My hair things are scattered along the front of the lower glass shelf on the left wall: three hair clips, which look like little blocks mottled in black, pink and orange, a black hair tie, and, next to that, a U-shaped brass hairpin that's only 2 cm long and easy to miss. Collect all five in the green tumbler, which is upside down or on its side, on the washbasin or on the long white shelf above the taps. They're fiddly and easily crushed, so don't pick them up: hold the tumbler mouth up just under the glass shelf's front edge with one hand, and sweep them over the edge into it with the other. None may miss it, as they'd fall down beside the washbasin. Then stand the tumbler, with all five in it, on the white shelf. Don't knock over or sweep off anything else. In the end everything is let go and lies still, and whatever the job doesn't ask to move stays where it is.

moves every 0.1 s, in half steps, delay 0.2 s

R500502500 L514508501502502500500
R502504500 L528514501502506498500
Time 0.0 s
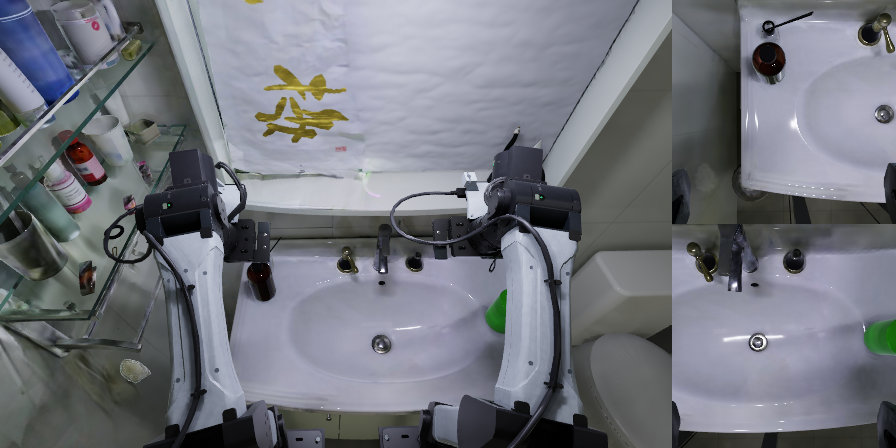C549 R560628347498589546600501502098 L456627344497589546600501504098

R502508502502502500500 L552526501506510497500
R504512502504502498500 L570528503511512495500
R504510502506502499500 L572524505515512495500
R504502502510502497500 L569522511517510496500
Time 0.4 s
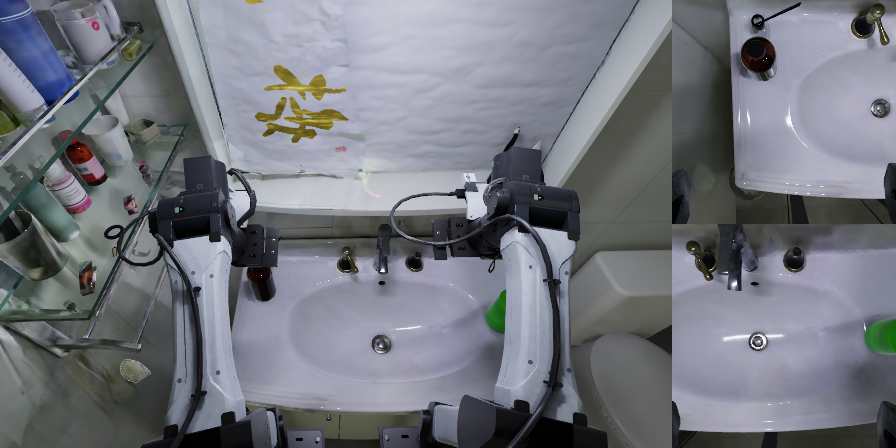C549 R560630347498590544600502502098 L463633343501590544600499498098

R506496503512502497500 L569524515517508496500
R506496503510502497500 L575528516517510494500
R506496503508502499500 L553516515515506495500
R506496503508504499500 L553514517517504496500
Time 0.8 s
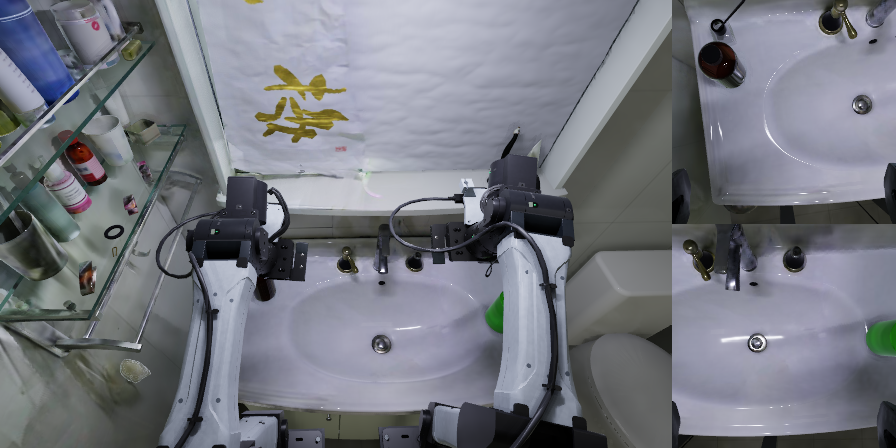C549 R560632347498589546600501502098 L474638343506588547599498490098

R506498501508504499500 L558514518517506494500
R506496499510504497500 L575526514517510494500
R506494499508504499500 L555514514515506493500
R508492499508504499500 L555514516517504494500
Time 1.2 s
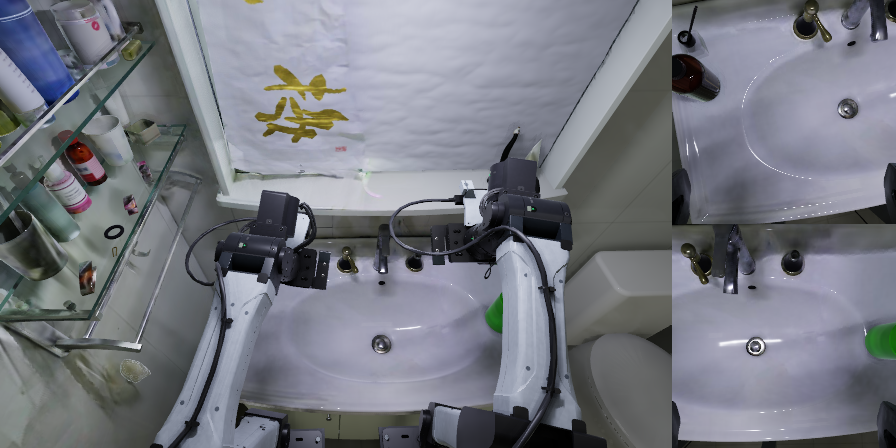C549 R561633347498588547600501502098 L484644344512586550598497483098

R510492501508504499500 L560514518517506492500
R508494499508504499500 L575524516517510492500
R506492499508504499500 L557514514515506493500
R504490496508504499500 L556512518517506492500
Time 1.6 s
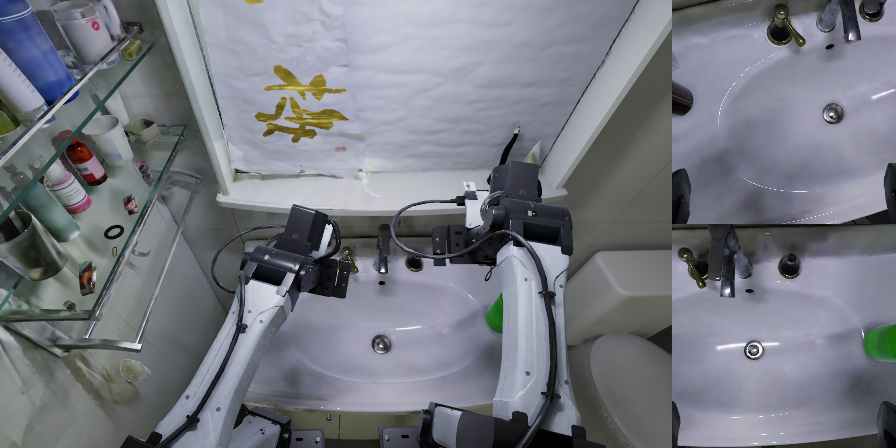C549 R562633347499587549600500501098 L495649344517584552597495476098

R506488497508504499500 L562516520517506492500
R508488497508504499500 L577528516515510491500
R506490497508504499500 L561518516513508493500
R506488497508504499500 L560520520513506493500
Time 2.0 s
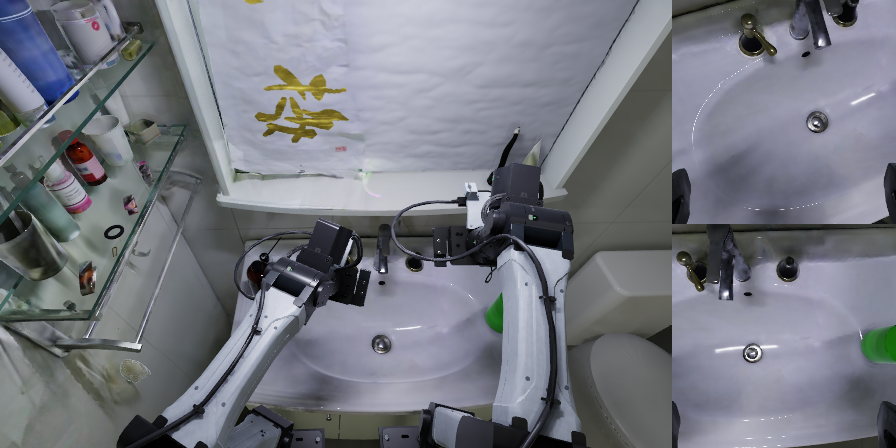C549 R562633347500586551600500500098 L506655344523581554595494468098

R505486494508504499500 L566520521515508493500
R507484495508504499500 L581530518515512491500
R506486497506504499500 L563524516511508493500
R506484497506504499500 L562520518513506491500
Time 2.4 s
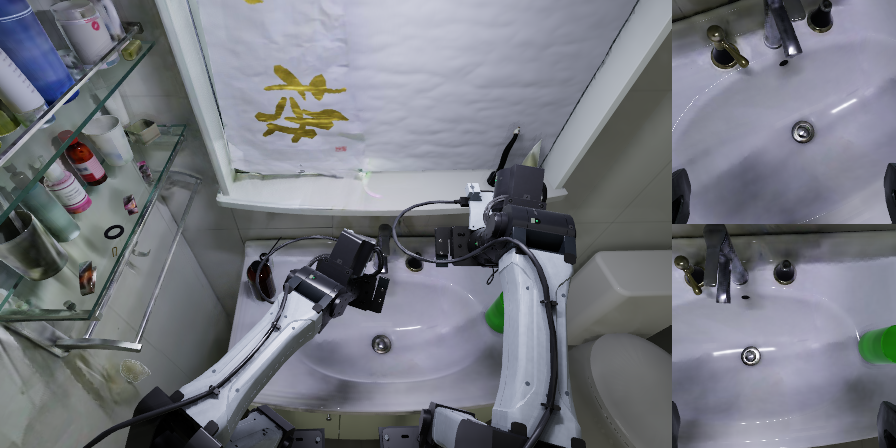C549 R563632347501585552600499499098 L517661345528578555592494461098

R507482495506504499500 L568518519515508491500
R509478495508504499500 L583528516515512491500
R507478495508504499500 L563522514511508493500
R507474493508502499500 L565518517513508491500
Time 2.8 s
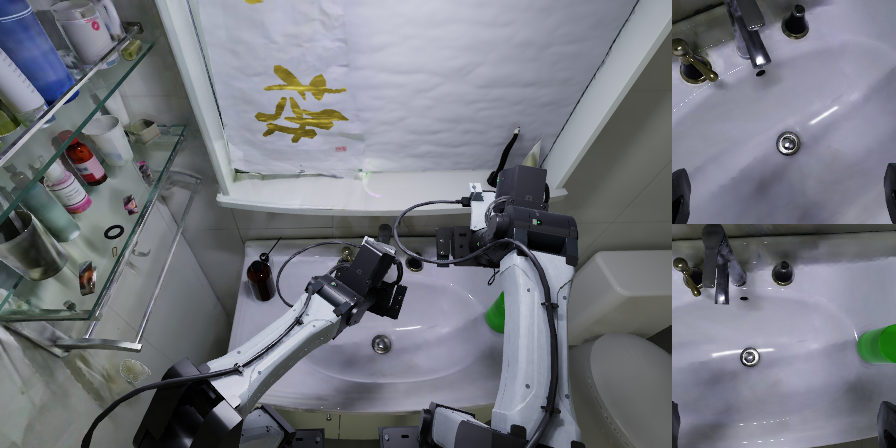C549 R564632347502585552600499498098 L527666346534576556589494455098

R505470492508502499500 L571516517513508489500
R505468490508502499500 L585528515515512489500
R501474490506502499500 L565524513511510493500
R499478488 L565520513513510491500
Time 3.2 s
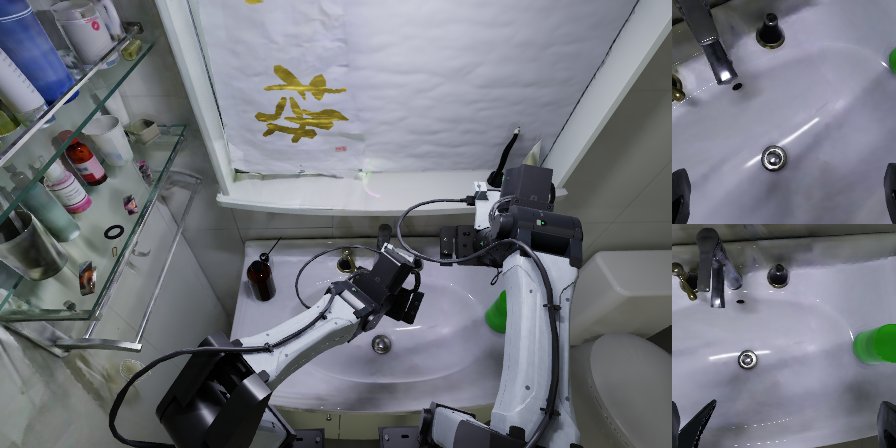C549 R565630347503584554600499496098 L537671347539573556586494449098

R501478488 L571516515513510489500
R503474486 L587524513515514489500
R503476488506502499500 L569518511513512491500
R501480488 L571510515513512491500
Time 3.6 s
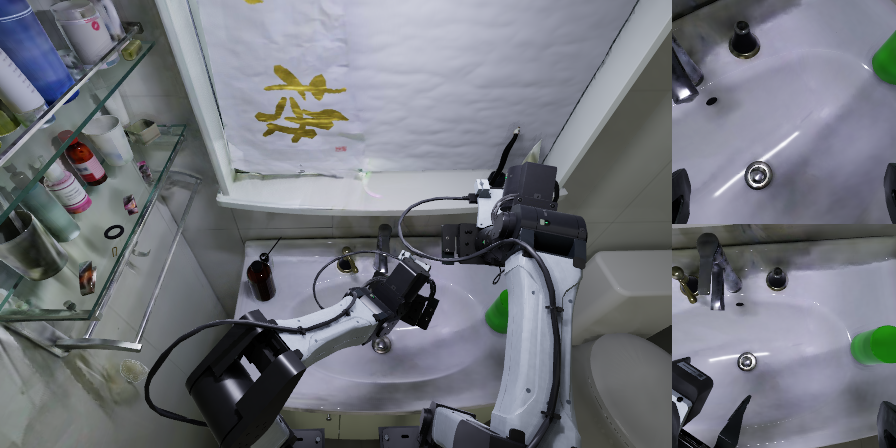C549 R565628346504584555600499495098 L546677348543571556583493445098

R499482488 L579504518517512490500
R501480486 L595512518517516490500
R501478488 L577506514515514489500
R499478488 L577502516515514489500
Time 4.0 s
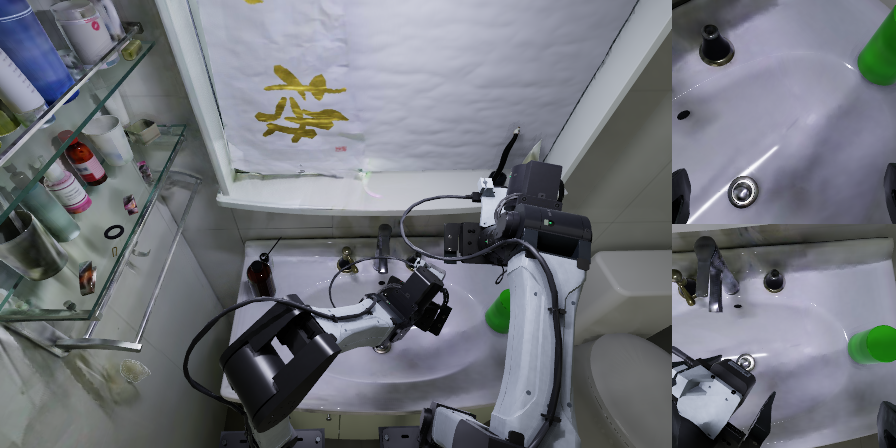C549 R566627346505583555600498494098 L557684348548569554579494439098

R497480488504500500500 L585498519517514488500
R497482488 L601506516517518488500
R497482488 L580506508513516489500
R499482490 L578508508513516489500
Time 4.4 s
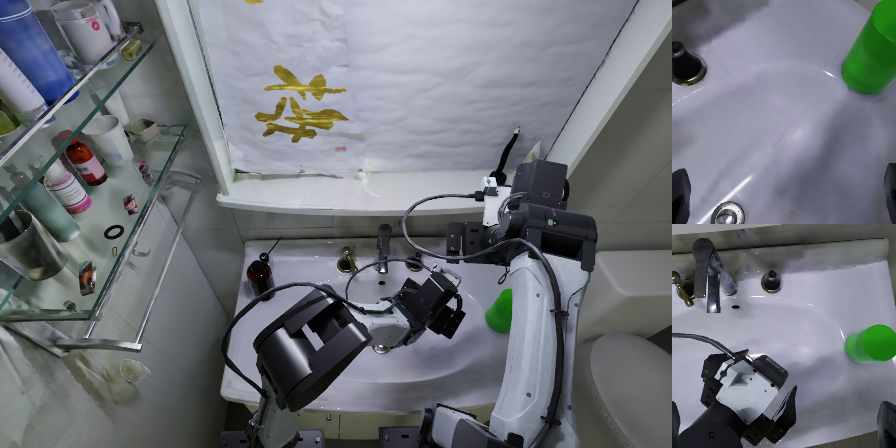C549 R567626345505583555600498494098 L568689350553566554575495434098

R499484490504502500500 L583506511513516489500
R497484490 L599512512515520487500
R497486490 L578508504513516491500
R497486490 L576510502513518491500
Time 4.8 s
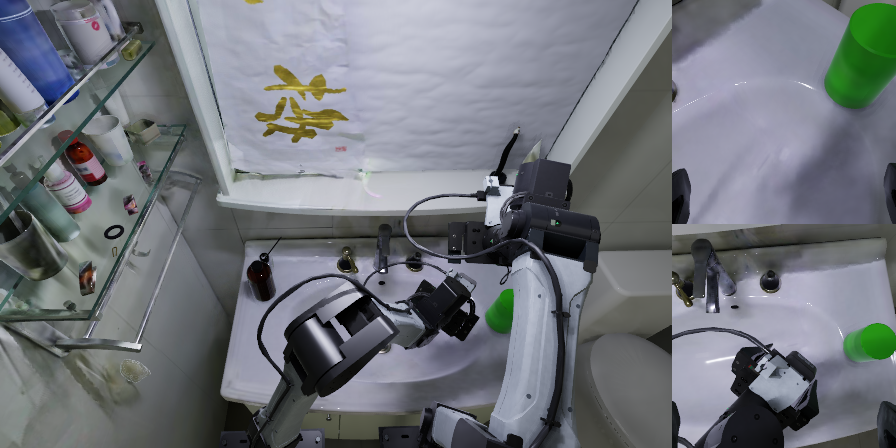C549 R567625344506583555600498493098 L578694351557562553570496429098

R499484490 L582512504513518491500
R499484488 L594514508513520489500
R499486488 L592522503511520491500
R499486488506502499500 L582520500511518491500
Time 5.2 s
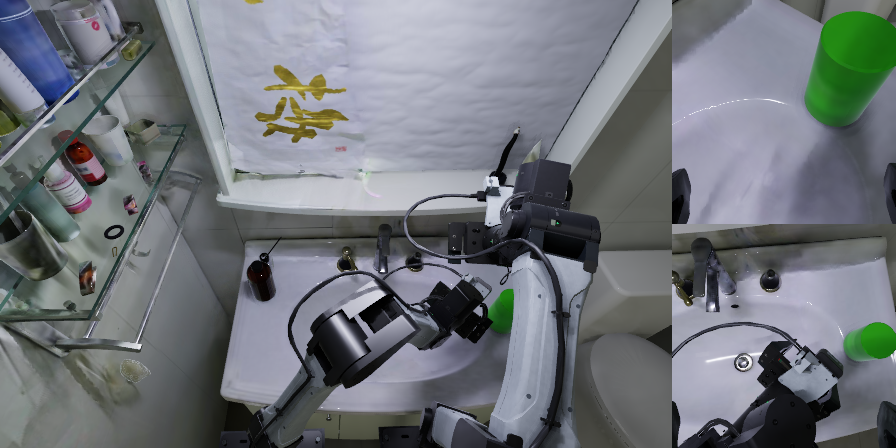C549 R567625344506583555600498492098 L588698352562559552565497424098

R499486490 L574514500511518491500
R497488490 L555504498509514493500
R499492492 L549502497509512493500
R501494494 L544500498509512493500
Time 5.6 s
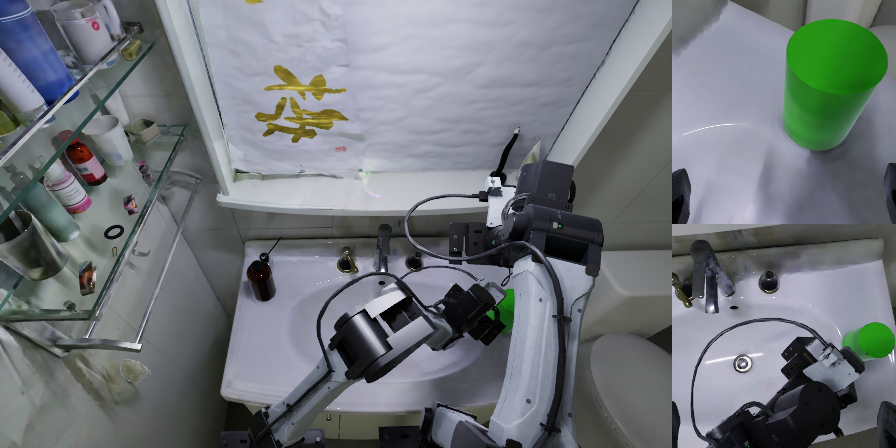C549 R567625343506583556600498492098 L597702353566557549561498421098

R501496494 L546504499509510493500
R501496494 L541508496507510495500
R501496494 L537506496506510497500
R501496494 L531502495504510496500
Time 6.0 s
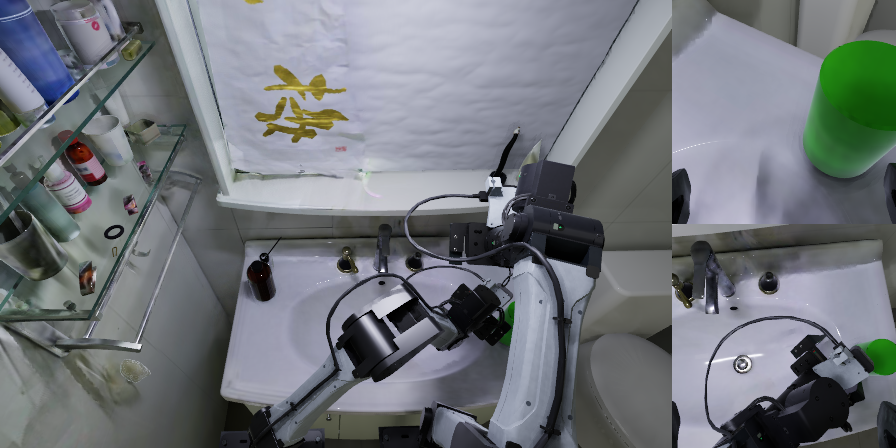C549 R567624343506582556600498492098 L602704354568555548558499419098

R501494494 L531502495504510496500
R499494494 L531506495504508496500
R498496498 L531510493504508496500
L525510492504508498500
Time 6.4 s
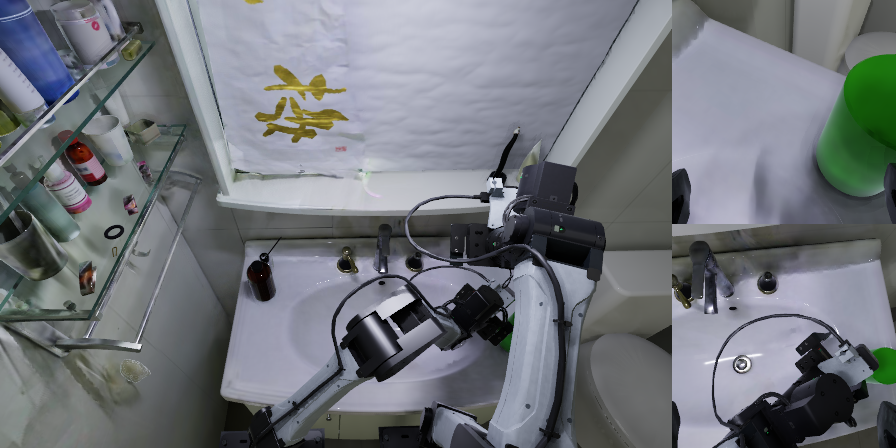C549 R568624343507582557600498491098 L605704354570553548557500418098

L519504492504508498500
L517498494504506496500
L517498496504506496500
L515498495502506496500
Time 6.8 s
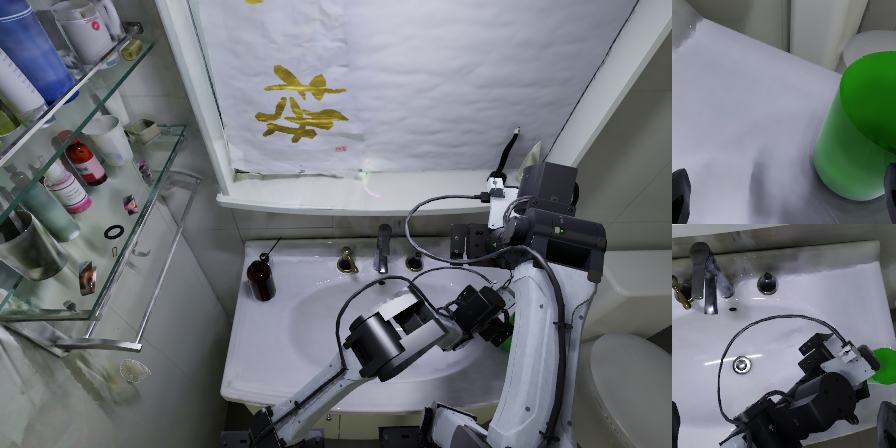C549 R568624343507582557600497491098 L606706354570554547556500417098

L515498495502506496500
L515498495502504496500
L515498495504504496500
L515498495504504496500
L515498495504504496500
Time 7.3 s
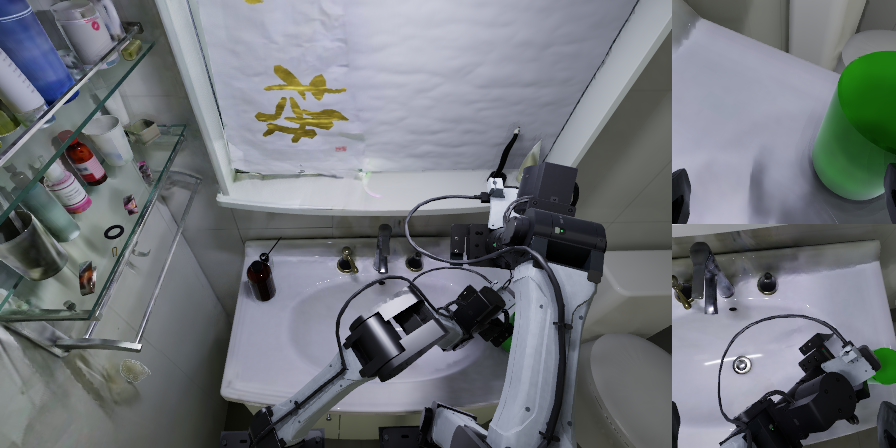C549 R567624342507582557600498491098 L606706353570554547555500417098

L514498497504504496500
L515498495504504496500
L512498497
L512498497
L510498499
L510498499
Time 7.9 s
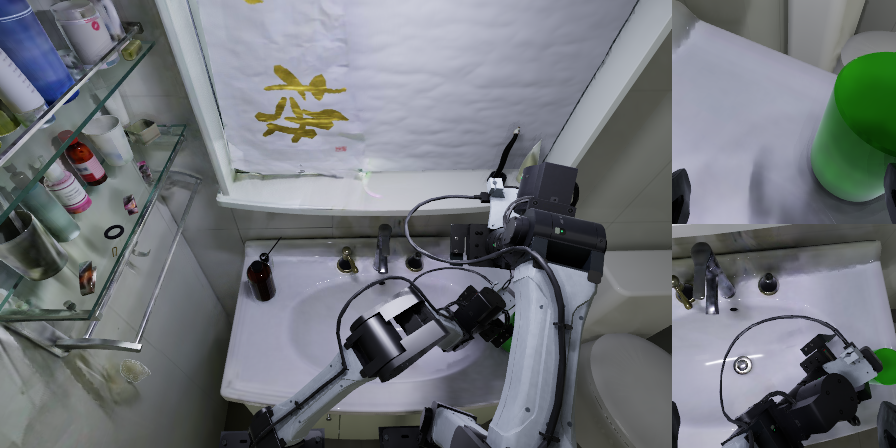C549 R567624342507582557600498491098 L607705353571553547555500416098

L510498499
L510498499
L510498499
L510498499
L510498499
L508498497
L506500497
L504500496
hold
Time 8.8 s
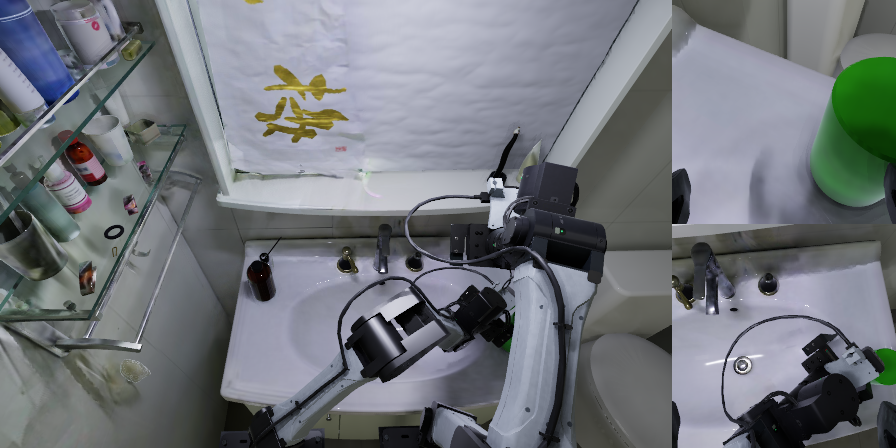C549 R567624342507582557600498491098 L608705353572552547554501416098

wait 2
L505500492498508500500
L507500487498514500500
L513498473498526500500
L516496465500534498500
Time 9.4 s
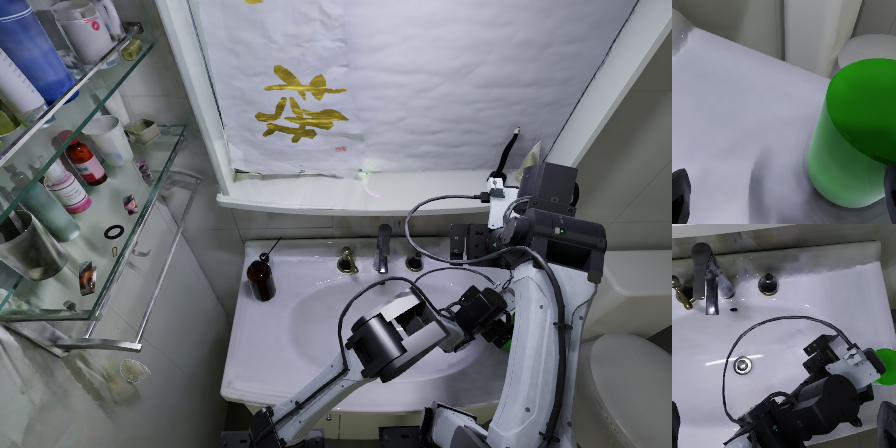C549 R567624342507582557600498491098 L609705352573552545552500415098

L516494459500540498500
L518492458500544498500
L524498462500540498500
L531502469498534500500
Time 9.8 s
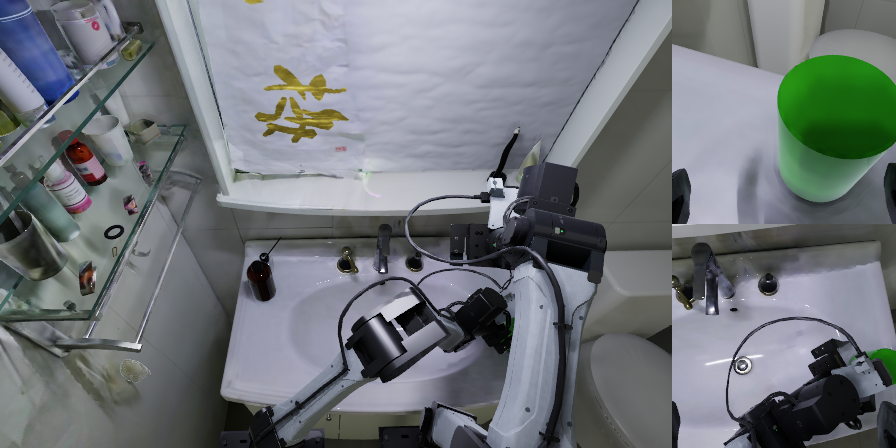C549 R567624342507582557600498491098 L612705346580551531536500407098

L540520486498522502500
L543538496495514506500
L544552504495506508500
L540556504495504510500
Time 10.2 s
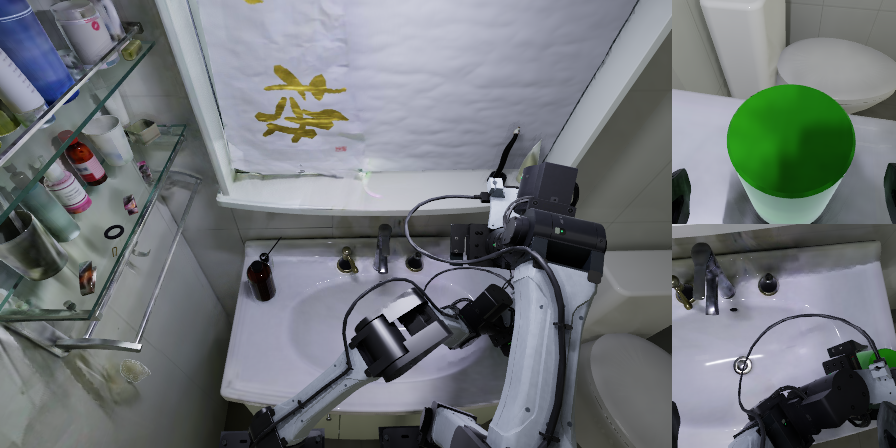C549 R567624342507582557600498491098 L620703345586547521523501403098

L534550499493502509500
L530542497495502510500
L516530498495500508500
L506524501495500508500
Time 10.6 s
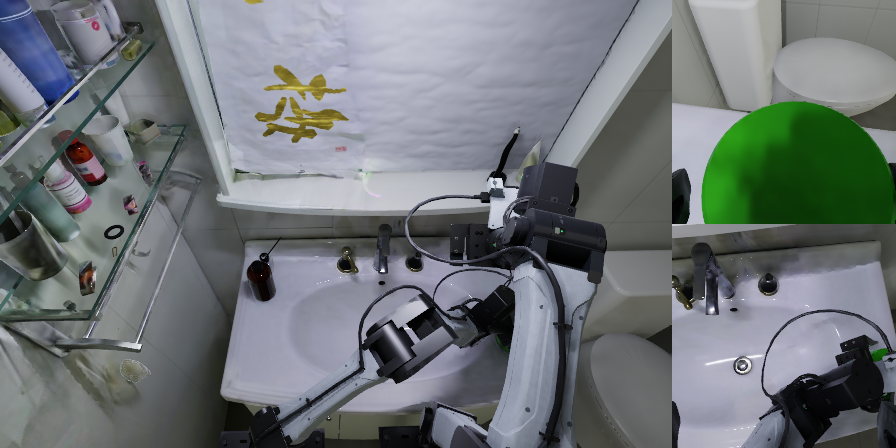C549 R567624342507582557600498491098 L627709346586547519522500402098

L494520499495498508500
L494518501495498508500
L492516501495498508492
L492516501495498508492
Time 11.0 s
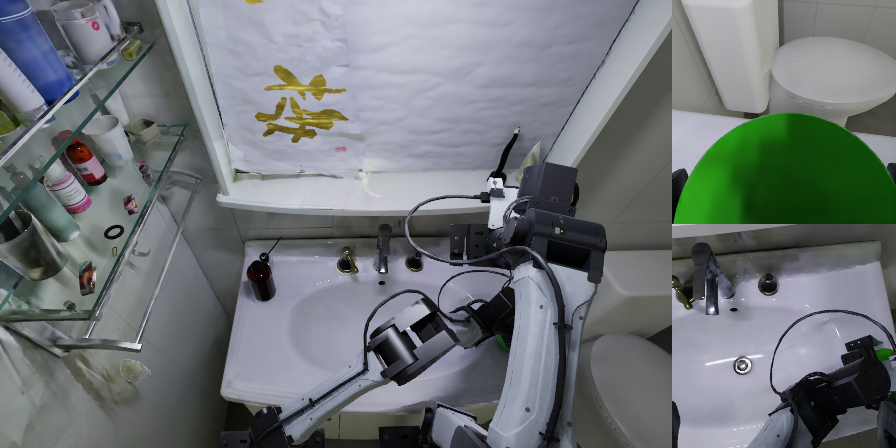C549 R567624342507582557600498491098 L630711346586548518521500402098

L492516501495498508484
L492514499495498506484
L492514501495498506484
L492514501495498506484
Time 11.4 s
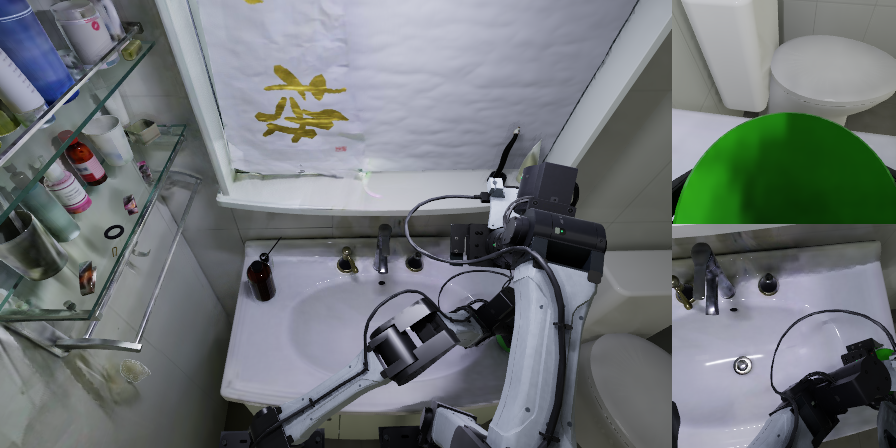C549 R567624342507582557600498491098 L630711346586548518521500402080

L492514501495498506492
L492514499495498506492
L490510501495498506492
L488504501495498506490
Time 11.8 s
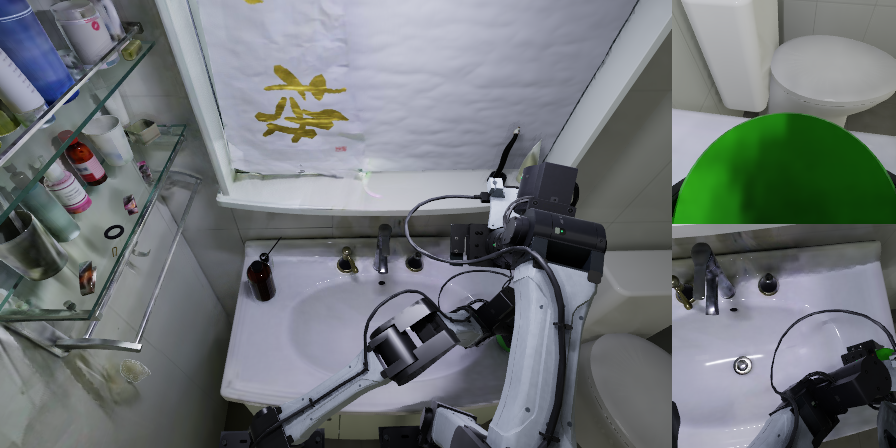C549 R567624342507582557600498491098 L630711346586548518521500402079

R500502500498502504500 L478490500497498506490
R498504502497502506500 L470476499499498506490
R493510505497504514500 L444462500508500505490
R487516509496506524500 L425446502516500504490
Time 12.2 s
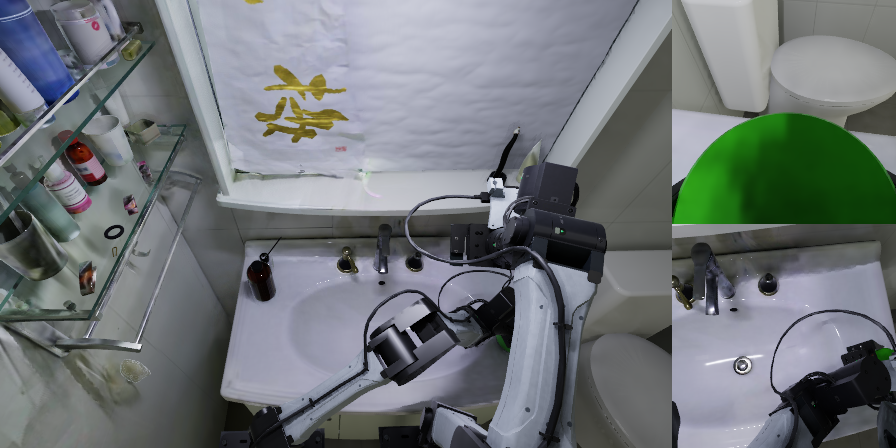C549 R567624342507582557600498491098 L629711345586548518521500402079

R487518511496506524500 L435442503516502500490
R485524513493506529500 L436430514523502494490
R483526512493506533500 L434418519529502491490
R483528512492508535500 L426406519533502487490
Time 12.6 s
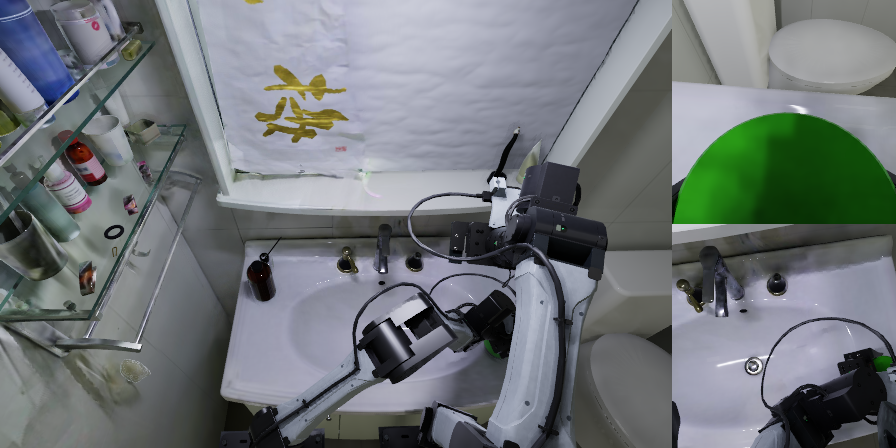C549 R566625344501582557599506490098 L618711342583552518518505402079

R479530512492508537500 L428396521536502486490
R479530510492508539500 L431388523538504482490
R481528512492508539500 L429388523538504480490
R483528512492508539500 L425392523538504482490
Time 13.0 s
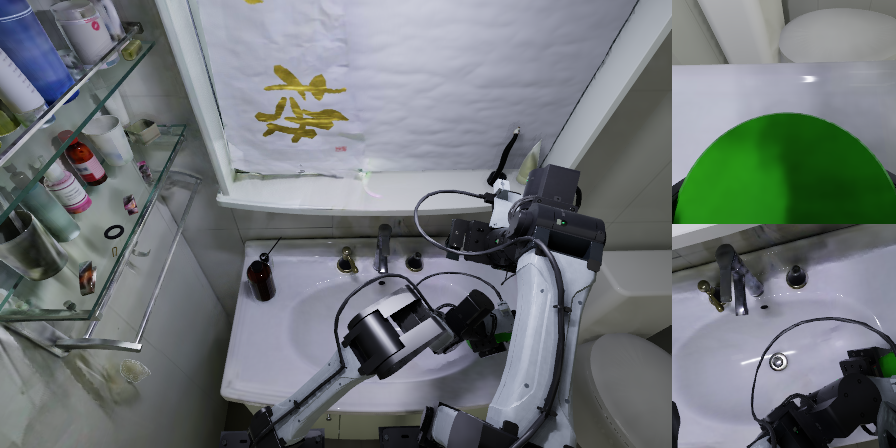C549 R565628345492583555597519486098 L606707342583551522516515402079

R481528510492506539500 L424398518536506482490
R481526510494506540500 L424400516536506484490
R485518509495504530500 L453414511528506485490
R485516509495504530500 L451416509528506485490
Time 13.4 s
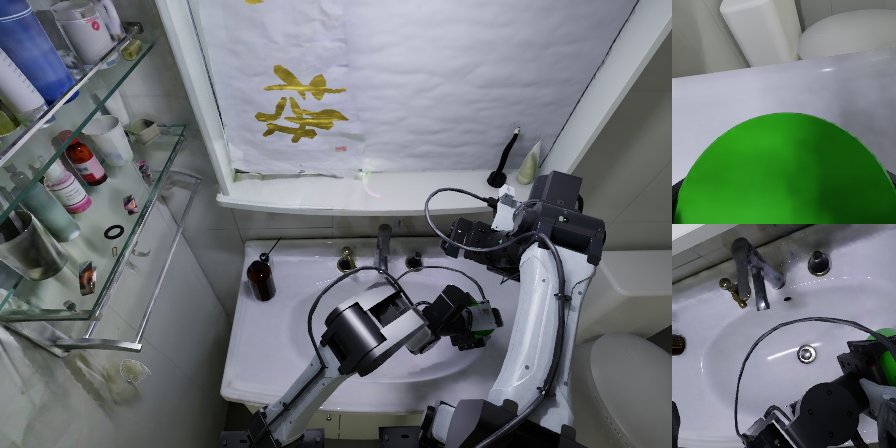C549 R563633346479582553591536481098 L591699344585545528515530406079

R485518509495504532500 L443416508530508485490
R485524507492506537500 L423418506531508487490
R487520505493504529500 L445424510525506487490
R485518505493504531500 L447420511527506487490
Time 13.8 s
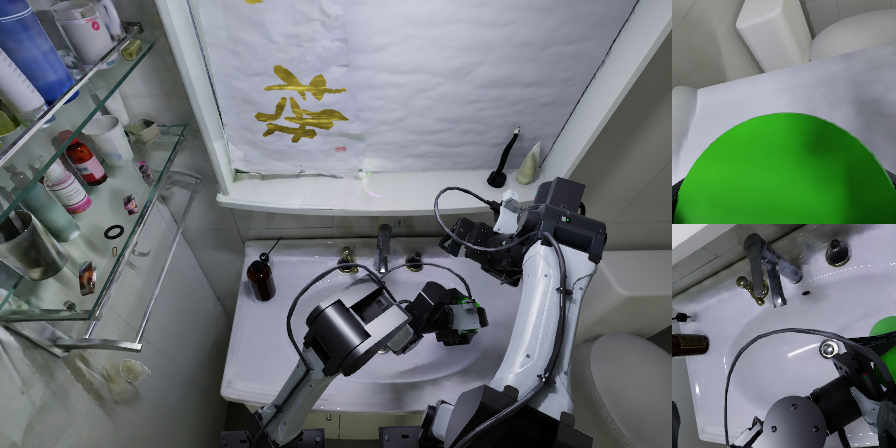C549 R562635347471580552587545479098 L584694345587540529514538408079

R483518504493504533500 L441422506527508487490
R485522505492506537500 L424424500529508489490
R483526504490506541500 L417418504533508487490
R479524504490506543500 L417414506535508488490
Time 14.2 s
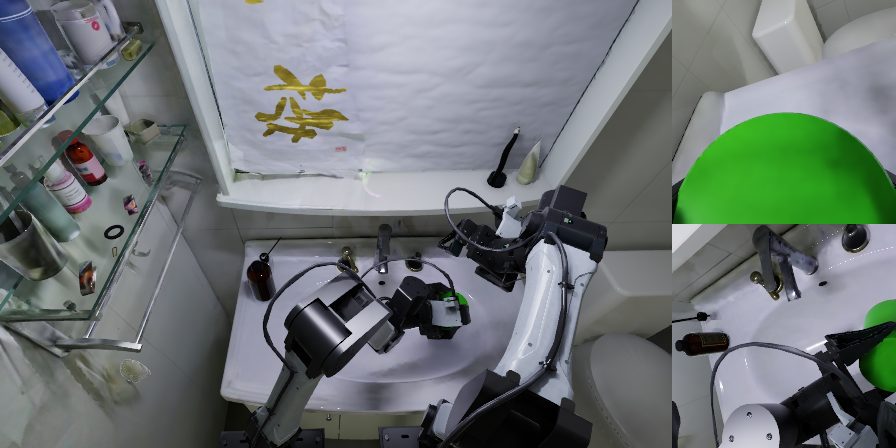C549 R562638347461577551578557475098 L572687347588535532513547413079

R479520504490506541500 L426418500533510489490
R476520504490506543500 L428418495535510490490
R474518503489506545500 L427420491535510490490
R474516501490504543500 L435430487531510491490
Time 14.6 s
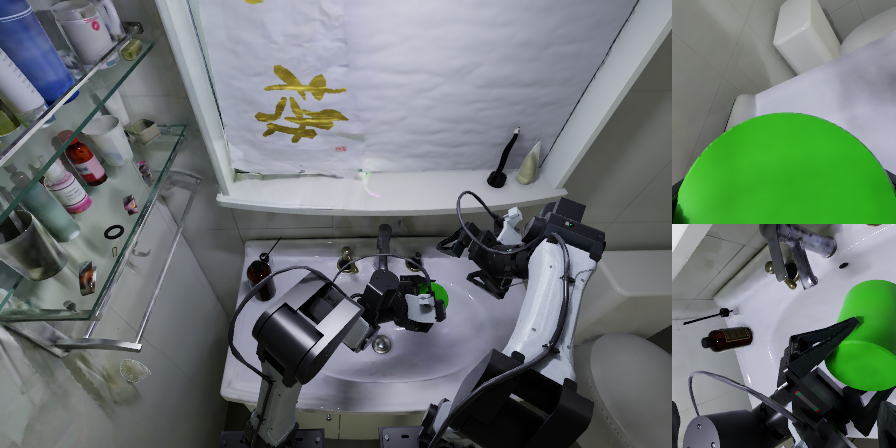C549 R560642348451571550567568470098 L559679349590527535513559420079

R470516503489504545500 L435426487533510493490
R466516503489506549500 L435424485535512493490
R468512503490506543500 L446436482529510495490
R465510505489506545500 L446438478529510495490
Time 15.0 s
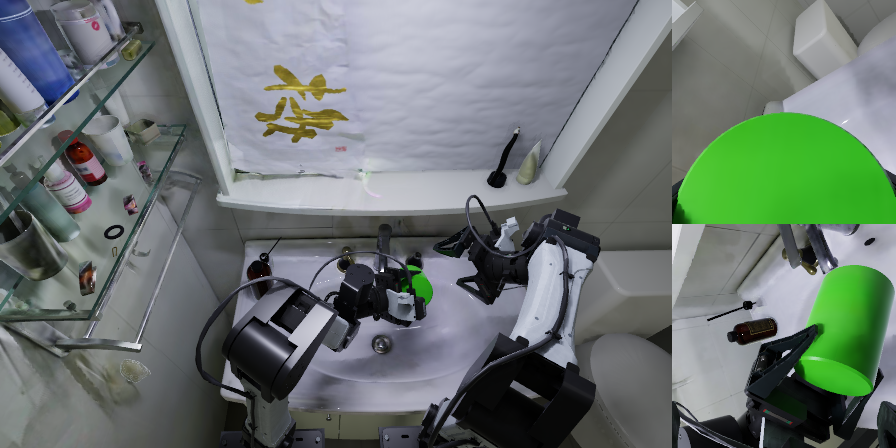C549 R558645348441565548555576466098 L550671350591521536513568428079

R465508507489506545500 L448444475526510497490
R467508505490504541500 L456452473520510498490
R467506505490504539500 L460454478520508498490
R469502505490504535500 L466464474516508500490
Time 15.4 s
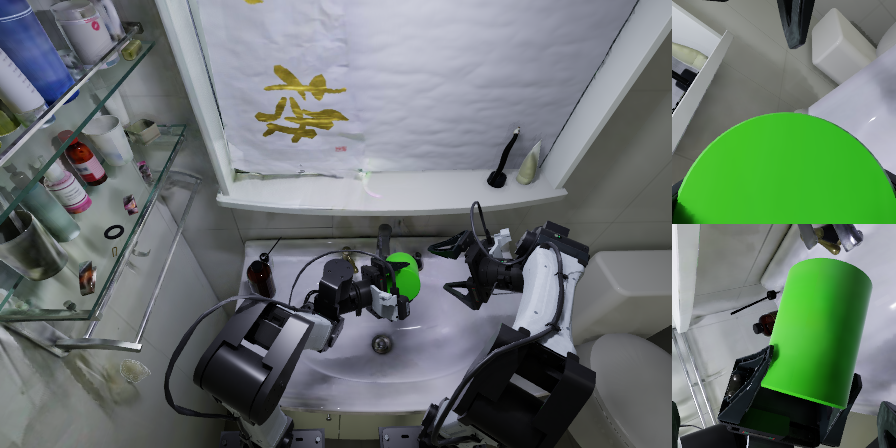C549 R553648348431554548538583460098 L541660349592512537514579440079

R467502505490504535500 L468474475512506499490
R472500503491502529500 L474482477508506501490
R474498503491500527500 L478484480506504501490
R478498504493500525500 L480486482504504500490
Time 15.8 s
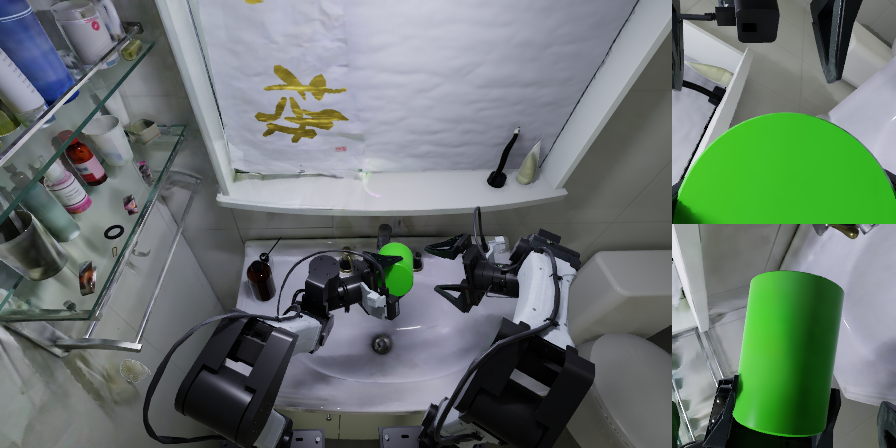C549 R551649349427548549529586458098 L538655348593508535513584447079

R476500502491500525500 L478484482504502500490
R476502500492500523500 L480486482504502500490
R478500502492500521500 L482490482
R480500502492500521500 L482492484502502500490
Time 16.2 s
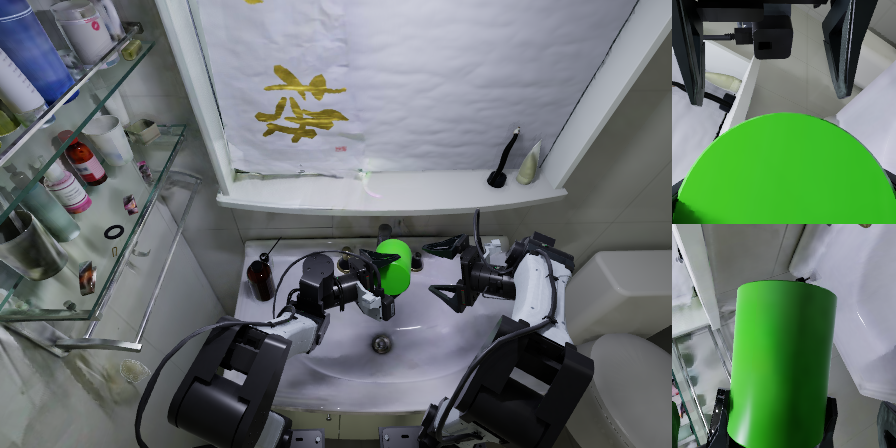C549 R549650350424543549522588457098 L535652347594505534512587452079

R480498500492500521500 L482492484
R482498498492500519500 L483496486
R484498498492498515500 L487498485
R486498499493498513500 L489502487
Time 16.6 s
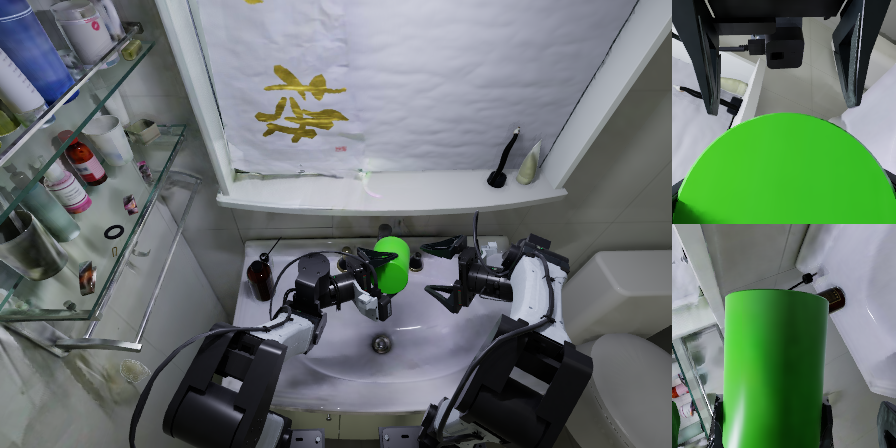C549 R548650350423540549518588457098 L534650347594505534512588454079

R486498499493498511500 L489502487
R486498499493498511500 L489502489
R486498499493498511500 L489502489
R488498497493498511500 L489502489
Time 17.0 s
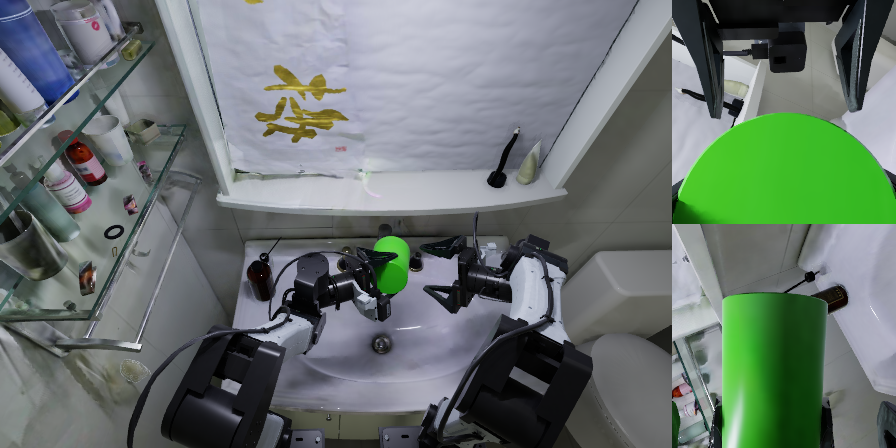C549 R548650350422539549517588456098 L534650347594504533512588454079

R488498497493498511500 L489502489
R488498497493498511500 L489502489
R488498497495498512500 L493500491
R488498497495498512500 L497502494
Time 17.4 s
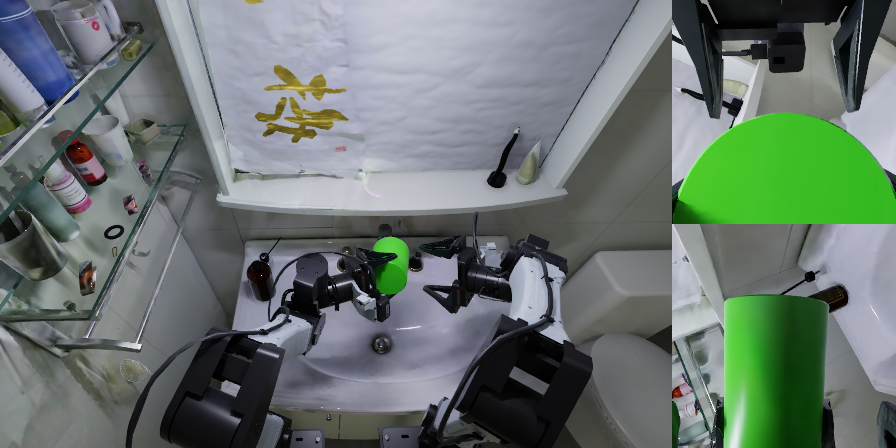C549 R548650350422539549517588456098 L533650346594505533512588454079

R488498497493498511500 L498504498
R488498497493498511500 L498504498
R488498497493498511500
R488498497493498511500
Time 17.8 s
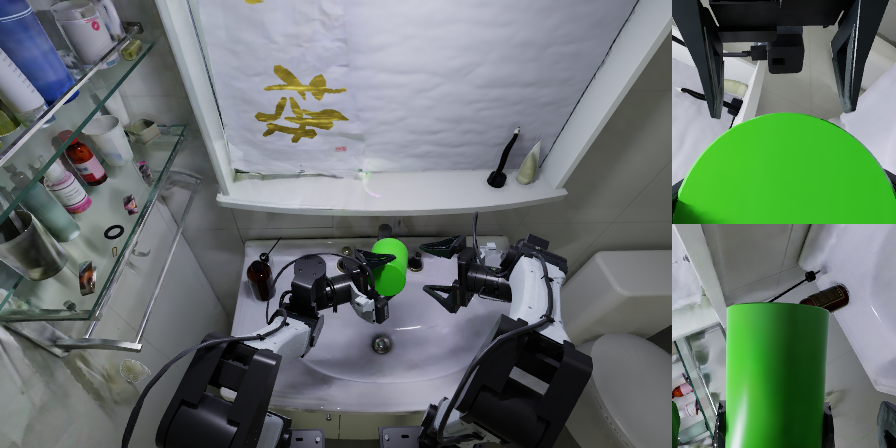C549 R547650350422539549516588456098 L533650345594505533512588453079

R488498497493498511500
R488498497493498511500
R490498497493498509500
R492498497495498508500
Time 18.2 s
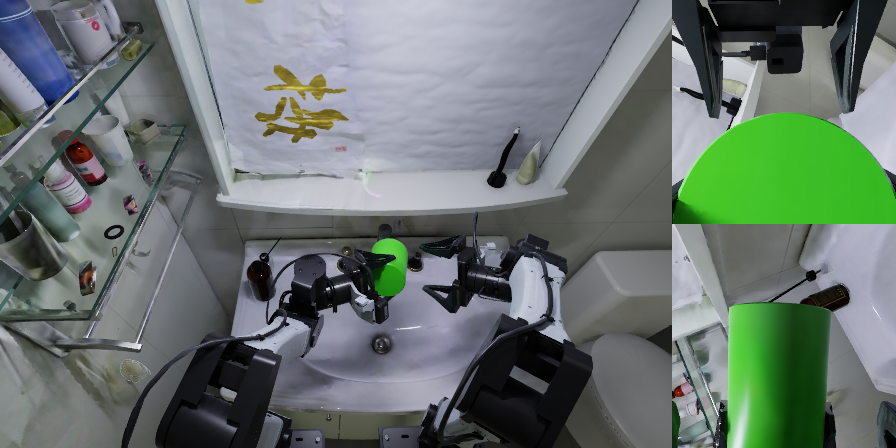C549 R547650350422538549516588456098 L533650345594505533512587453079

R494496497
R496496498
R496496498
R498496498
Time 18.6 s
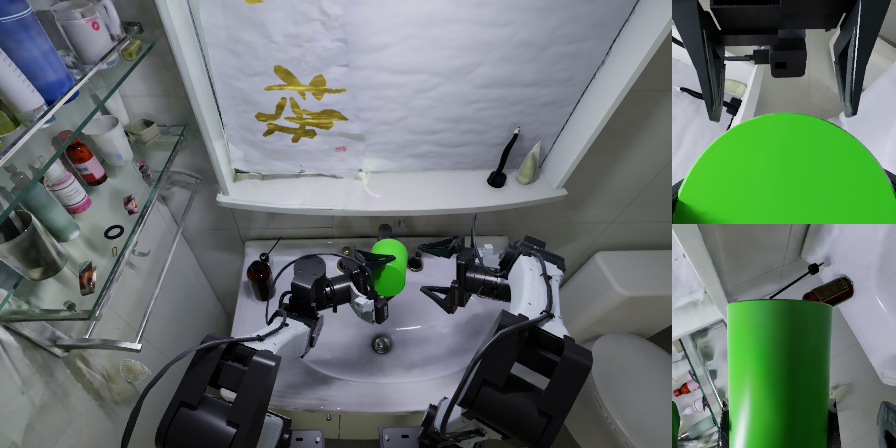C549 R546650350420537548513588454098 L533650345594505533512587453079

hold
hold
hold
hold
hold
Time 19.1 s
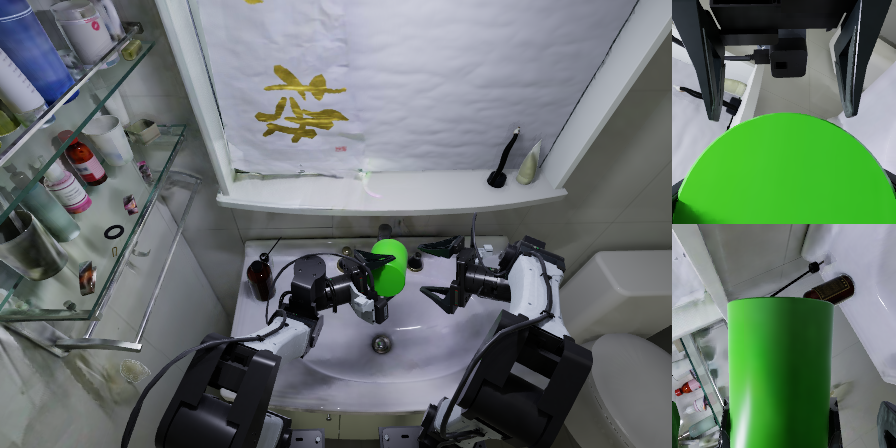C549 R546650350420536547512588453098 L533650345594505533512587453079

hold
hold
hold
R491502507
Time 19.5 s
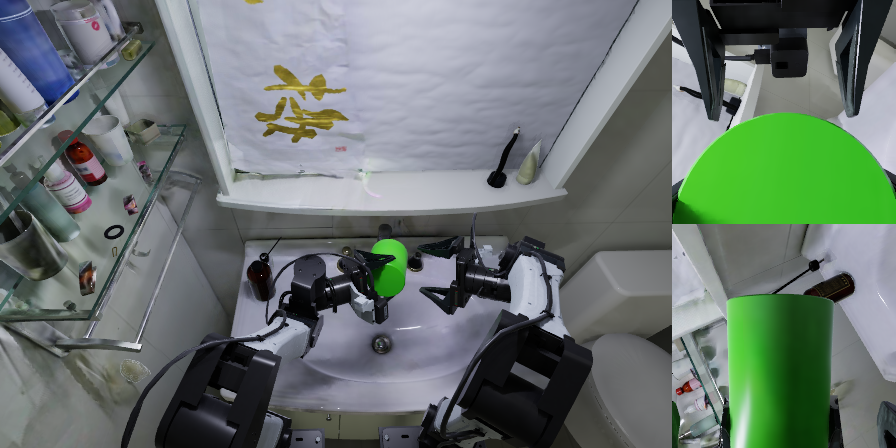C549 R546650350420536547512588453098 L533650345594505533512587452079

R480508514
R465518525500498502500
R455526530498498502500
R450526537500500502500
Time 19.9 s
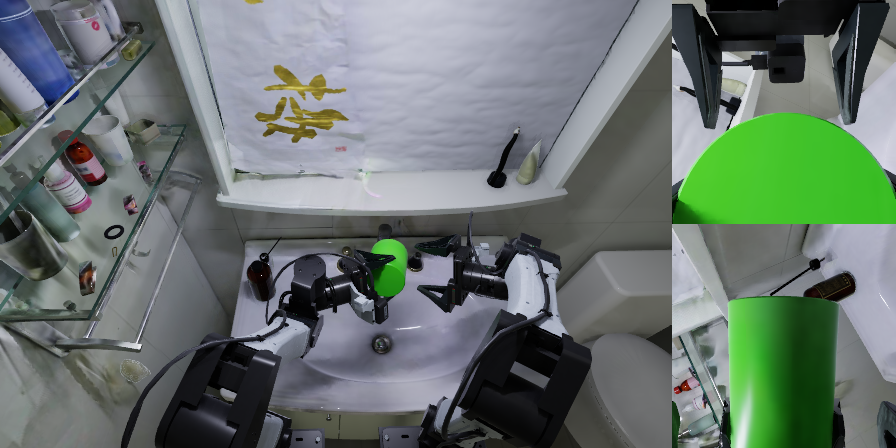C549 R544651351419536546513588454098 L533650345594505533512587452079

R449524543502502502500
R457520546
R461518546504506500500
R473512544506508497500
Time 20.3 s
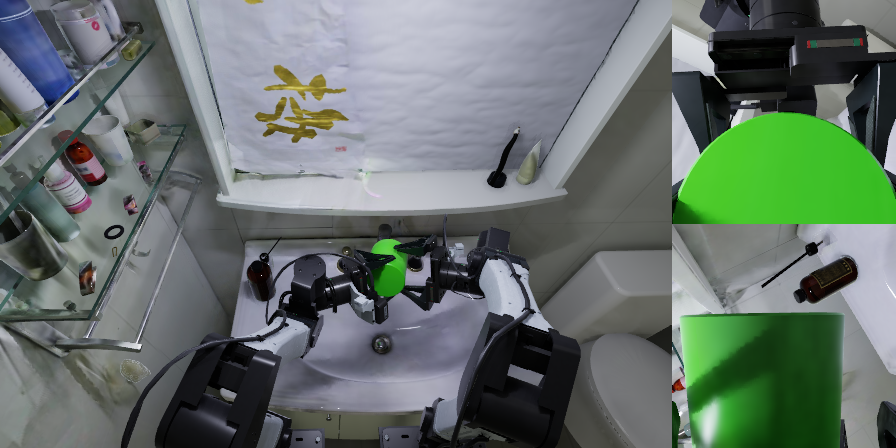C549 R532657355415535539512586450098 L533650345594505533512587452079

R480510538507508495500
R493508531507510495500
R502508522505510494500
R506508517503510494500
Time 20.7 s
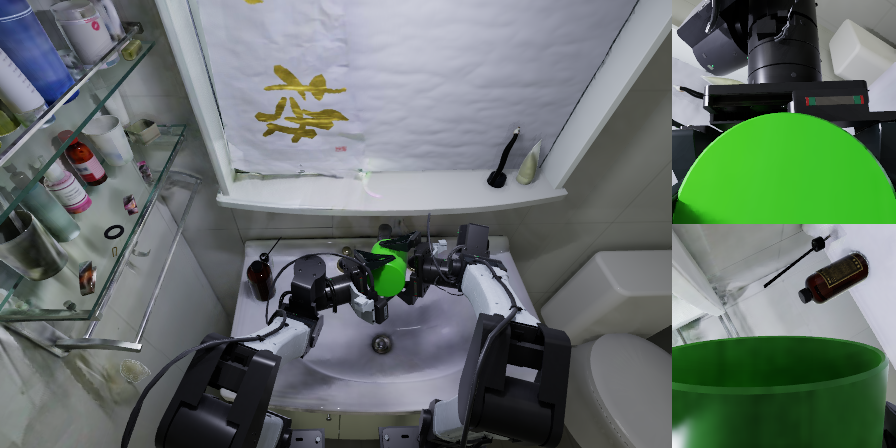C549 R527658359414533539511587452098 L533650345594505533512587452079

R509508513503508492500
R507508511503508492492
R507508509503506492492
R507508509503506494484
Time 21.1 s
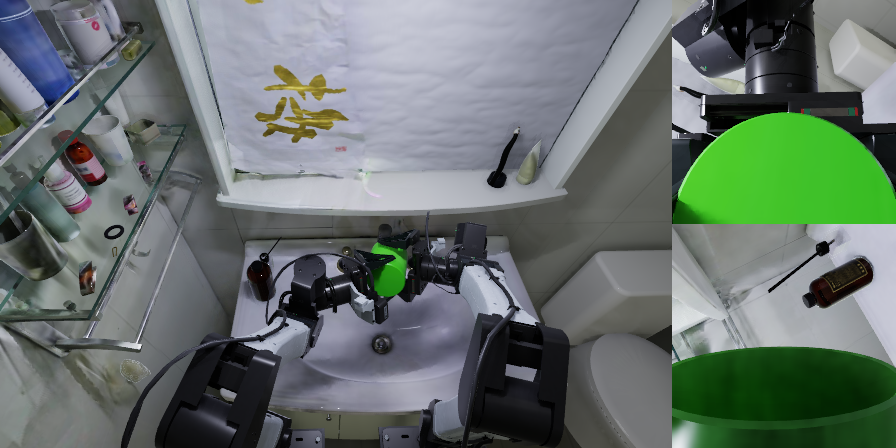C549 R527658360414533540510587452095 L533650345594505533512587452079

R505508507503506494484
R505508507503506494484
R507508509503506494484
R507508509503506494492
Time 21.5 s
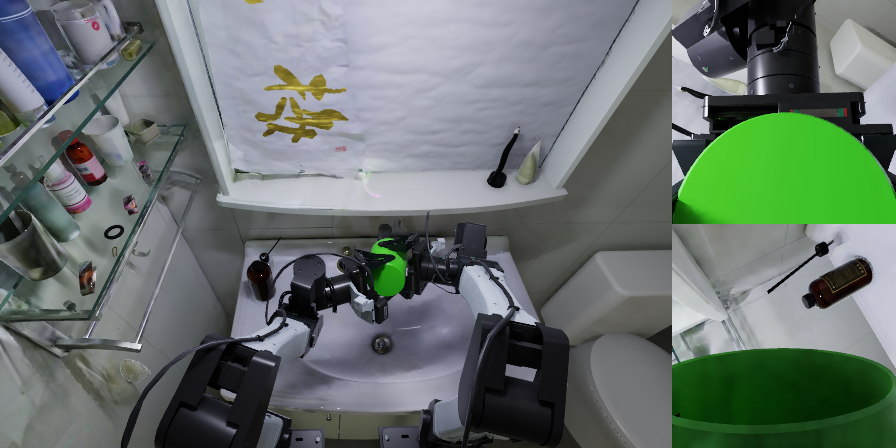C549 R527658360415533540510587451083 L533650345594505533512587453079

R507508509503506494492
R507508509503506494492 L502502500500500500520
R507508509503506494490 L502502500500500500520
R505506507503506494490 L502502500500500500514
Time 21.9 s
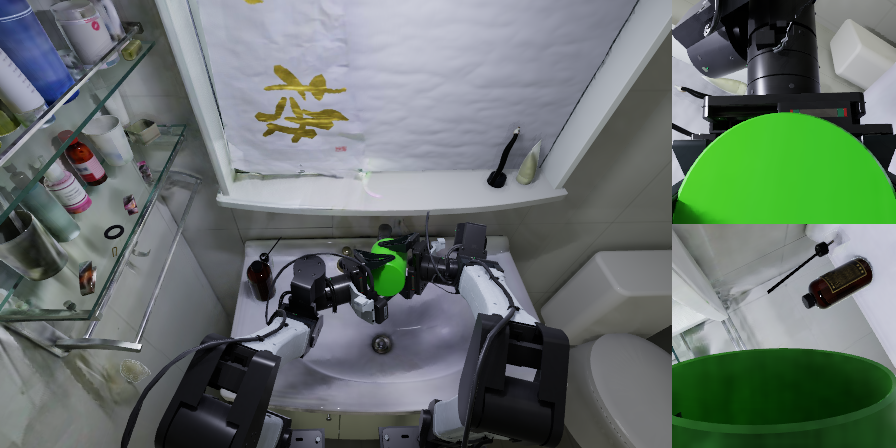C549 R527658360415533540510587451083 L533650345594505533512587453084

R504504504502504496490
hold
R500496500
R500496500 L490502499
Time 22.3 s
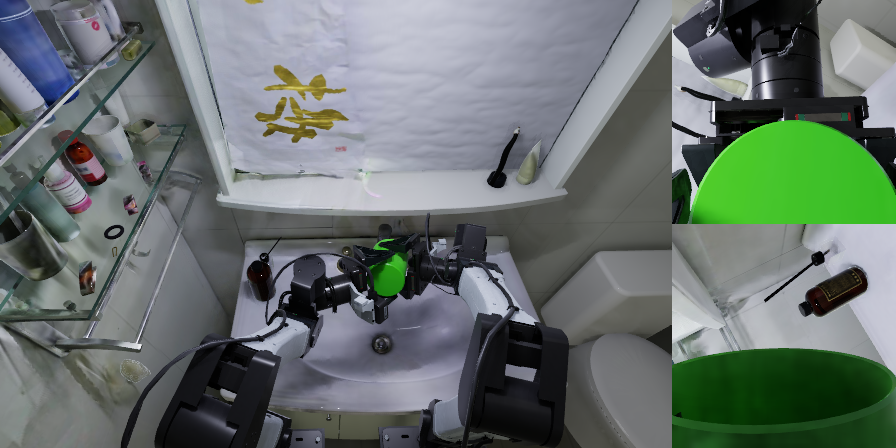C549 R528660361416535543511587451083 L533650345594505533512587453098

R500496498 L481502494
R498496498 L459500486
R498494498 L442492478
R492492497506496501490 L429488471500500498500
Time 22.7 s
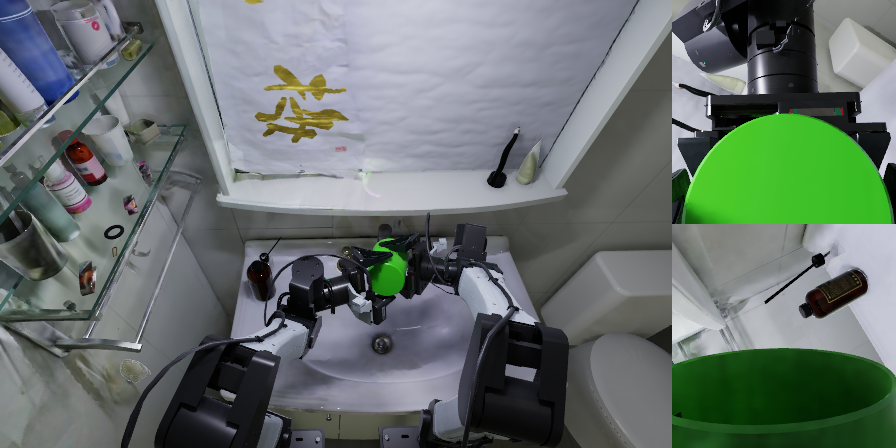C549 R528660361417535543511587452083 L530651345594505535513587452098

R484488496510494501490 L425490464496498498500
R486488497510494501490 L451498469494502497500
R473478493518488504490 L453494469486494495500
R461466492528484505490 L445490470479486490500
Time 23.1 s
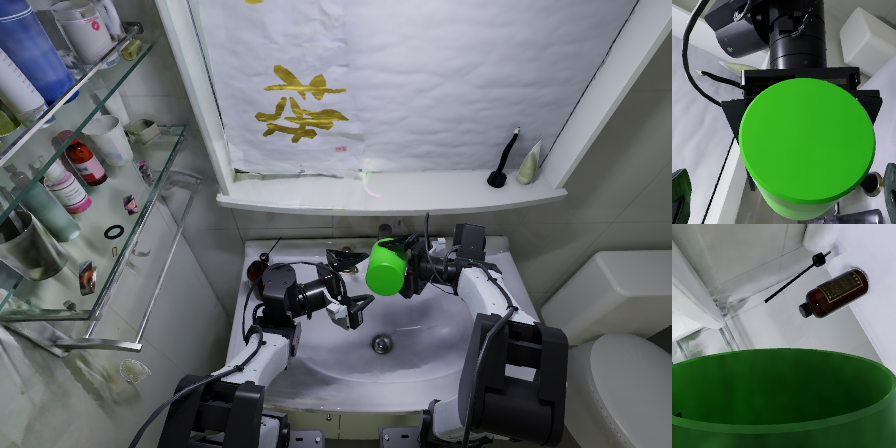C549 R526660361416534542512587453083 L517647342592502540517588456098

R461464492527484507490 L450490475479486490500
R453452491533480507490 L444484478477482488500
R448444493541478508490 L440488482469478485500
R453450491537480508490 L447494483471480485500
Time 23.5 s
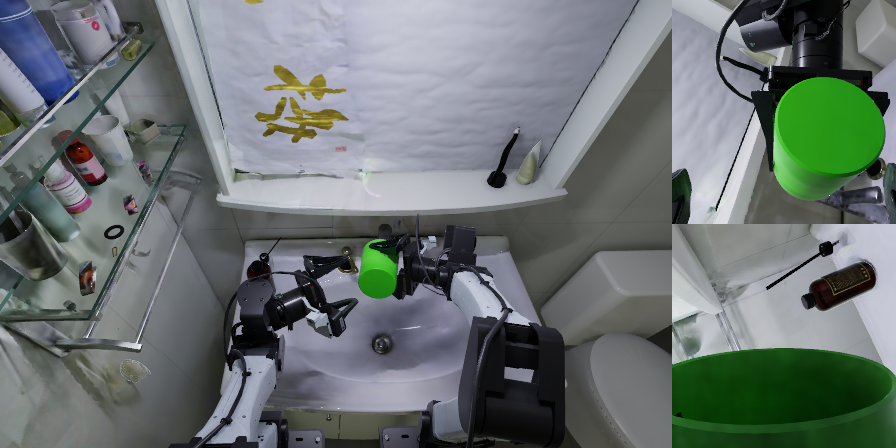C549 R522659360414531540514591460083 L509644338588500547524587456098

R449446487541478508490 L446488482470478483500
R447442489543478508490 L441488484464476478500
R453446489539480508490 L449492487466480480500
R447442487544480506490 L445482484468478481500
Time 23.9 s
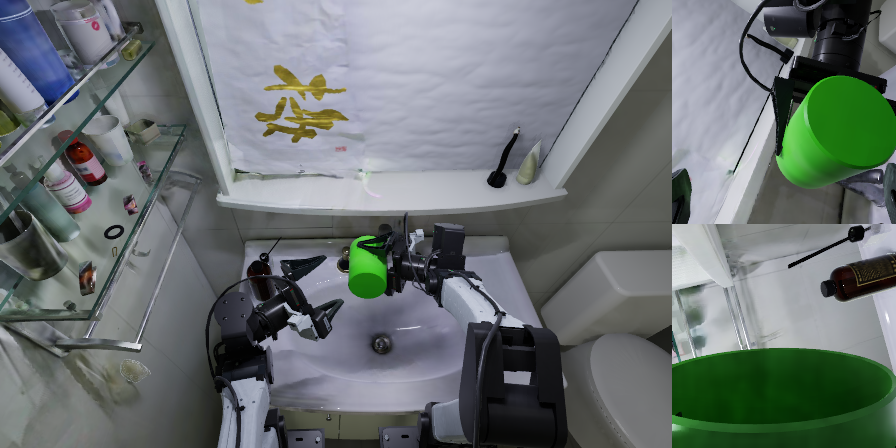C549 R514656359409523535515596475083 L499639335581498558535582455098

R443438486548480507490 L443476486466478476500
R451446487542482506490 L451476491472480479500
R447444485546484507490 L451466491472480479500
R443444486548484507490 L449462491470478477500
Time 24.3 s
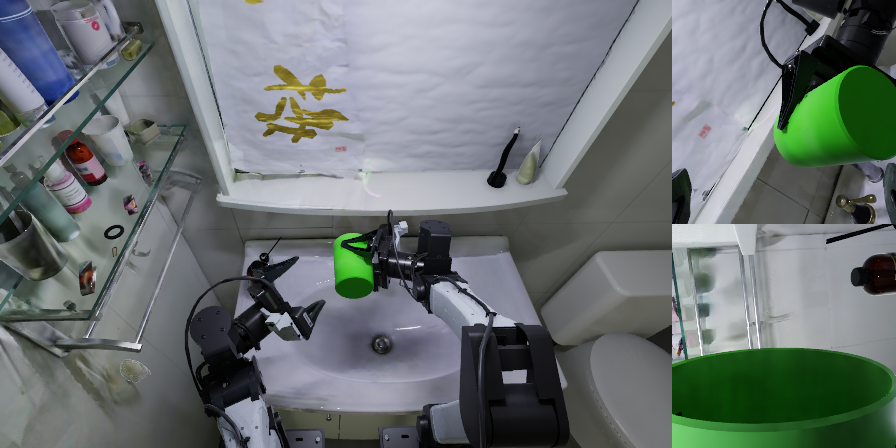C549 R505651357406516529514599493083 L489635333570498571549574454098

R449452487540488504490 L455464491476482479500
R445452488544490504490 L455462489476480477500
R443454492546494507490 L453462489475478473500
R450460495540494506490 L461462492480482480500
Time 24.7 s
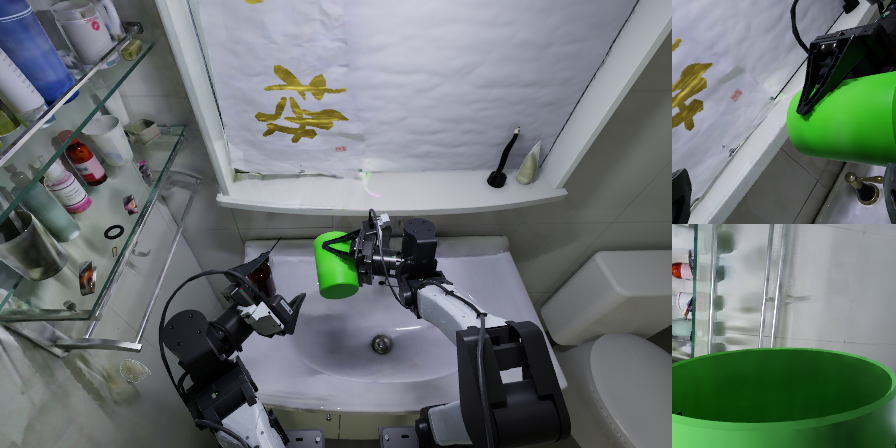C549 R495644353402508521511598514083 L479629332559500581562564455098

R446462493542496506490 L459458492480480478500
R444458492546498507490 L456460494477480473500
R448460493542500506490 L458466496478482476500
R443456492545500509490 L456462494480478476500
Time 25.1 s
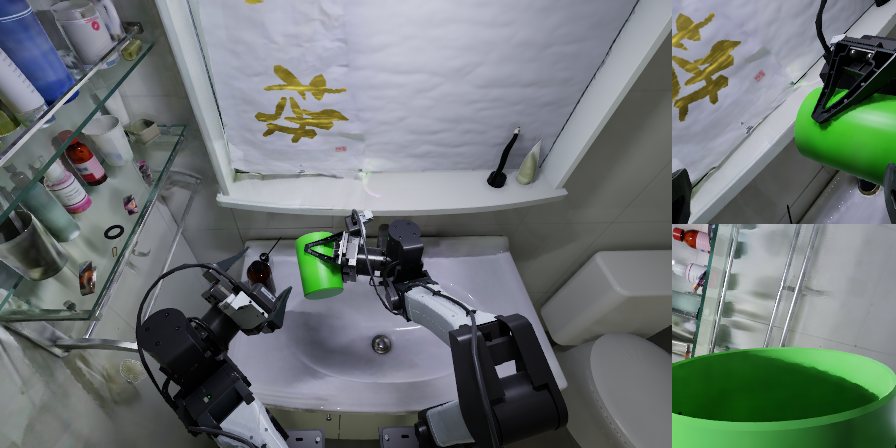C549 R487640350401503515507595529083 L472622331549502587572557459098

R440452494549502511490 L456466494480478476500
R446454497545502511490 L465468492484480480500
R442448494551502513490 L459466492484478480500
R441442492555504516490 L455468489482476478500
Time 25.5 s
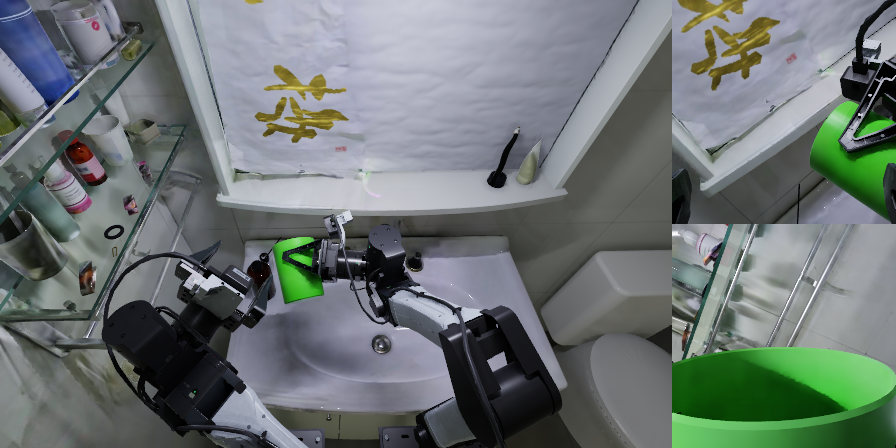C549 R475638345400498508502589546083 L462614330534505594583544467098

R446448495549504515490 L459472492484478480500
R443448488549504517490 L457472490484476480500
R441446488550504521490 L455476485482474478500
R447450489544504519490 L461478486486478482500
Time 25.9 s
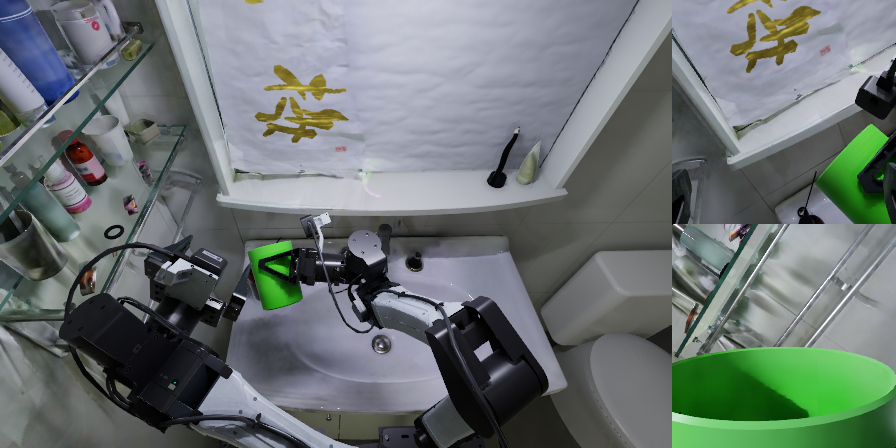C549 R466634341400492504496579561083 L455608329524509597590535475098

R445450484548504523490 L457480484486476480500
R444446482550506525490 L456486481484474478500
R451450487544506523490 L464486482488478483500
R446452480546504525490 L460486480488476483500
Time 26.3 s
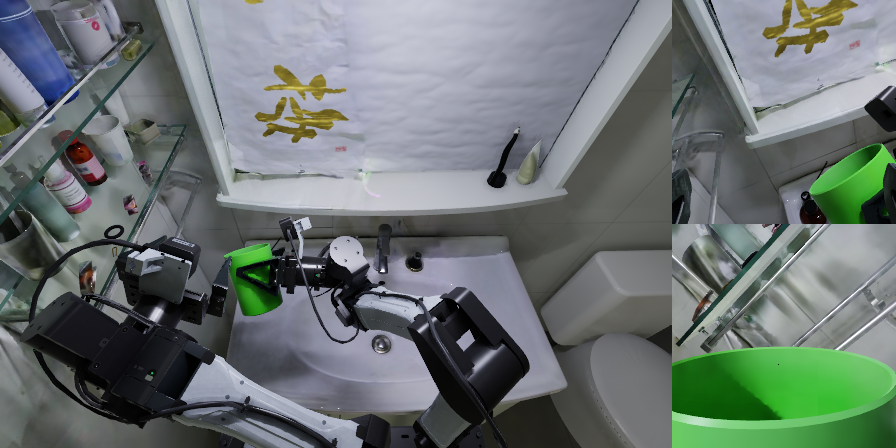C549 R457631337401486499490568572083 L448604327512513598595526485098

R444450478548504527490 L456492475486474480500
R451456483542504524490 L464490478487478485500
R448458477542502526490 L458494474488478483500
R446454474545502529490 L455500469486476480500
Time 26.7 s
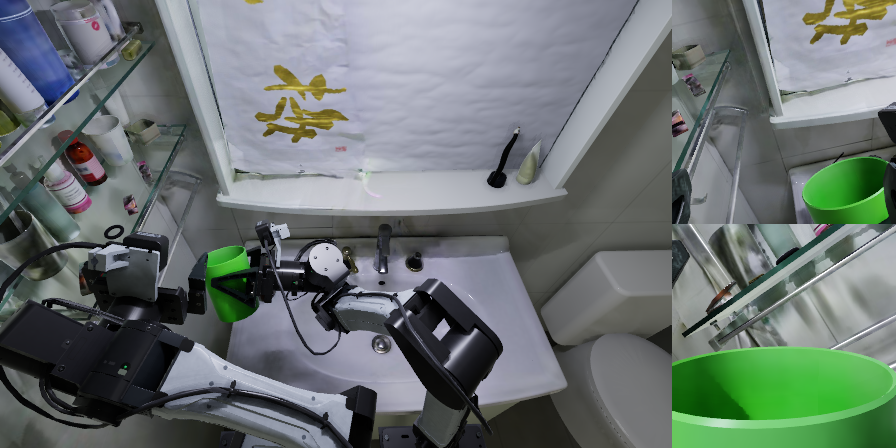C549 R446628330403478490480551584083 L438600323497519598599517500098

R458458482538504526490 L464500474489480485500
R456462475538502526490 L468502475489480487500
R458464478537502528490 L469506473489480485500
R463466486530504525490 L474498477491484489500
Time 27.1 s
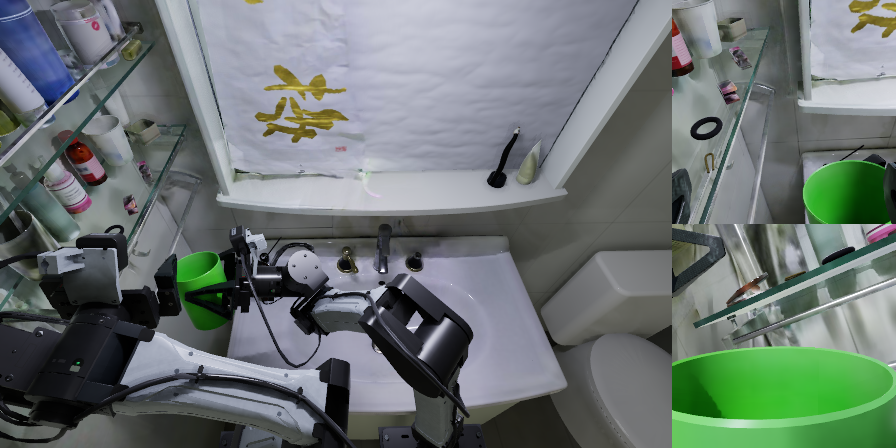C549 R438626325406472482473535590083 L430601319488525596599507511098

R466472482528502523490 L472502477491484491500
R471472485524502521490 L476508479493486489500
R471470487524502521490 L476506479493486491500
R481478492518504516490 L485502486495490493500
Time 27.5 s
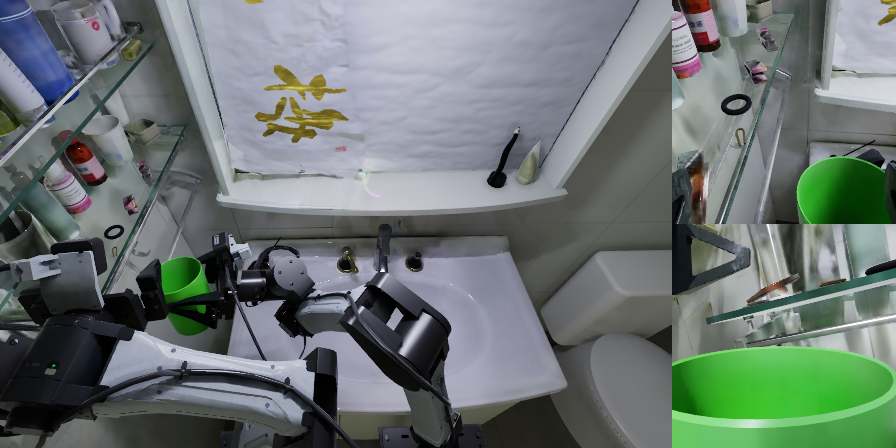C549 R432624321409467476468522592083 L425601316480529594598504519098

R482482494517504514490 L487502489494492495500
R484484496515502512490 L489502489497494494500
R482484494513502511490 L487502489497492494500
R483486492513500511490 L487502489497492494500
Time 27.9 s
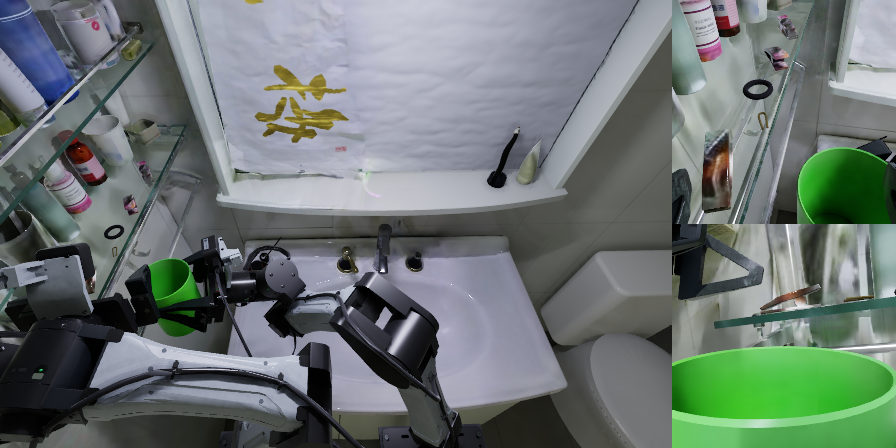C549 R428622319411464472466511593083 L422602313475532591597502525098

R485488492511500509490 L491500491496494496500
R482488494511500509490 L489500491497494494500
R485488492511500509490 L487500491497494494500
R486490495509500509490 L491500493499494494500
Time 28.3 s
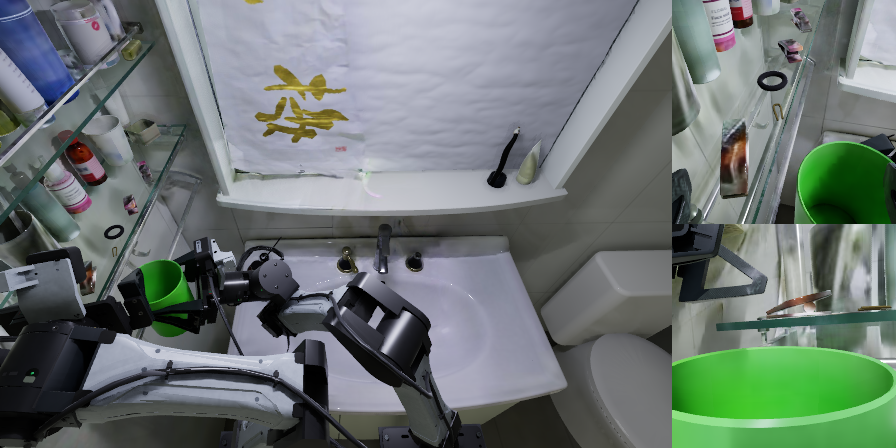C549 R426621317412463469464507593083 L420602312473534590596501528098

R492492497507502507490 L496498496498496496500
R496492502505502507490 L502496496
R498490504506502505490 L502496498
R498490504504502504490 L502496498
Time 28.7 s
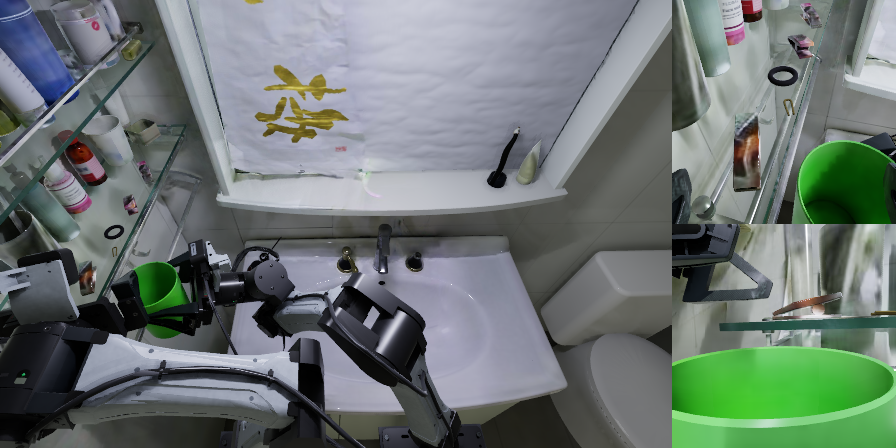C549 R425621316413462467463504593083 L418603311472535589595499531098

R496492504504504504490 L502496498
R495492506504504504490 L502494498
R495492506504504504490 L504494498
R495490506 L504494500
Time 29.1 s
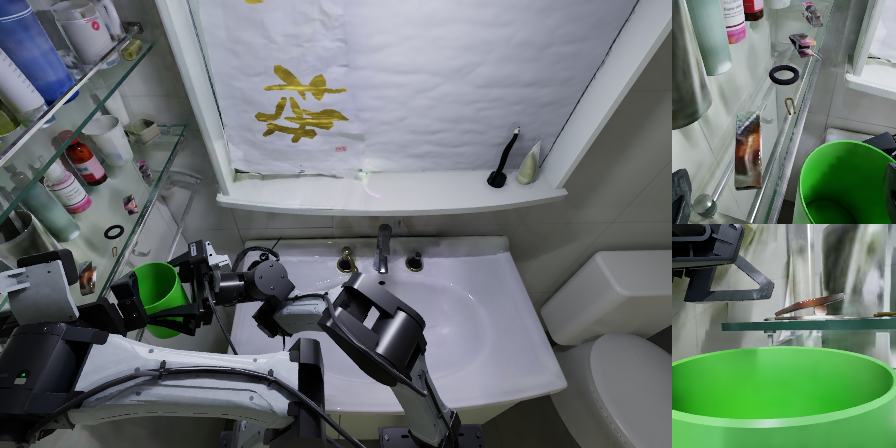C549 R425621316414462467463503593083 L418603311471535589595499531098

R495490506 L504496500
R495492506 L504496500
R495492506 L504496500
R495492506 L504496500
R495492506 L504494500
R495492506 L504496500
R497492506 L504494500
R498498504 L504496500
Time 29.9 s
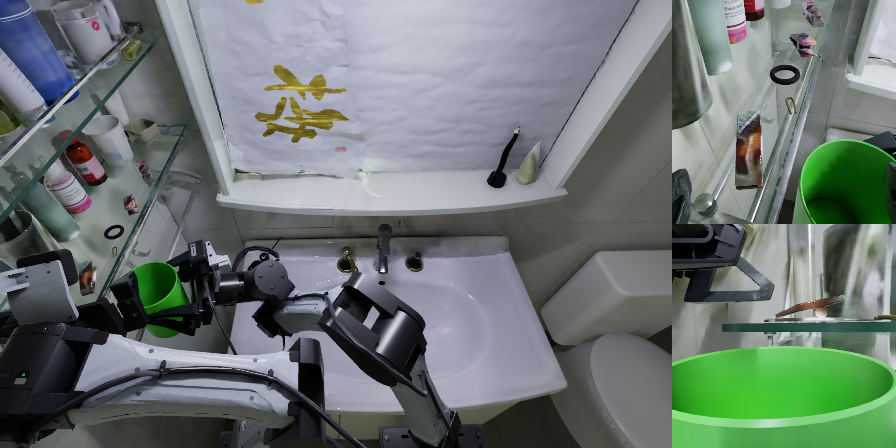C549 R425621316414462467463502593083 L418603311471535589595499531098

R498500504 L504494500
R498500504 L504494500
R498500504 L504496500
R498500504 L504494500
R498500504 L504494500
R498500504 L504496500
R498500504 L504496500
R498498504 L504494500
L504494500
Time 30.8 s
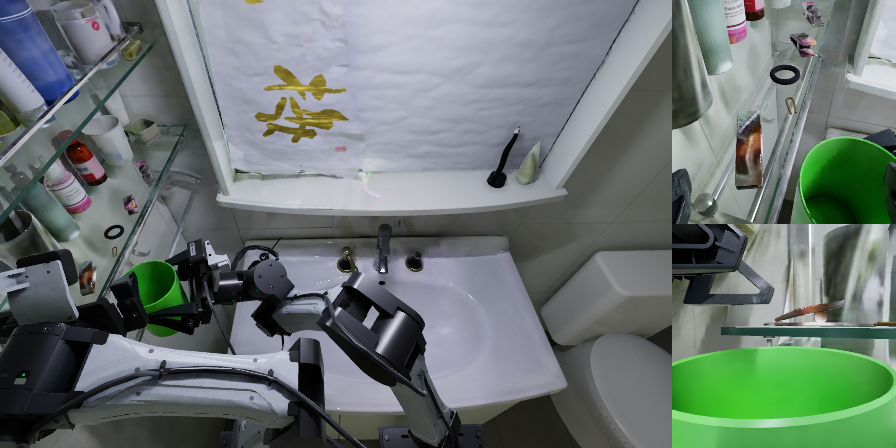C549 R425620316414461467464501593083 L418603311471535589595499531098

L504494500
L504494500
L504494500
L504496500
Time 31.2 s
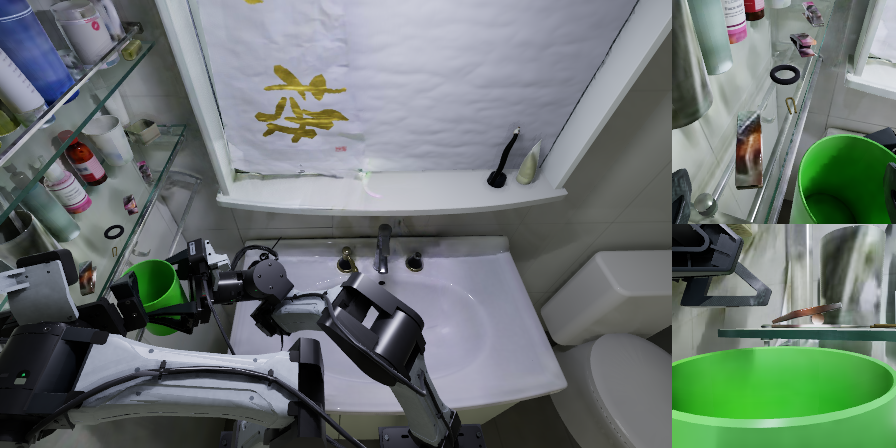C549 R424620316414461467464501593083 L418603311471535589595499531098

hold
hold
hold
R496502500498500496490 L497506510
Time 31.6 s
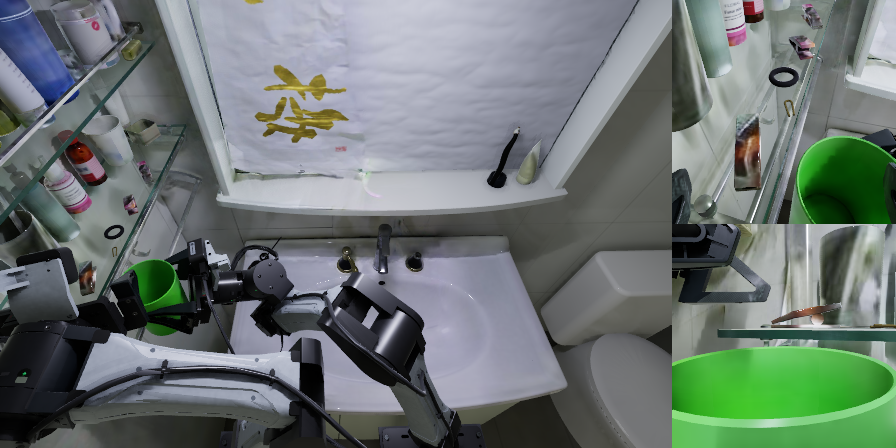C549 R424620316414461468464501593083 L418602311471535589595500531098

R492502499501500494490 L496510518
R484502498501500490490 L491518531498500498500
R480498498501500486490 L488520541496498500500
R482496496503498486490 L481520544496496502500
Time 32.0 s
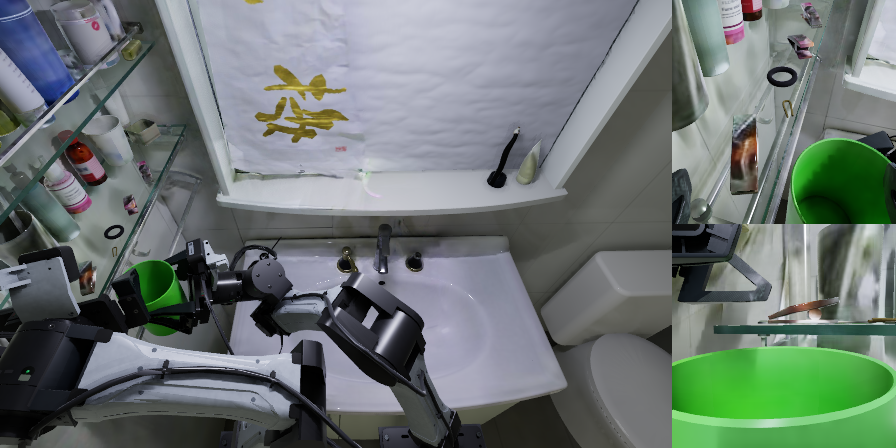C549 R423621317413463468465502594083 L419604313473536589595497530098

R486494495503498488490 L473518544496494504500
R495488491503498492490 L470518541496492504500
R503486490504496496490 L469518543495492506500
R507482489 L481512532497494506492
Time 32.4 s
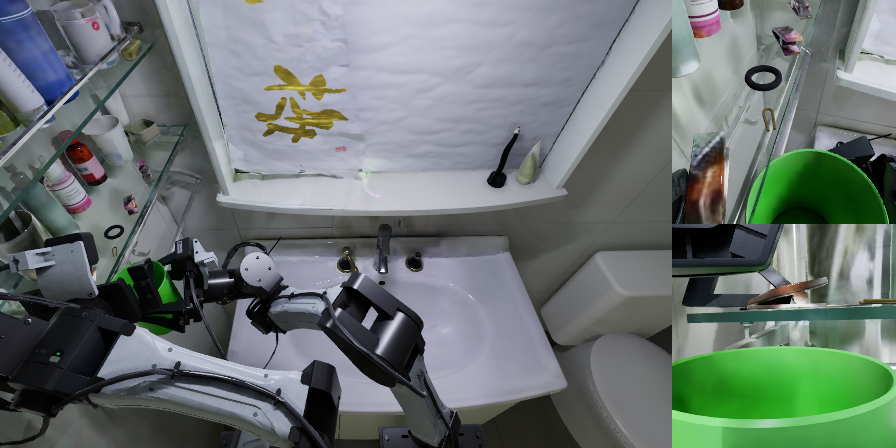C549 R420622318410468469466505594083 L419608320476539589596496528098

R507482487 L490512519498496504492
R507482487 L504508504498500500484
R507482487 L518508498498506500484
R507482487 L529506495498512498484
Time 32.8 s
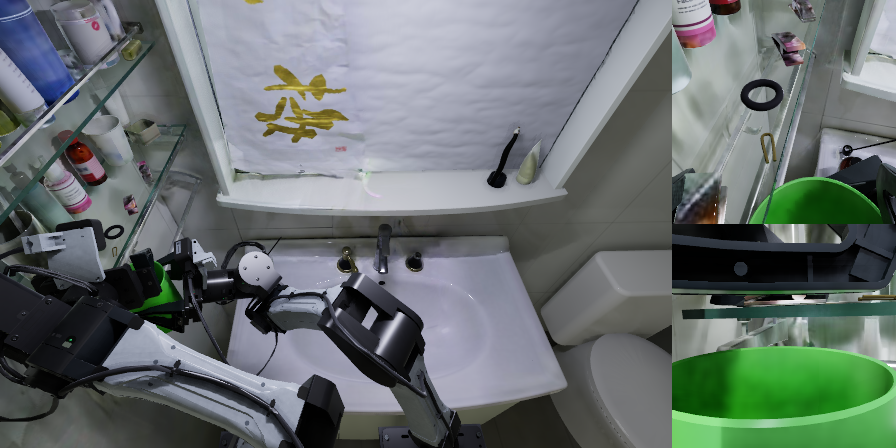C549 R420623318410469469466504594083 L417609326475540588596499528088

R507482487 L539504494498514498484
R505482486 L541500494500514496484
R505484488 L535496495502512498484
R505486490 L527476495508504501487
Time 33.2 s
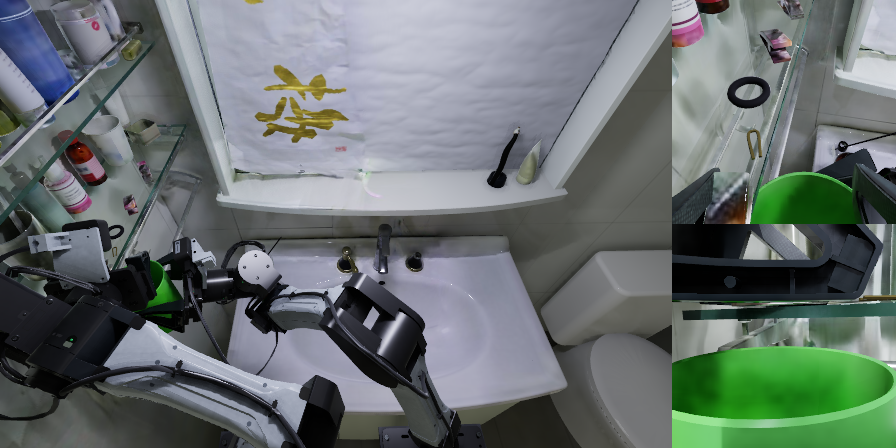C549 R420622318410470469466505594083 L420609325478540589597500524063

R505486492 L519458496514498503492
R505486492 L512446497518494506500
R505486492 L506440501517492508500
R506488501504500504490 L497464514511488507526
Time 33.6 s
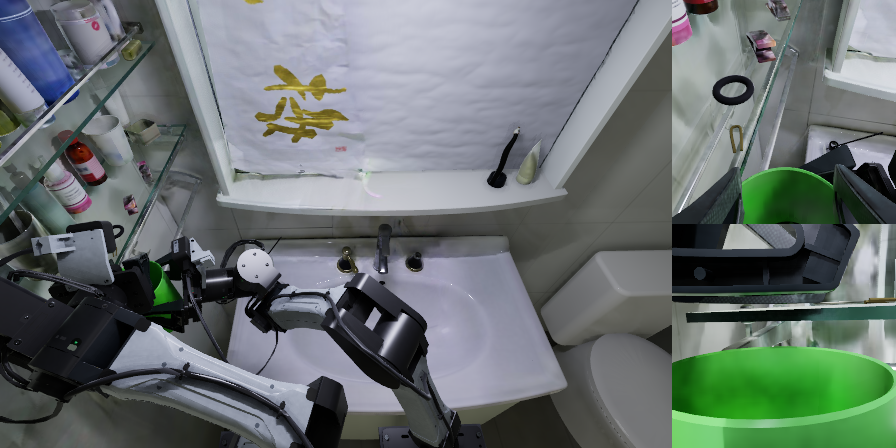C549 R420622317410471468465505594083 L423606324478538590597497525046

R505488511 L487488525506484505526
R505488527504504504490 L487508525502484504527
R506488541502506504490 L482516516498484504514
R504498543502508502490 L479512508499484506507
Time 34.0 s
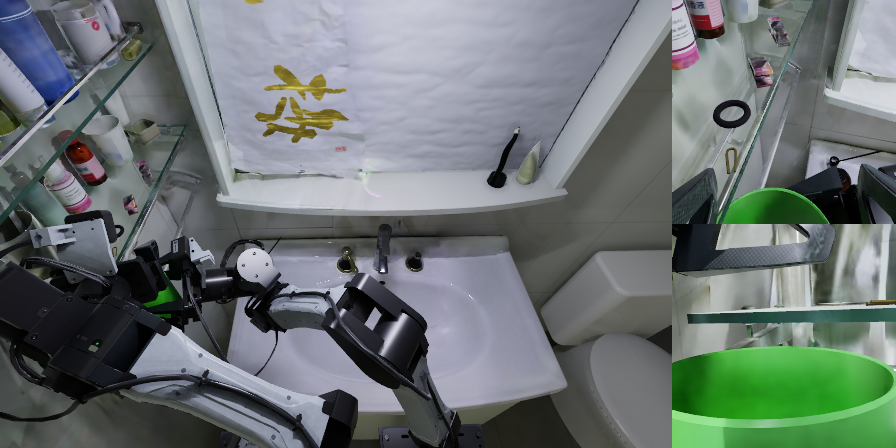C549 R420621317410471467464505593083 L424603326475535590596497528075

R503508549500508500490 L481504504499488506500
R501516546498508500490 L486498501501492506500
R500518542498506500490 L488494501503494508500
R498518540498506500490 L490492501503496508500
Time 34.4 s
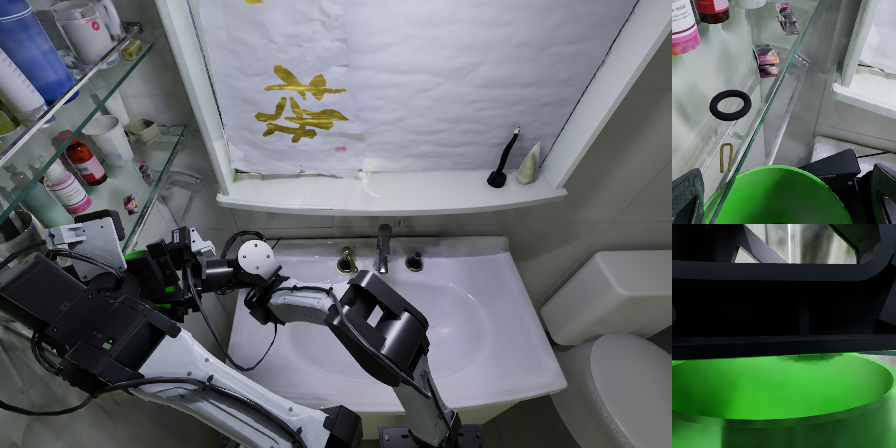C549 R420618321410470468466503594083 L423606328471538588594496533085

R498518540498508500490 L492492501503498508500
R498518540498508500490 L494494503503498508500
R498518542498508502490 L494494503503498508500
R498518538498506502490 L494494501503498506500
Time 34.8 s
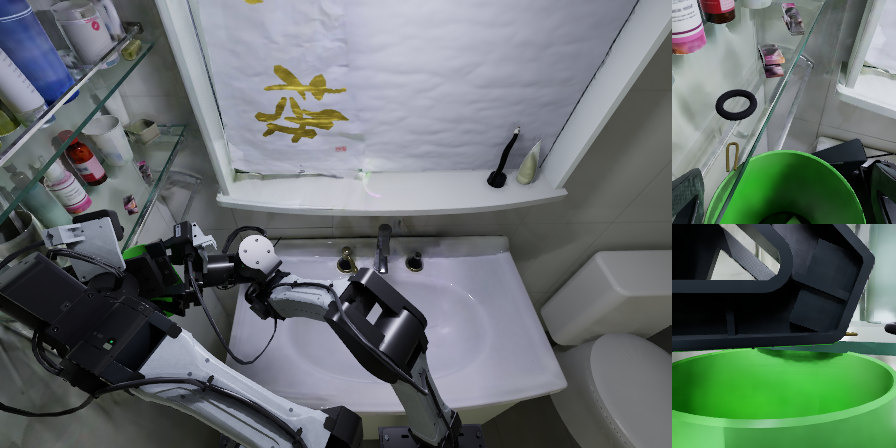C549 R420618323410470469467503594083 L423606328470538587594496534085

R501518532498506502490 L496494502503498506500
R501518526 L496494502501500506500
R500518522 L496494502501500506500
R500518522 L496494504501500506500
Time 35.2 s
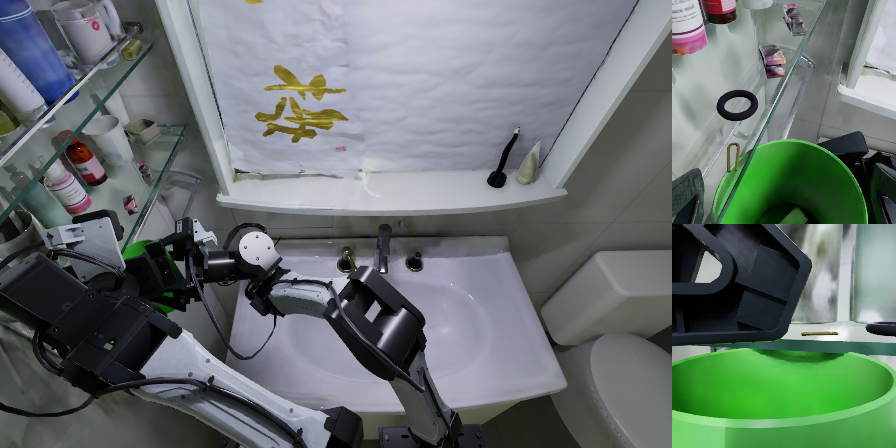C549 R420618325409470470468503595083 L423606328469538587594496535085

R500518522 L496494502501500506500
R500518522 L494494501501500506500
R500518522 L496494504501500506500
R500516520 L496494502501500506500
R501510514 L494494501501500506500
R501500506 L496494502501500506500
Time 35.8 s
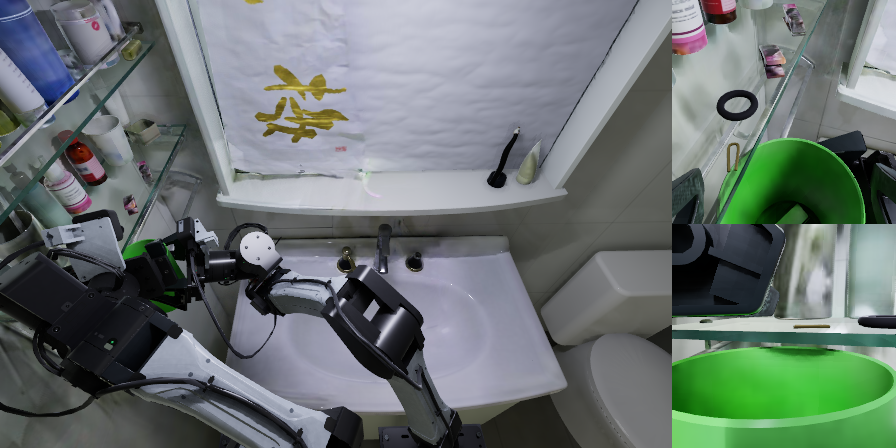C549 R419621327409470471469503595083 L423606328469538587594496535085

R502494502 L496494504501500506500
R502496500 L496494504501500506500
L494494501501500506500
L494494501501500506500
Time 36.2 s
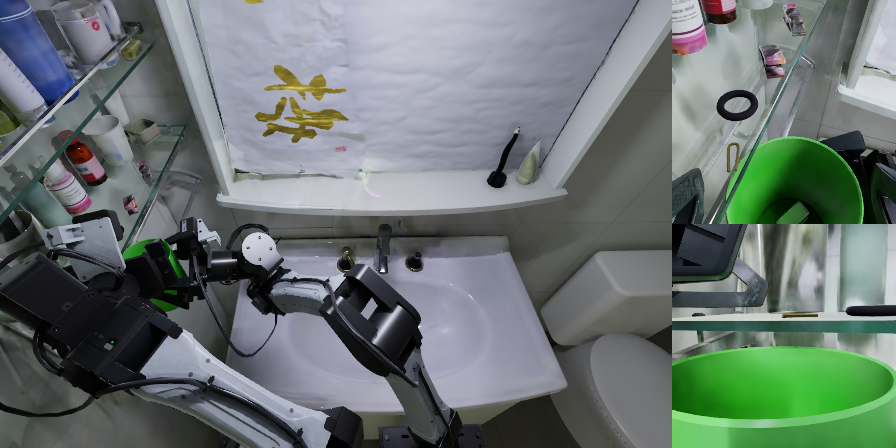C549 R420621328409470471469503595083 L423606328469538587594496535085

L496494502501500506500
L496494504501500506500
L496494504501500506500
L496494502501500506500
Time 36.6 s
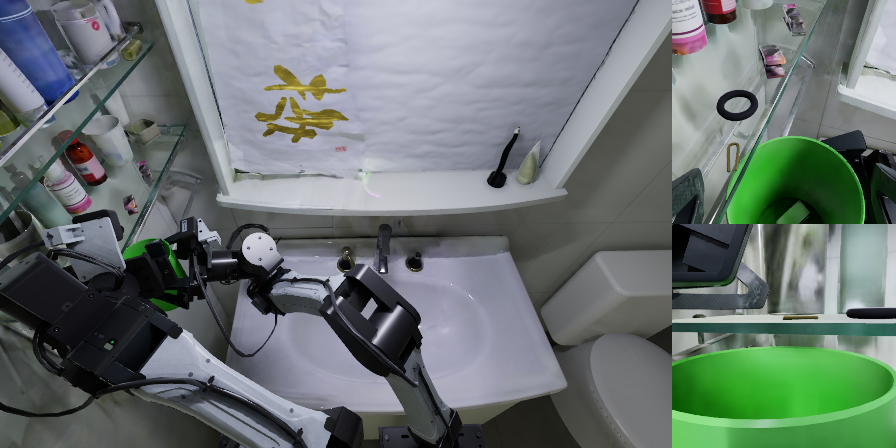C549 R420621328409469472469503595083 L423606328469538587594496535085

L494494501501500506500
L496494502501500506500
L496494504501500506500
L496494504501500506500
L494494501501500506500
L494494501501500506500
R500500502 L491500509499500506500
R502500504 L488504519497500506500
R501500506 L483514530494500503500
R501500508 L476520538492498503500
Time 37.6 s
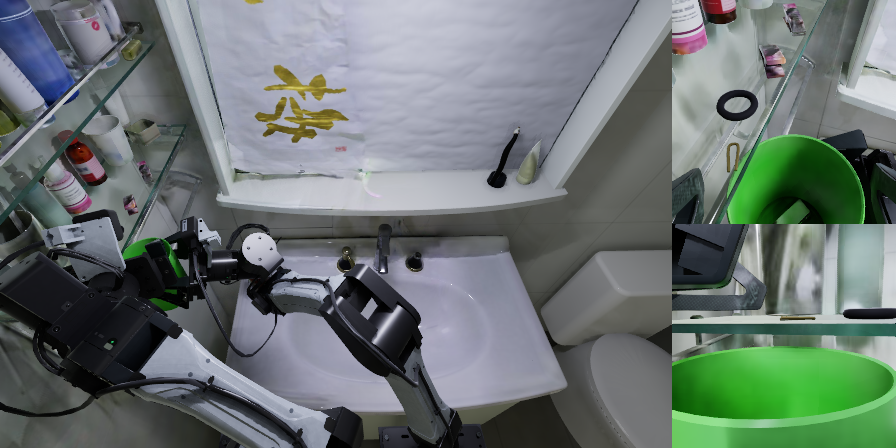C549 R420621328409469472470503595083 L423607328470538587594496534085

R501500506 L470522539492496503500
R500500504 L466526537490494501500
L469528529490492499500
L474530521490492497500
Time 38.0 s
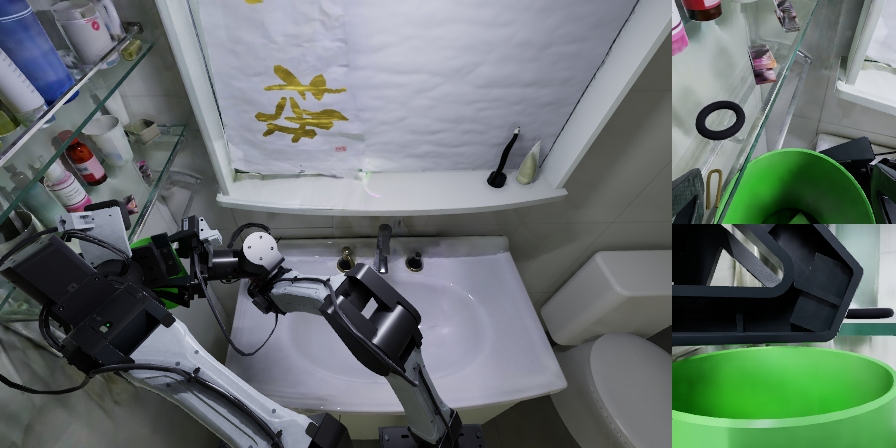C549 R420621329409469473470503595083 L421609334471541587595499532085

L483528510490494495500
L488528503493494493500
L496528500493500491492
L504526498493504491492
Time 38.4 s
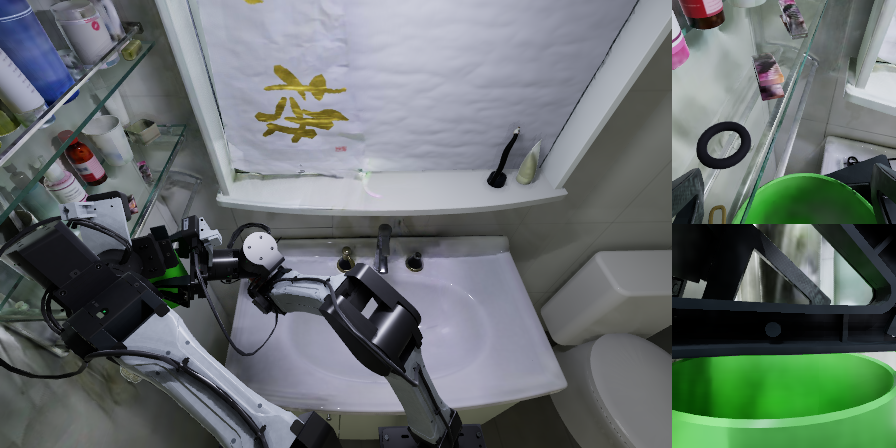C549 R420621329409469473470504595083 L419609337470541586595502533085

L510526497495508491484
L520526498495514491484
L526524497495516491484
R498506500 L530524497495518491485
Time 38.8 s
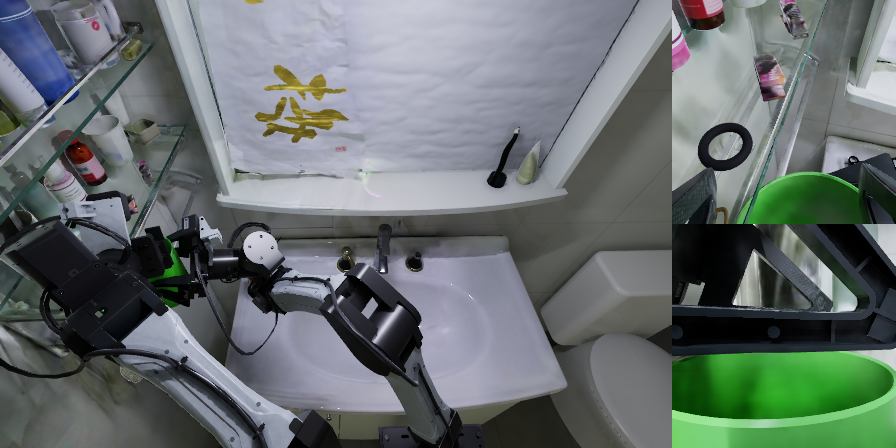C549 R420620329409469473470503595083 L419609337471541586595502531065

R498506500 L532524497495520491484
R498506500 L533522495495520489486
L528522497495516489490
L524522498495512489495
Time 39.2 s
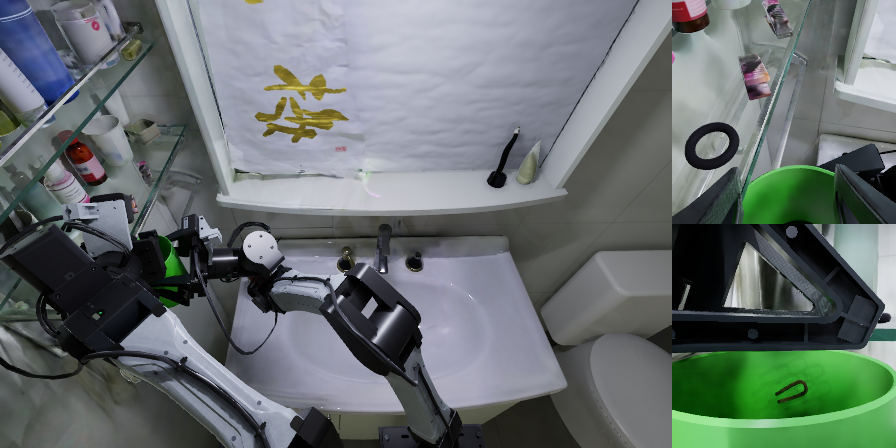C549 R420620329409469473470503595083 L422609337476541588597503525042

L514502501500508498500
L506486501506504503500
L502458500516498506500
L500434498521494508500
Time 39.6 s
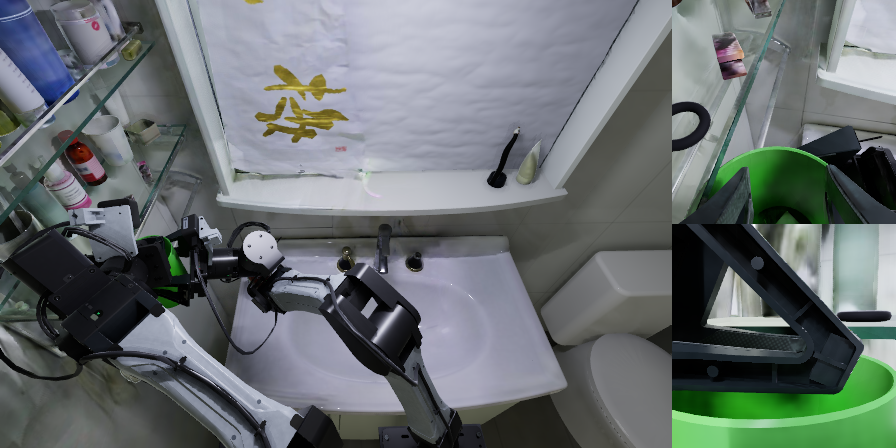C549 R420620329409469472470503595083 L424612336482545588598497522038

R501500506 L500422498525490511505
R501500514500502500490 L498420500525486515505
R501500528500504500490 L493444507517478512526
R500502538 L485464513511470511523
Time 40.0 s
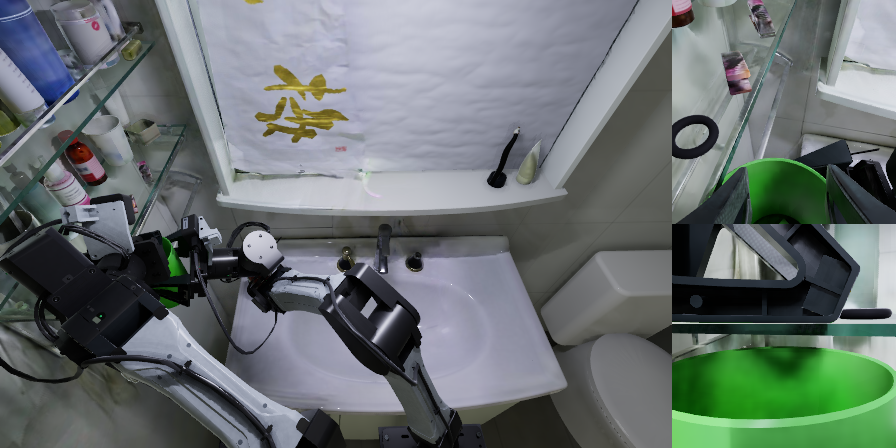C549 R420620330409469472470503595083 L424607336479540589597496525041

R501502530 L483478512507476509512
R500502524500504500490 L467490507505474507523
R498502518 L459502504503476506523
R498500516 L461508506502480504512
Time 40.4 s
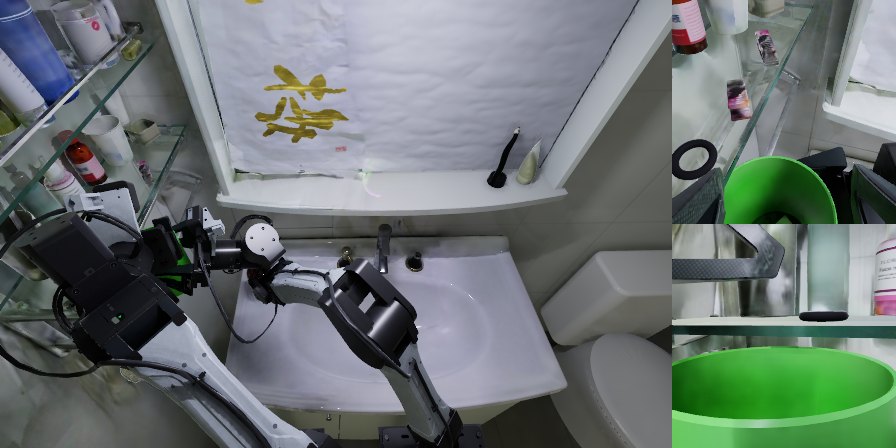C549 R420621336408469475472503596083 L425602338469536588594497534075

R498500518 L467506507501484506500
R501502514498502498490 L471502507501488506511
R499502510 L471504509501490506511
R499502506 L473506509502492504506
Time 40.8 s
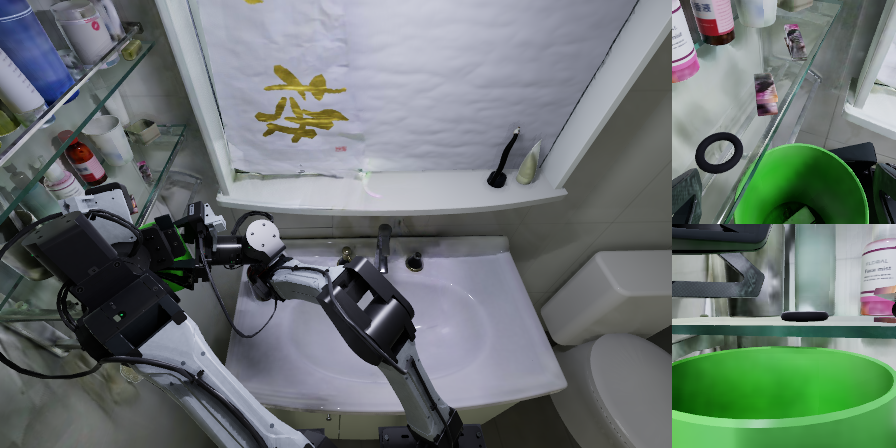C549 R420621338408469475473503596083 L421604337463537585591498541089

R499498506 L475506510502494504500
R499500506 L479502508504496504500
R500502504 L483498506503496506500
L485496507505498507500
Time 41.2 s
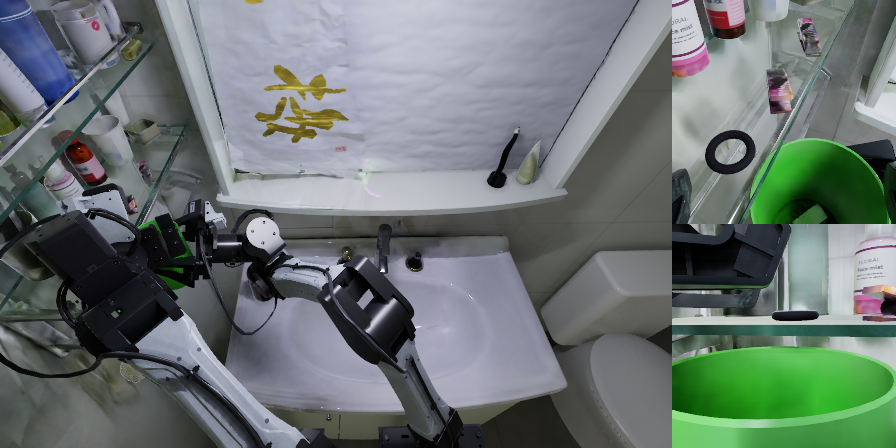C549 R420620339408469476474503596083 L419606338461539583590498543098

L487494507505498507500
L487494505503498506500
L489492505503498506500
L489492505503498506500
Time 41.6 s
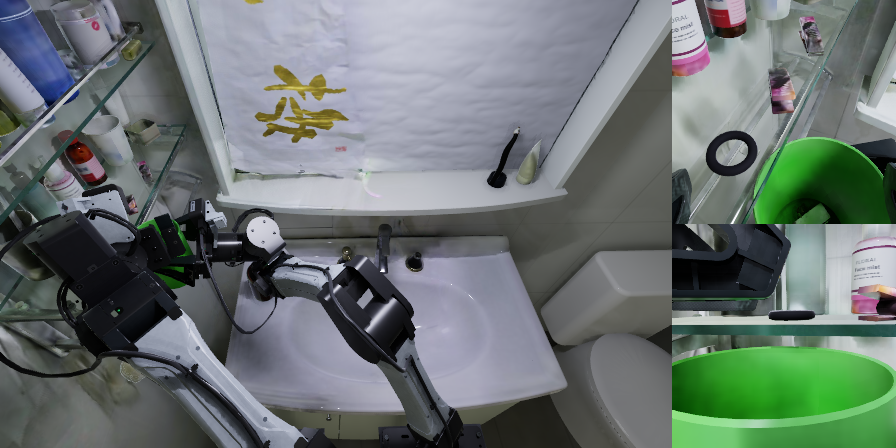C549 R420621340408470476474503596083 L419607338461539583590498543098

L489492505503498506500
L489492505503498506500
L489492505503498506500
L489494505504498504500
L492496503
L496500502
hold
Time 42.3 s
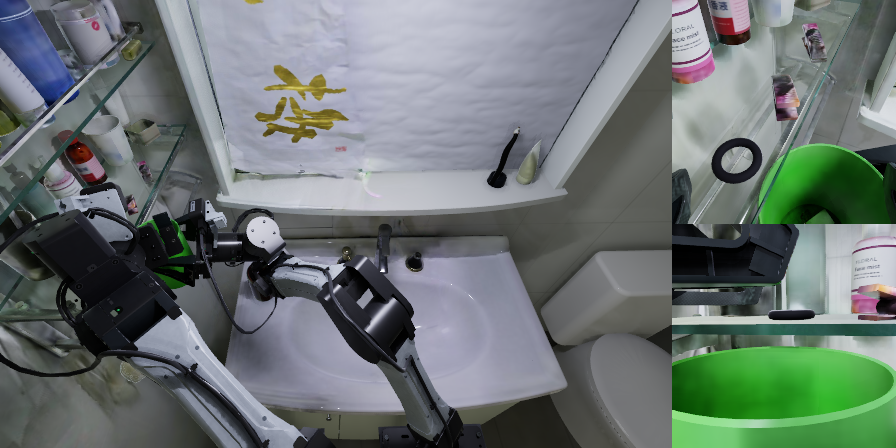C549 R420621340408470476474503596083 L418605339459537584590499544098

L498504502
L498504500
L498504500
hold
L495506510
L490510519498500500500
L483516532494500497500
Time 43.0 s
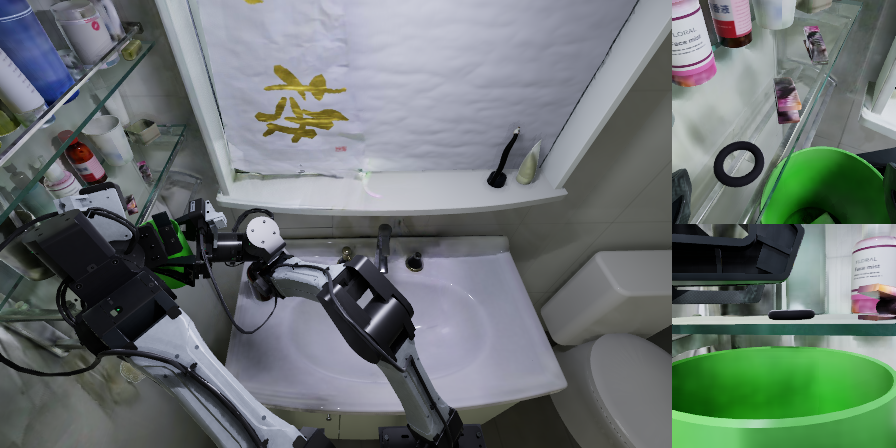C549 R420621340408470476474503596083 L417605339459536584590499544098

L478520542492500497500
L475516544494498497500
L478510542494498497500
L486514535494500495496
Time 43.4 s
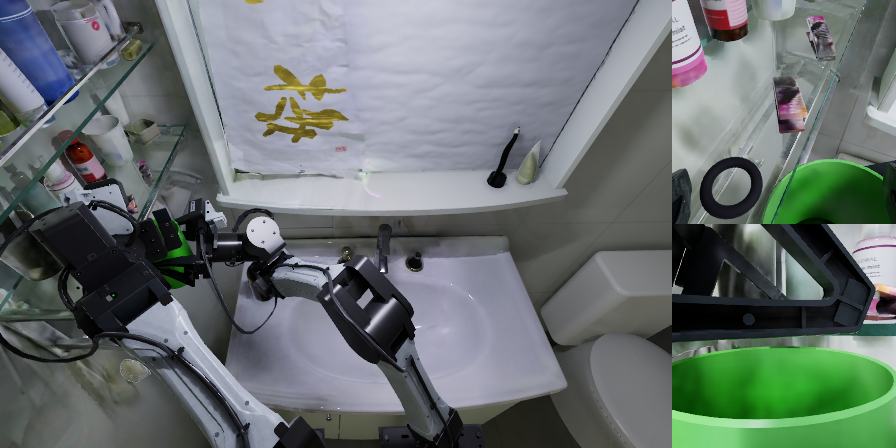C549 R420621340408470476474503596083 L414609345460539583590500543098

L493516529493504493500
L511516513493510493484
L526514503493516493486
L541514494493522493484
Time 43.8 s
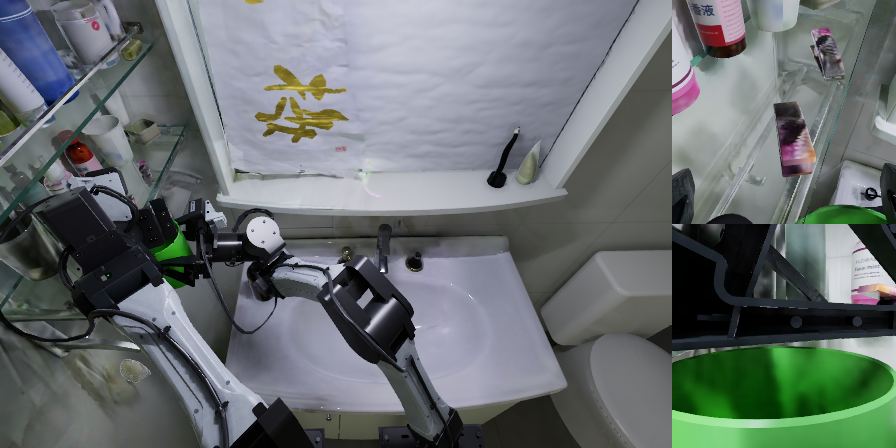C549 R420621340408470476474503596083 L412609350460540583590501543091

L551514491493528493487
L558512488493530491484
L562512484493532491484
L562512484493530491484
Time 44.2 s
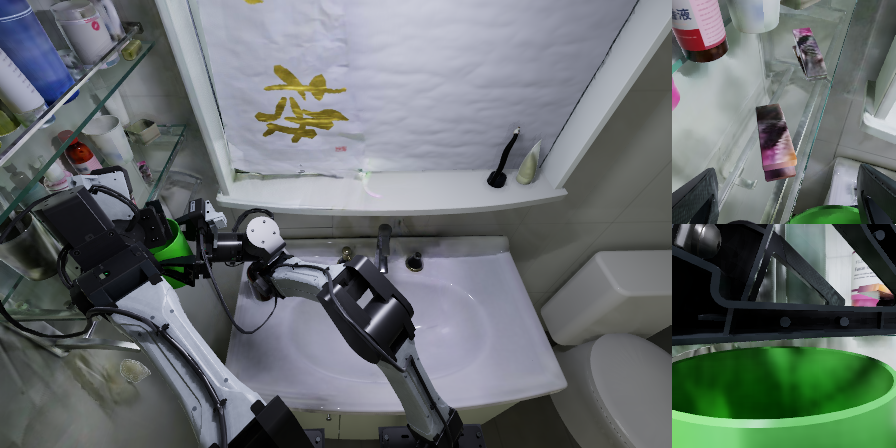C549 R420621340408470476474503596083 L414609350466540585593502536068

L562512484495530493486
L552506485495522493491
L540502486497516494500
L527480487504506496500
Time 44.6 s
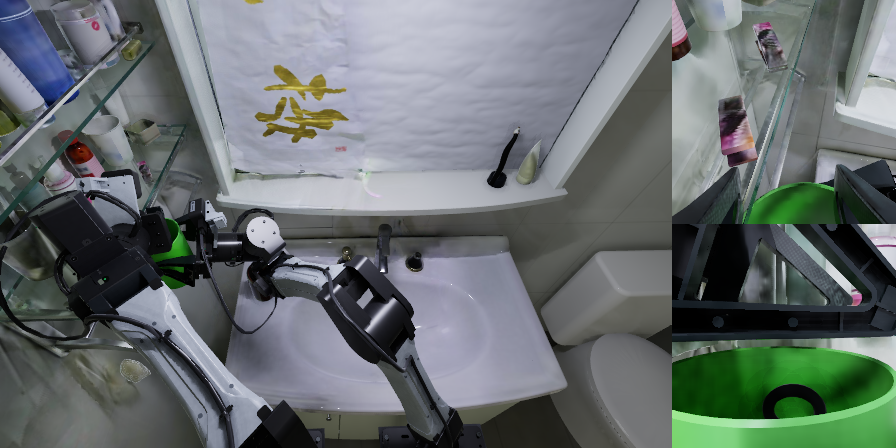C549 R420621340408470476474503596083 L420609349476540588597501525046

L522456486512500497500
L517444488516492500500
L513434491520488502500
R499500508500502500490 L496454502514478503526
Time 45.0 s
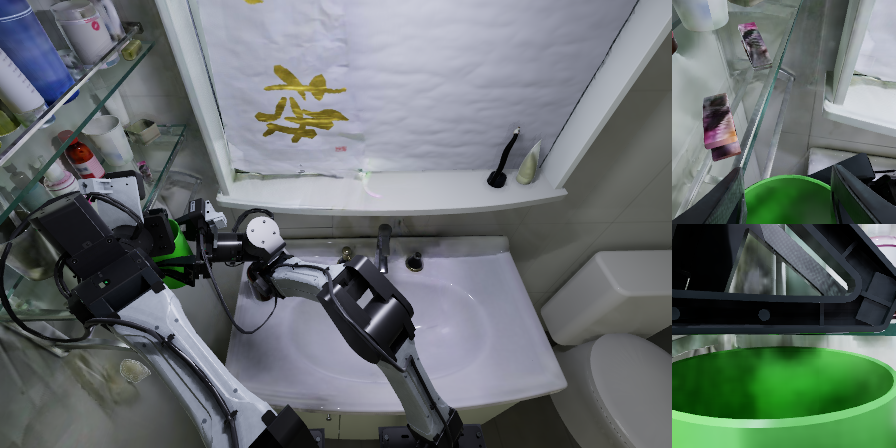C549 R420621340408470476474503596083 L422607348478539589597499524044

R499500514 L483476512508470503526
R499500530500504500490 L476496514502470502529
R502496544502506502490 L471512507498474500516
R503488553502508502490 L474516501498482500509
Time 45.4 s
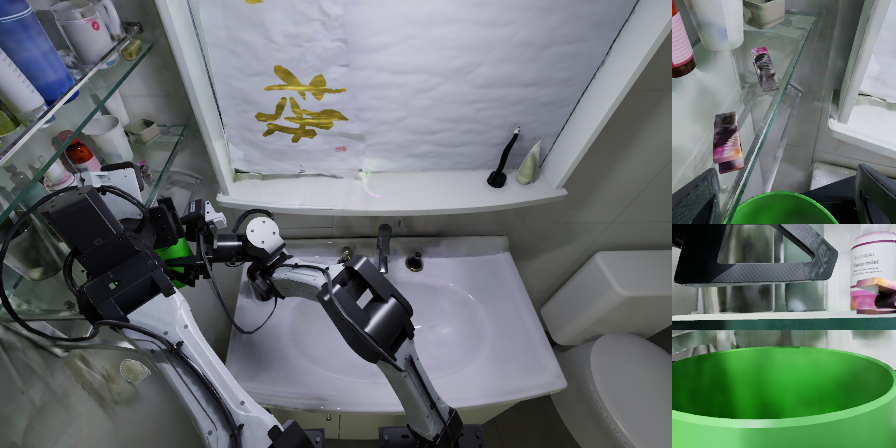C549 R419622341407470476474505596083 L422603350469535588594499534077

R503488549502506502490 L482512500498488500500
R502486540 L492504501
R500488524502502502490 L496500502
R500490520
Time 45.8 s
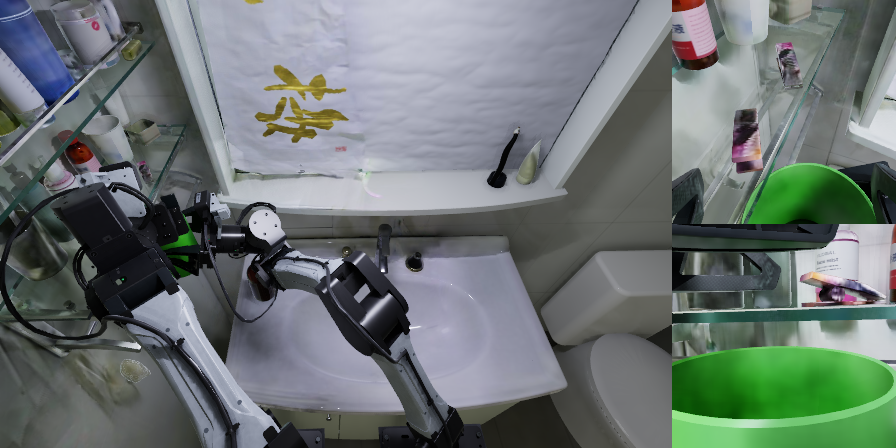C549 R419622349407470480478504597083 L419605350462536585591500541085

R500488516504502502490
R500486520
R502486520
R502488518
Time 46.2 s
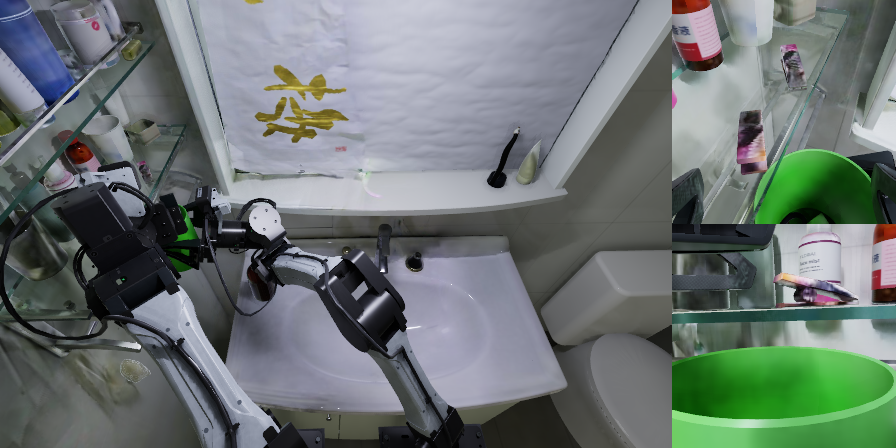C549 R419623352407470481479505598083 L418605350461536585591500542085

R502490516502502500490
R503490514
R503488510
R503486506
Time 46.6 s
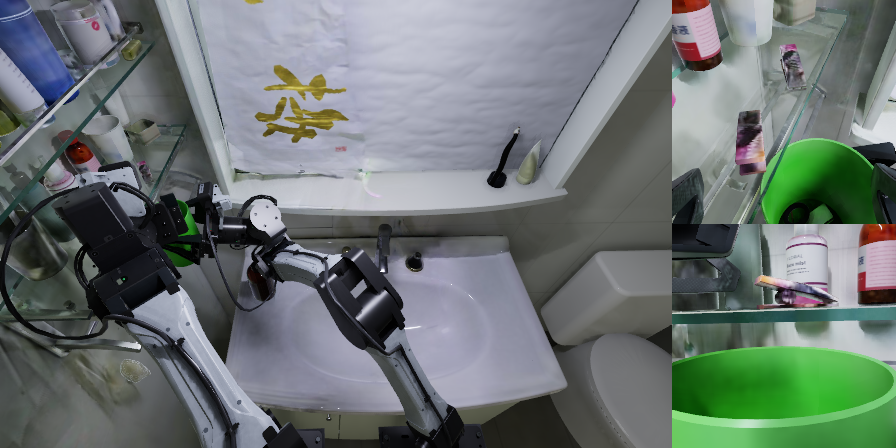C549 R419623354406470482480505598083 L418605350461536585591500541085

R502488504
R502488502
R502486502
R502486502
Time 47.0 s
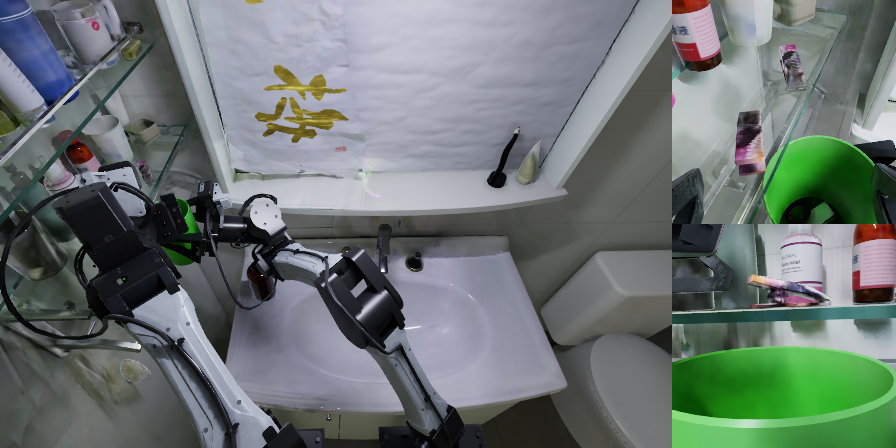C549 R419623355406470483480505598083 L419605350461536585591500541085

R502486502
R502486502
R502488502
R502490500
R502494500
R502496500
R502496500
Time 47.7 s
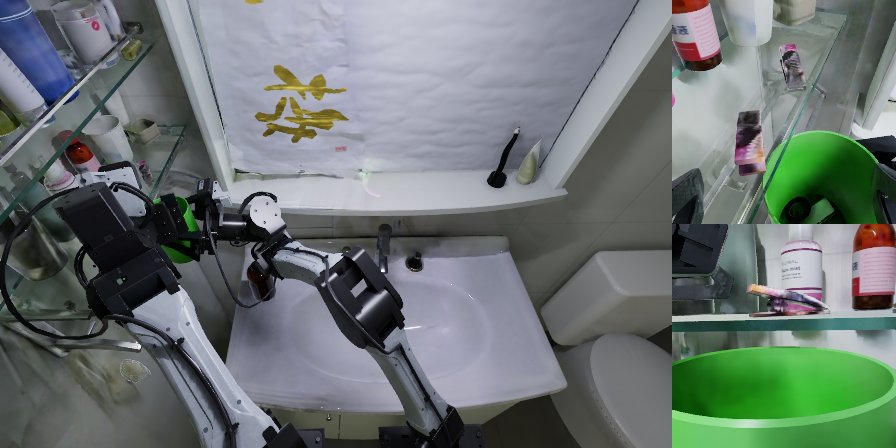C549 R419622355406470482480504598083 L418605350461536585591500541085

R502496500
R502496500
R502496500
R502496500
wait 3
L497502510
R502496502 L492506519498500498500
R502496502 L487510533
R502496504 L480508540498500498500
L479498544500498500500
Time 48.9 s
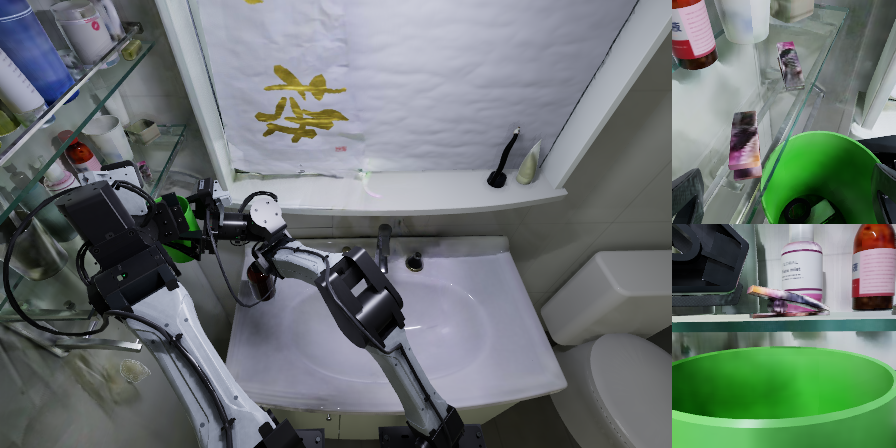C549 R419621355406470482480504598083 L418607352462538585591499541085

L479498544498498500500
R498504500 L479504544
R498504500 L478508542496498498500
R498504500 L489508531494502497494
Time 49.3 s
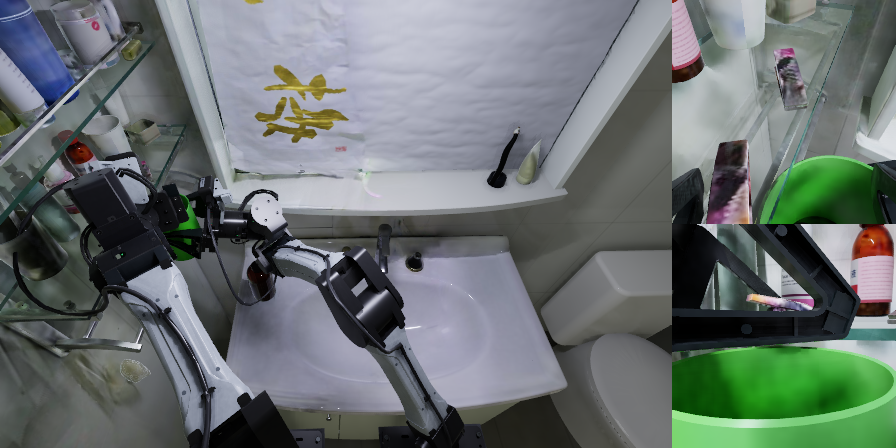C549 R419620356407469482480503598083 L415609361463539584592500540085

R498506500 L500510522494506495494
R498504500 L519508506494512495485
R498504500 L532506497494518495489
R498504500 L543506494494524495484
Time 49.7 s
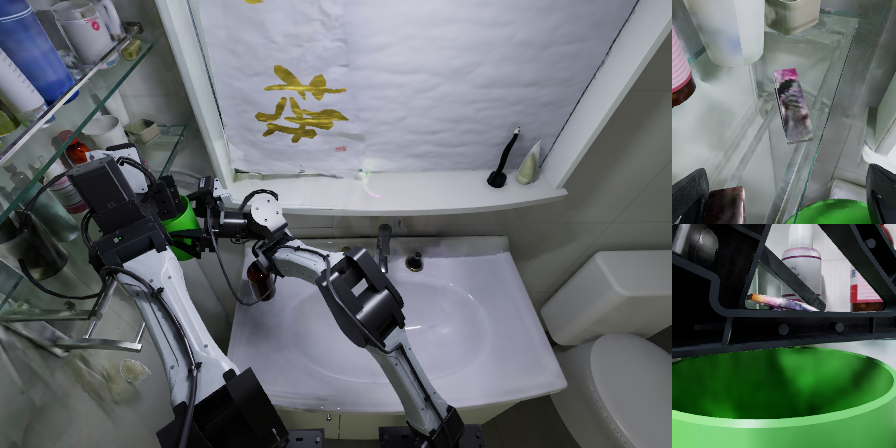C549 R419620356407469482480503598083 L413609365463538585592500540075

R500504500 L551504491494528495489
R498504500 L556504486494530495484
R498504500 L556502482494530495489
L546494481496524498492
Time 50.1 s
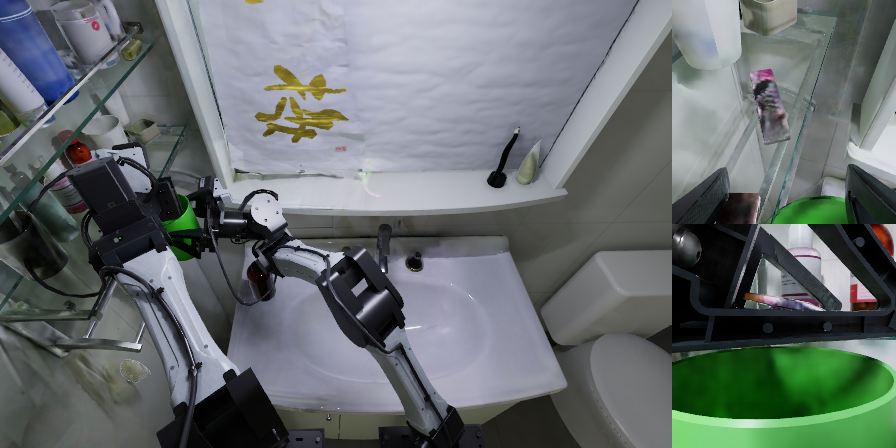C549 R419620356407469482480503598083 L416609366470538587595500532057

R500504500 L538486482500516500500
L526466483506506501500
L518448482512498503500
R499504510500502500490 L509444489514488503507
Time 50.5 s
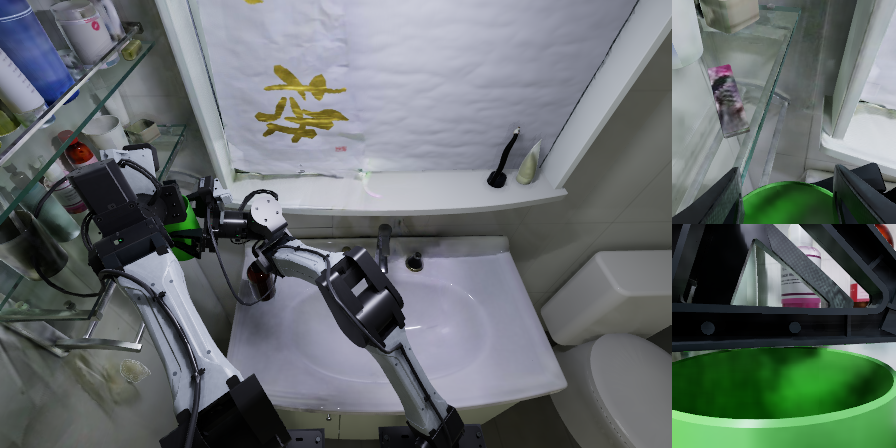C549 R419620356407470482480503598083 L421609365479539590597499523047

R500504518 L502442498514482505507
R500504540500508500490 L490458519510474505524
R500504558500510500490 L473474531506468505520
R501502566498514500490 L465490531502470502523
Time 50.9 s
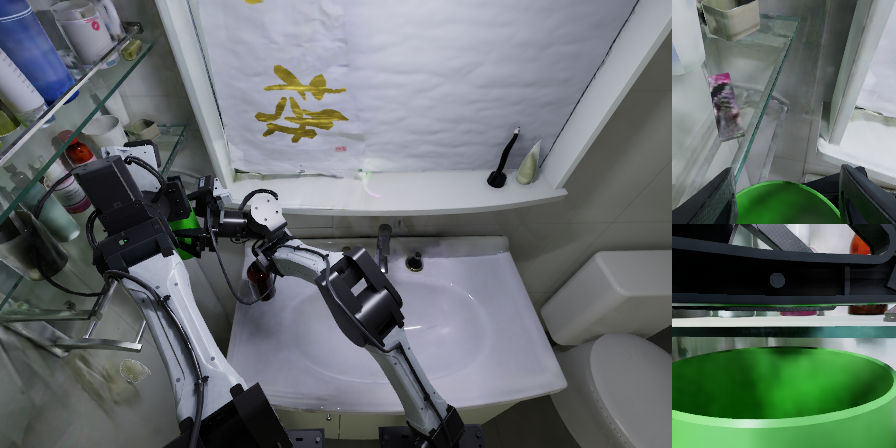C549 R419621357406469482480503598083 L423606366475537589596498527058

R499504564498514500490 L460502522500476500513
R498504556498512500490 L465498510502482502507
R496502540498510500490 L478482502506488505500
R497502534498510500490 L486476501506494505500
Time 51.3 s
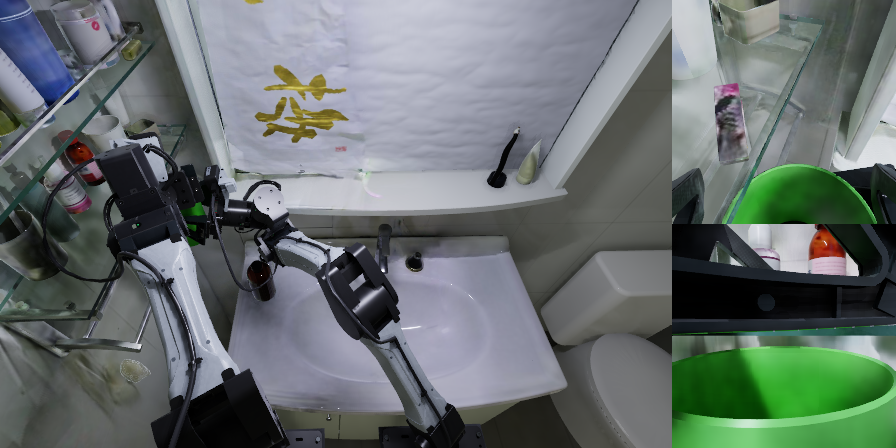C549 R419621367406470487485503599083 L419609371465539585592499539085

R497502532498510500490 L492478499506496503500
R499498532500510502490 L494480499
R501500534500512502490 L496480500
R501502534500512502490 L496480500
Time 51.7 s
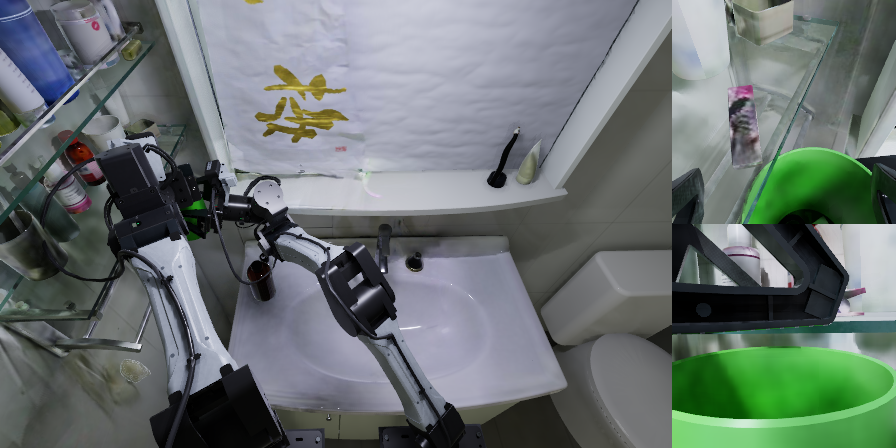C549 R419621370405470488487503599083 L418609371463539584591499540085

R499500526500510502490 L496480500
R500498524500510502490 L496480500
R499498526500510502490 L496480500
R500498524500508502490 L496480500
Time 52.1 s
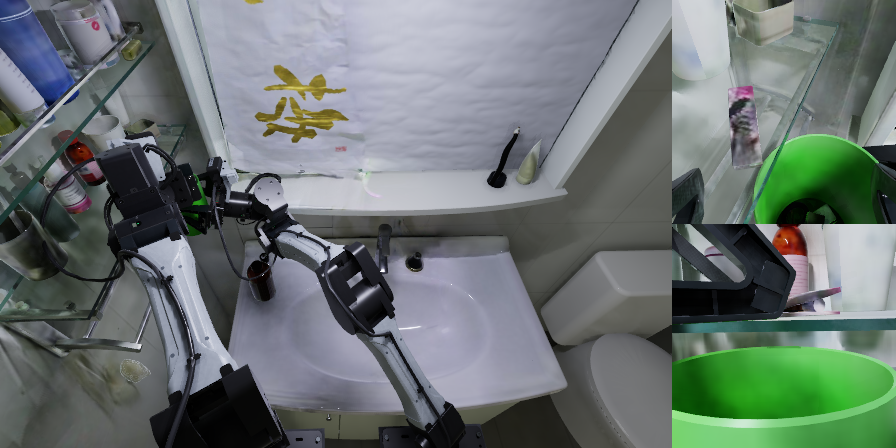C549 R419622373405470490489504599083 L418608371463538585591499541085

R500498520500508502490 L496480500
R502502516500508502490 L496482500
R501500512500506502490 L498486500
R501500512500506502490 L498494500
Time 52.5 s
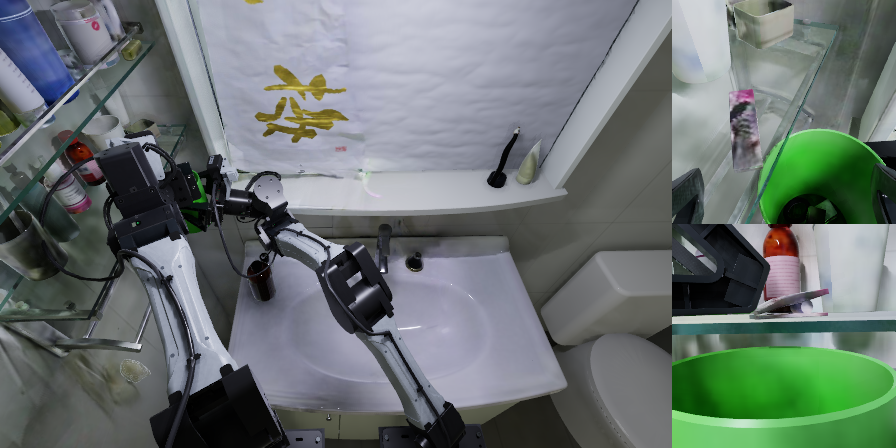C549 R419622375405470491490504599083 L418607371463538585591499541085

R501500510500506502490 L498496498
R501498510502506502490 L498496498
R501498510502506502490 L498496498
R501498510502506502490 L498496498
R501498510500506502490 L498496498
R501498510500506502490
R501498510500506502490
R501498508
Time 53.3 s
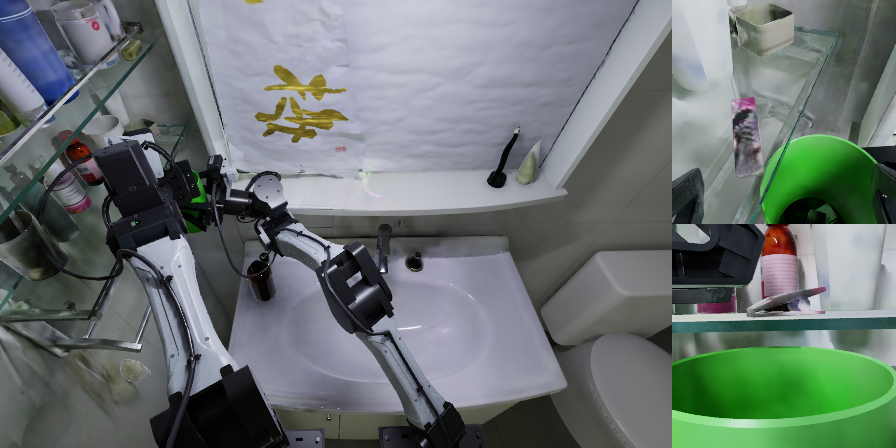C549 R418622375405470492490504599083 L418606371462537585591499541085

R501498508
R501498506
R501498506
R501498506
R501498506
R501498506
R501498506
R501498506
R502498504
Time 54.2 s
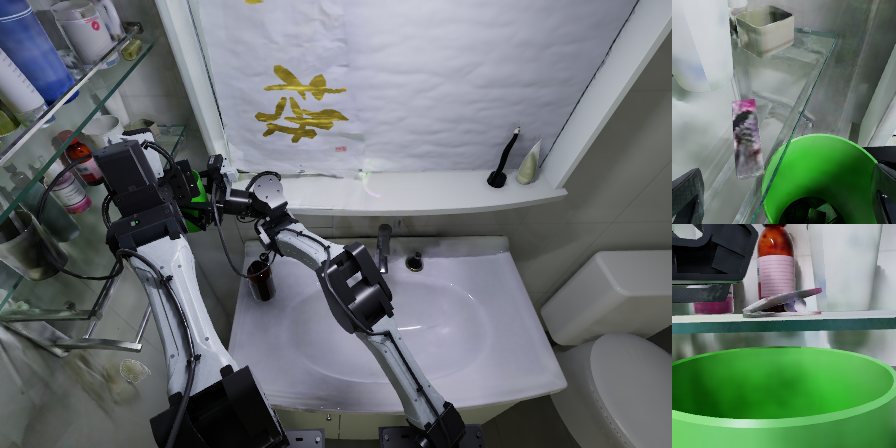C549 R418622376405470493492504600083 L418606371462536585591499541085

hold
hold
hold
L497502510
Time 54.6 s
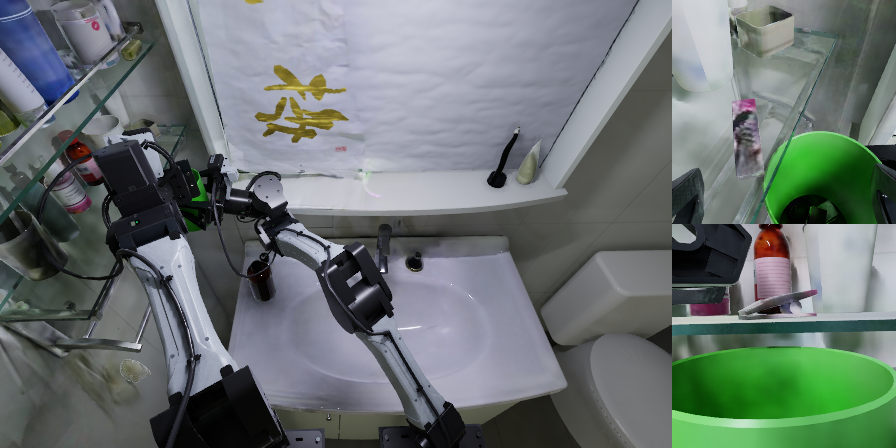C549 R418621376405470494493504600083 L418606371462536585591499541085

R502500502 L492506517498500500500
L487510533
R502498504 L479520544494500497500
R500500502 L479524550492500497500
L481524552494502497500
L485524549494502497500
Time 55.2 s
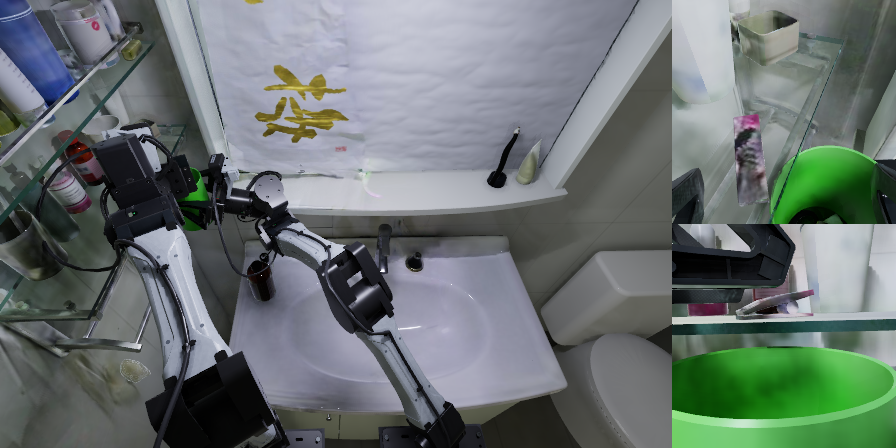C549 R419622377405470495493504600083 L415606375462537585591500541085

L485524547494502497500
L496518538494506497494
L507516529494510497494
L523514512494516497487
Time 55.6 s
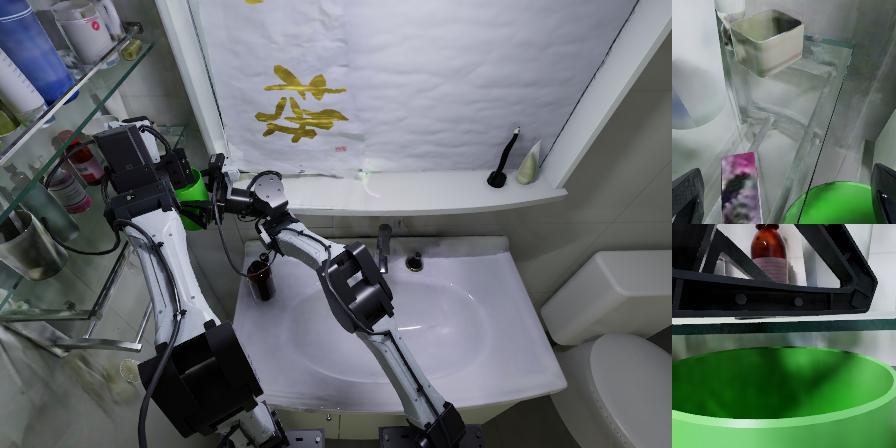C549 R419621377405470495493504600083 L411609383462539584591500541084

L536514506494522497490
L546516501494526499484
L551514497494530499489
L553512491494530499485
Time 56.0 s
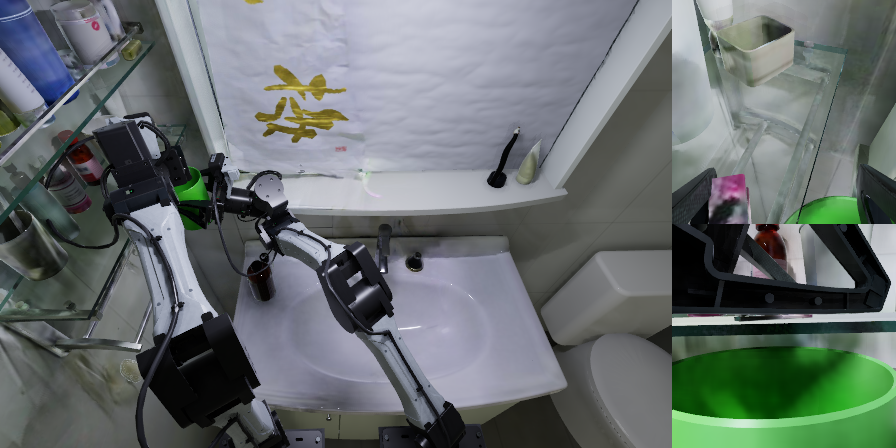C549 R419621377405470495493504600083 L413608385467539586593499536065

L556510488494532499490
L550508485496526500491
L542506486496520500500
L531492487502510500500
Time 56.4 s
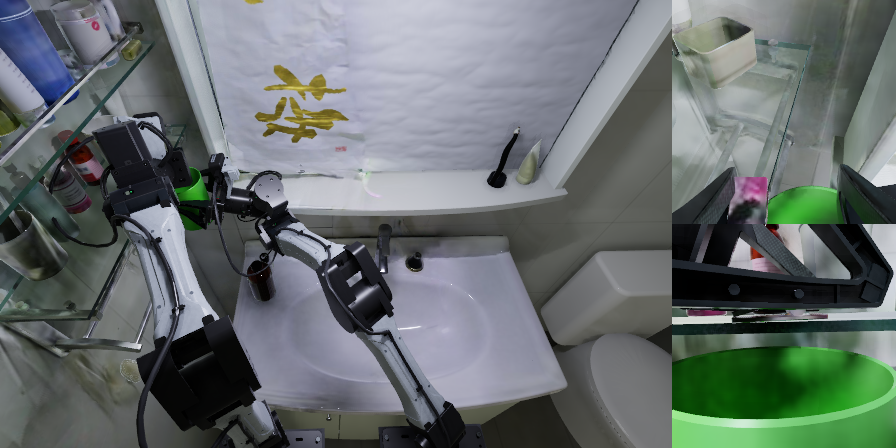C549 R419621377405470495493504600083 L418608385477539589597499525049

L521476488506502503500
L518466486510498503500
L516458484512496503500
L513464473510496503500
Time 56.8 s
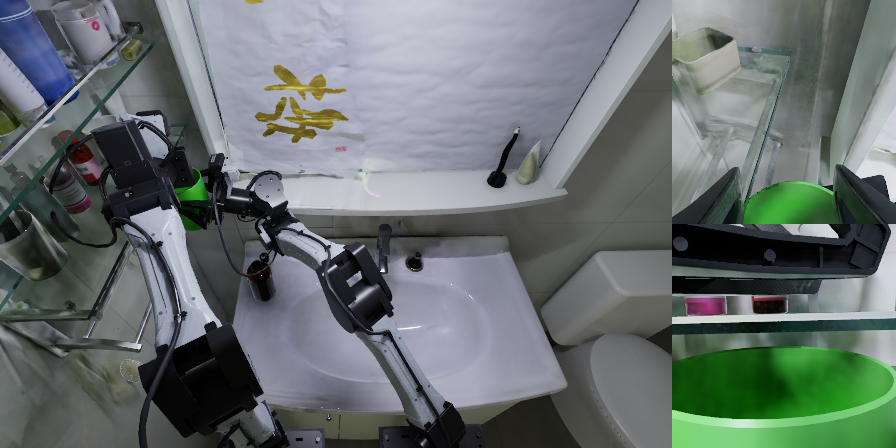C549 R419622377405470495493504600083 L420605384479537590597499523047

L511474467508498503500
L512486465
L509498469
L508506481
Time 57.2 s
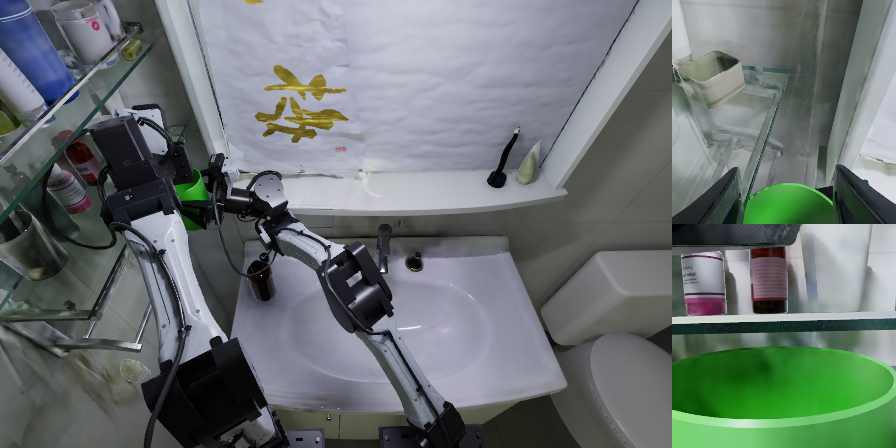C549 R419622377405470495493504600083 L422600381477532592597500525047

L504510482
L506512482
L508510477
L511506475
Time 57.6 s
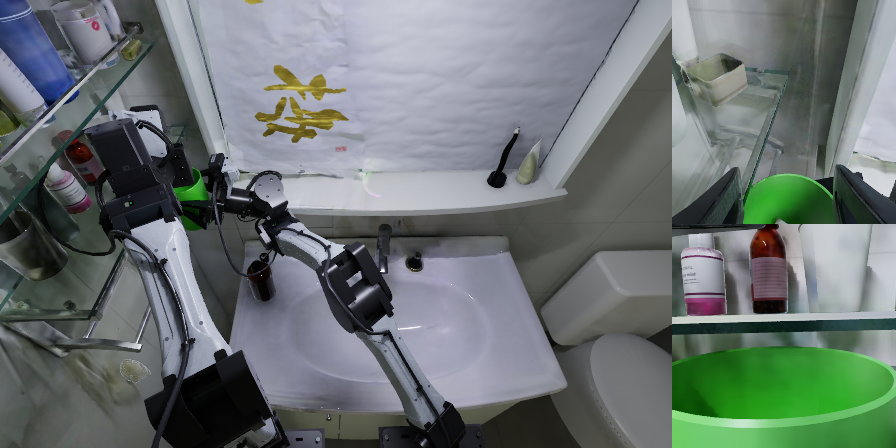C549 R419622377405470495493504600083 L423598378476531592597500525047

L510506479
L510512485
L509518491496504496500
L509520495494504495500
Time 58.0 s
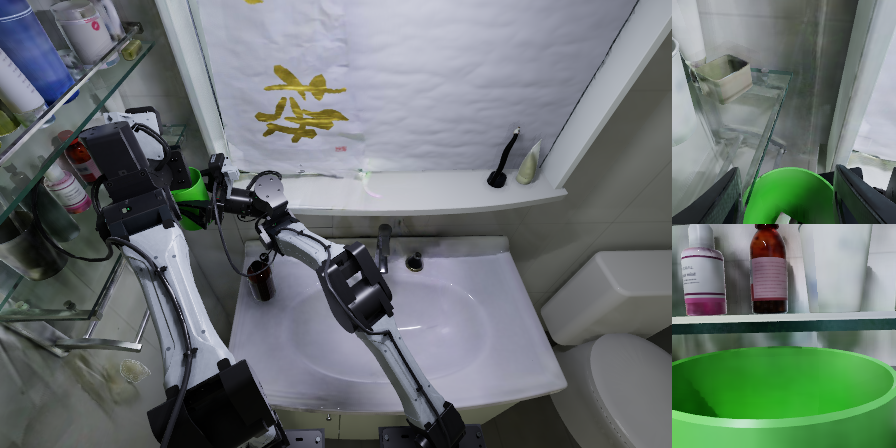C549 R419622377405470495493504600083 L423597376475530592597500526047

L509518495494504497500
L507518495494504497500
L507518495496504498500
L507516495496502498500
L507516495496502498500
L507516495496502498500
L507516495
L507516495496502498500
L507514495
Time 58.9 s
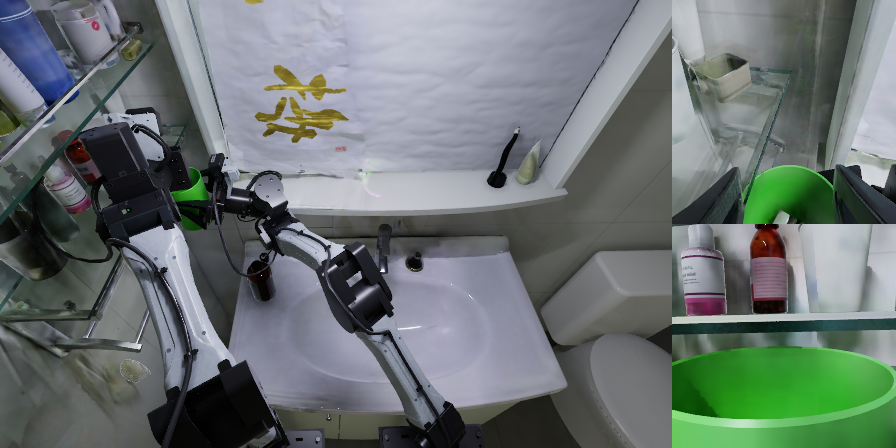C549 R419622377405470495493504600083 L423597375476530592597500525047

L506508497
L506504497
L506504497
L504504496
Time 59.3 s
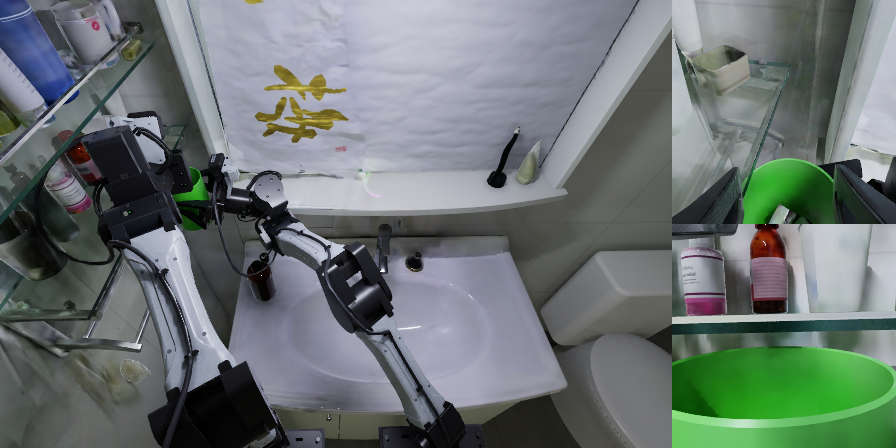C549 R419622377405470495493504600083 L423599375476531592597500525047

L504504496
L504504498
L504504498
L504504498
L504504498
L504504498
L504504498
L504504498
L504504498
L502502498
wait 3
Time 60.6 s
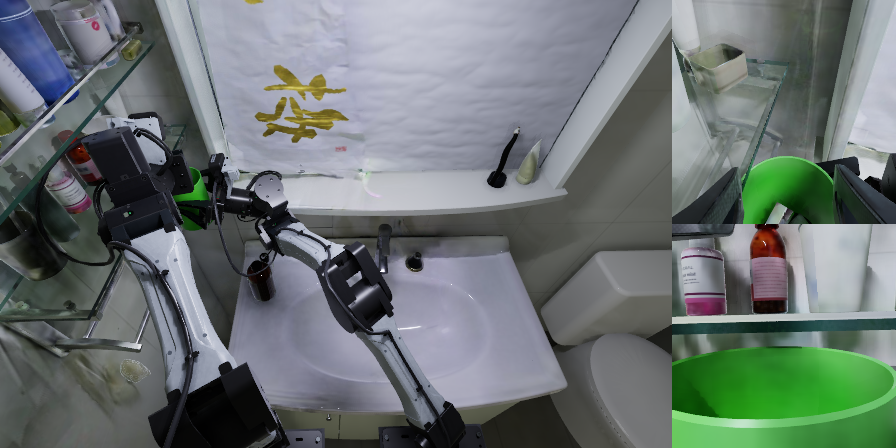C549 R419622377405470495493504600083 L424599375477532592597499525047

R510498501
R518498500
R540498502502504500490 L504500498
R560498506500506500490 L506500499
R579480510502520502490 L517502494500500502506
R589448511507530507490 L523504490500498502506
R591430513513542509490 L531506489500498504511
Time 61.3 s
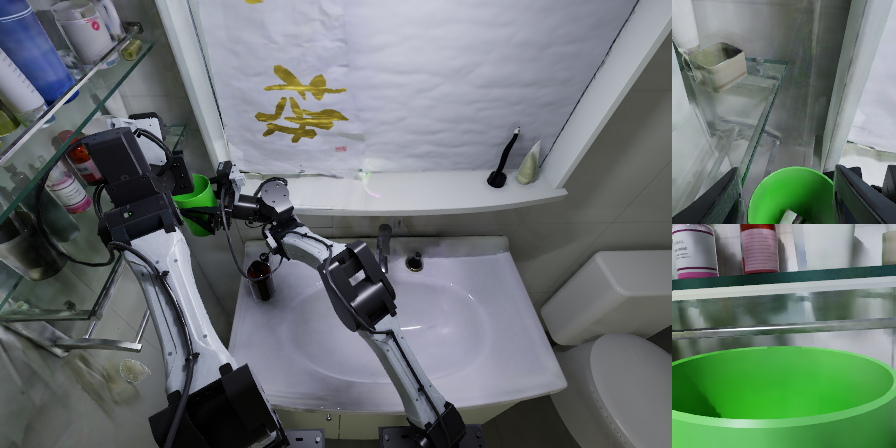C549 R424630380403474499496509600083 L424599374477532592597499525049

R588424521517550510490 L531502487502496504507
R585438533515556510490 L524500486502494504511
R586454545511560507490 L517496488502492504507
R587466557510562505490 L509492489502492502511
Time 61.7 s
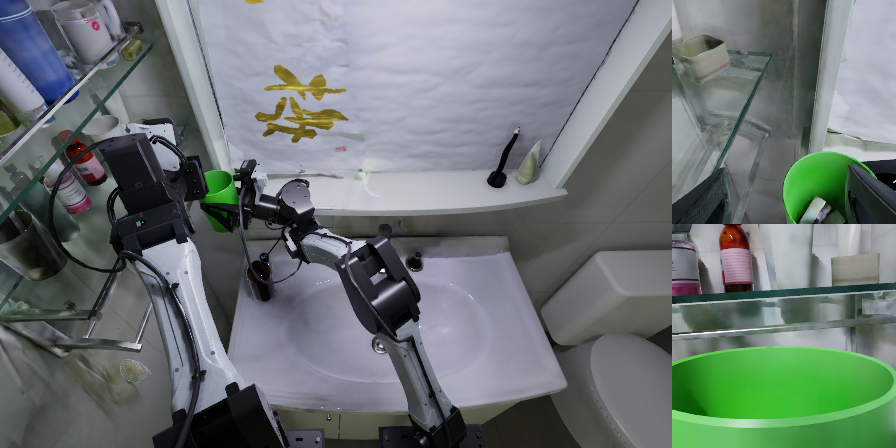C549 R436625382405473516515506599083 L431601372478532592597501523062

R588468561508562505490 L503492488502492502507
R592466566508562503490 L497494486500494500511
R592466564506562503490 L495496485498496500507
R592466564506562503490 L493496485498496498511
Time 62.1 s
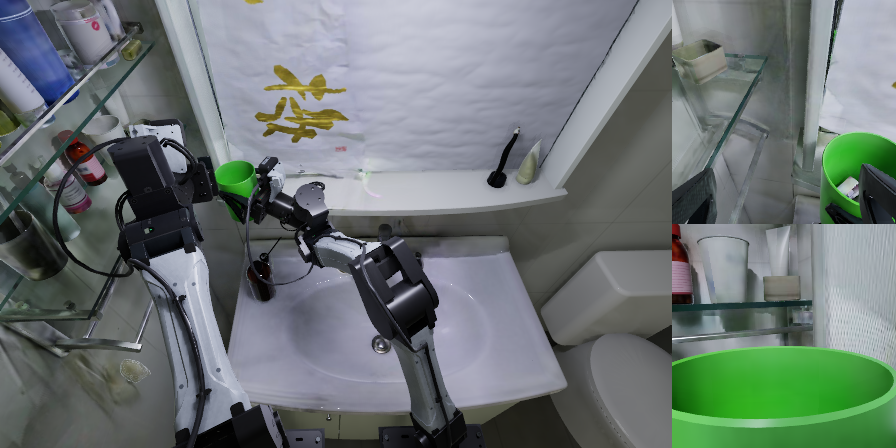C549 R446624389412472538538505592083 L433599370476531592597502525074

R592470562504562502490 L491494485498498498507
R591474557504562500490 L491488485500500498510
R591476554502560500490 L492484483500500498507
R571476535502544500490 L497480490
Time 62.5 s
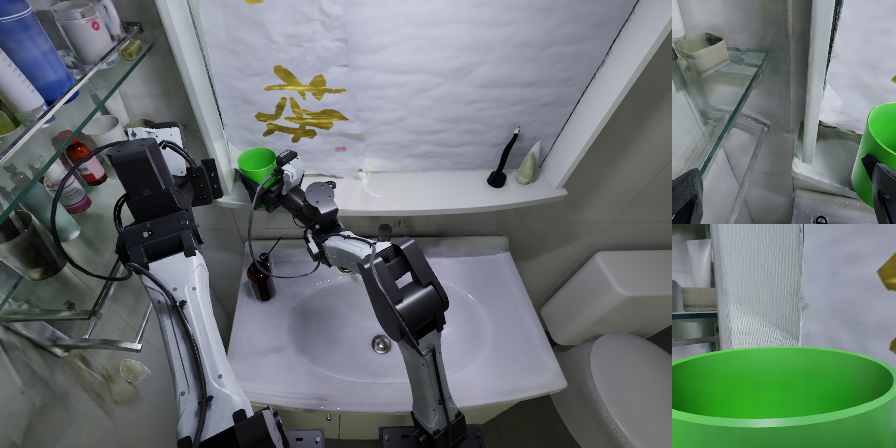C549 R458623401428471563565503576083 L432599367476533591597501525089

R567474529504540500490 L499478490504502498505
R564476523504536500490 L499480492504502498505
R553476515504530500490 L499482492
R547484511502526500490 L501482494
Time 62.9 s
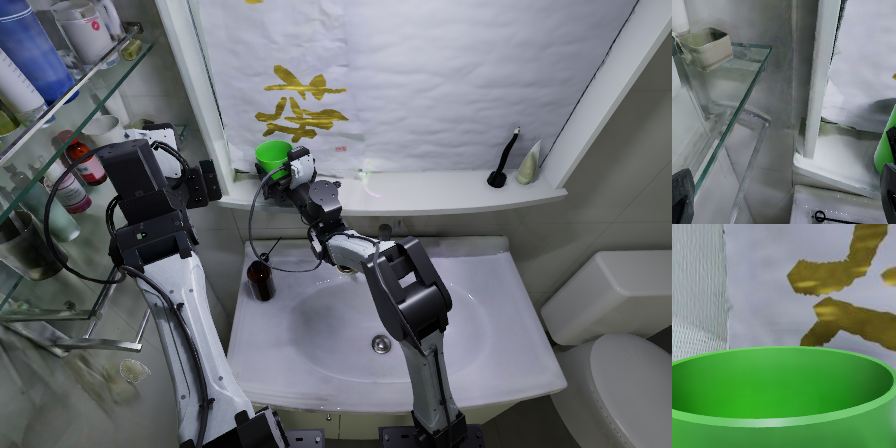C549 R466623408442472576579503561083 L432599366477533591597500525097

R540492504502520500490 L500482496
R532492499502516500490 L498480496
R526496497504510500490 L498480498
R523494494506508503490 L496480498
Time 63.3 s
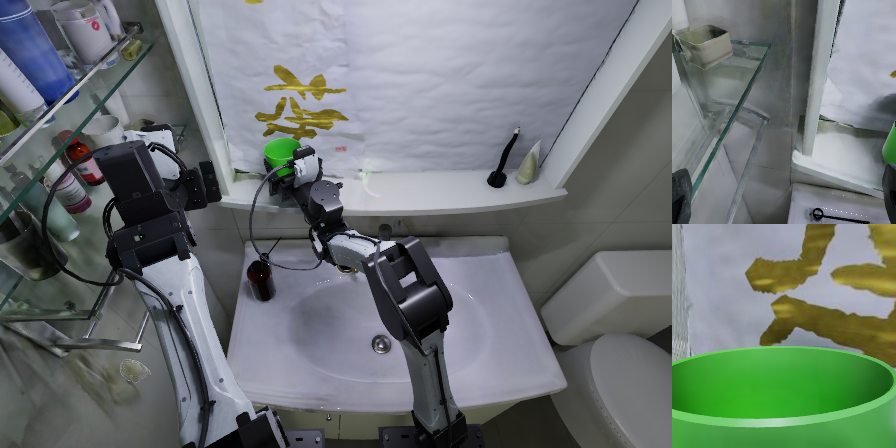C549 R470625410449473581584502554083 L432599365478534591597499524097

R519498492506506503490 L498482498
R519502494506506503490 L498482498
R517502494506504501490 L498482498
R515506495 L498482498
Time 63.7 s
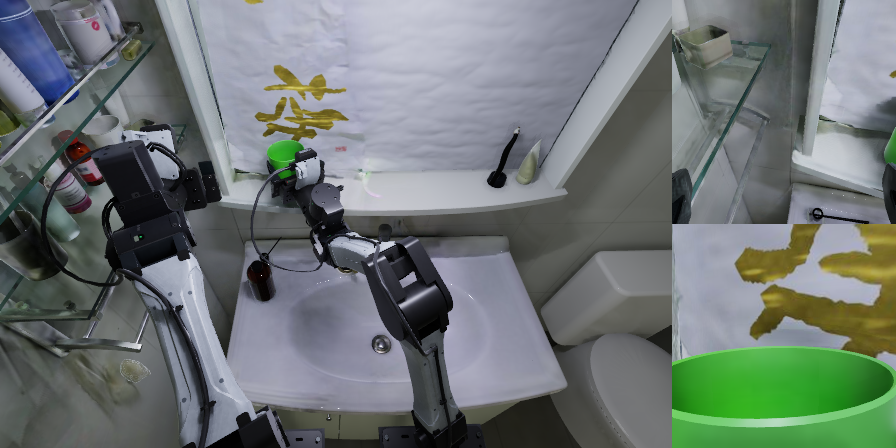C549 R471625410450472582585503552083 L432599365478534591597499524097

R512512497 L496482500
R512512497 L496482500
R510514499 L498486500
R510516499 L498490500
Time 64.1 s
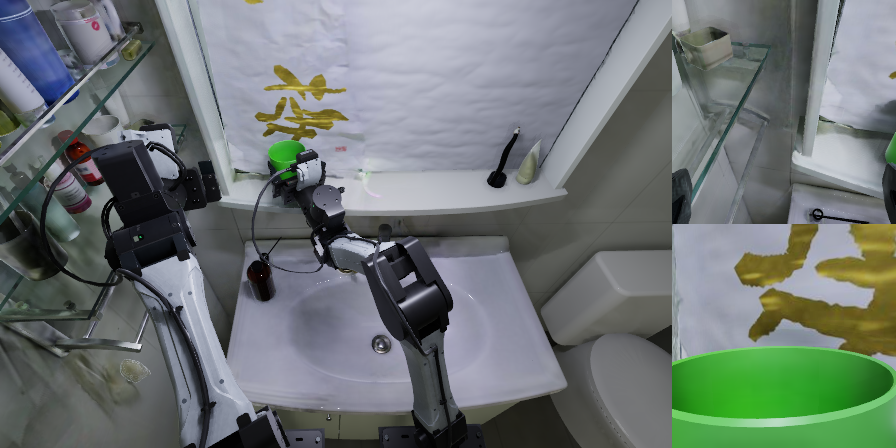C549 R472625409451470582585502552083 L432598365477533592597499524097

R510516501 L498492500
R508516501 L498492500
R508516501 L498492500
R508518501 L498492500
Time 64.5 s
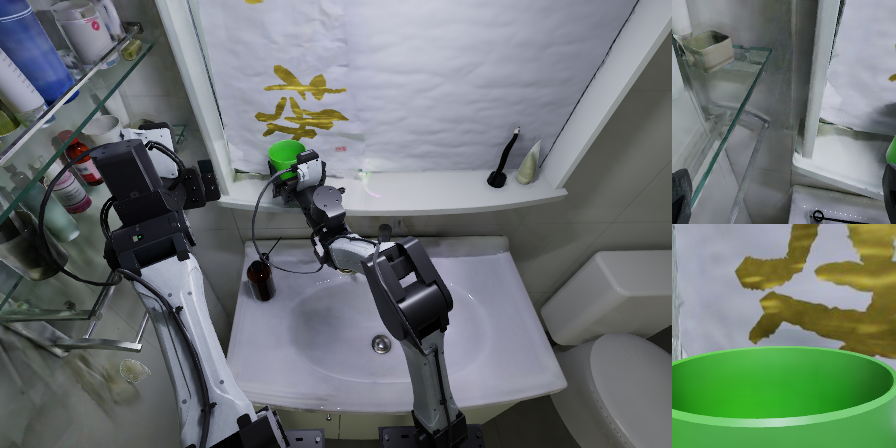C549 R472625409451470582585502552083 L432598365477533592597499524097

R508516501 L498492500
R508516501 L498492500
R508516501 L498492500
R508516501 L498494502
R508516501
R508516501
R506510501
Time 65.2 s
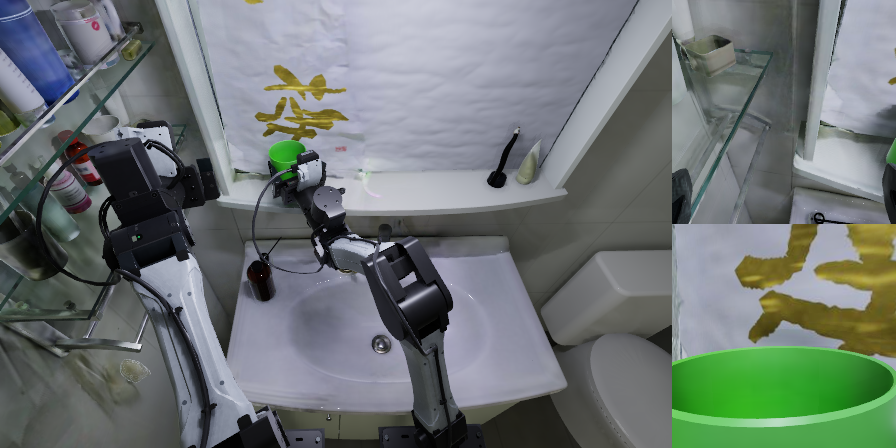C549 R472625409451470582586502552083 L432596365477532592597500524097

R504504500
R502504500
R502504500
R502504500
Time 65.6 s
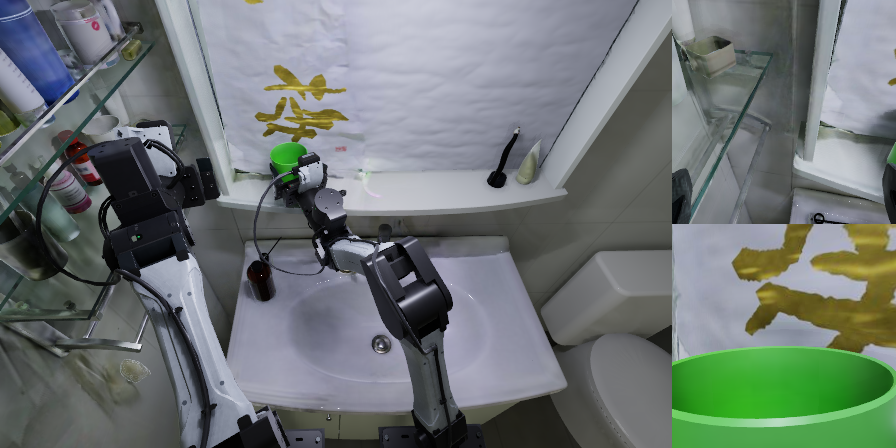C549 R472626409451470582586501551083 L432596365477532592597499525097

R502504500
R502504502
R502504502
hold
R502504502
R502504502
R502504502
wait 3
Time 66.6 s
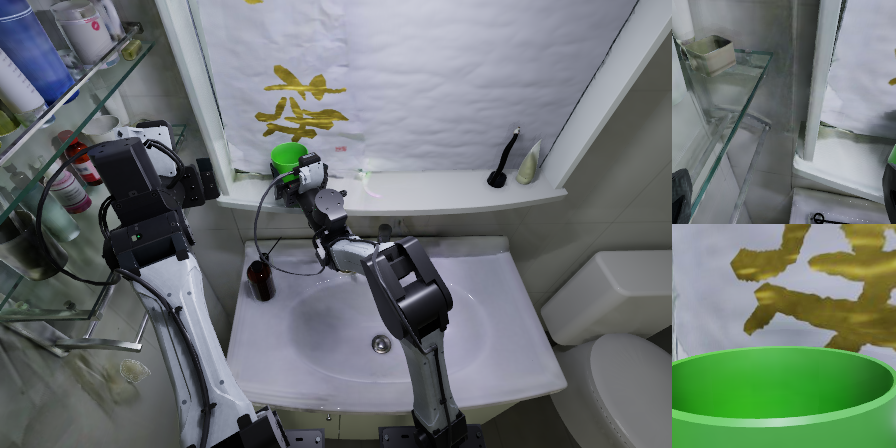C549 R473626409452469582586501551083 L432597365477532592597499525097

R498504500498500500516
R498502500498500500516
R500504500498500500512
hold
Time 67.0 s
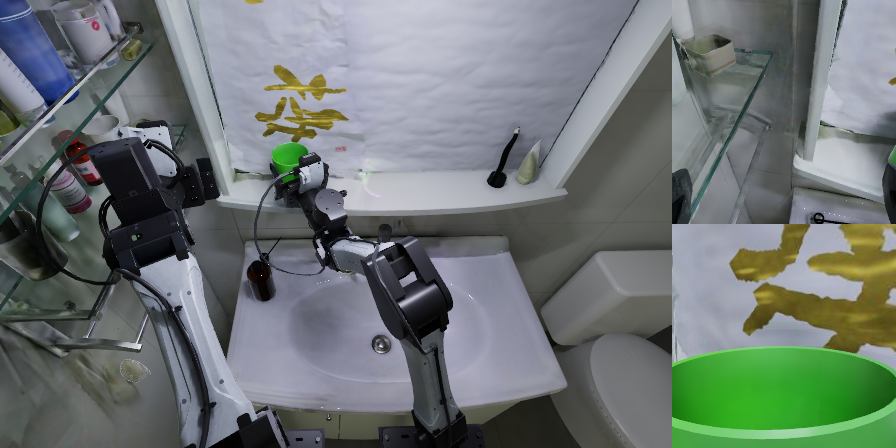C549 R473626409452469582586501551092 L432597365477532592597499525097

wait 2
R501500492
R505496486
R515484467
R525462450
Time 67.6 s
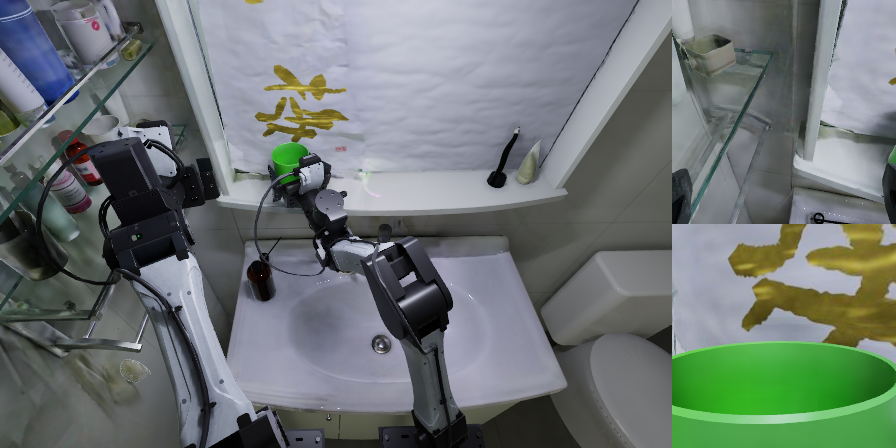C549 R473628409452471583586501551098 L432597365477532592597499525097

R535436435506500505500
R535416433511500507500
R532420439511500507500
R520442460509498507500
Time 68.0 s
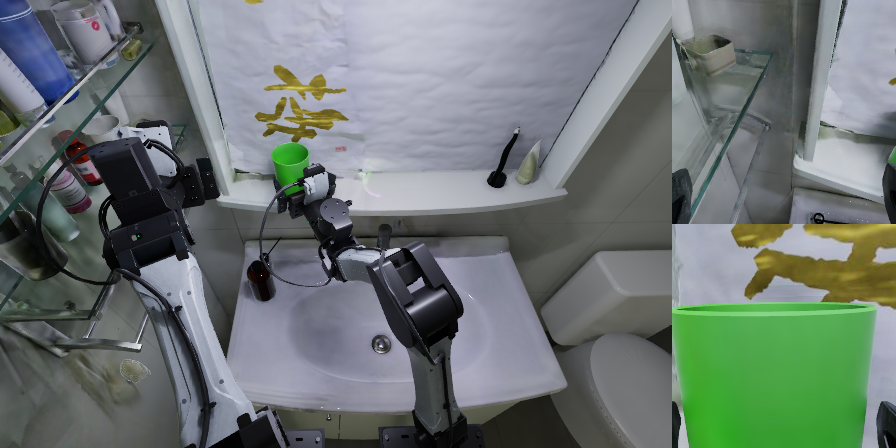C549 R477630403451476584586501551098 L432597365477532592597499525097

R515458467506498505500
R513462471506498503500
R515460467
R515452467506498505500
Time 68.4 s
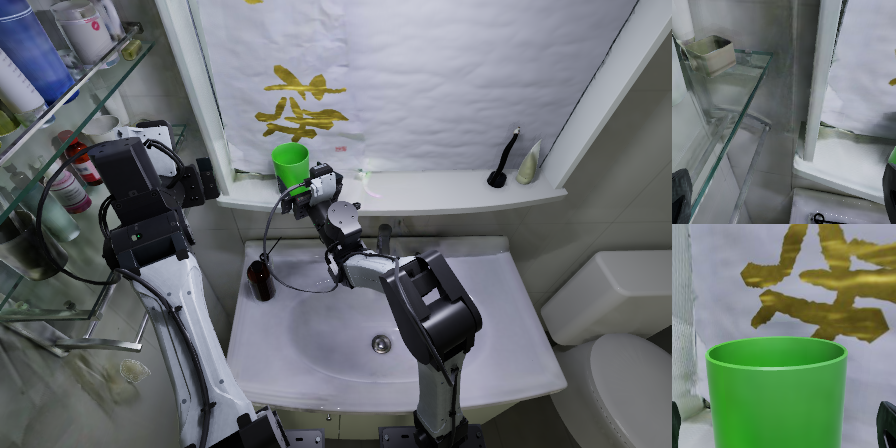C549 R480626398452473583586502550098 L432597365477532592597499525097

R513454469506498505500
R509460475506498503500
R508466477
R508468477
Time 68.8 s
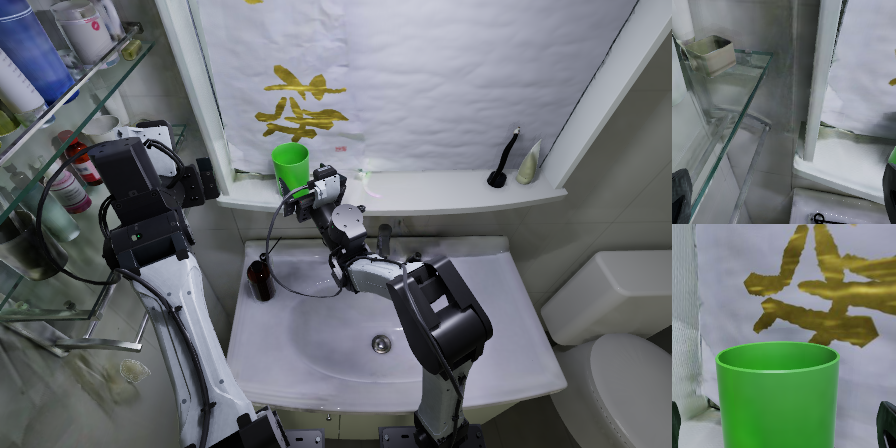C549 R482623395452472583586502550098 L432597365477532592597499525097

R511468475
R508466479
R504468482
R503470486
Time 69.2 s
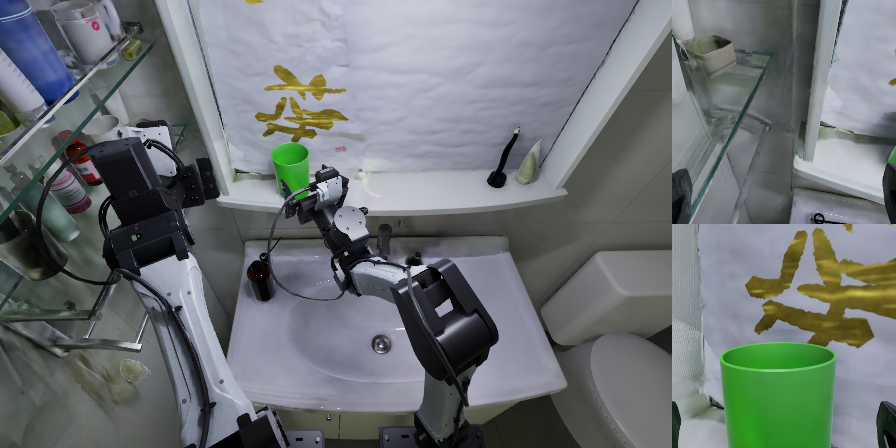C549 R483623393452472583586502550098 L432597365477532592597499525097

R501474488
R501474488
R503472488
R501474488
R501474488
R503472488
R501472488
R501474488
R503474488
R503472488
R501474488
R501474488
R501474488
R501474488
R503472488
R501476490
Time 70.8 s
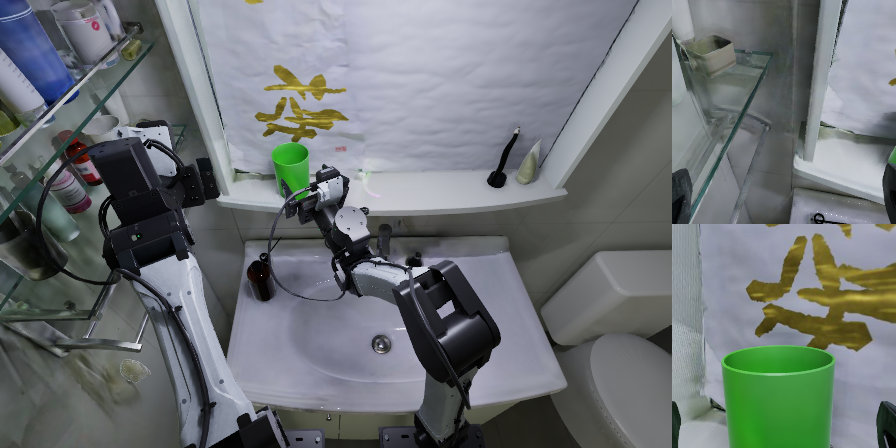C549 R483622392452471583586502550098 L432596365477532592597499525097

R499486492
R496496496
R496500498
R496500498
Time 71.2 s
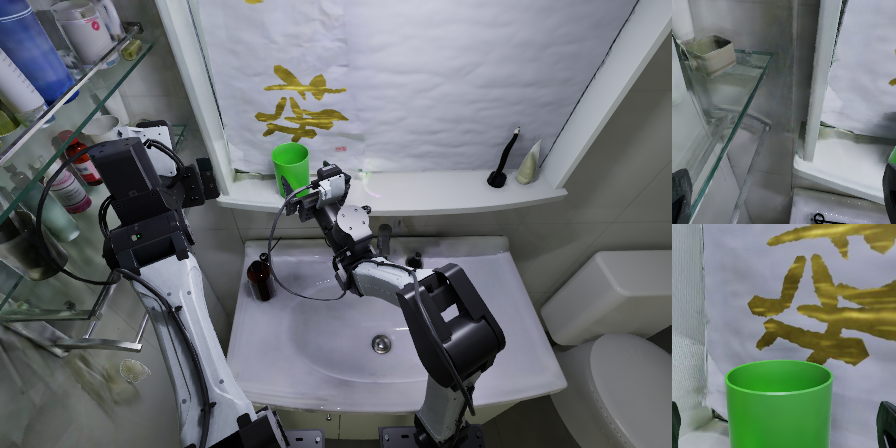C549 R484619391452469582586502550098 L432596365477532592597499525097

R496498498
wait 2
R496498498
R496500498
R496498498
R498496498
R498496496
R498496496
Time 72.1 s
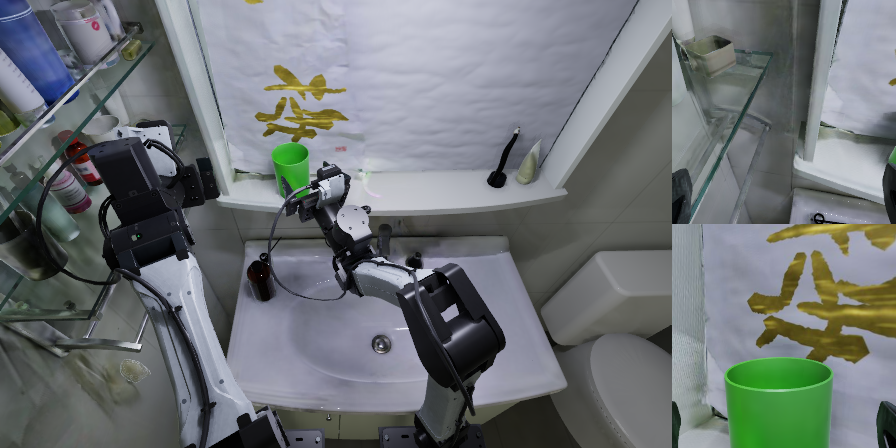C549 R484620391452470583586502550098 L432596365477532592597499525097

R498494496
R498496498
R498496498
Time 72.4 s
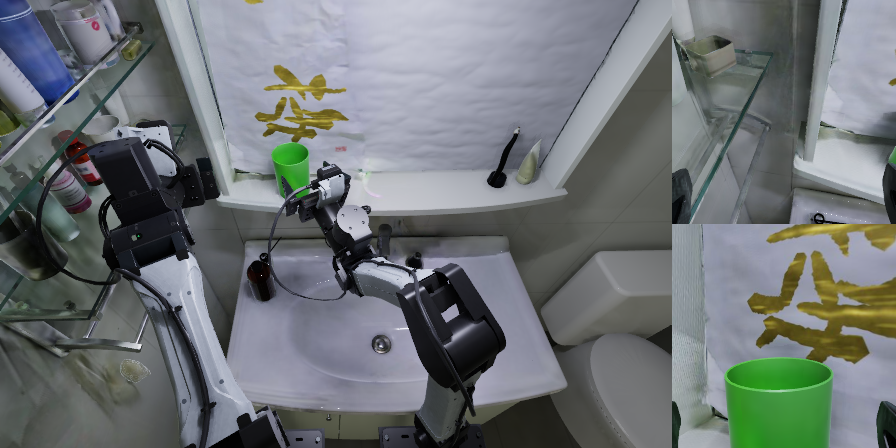C549 R484619391452470583586502550098 L432596365477532592597499525097

done
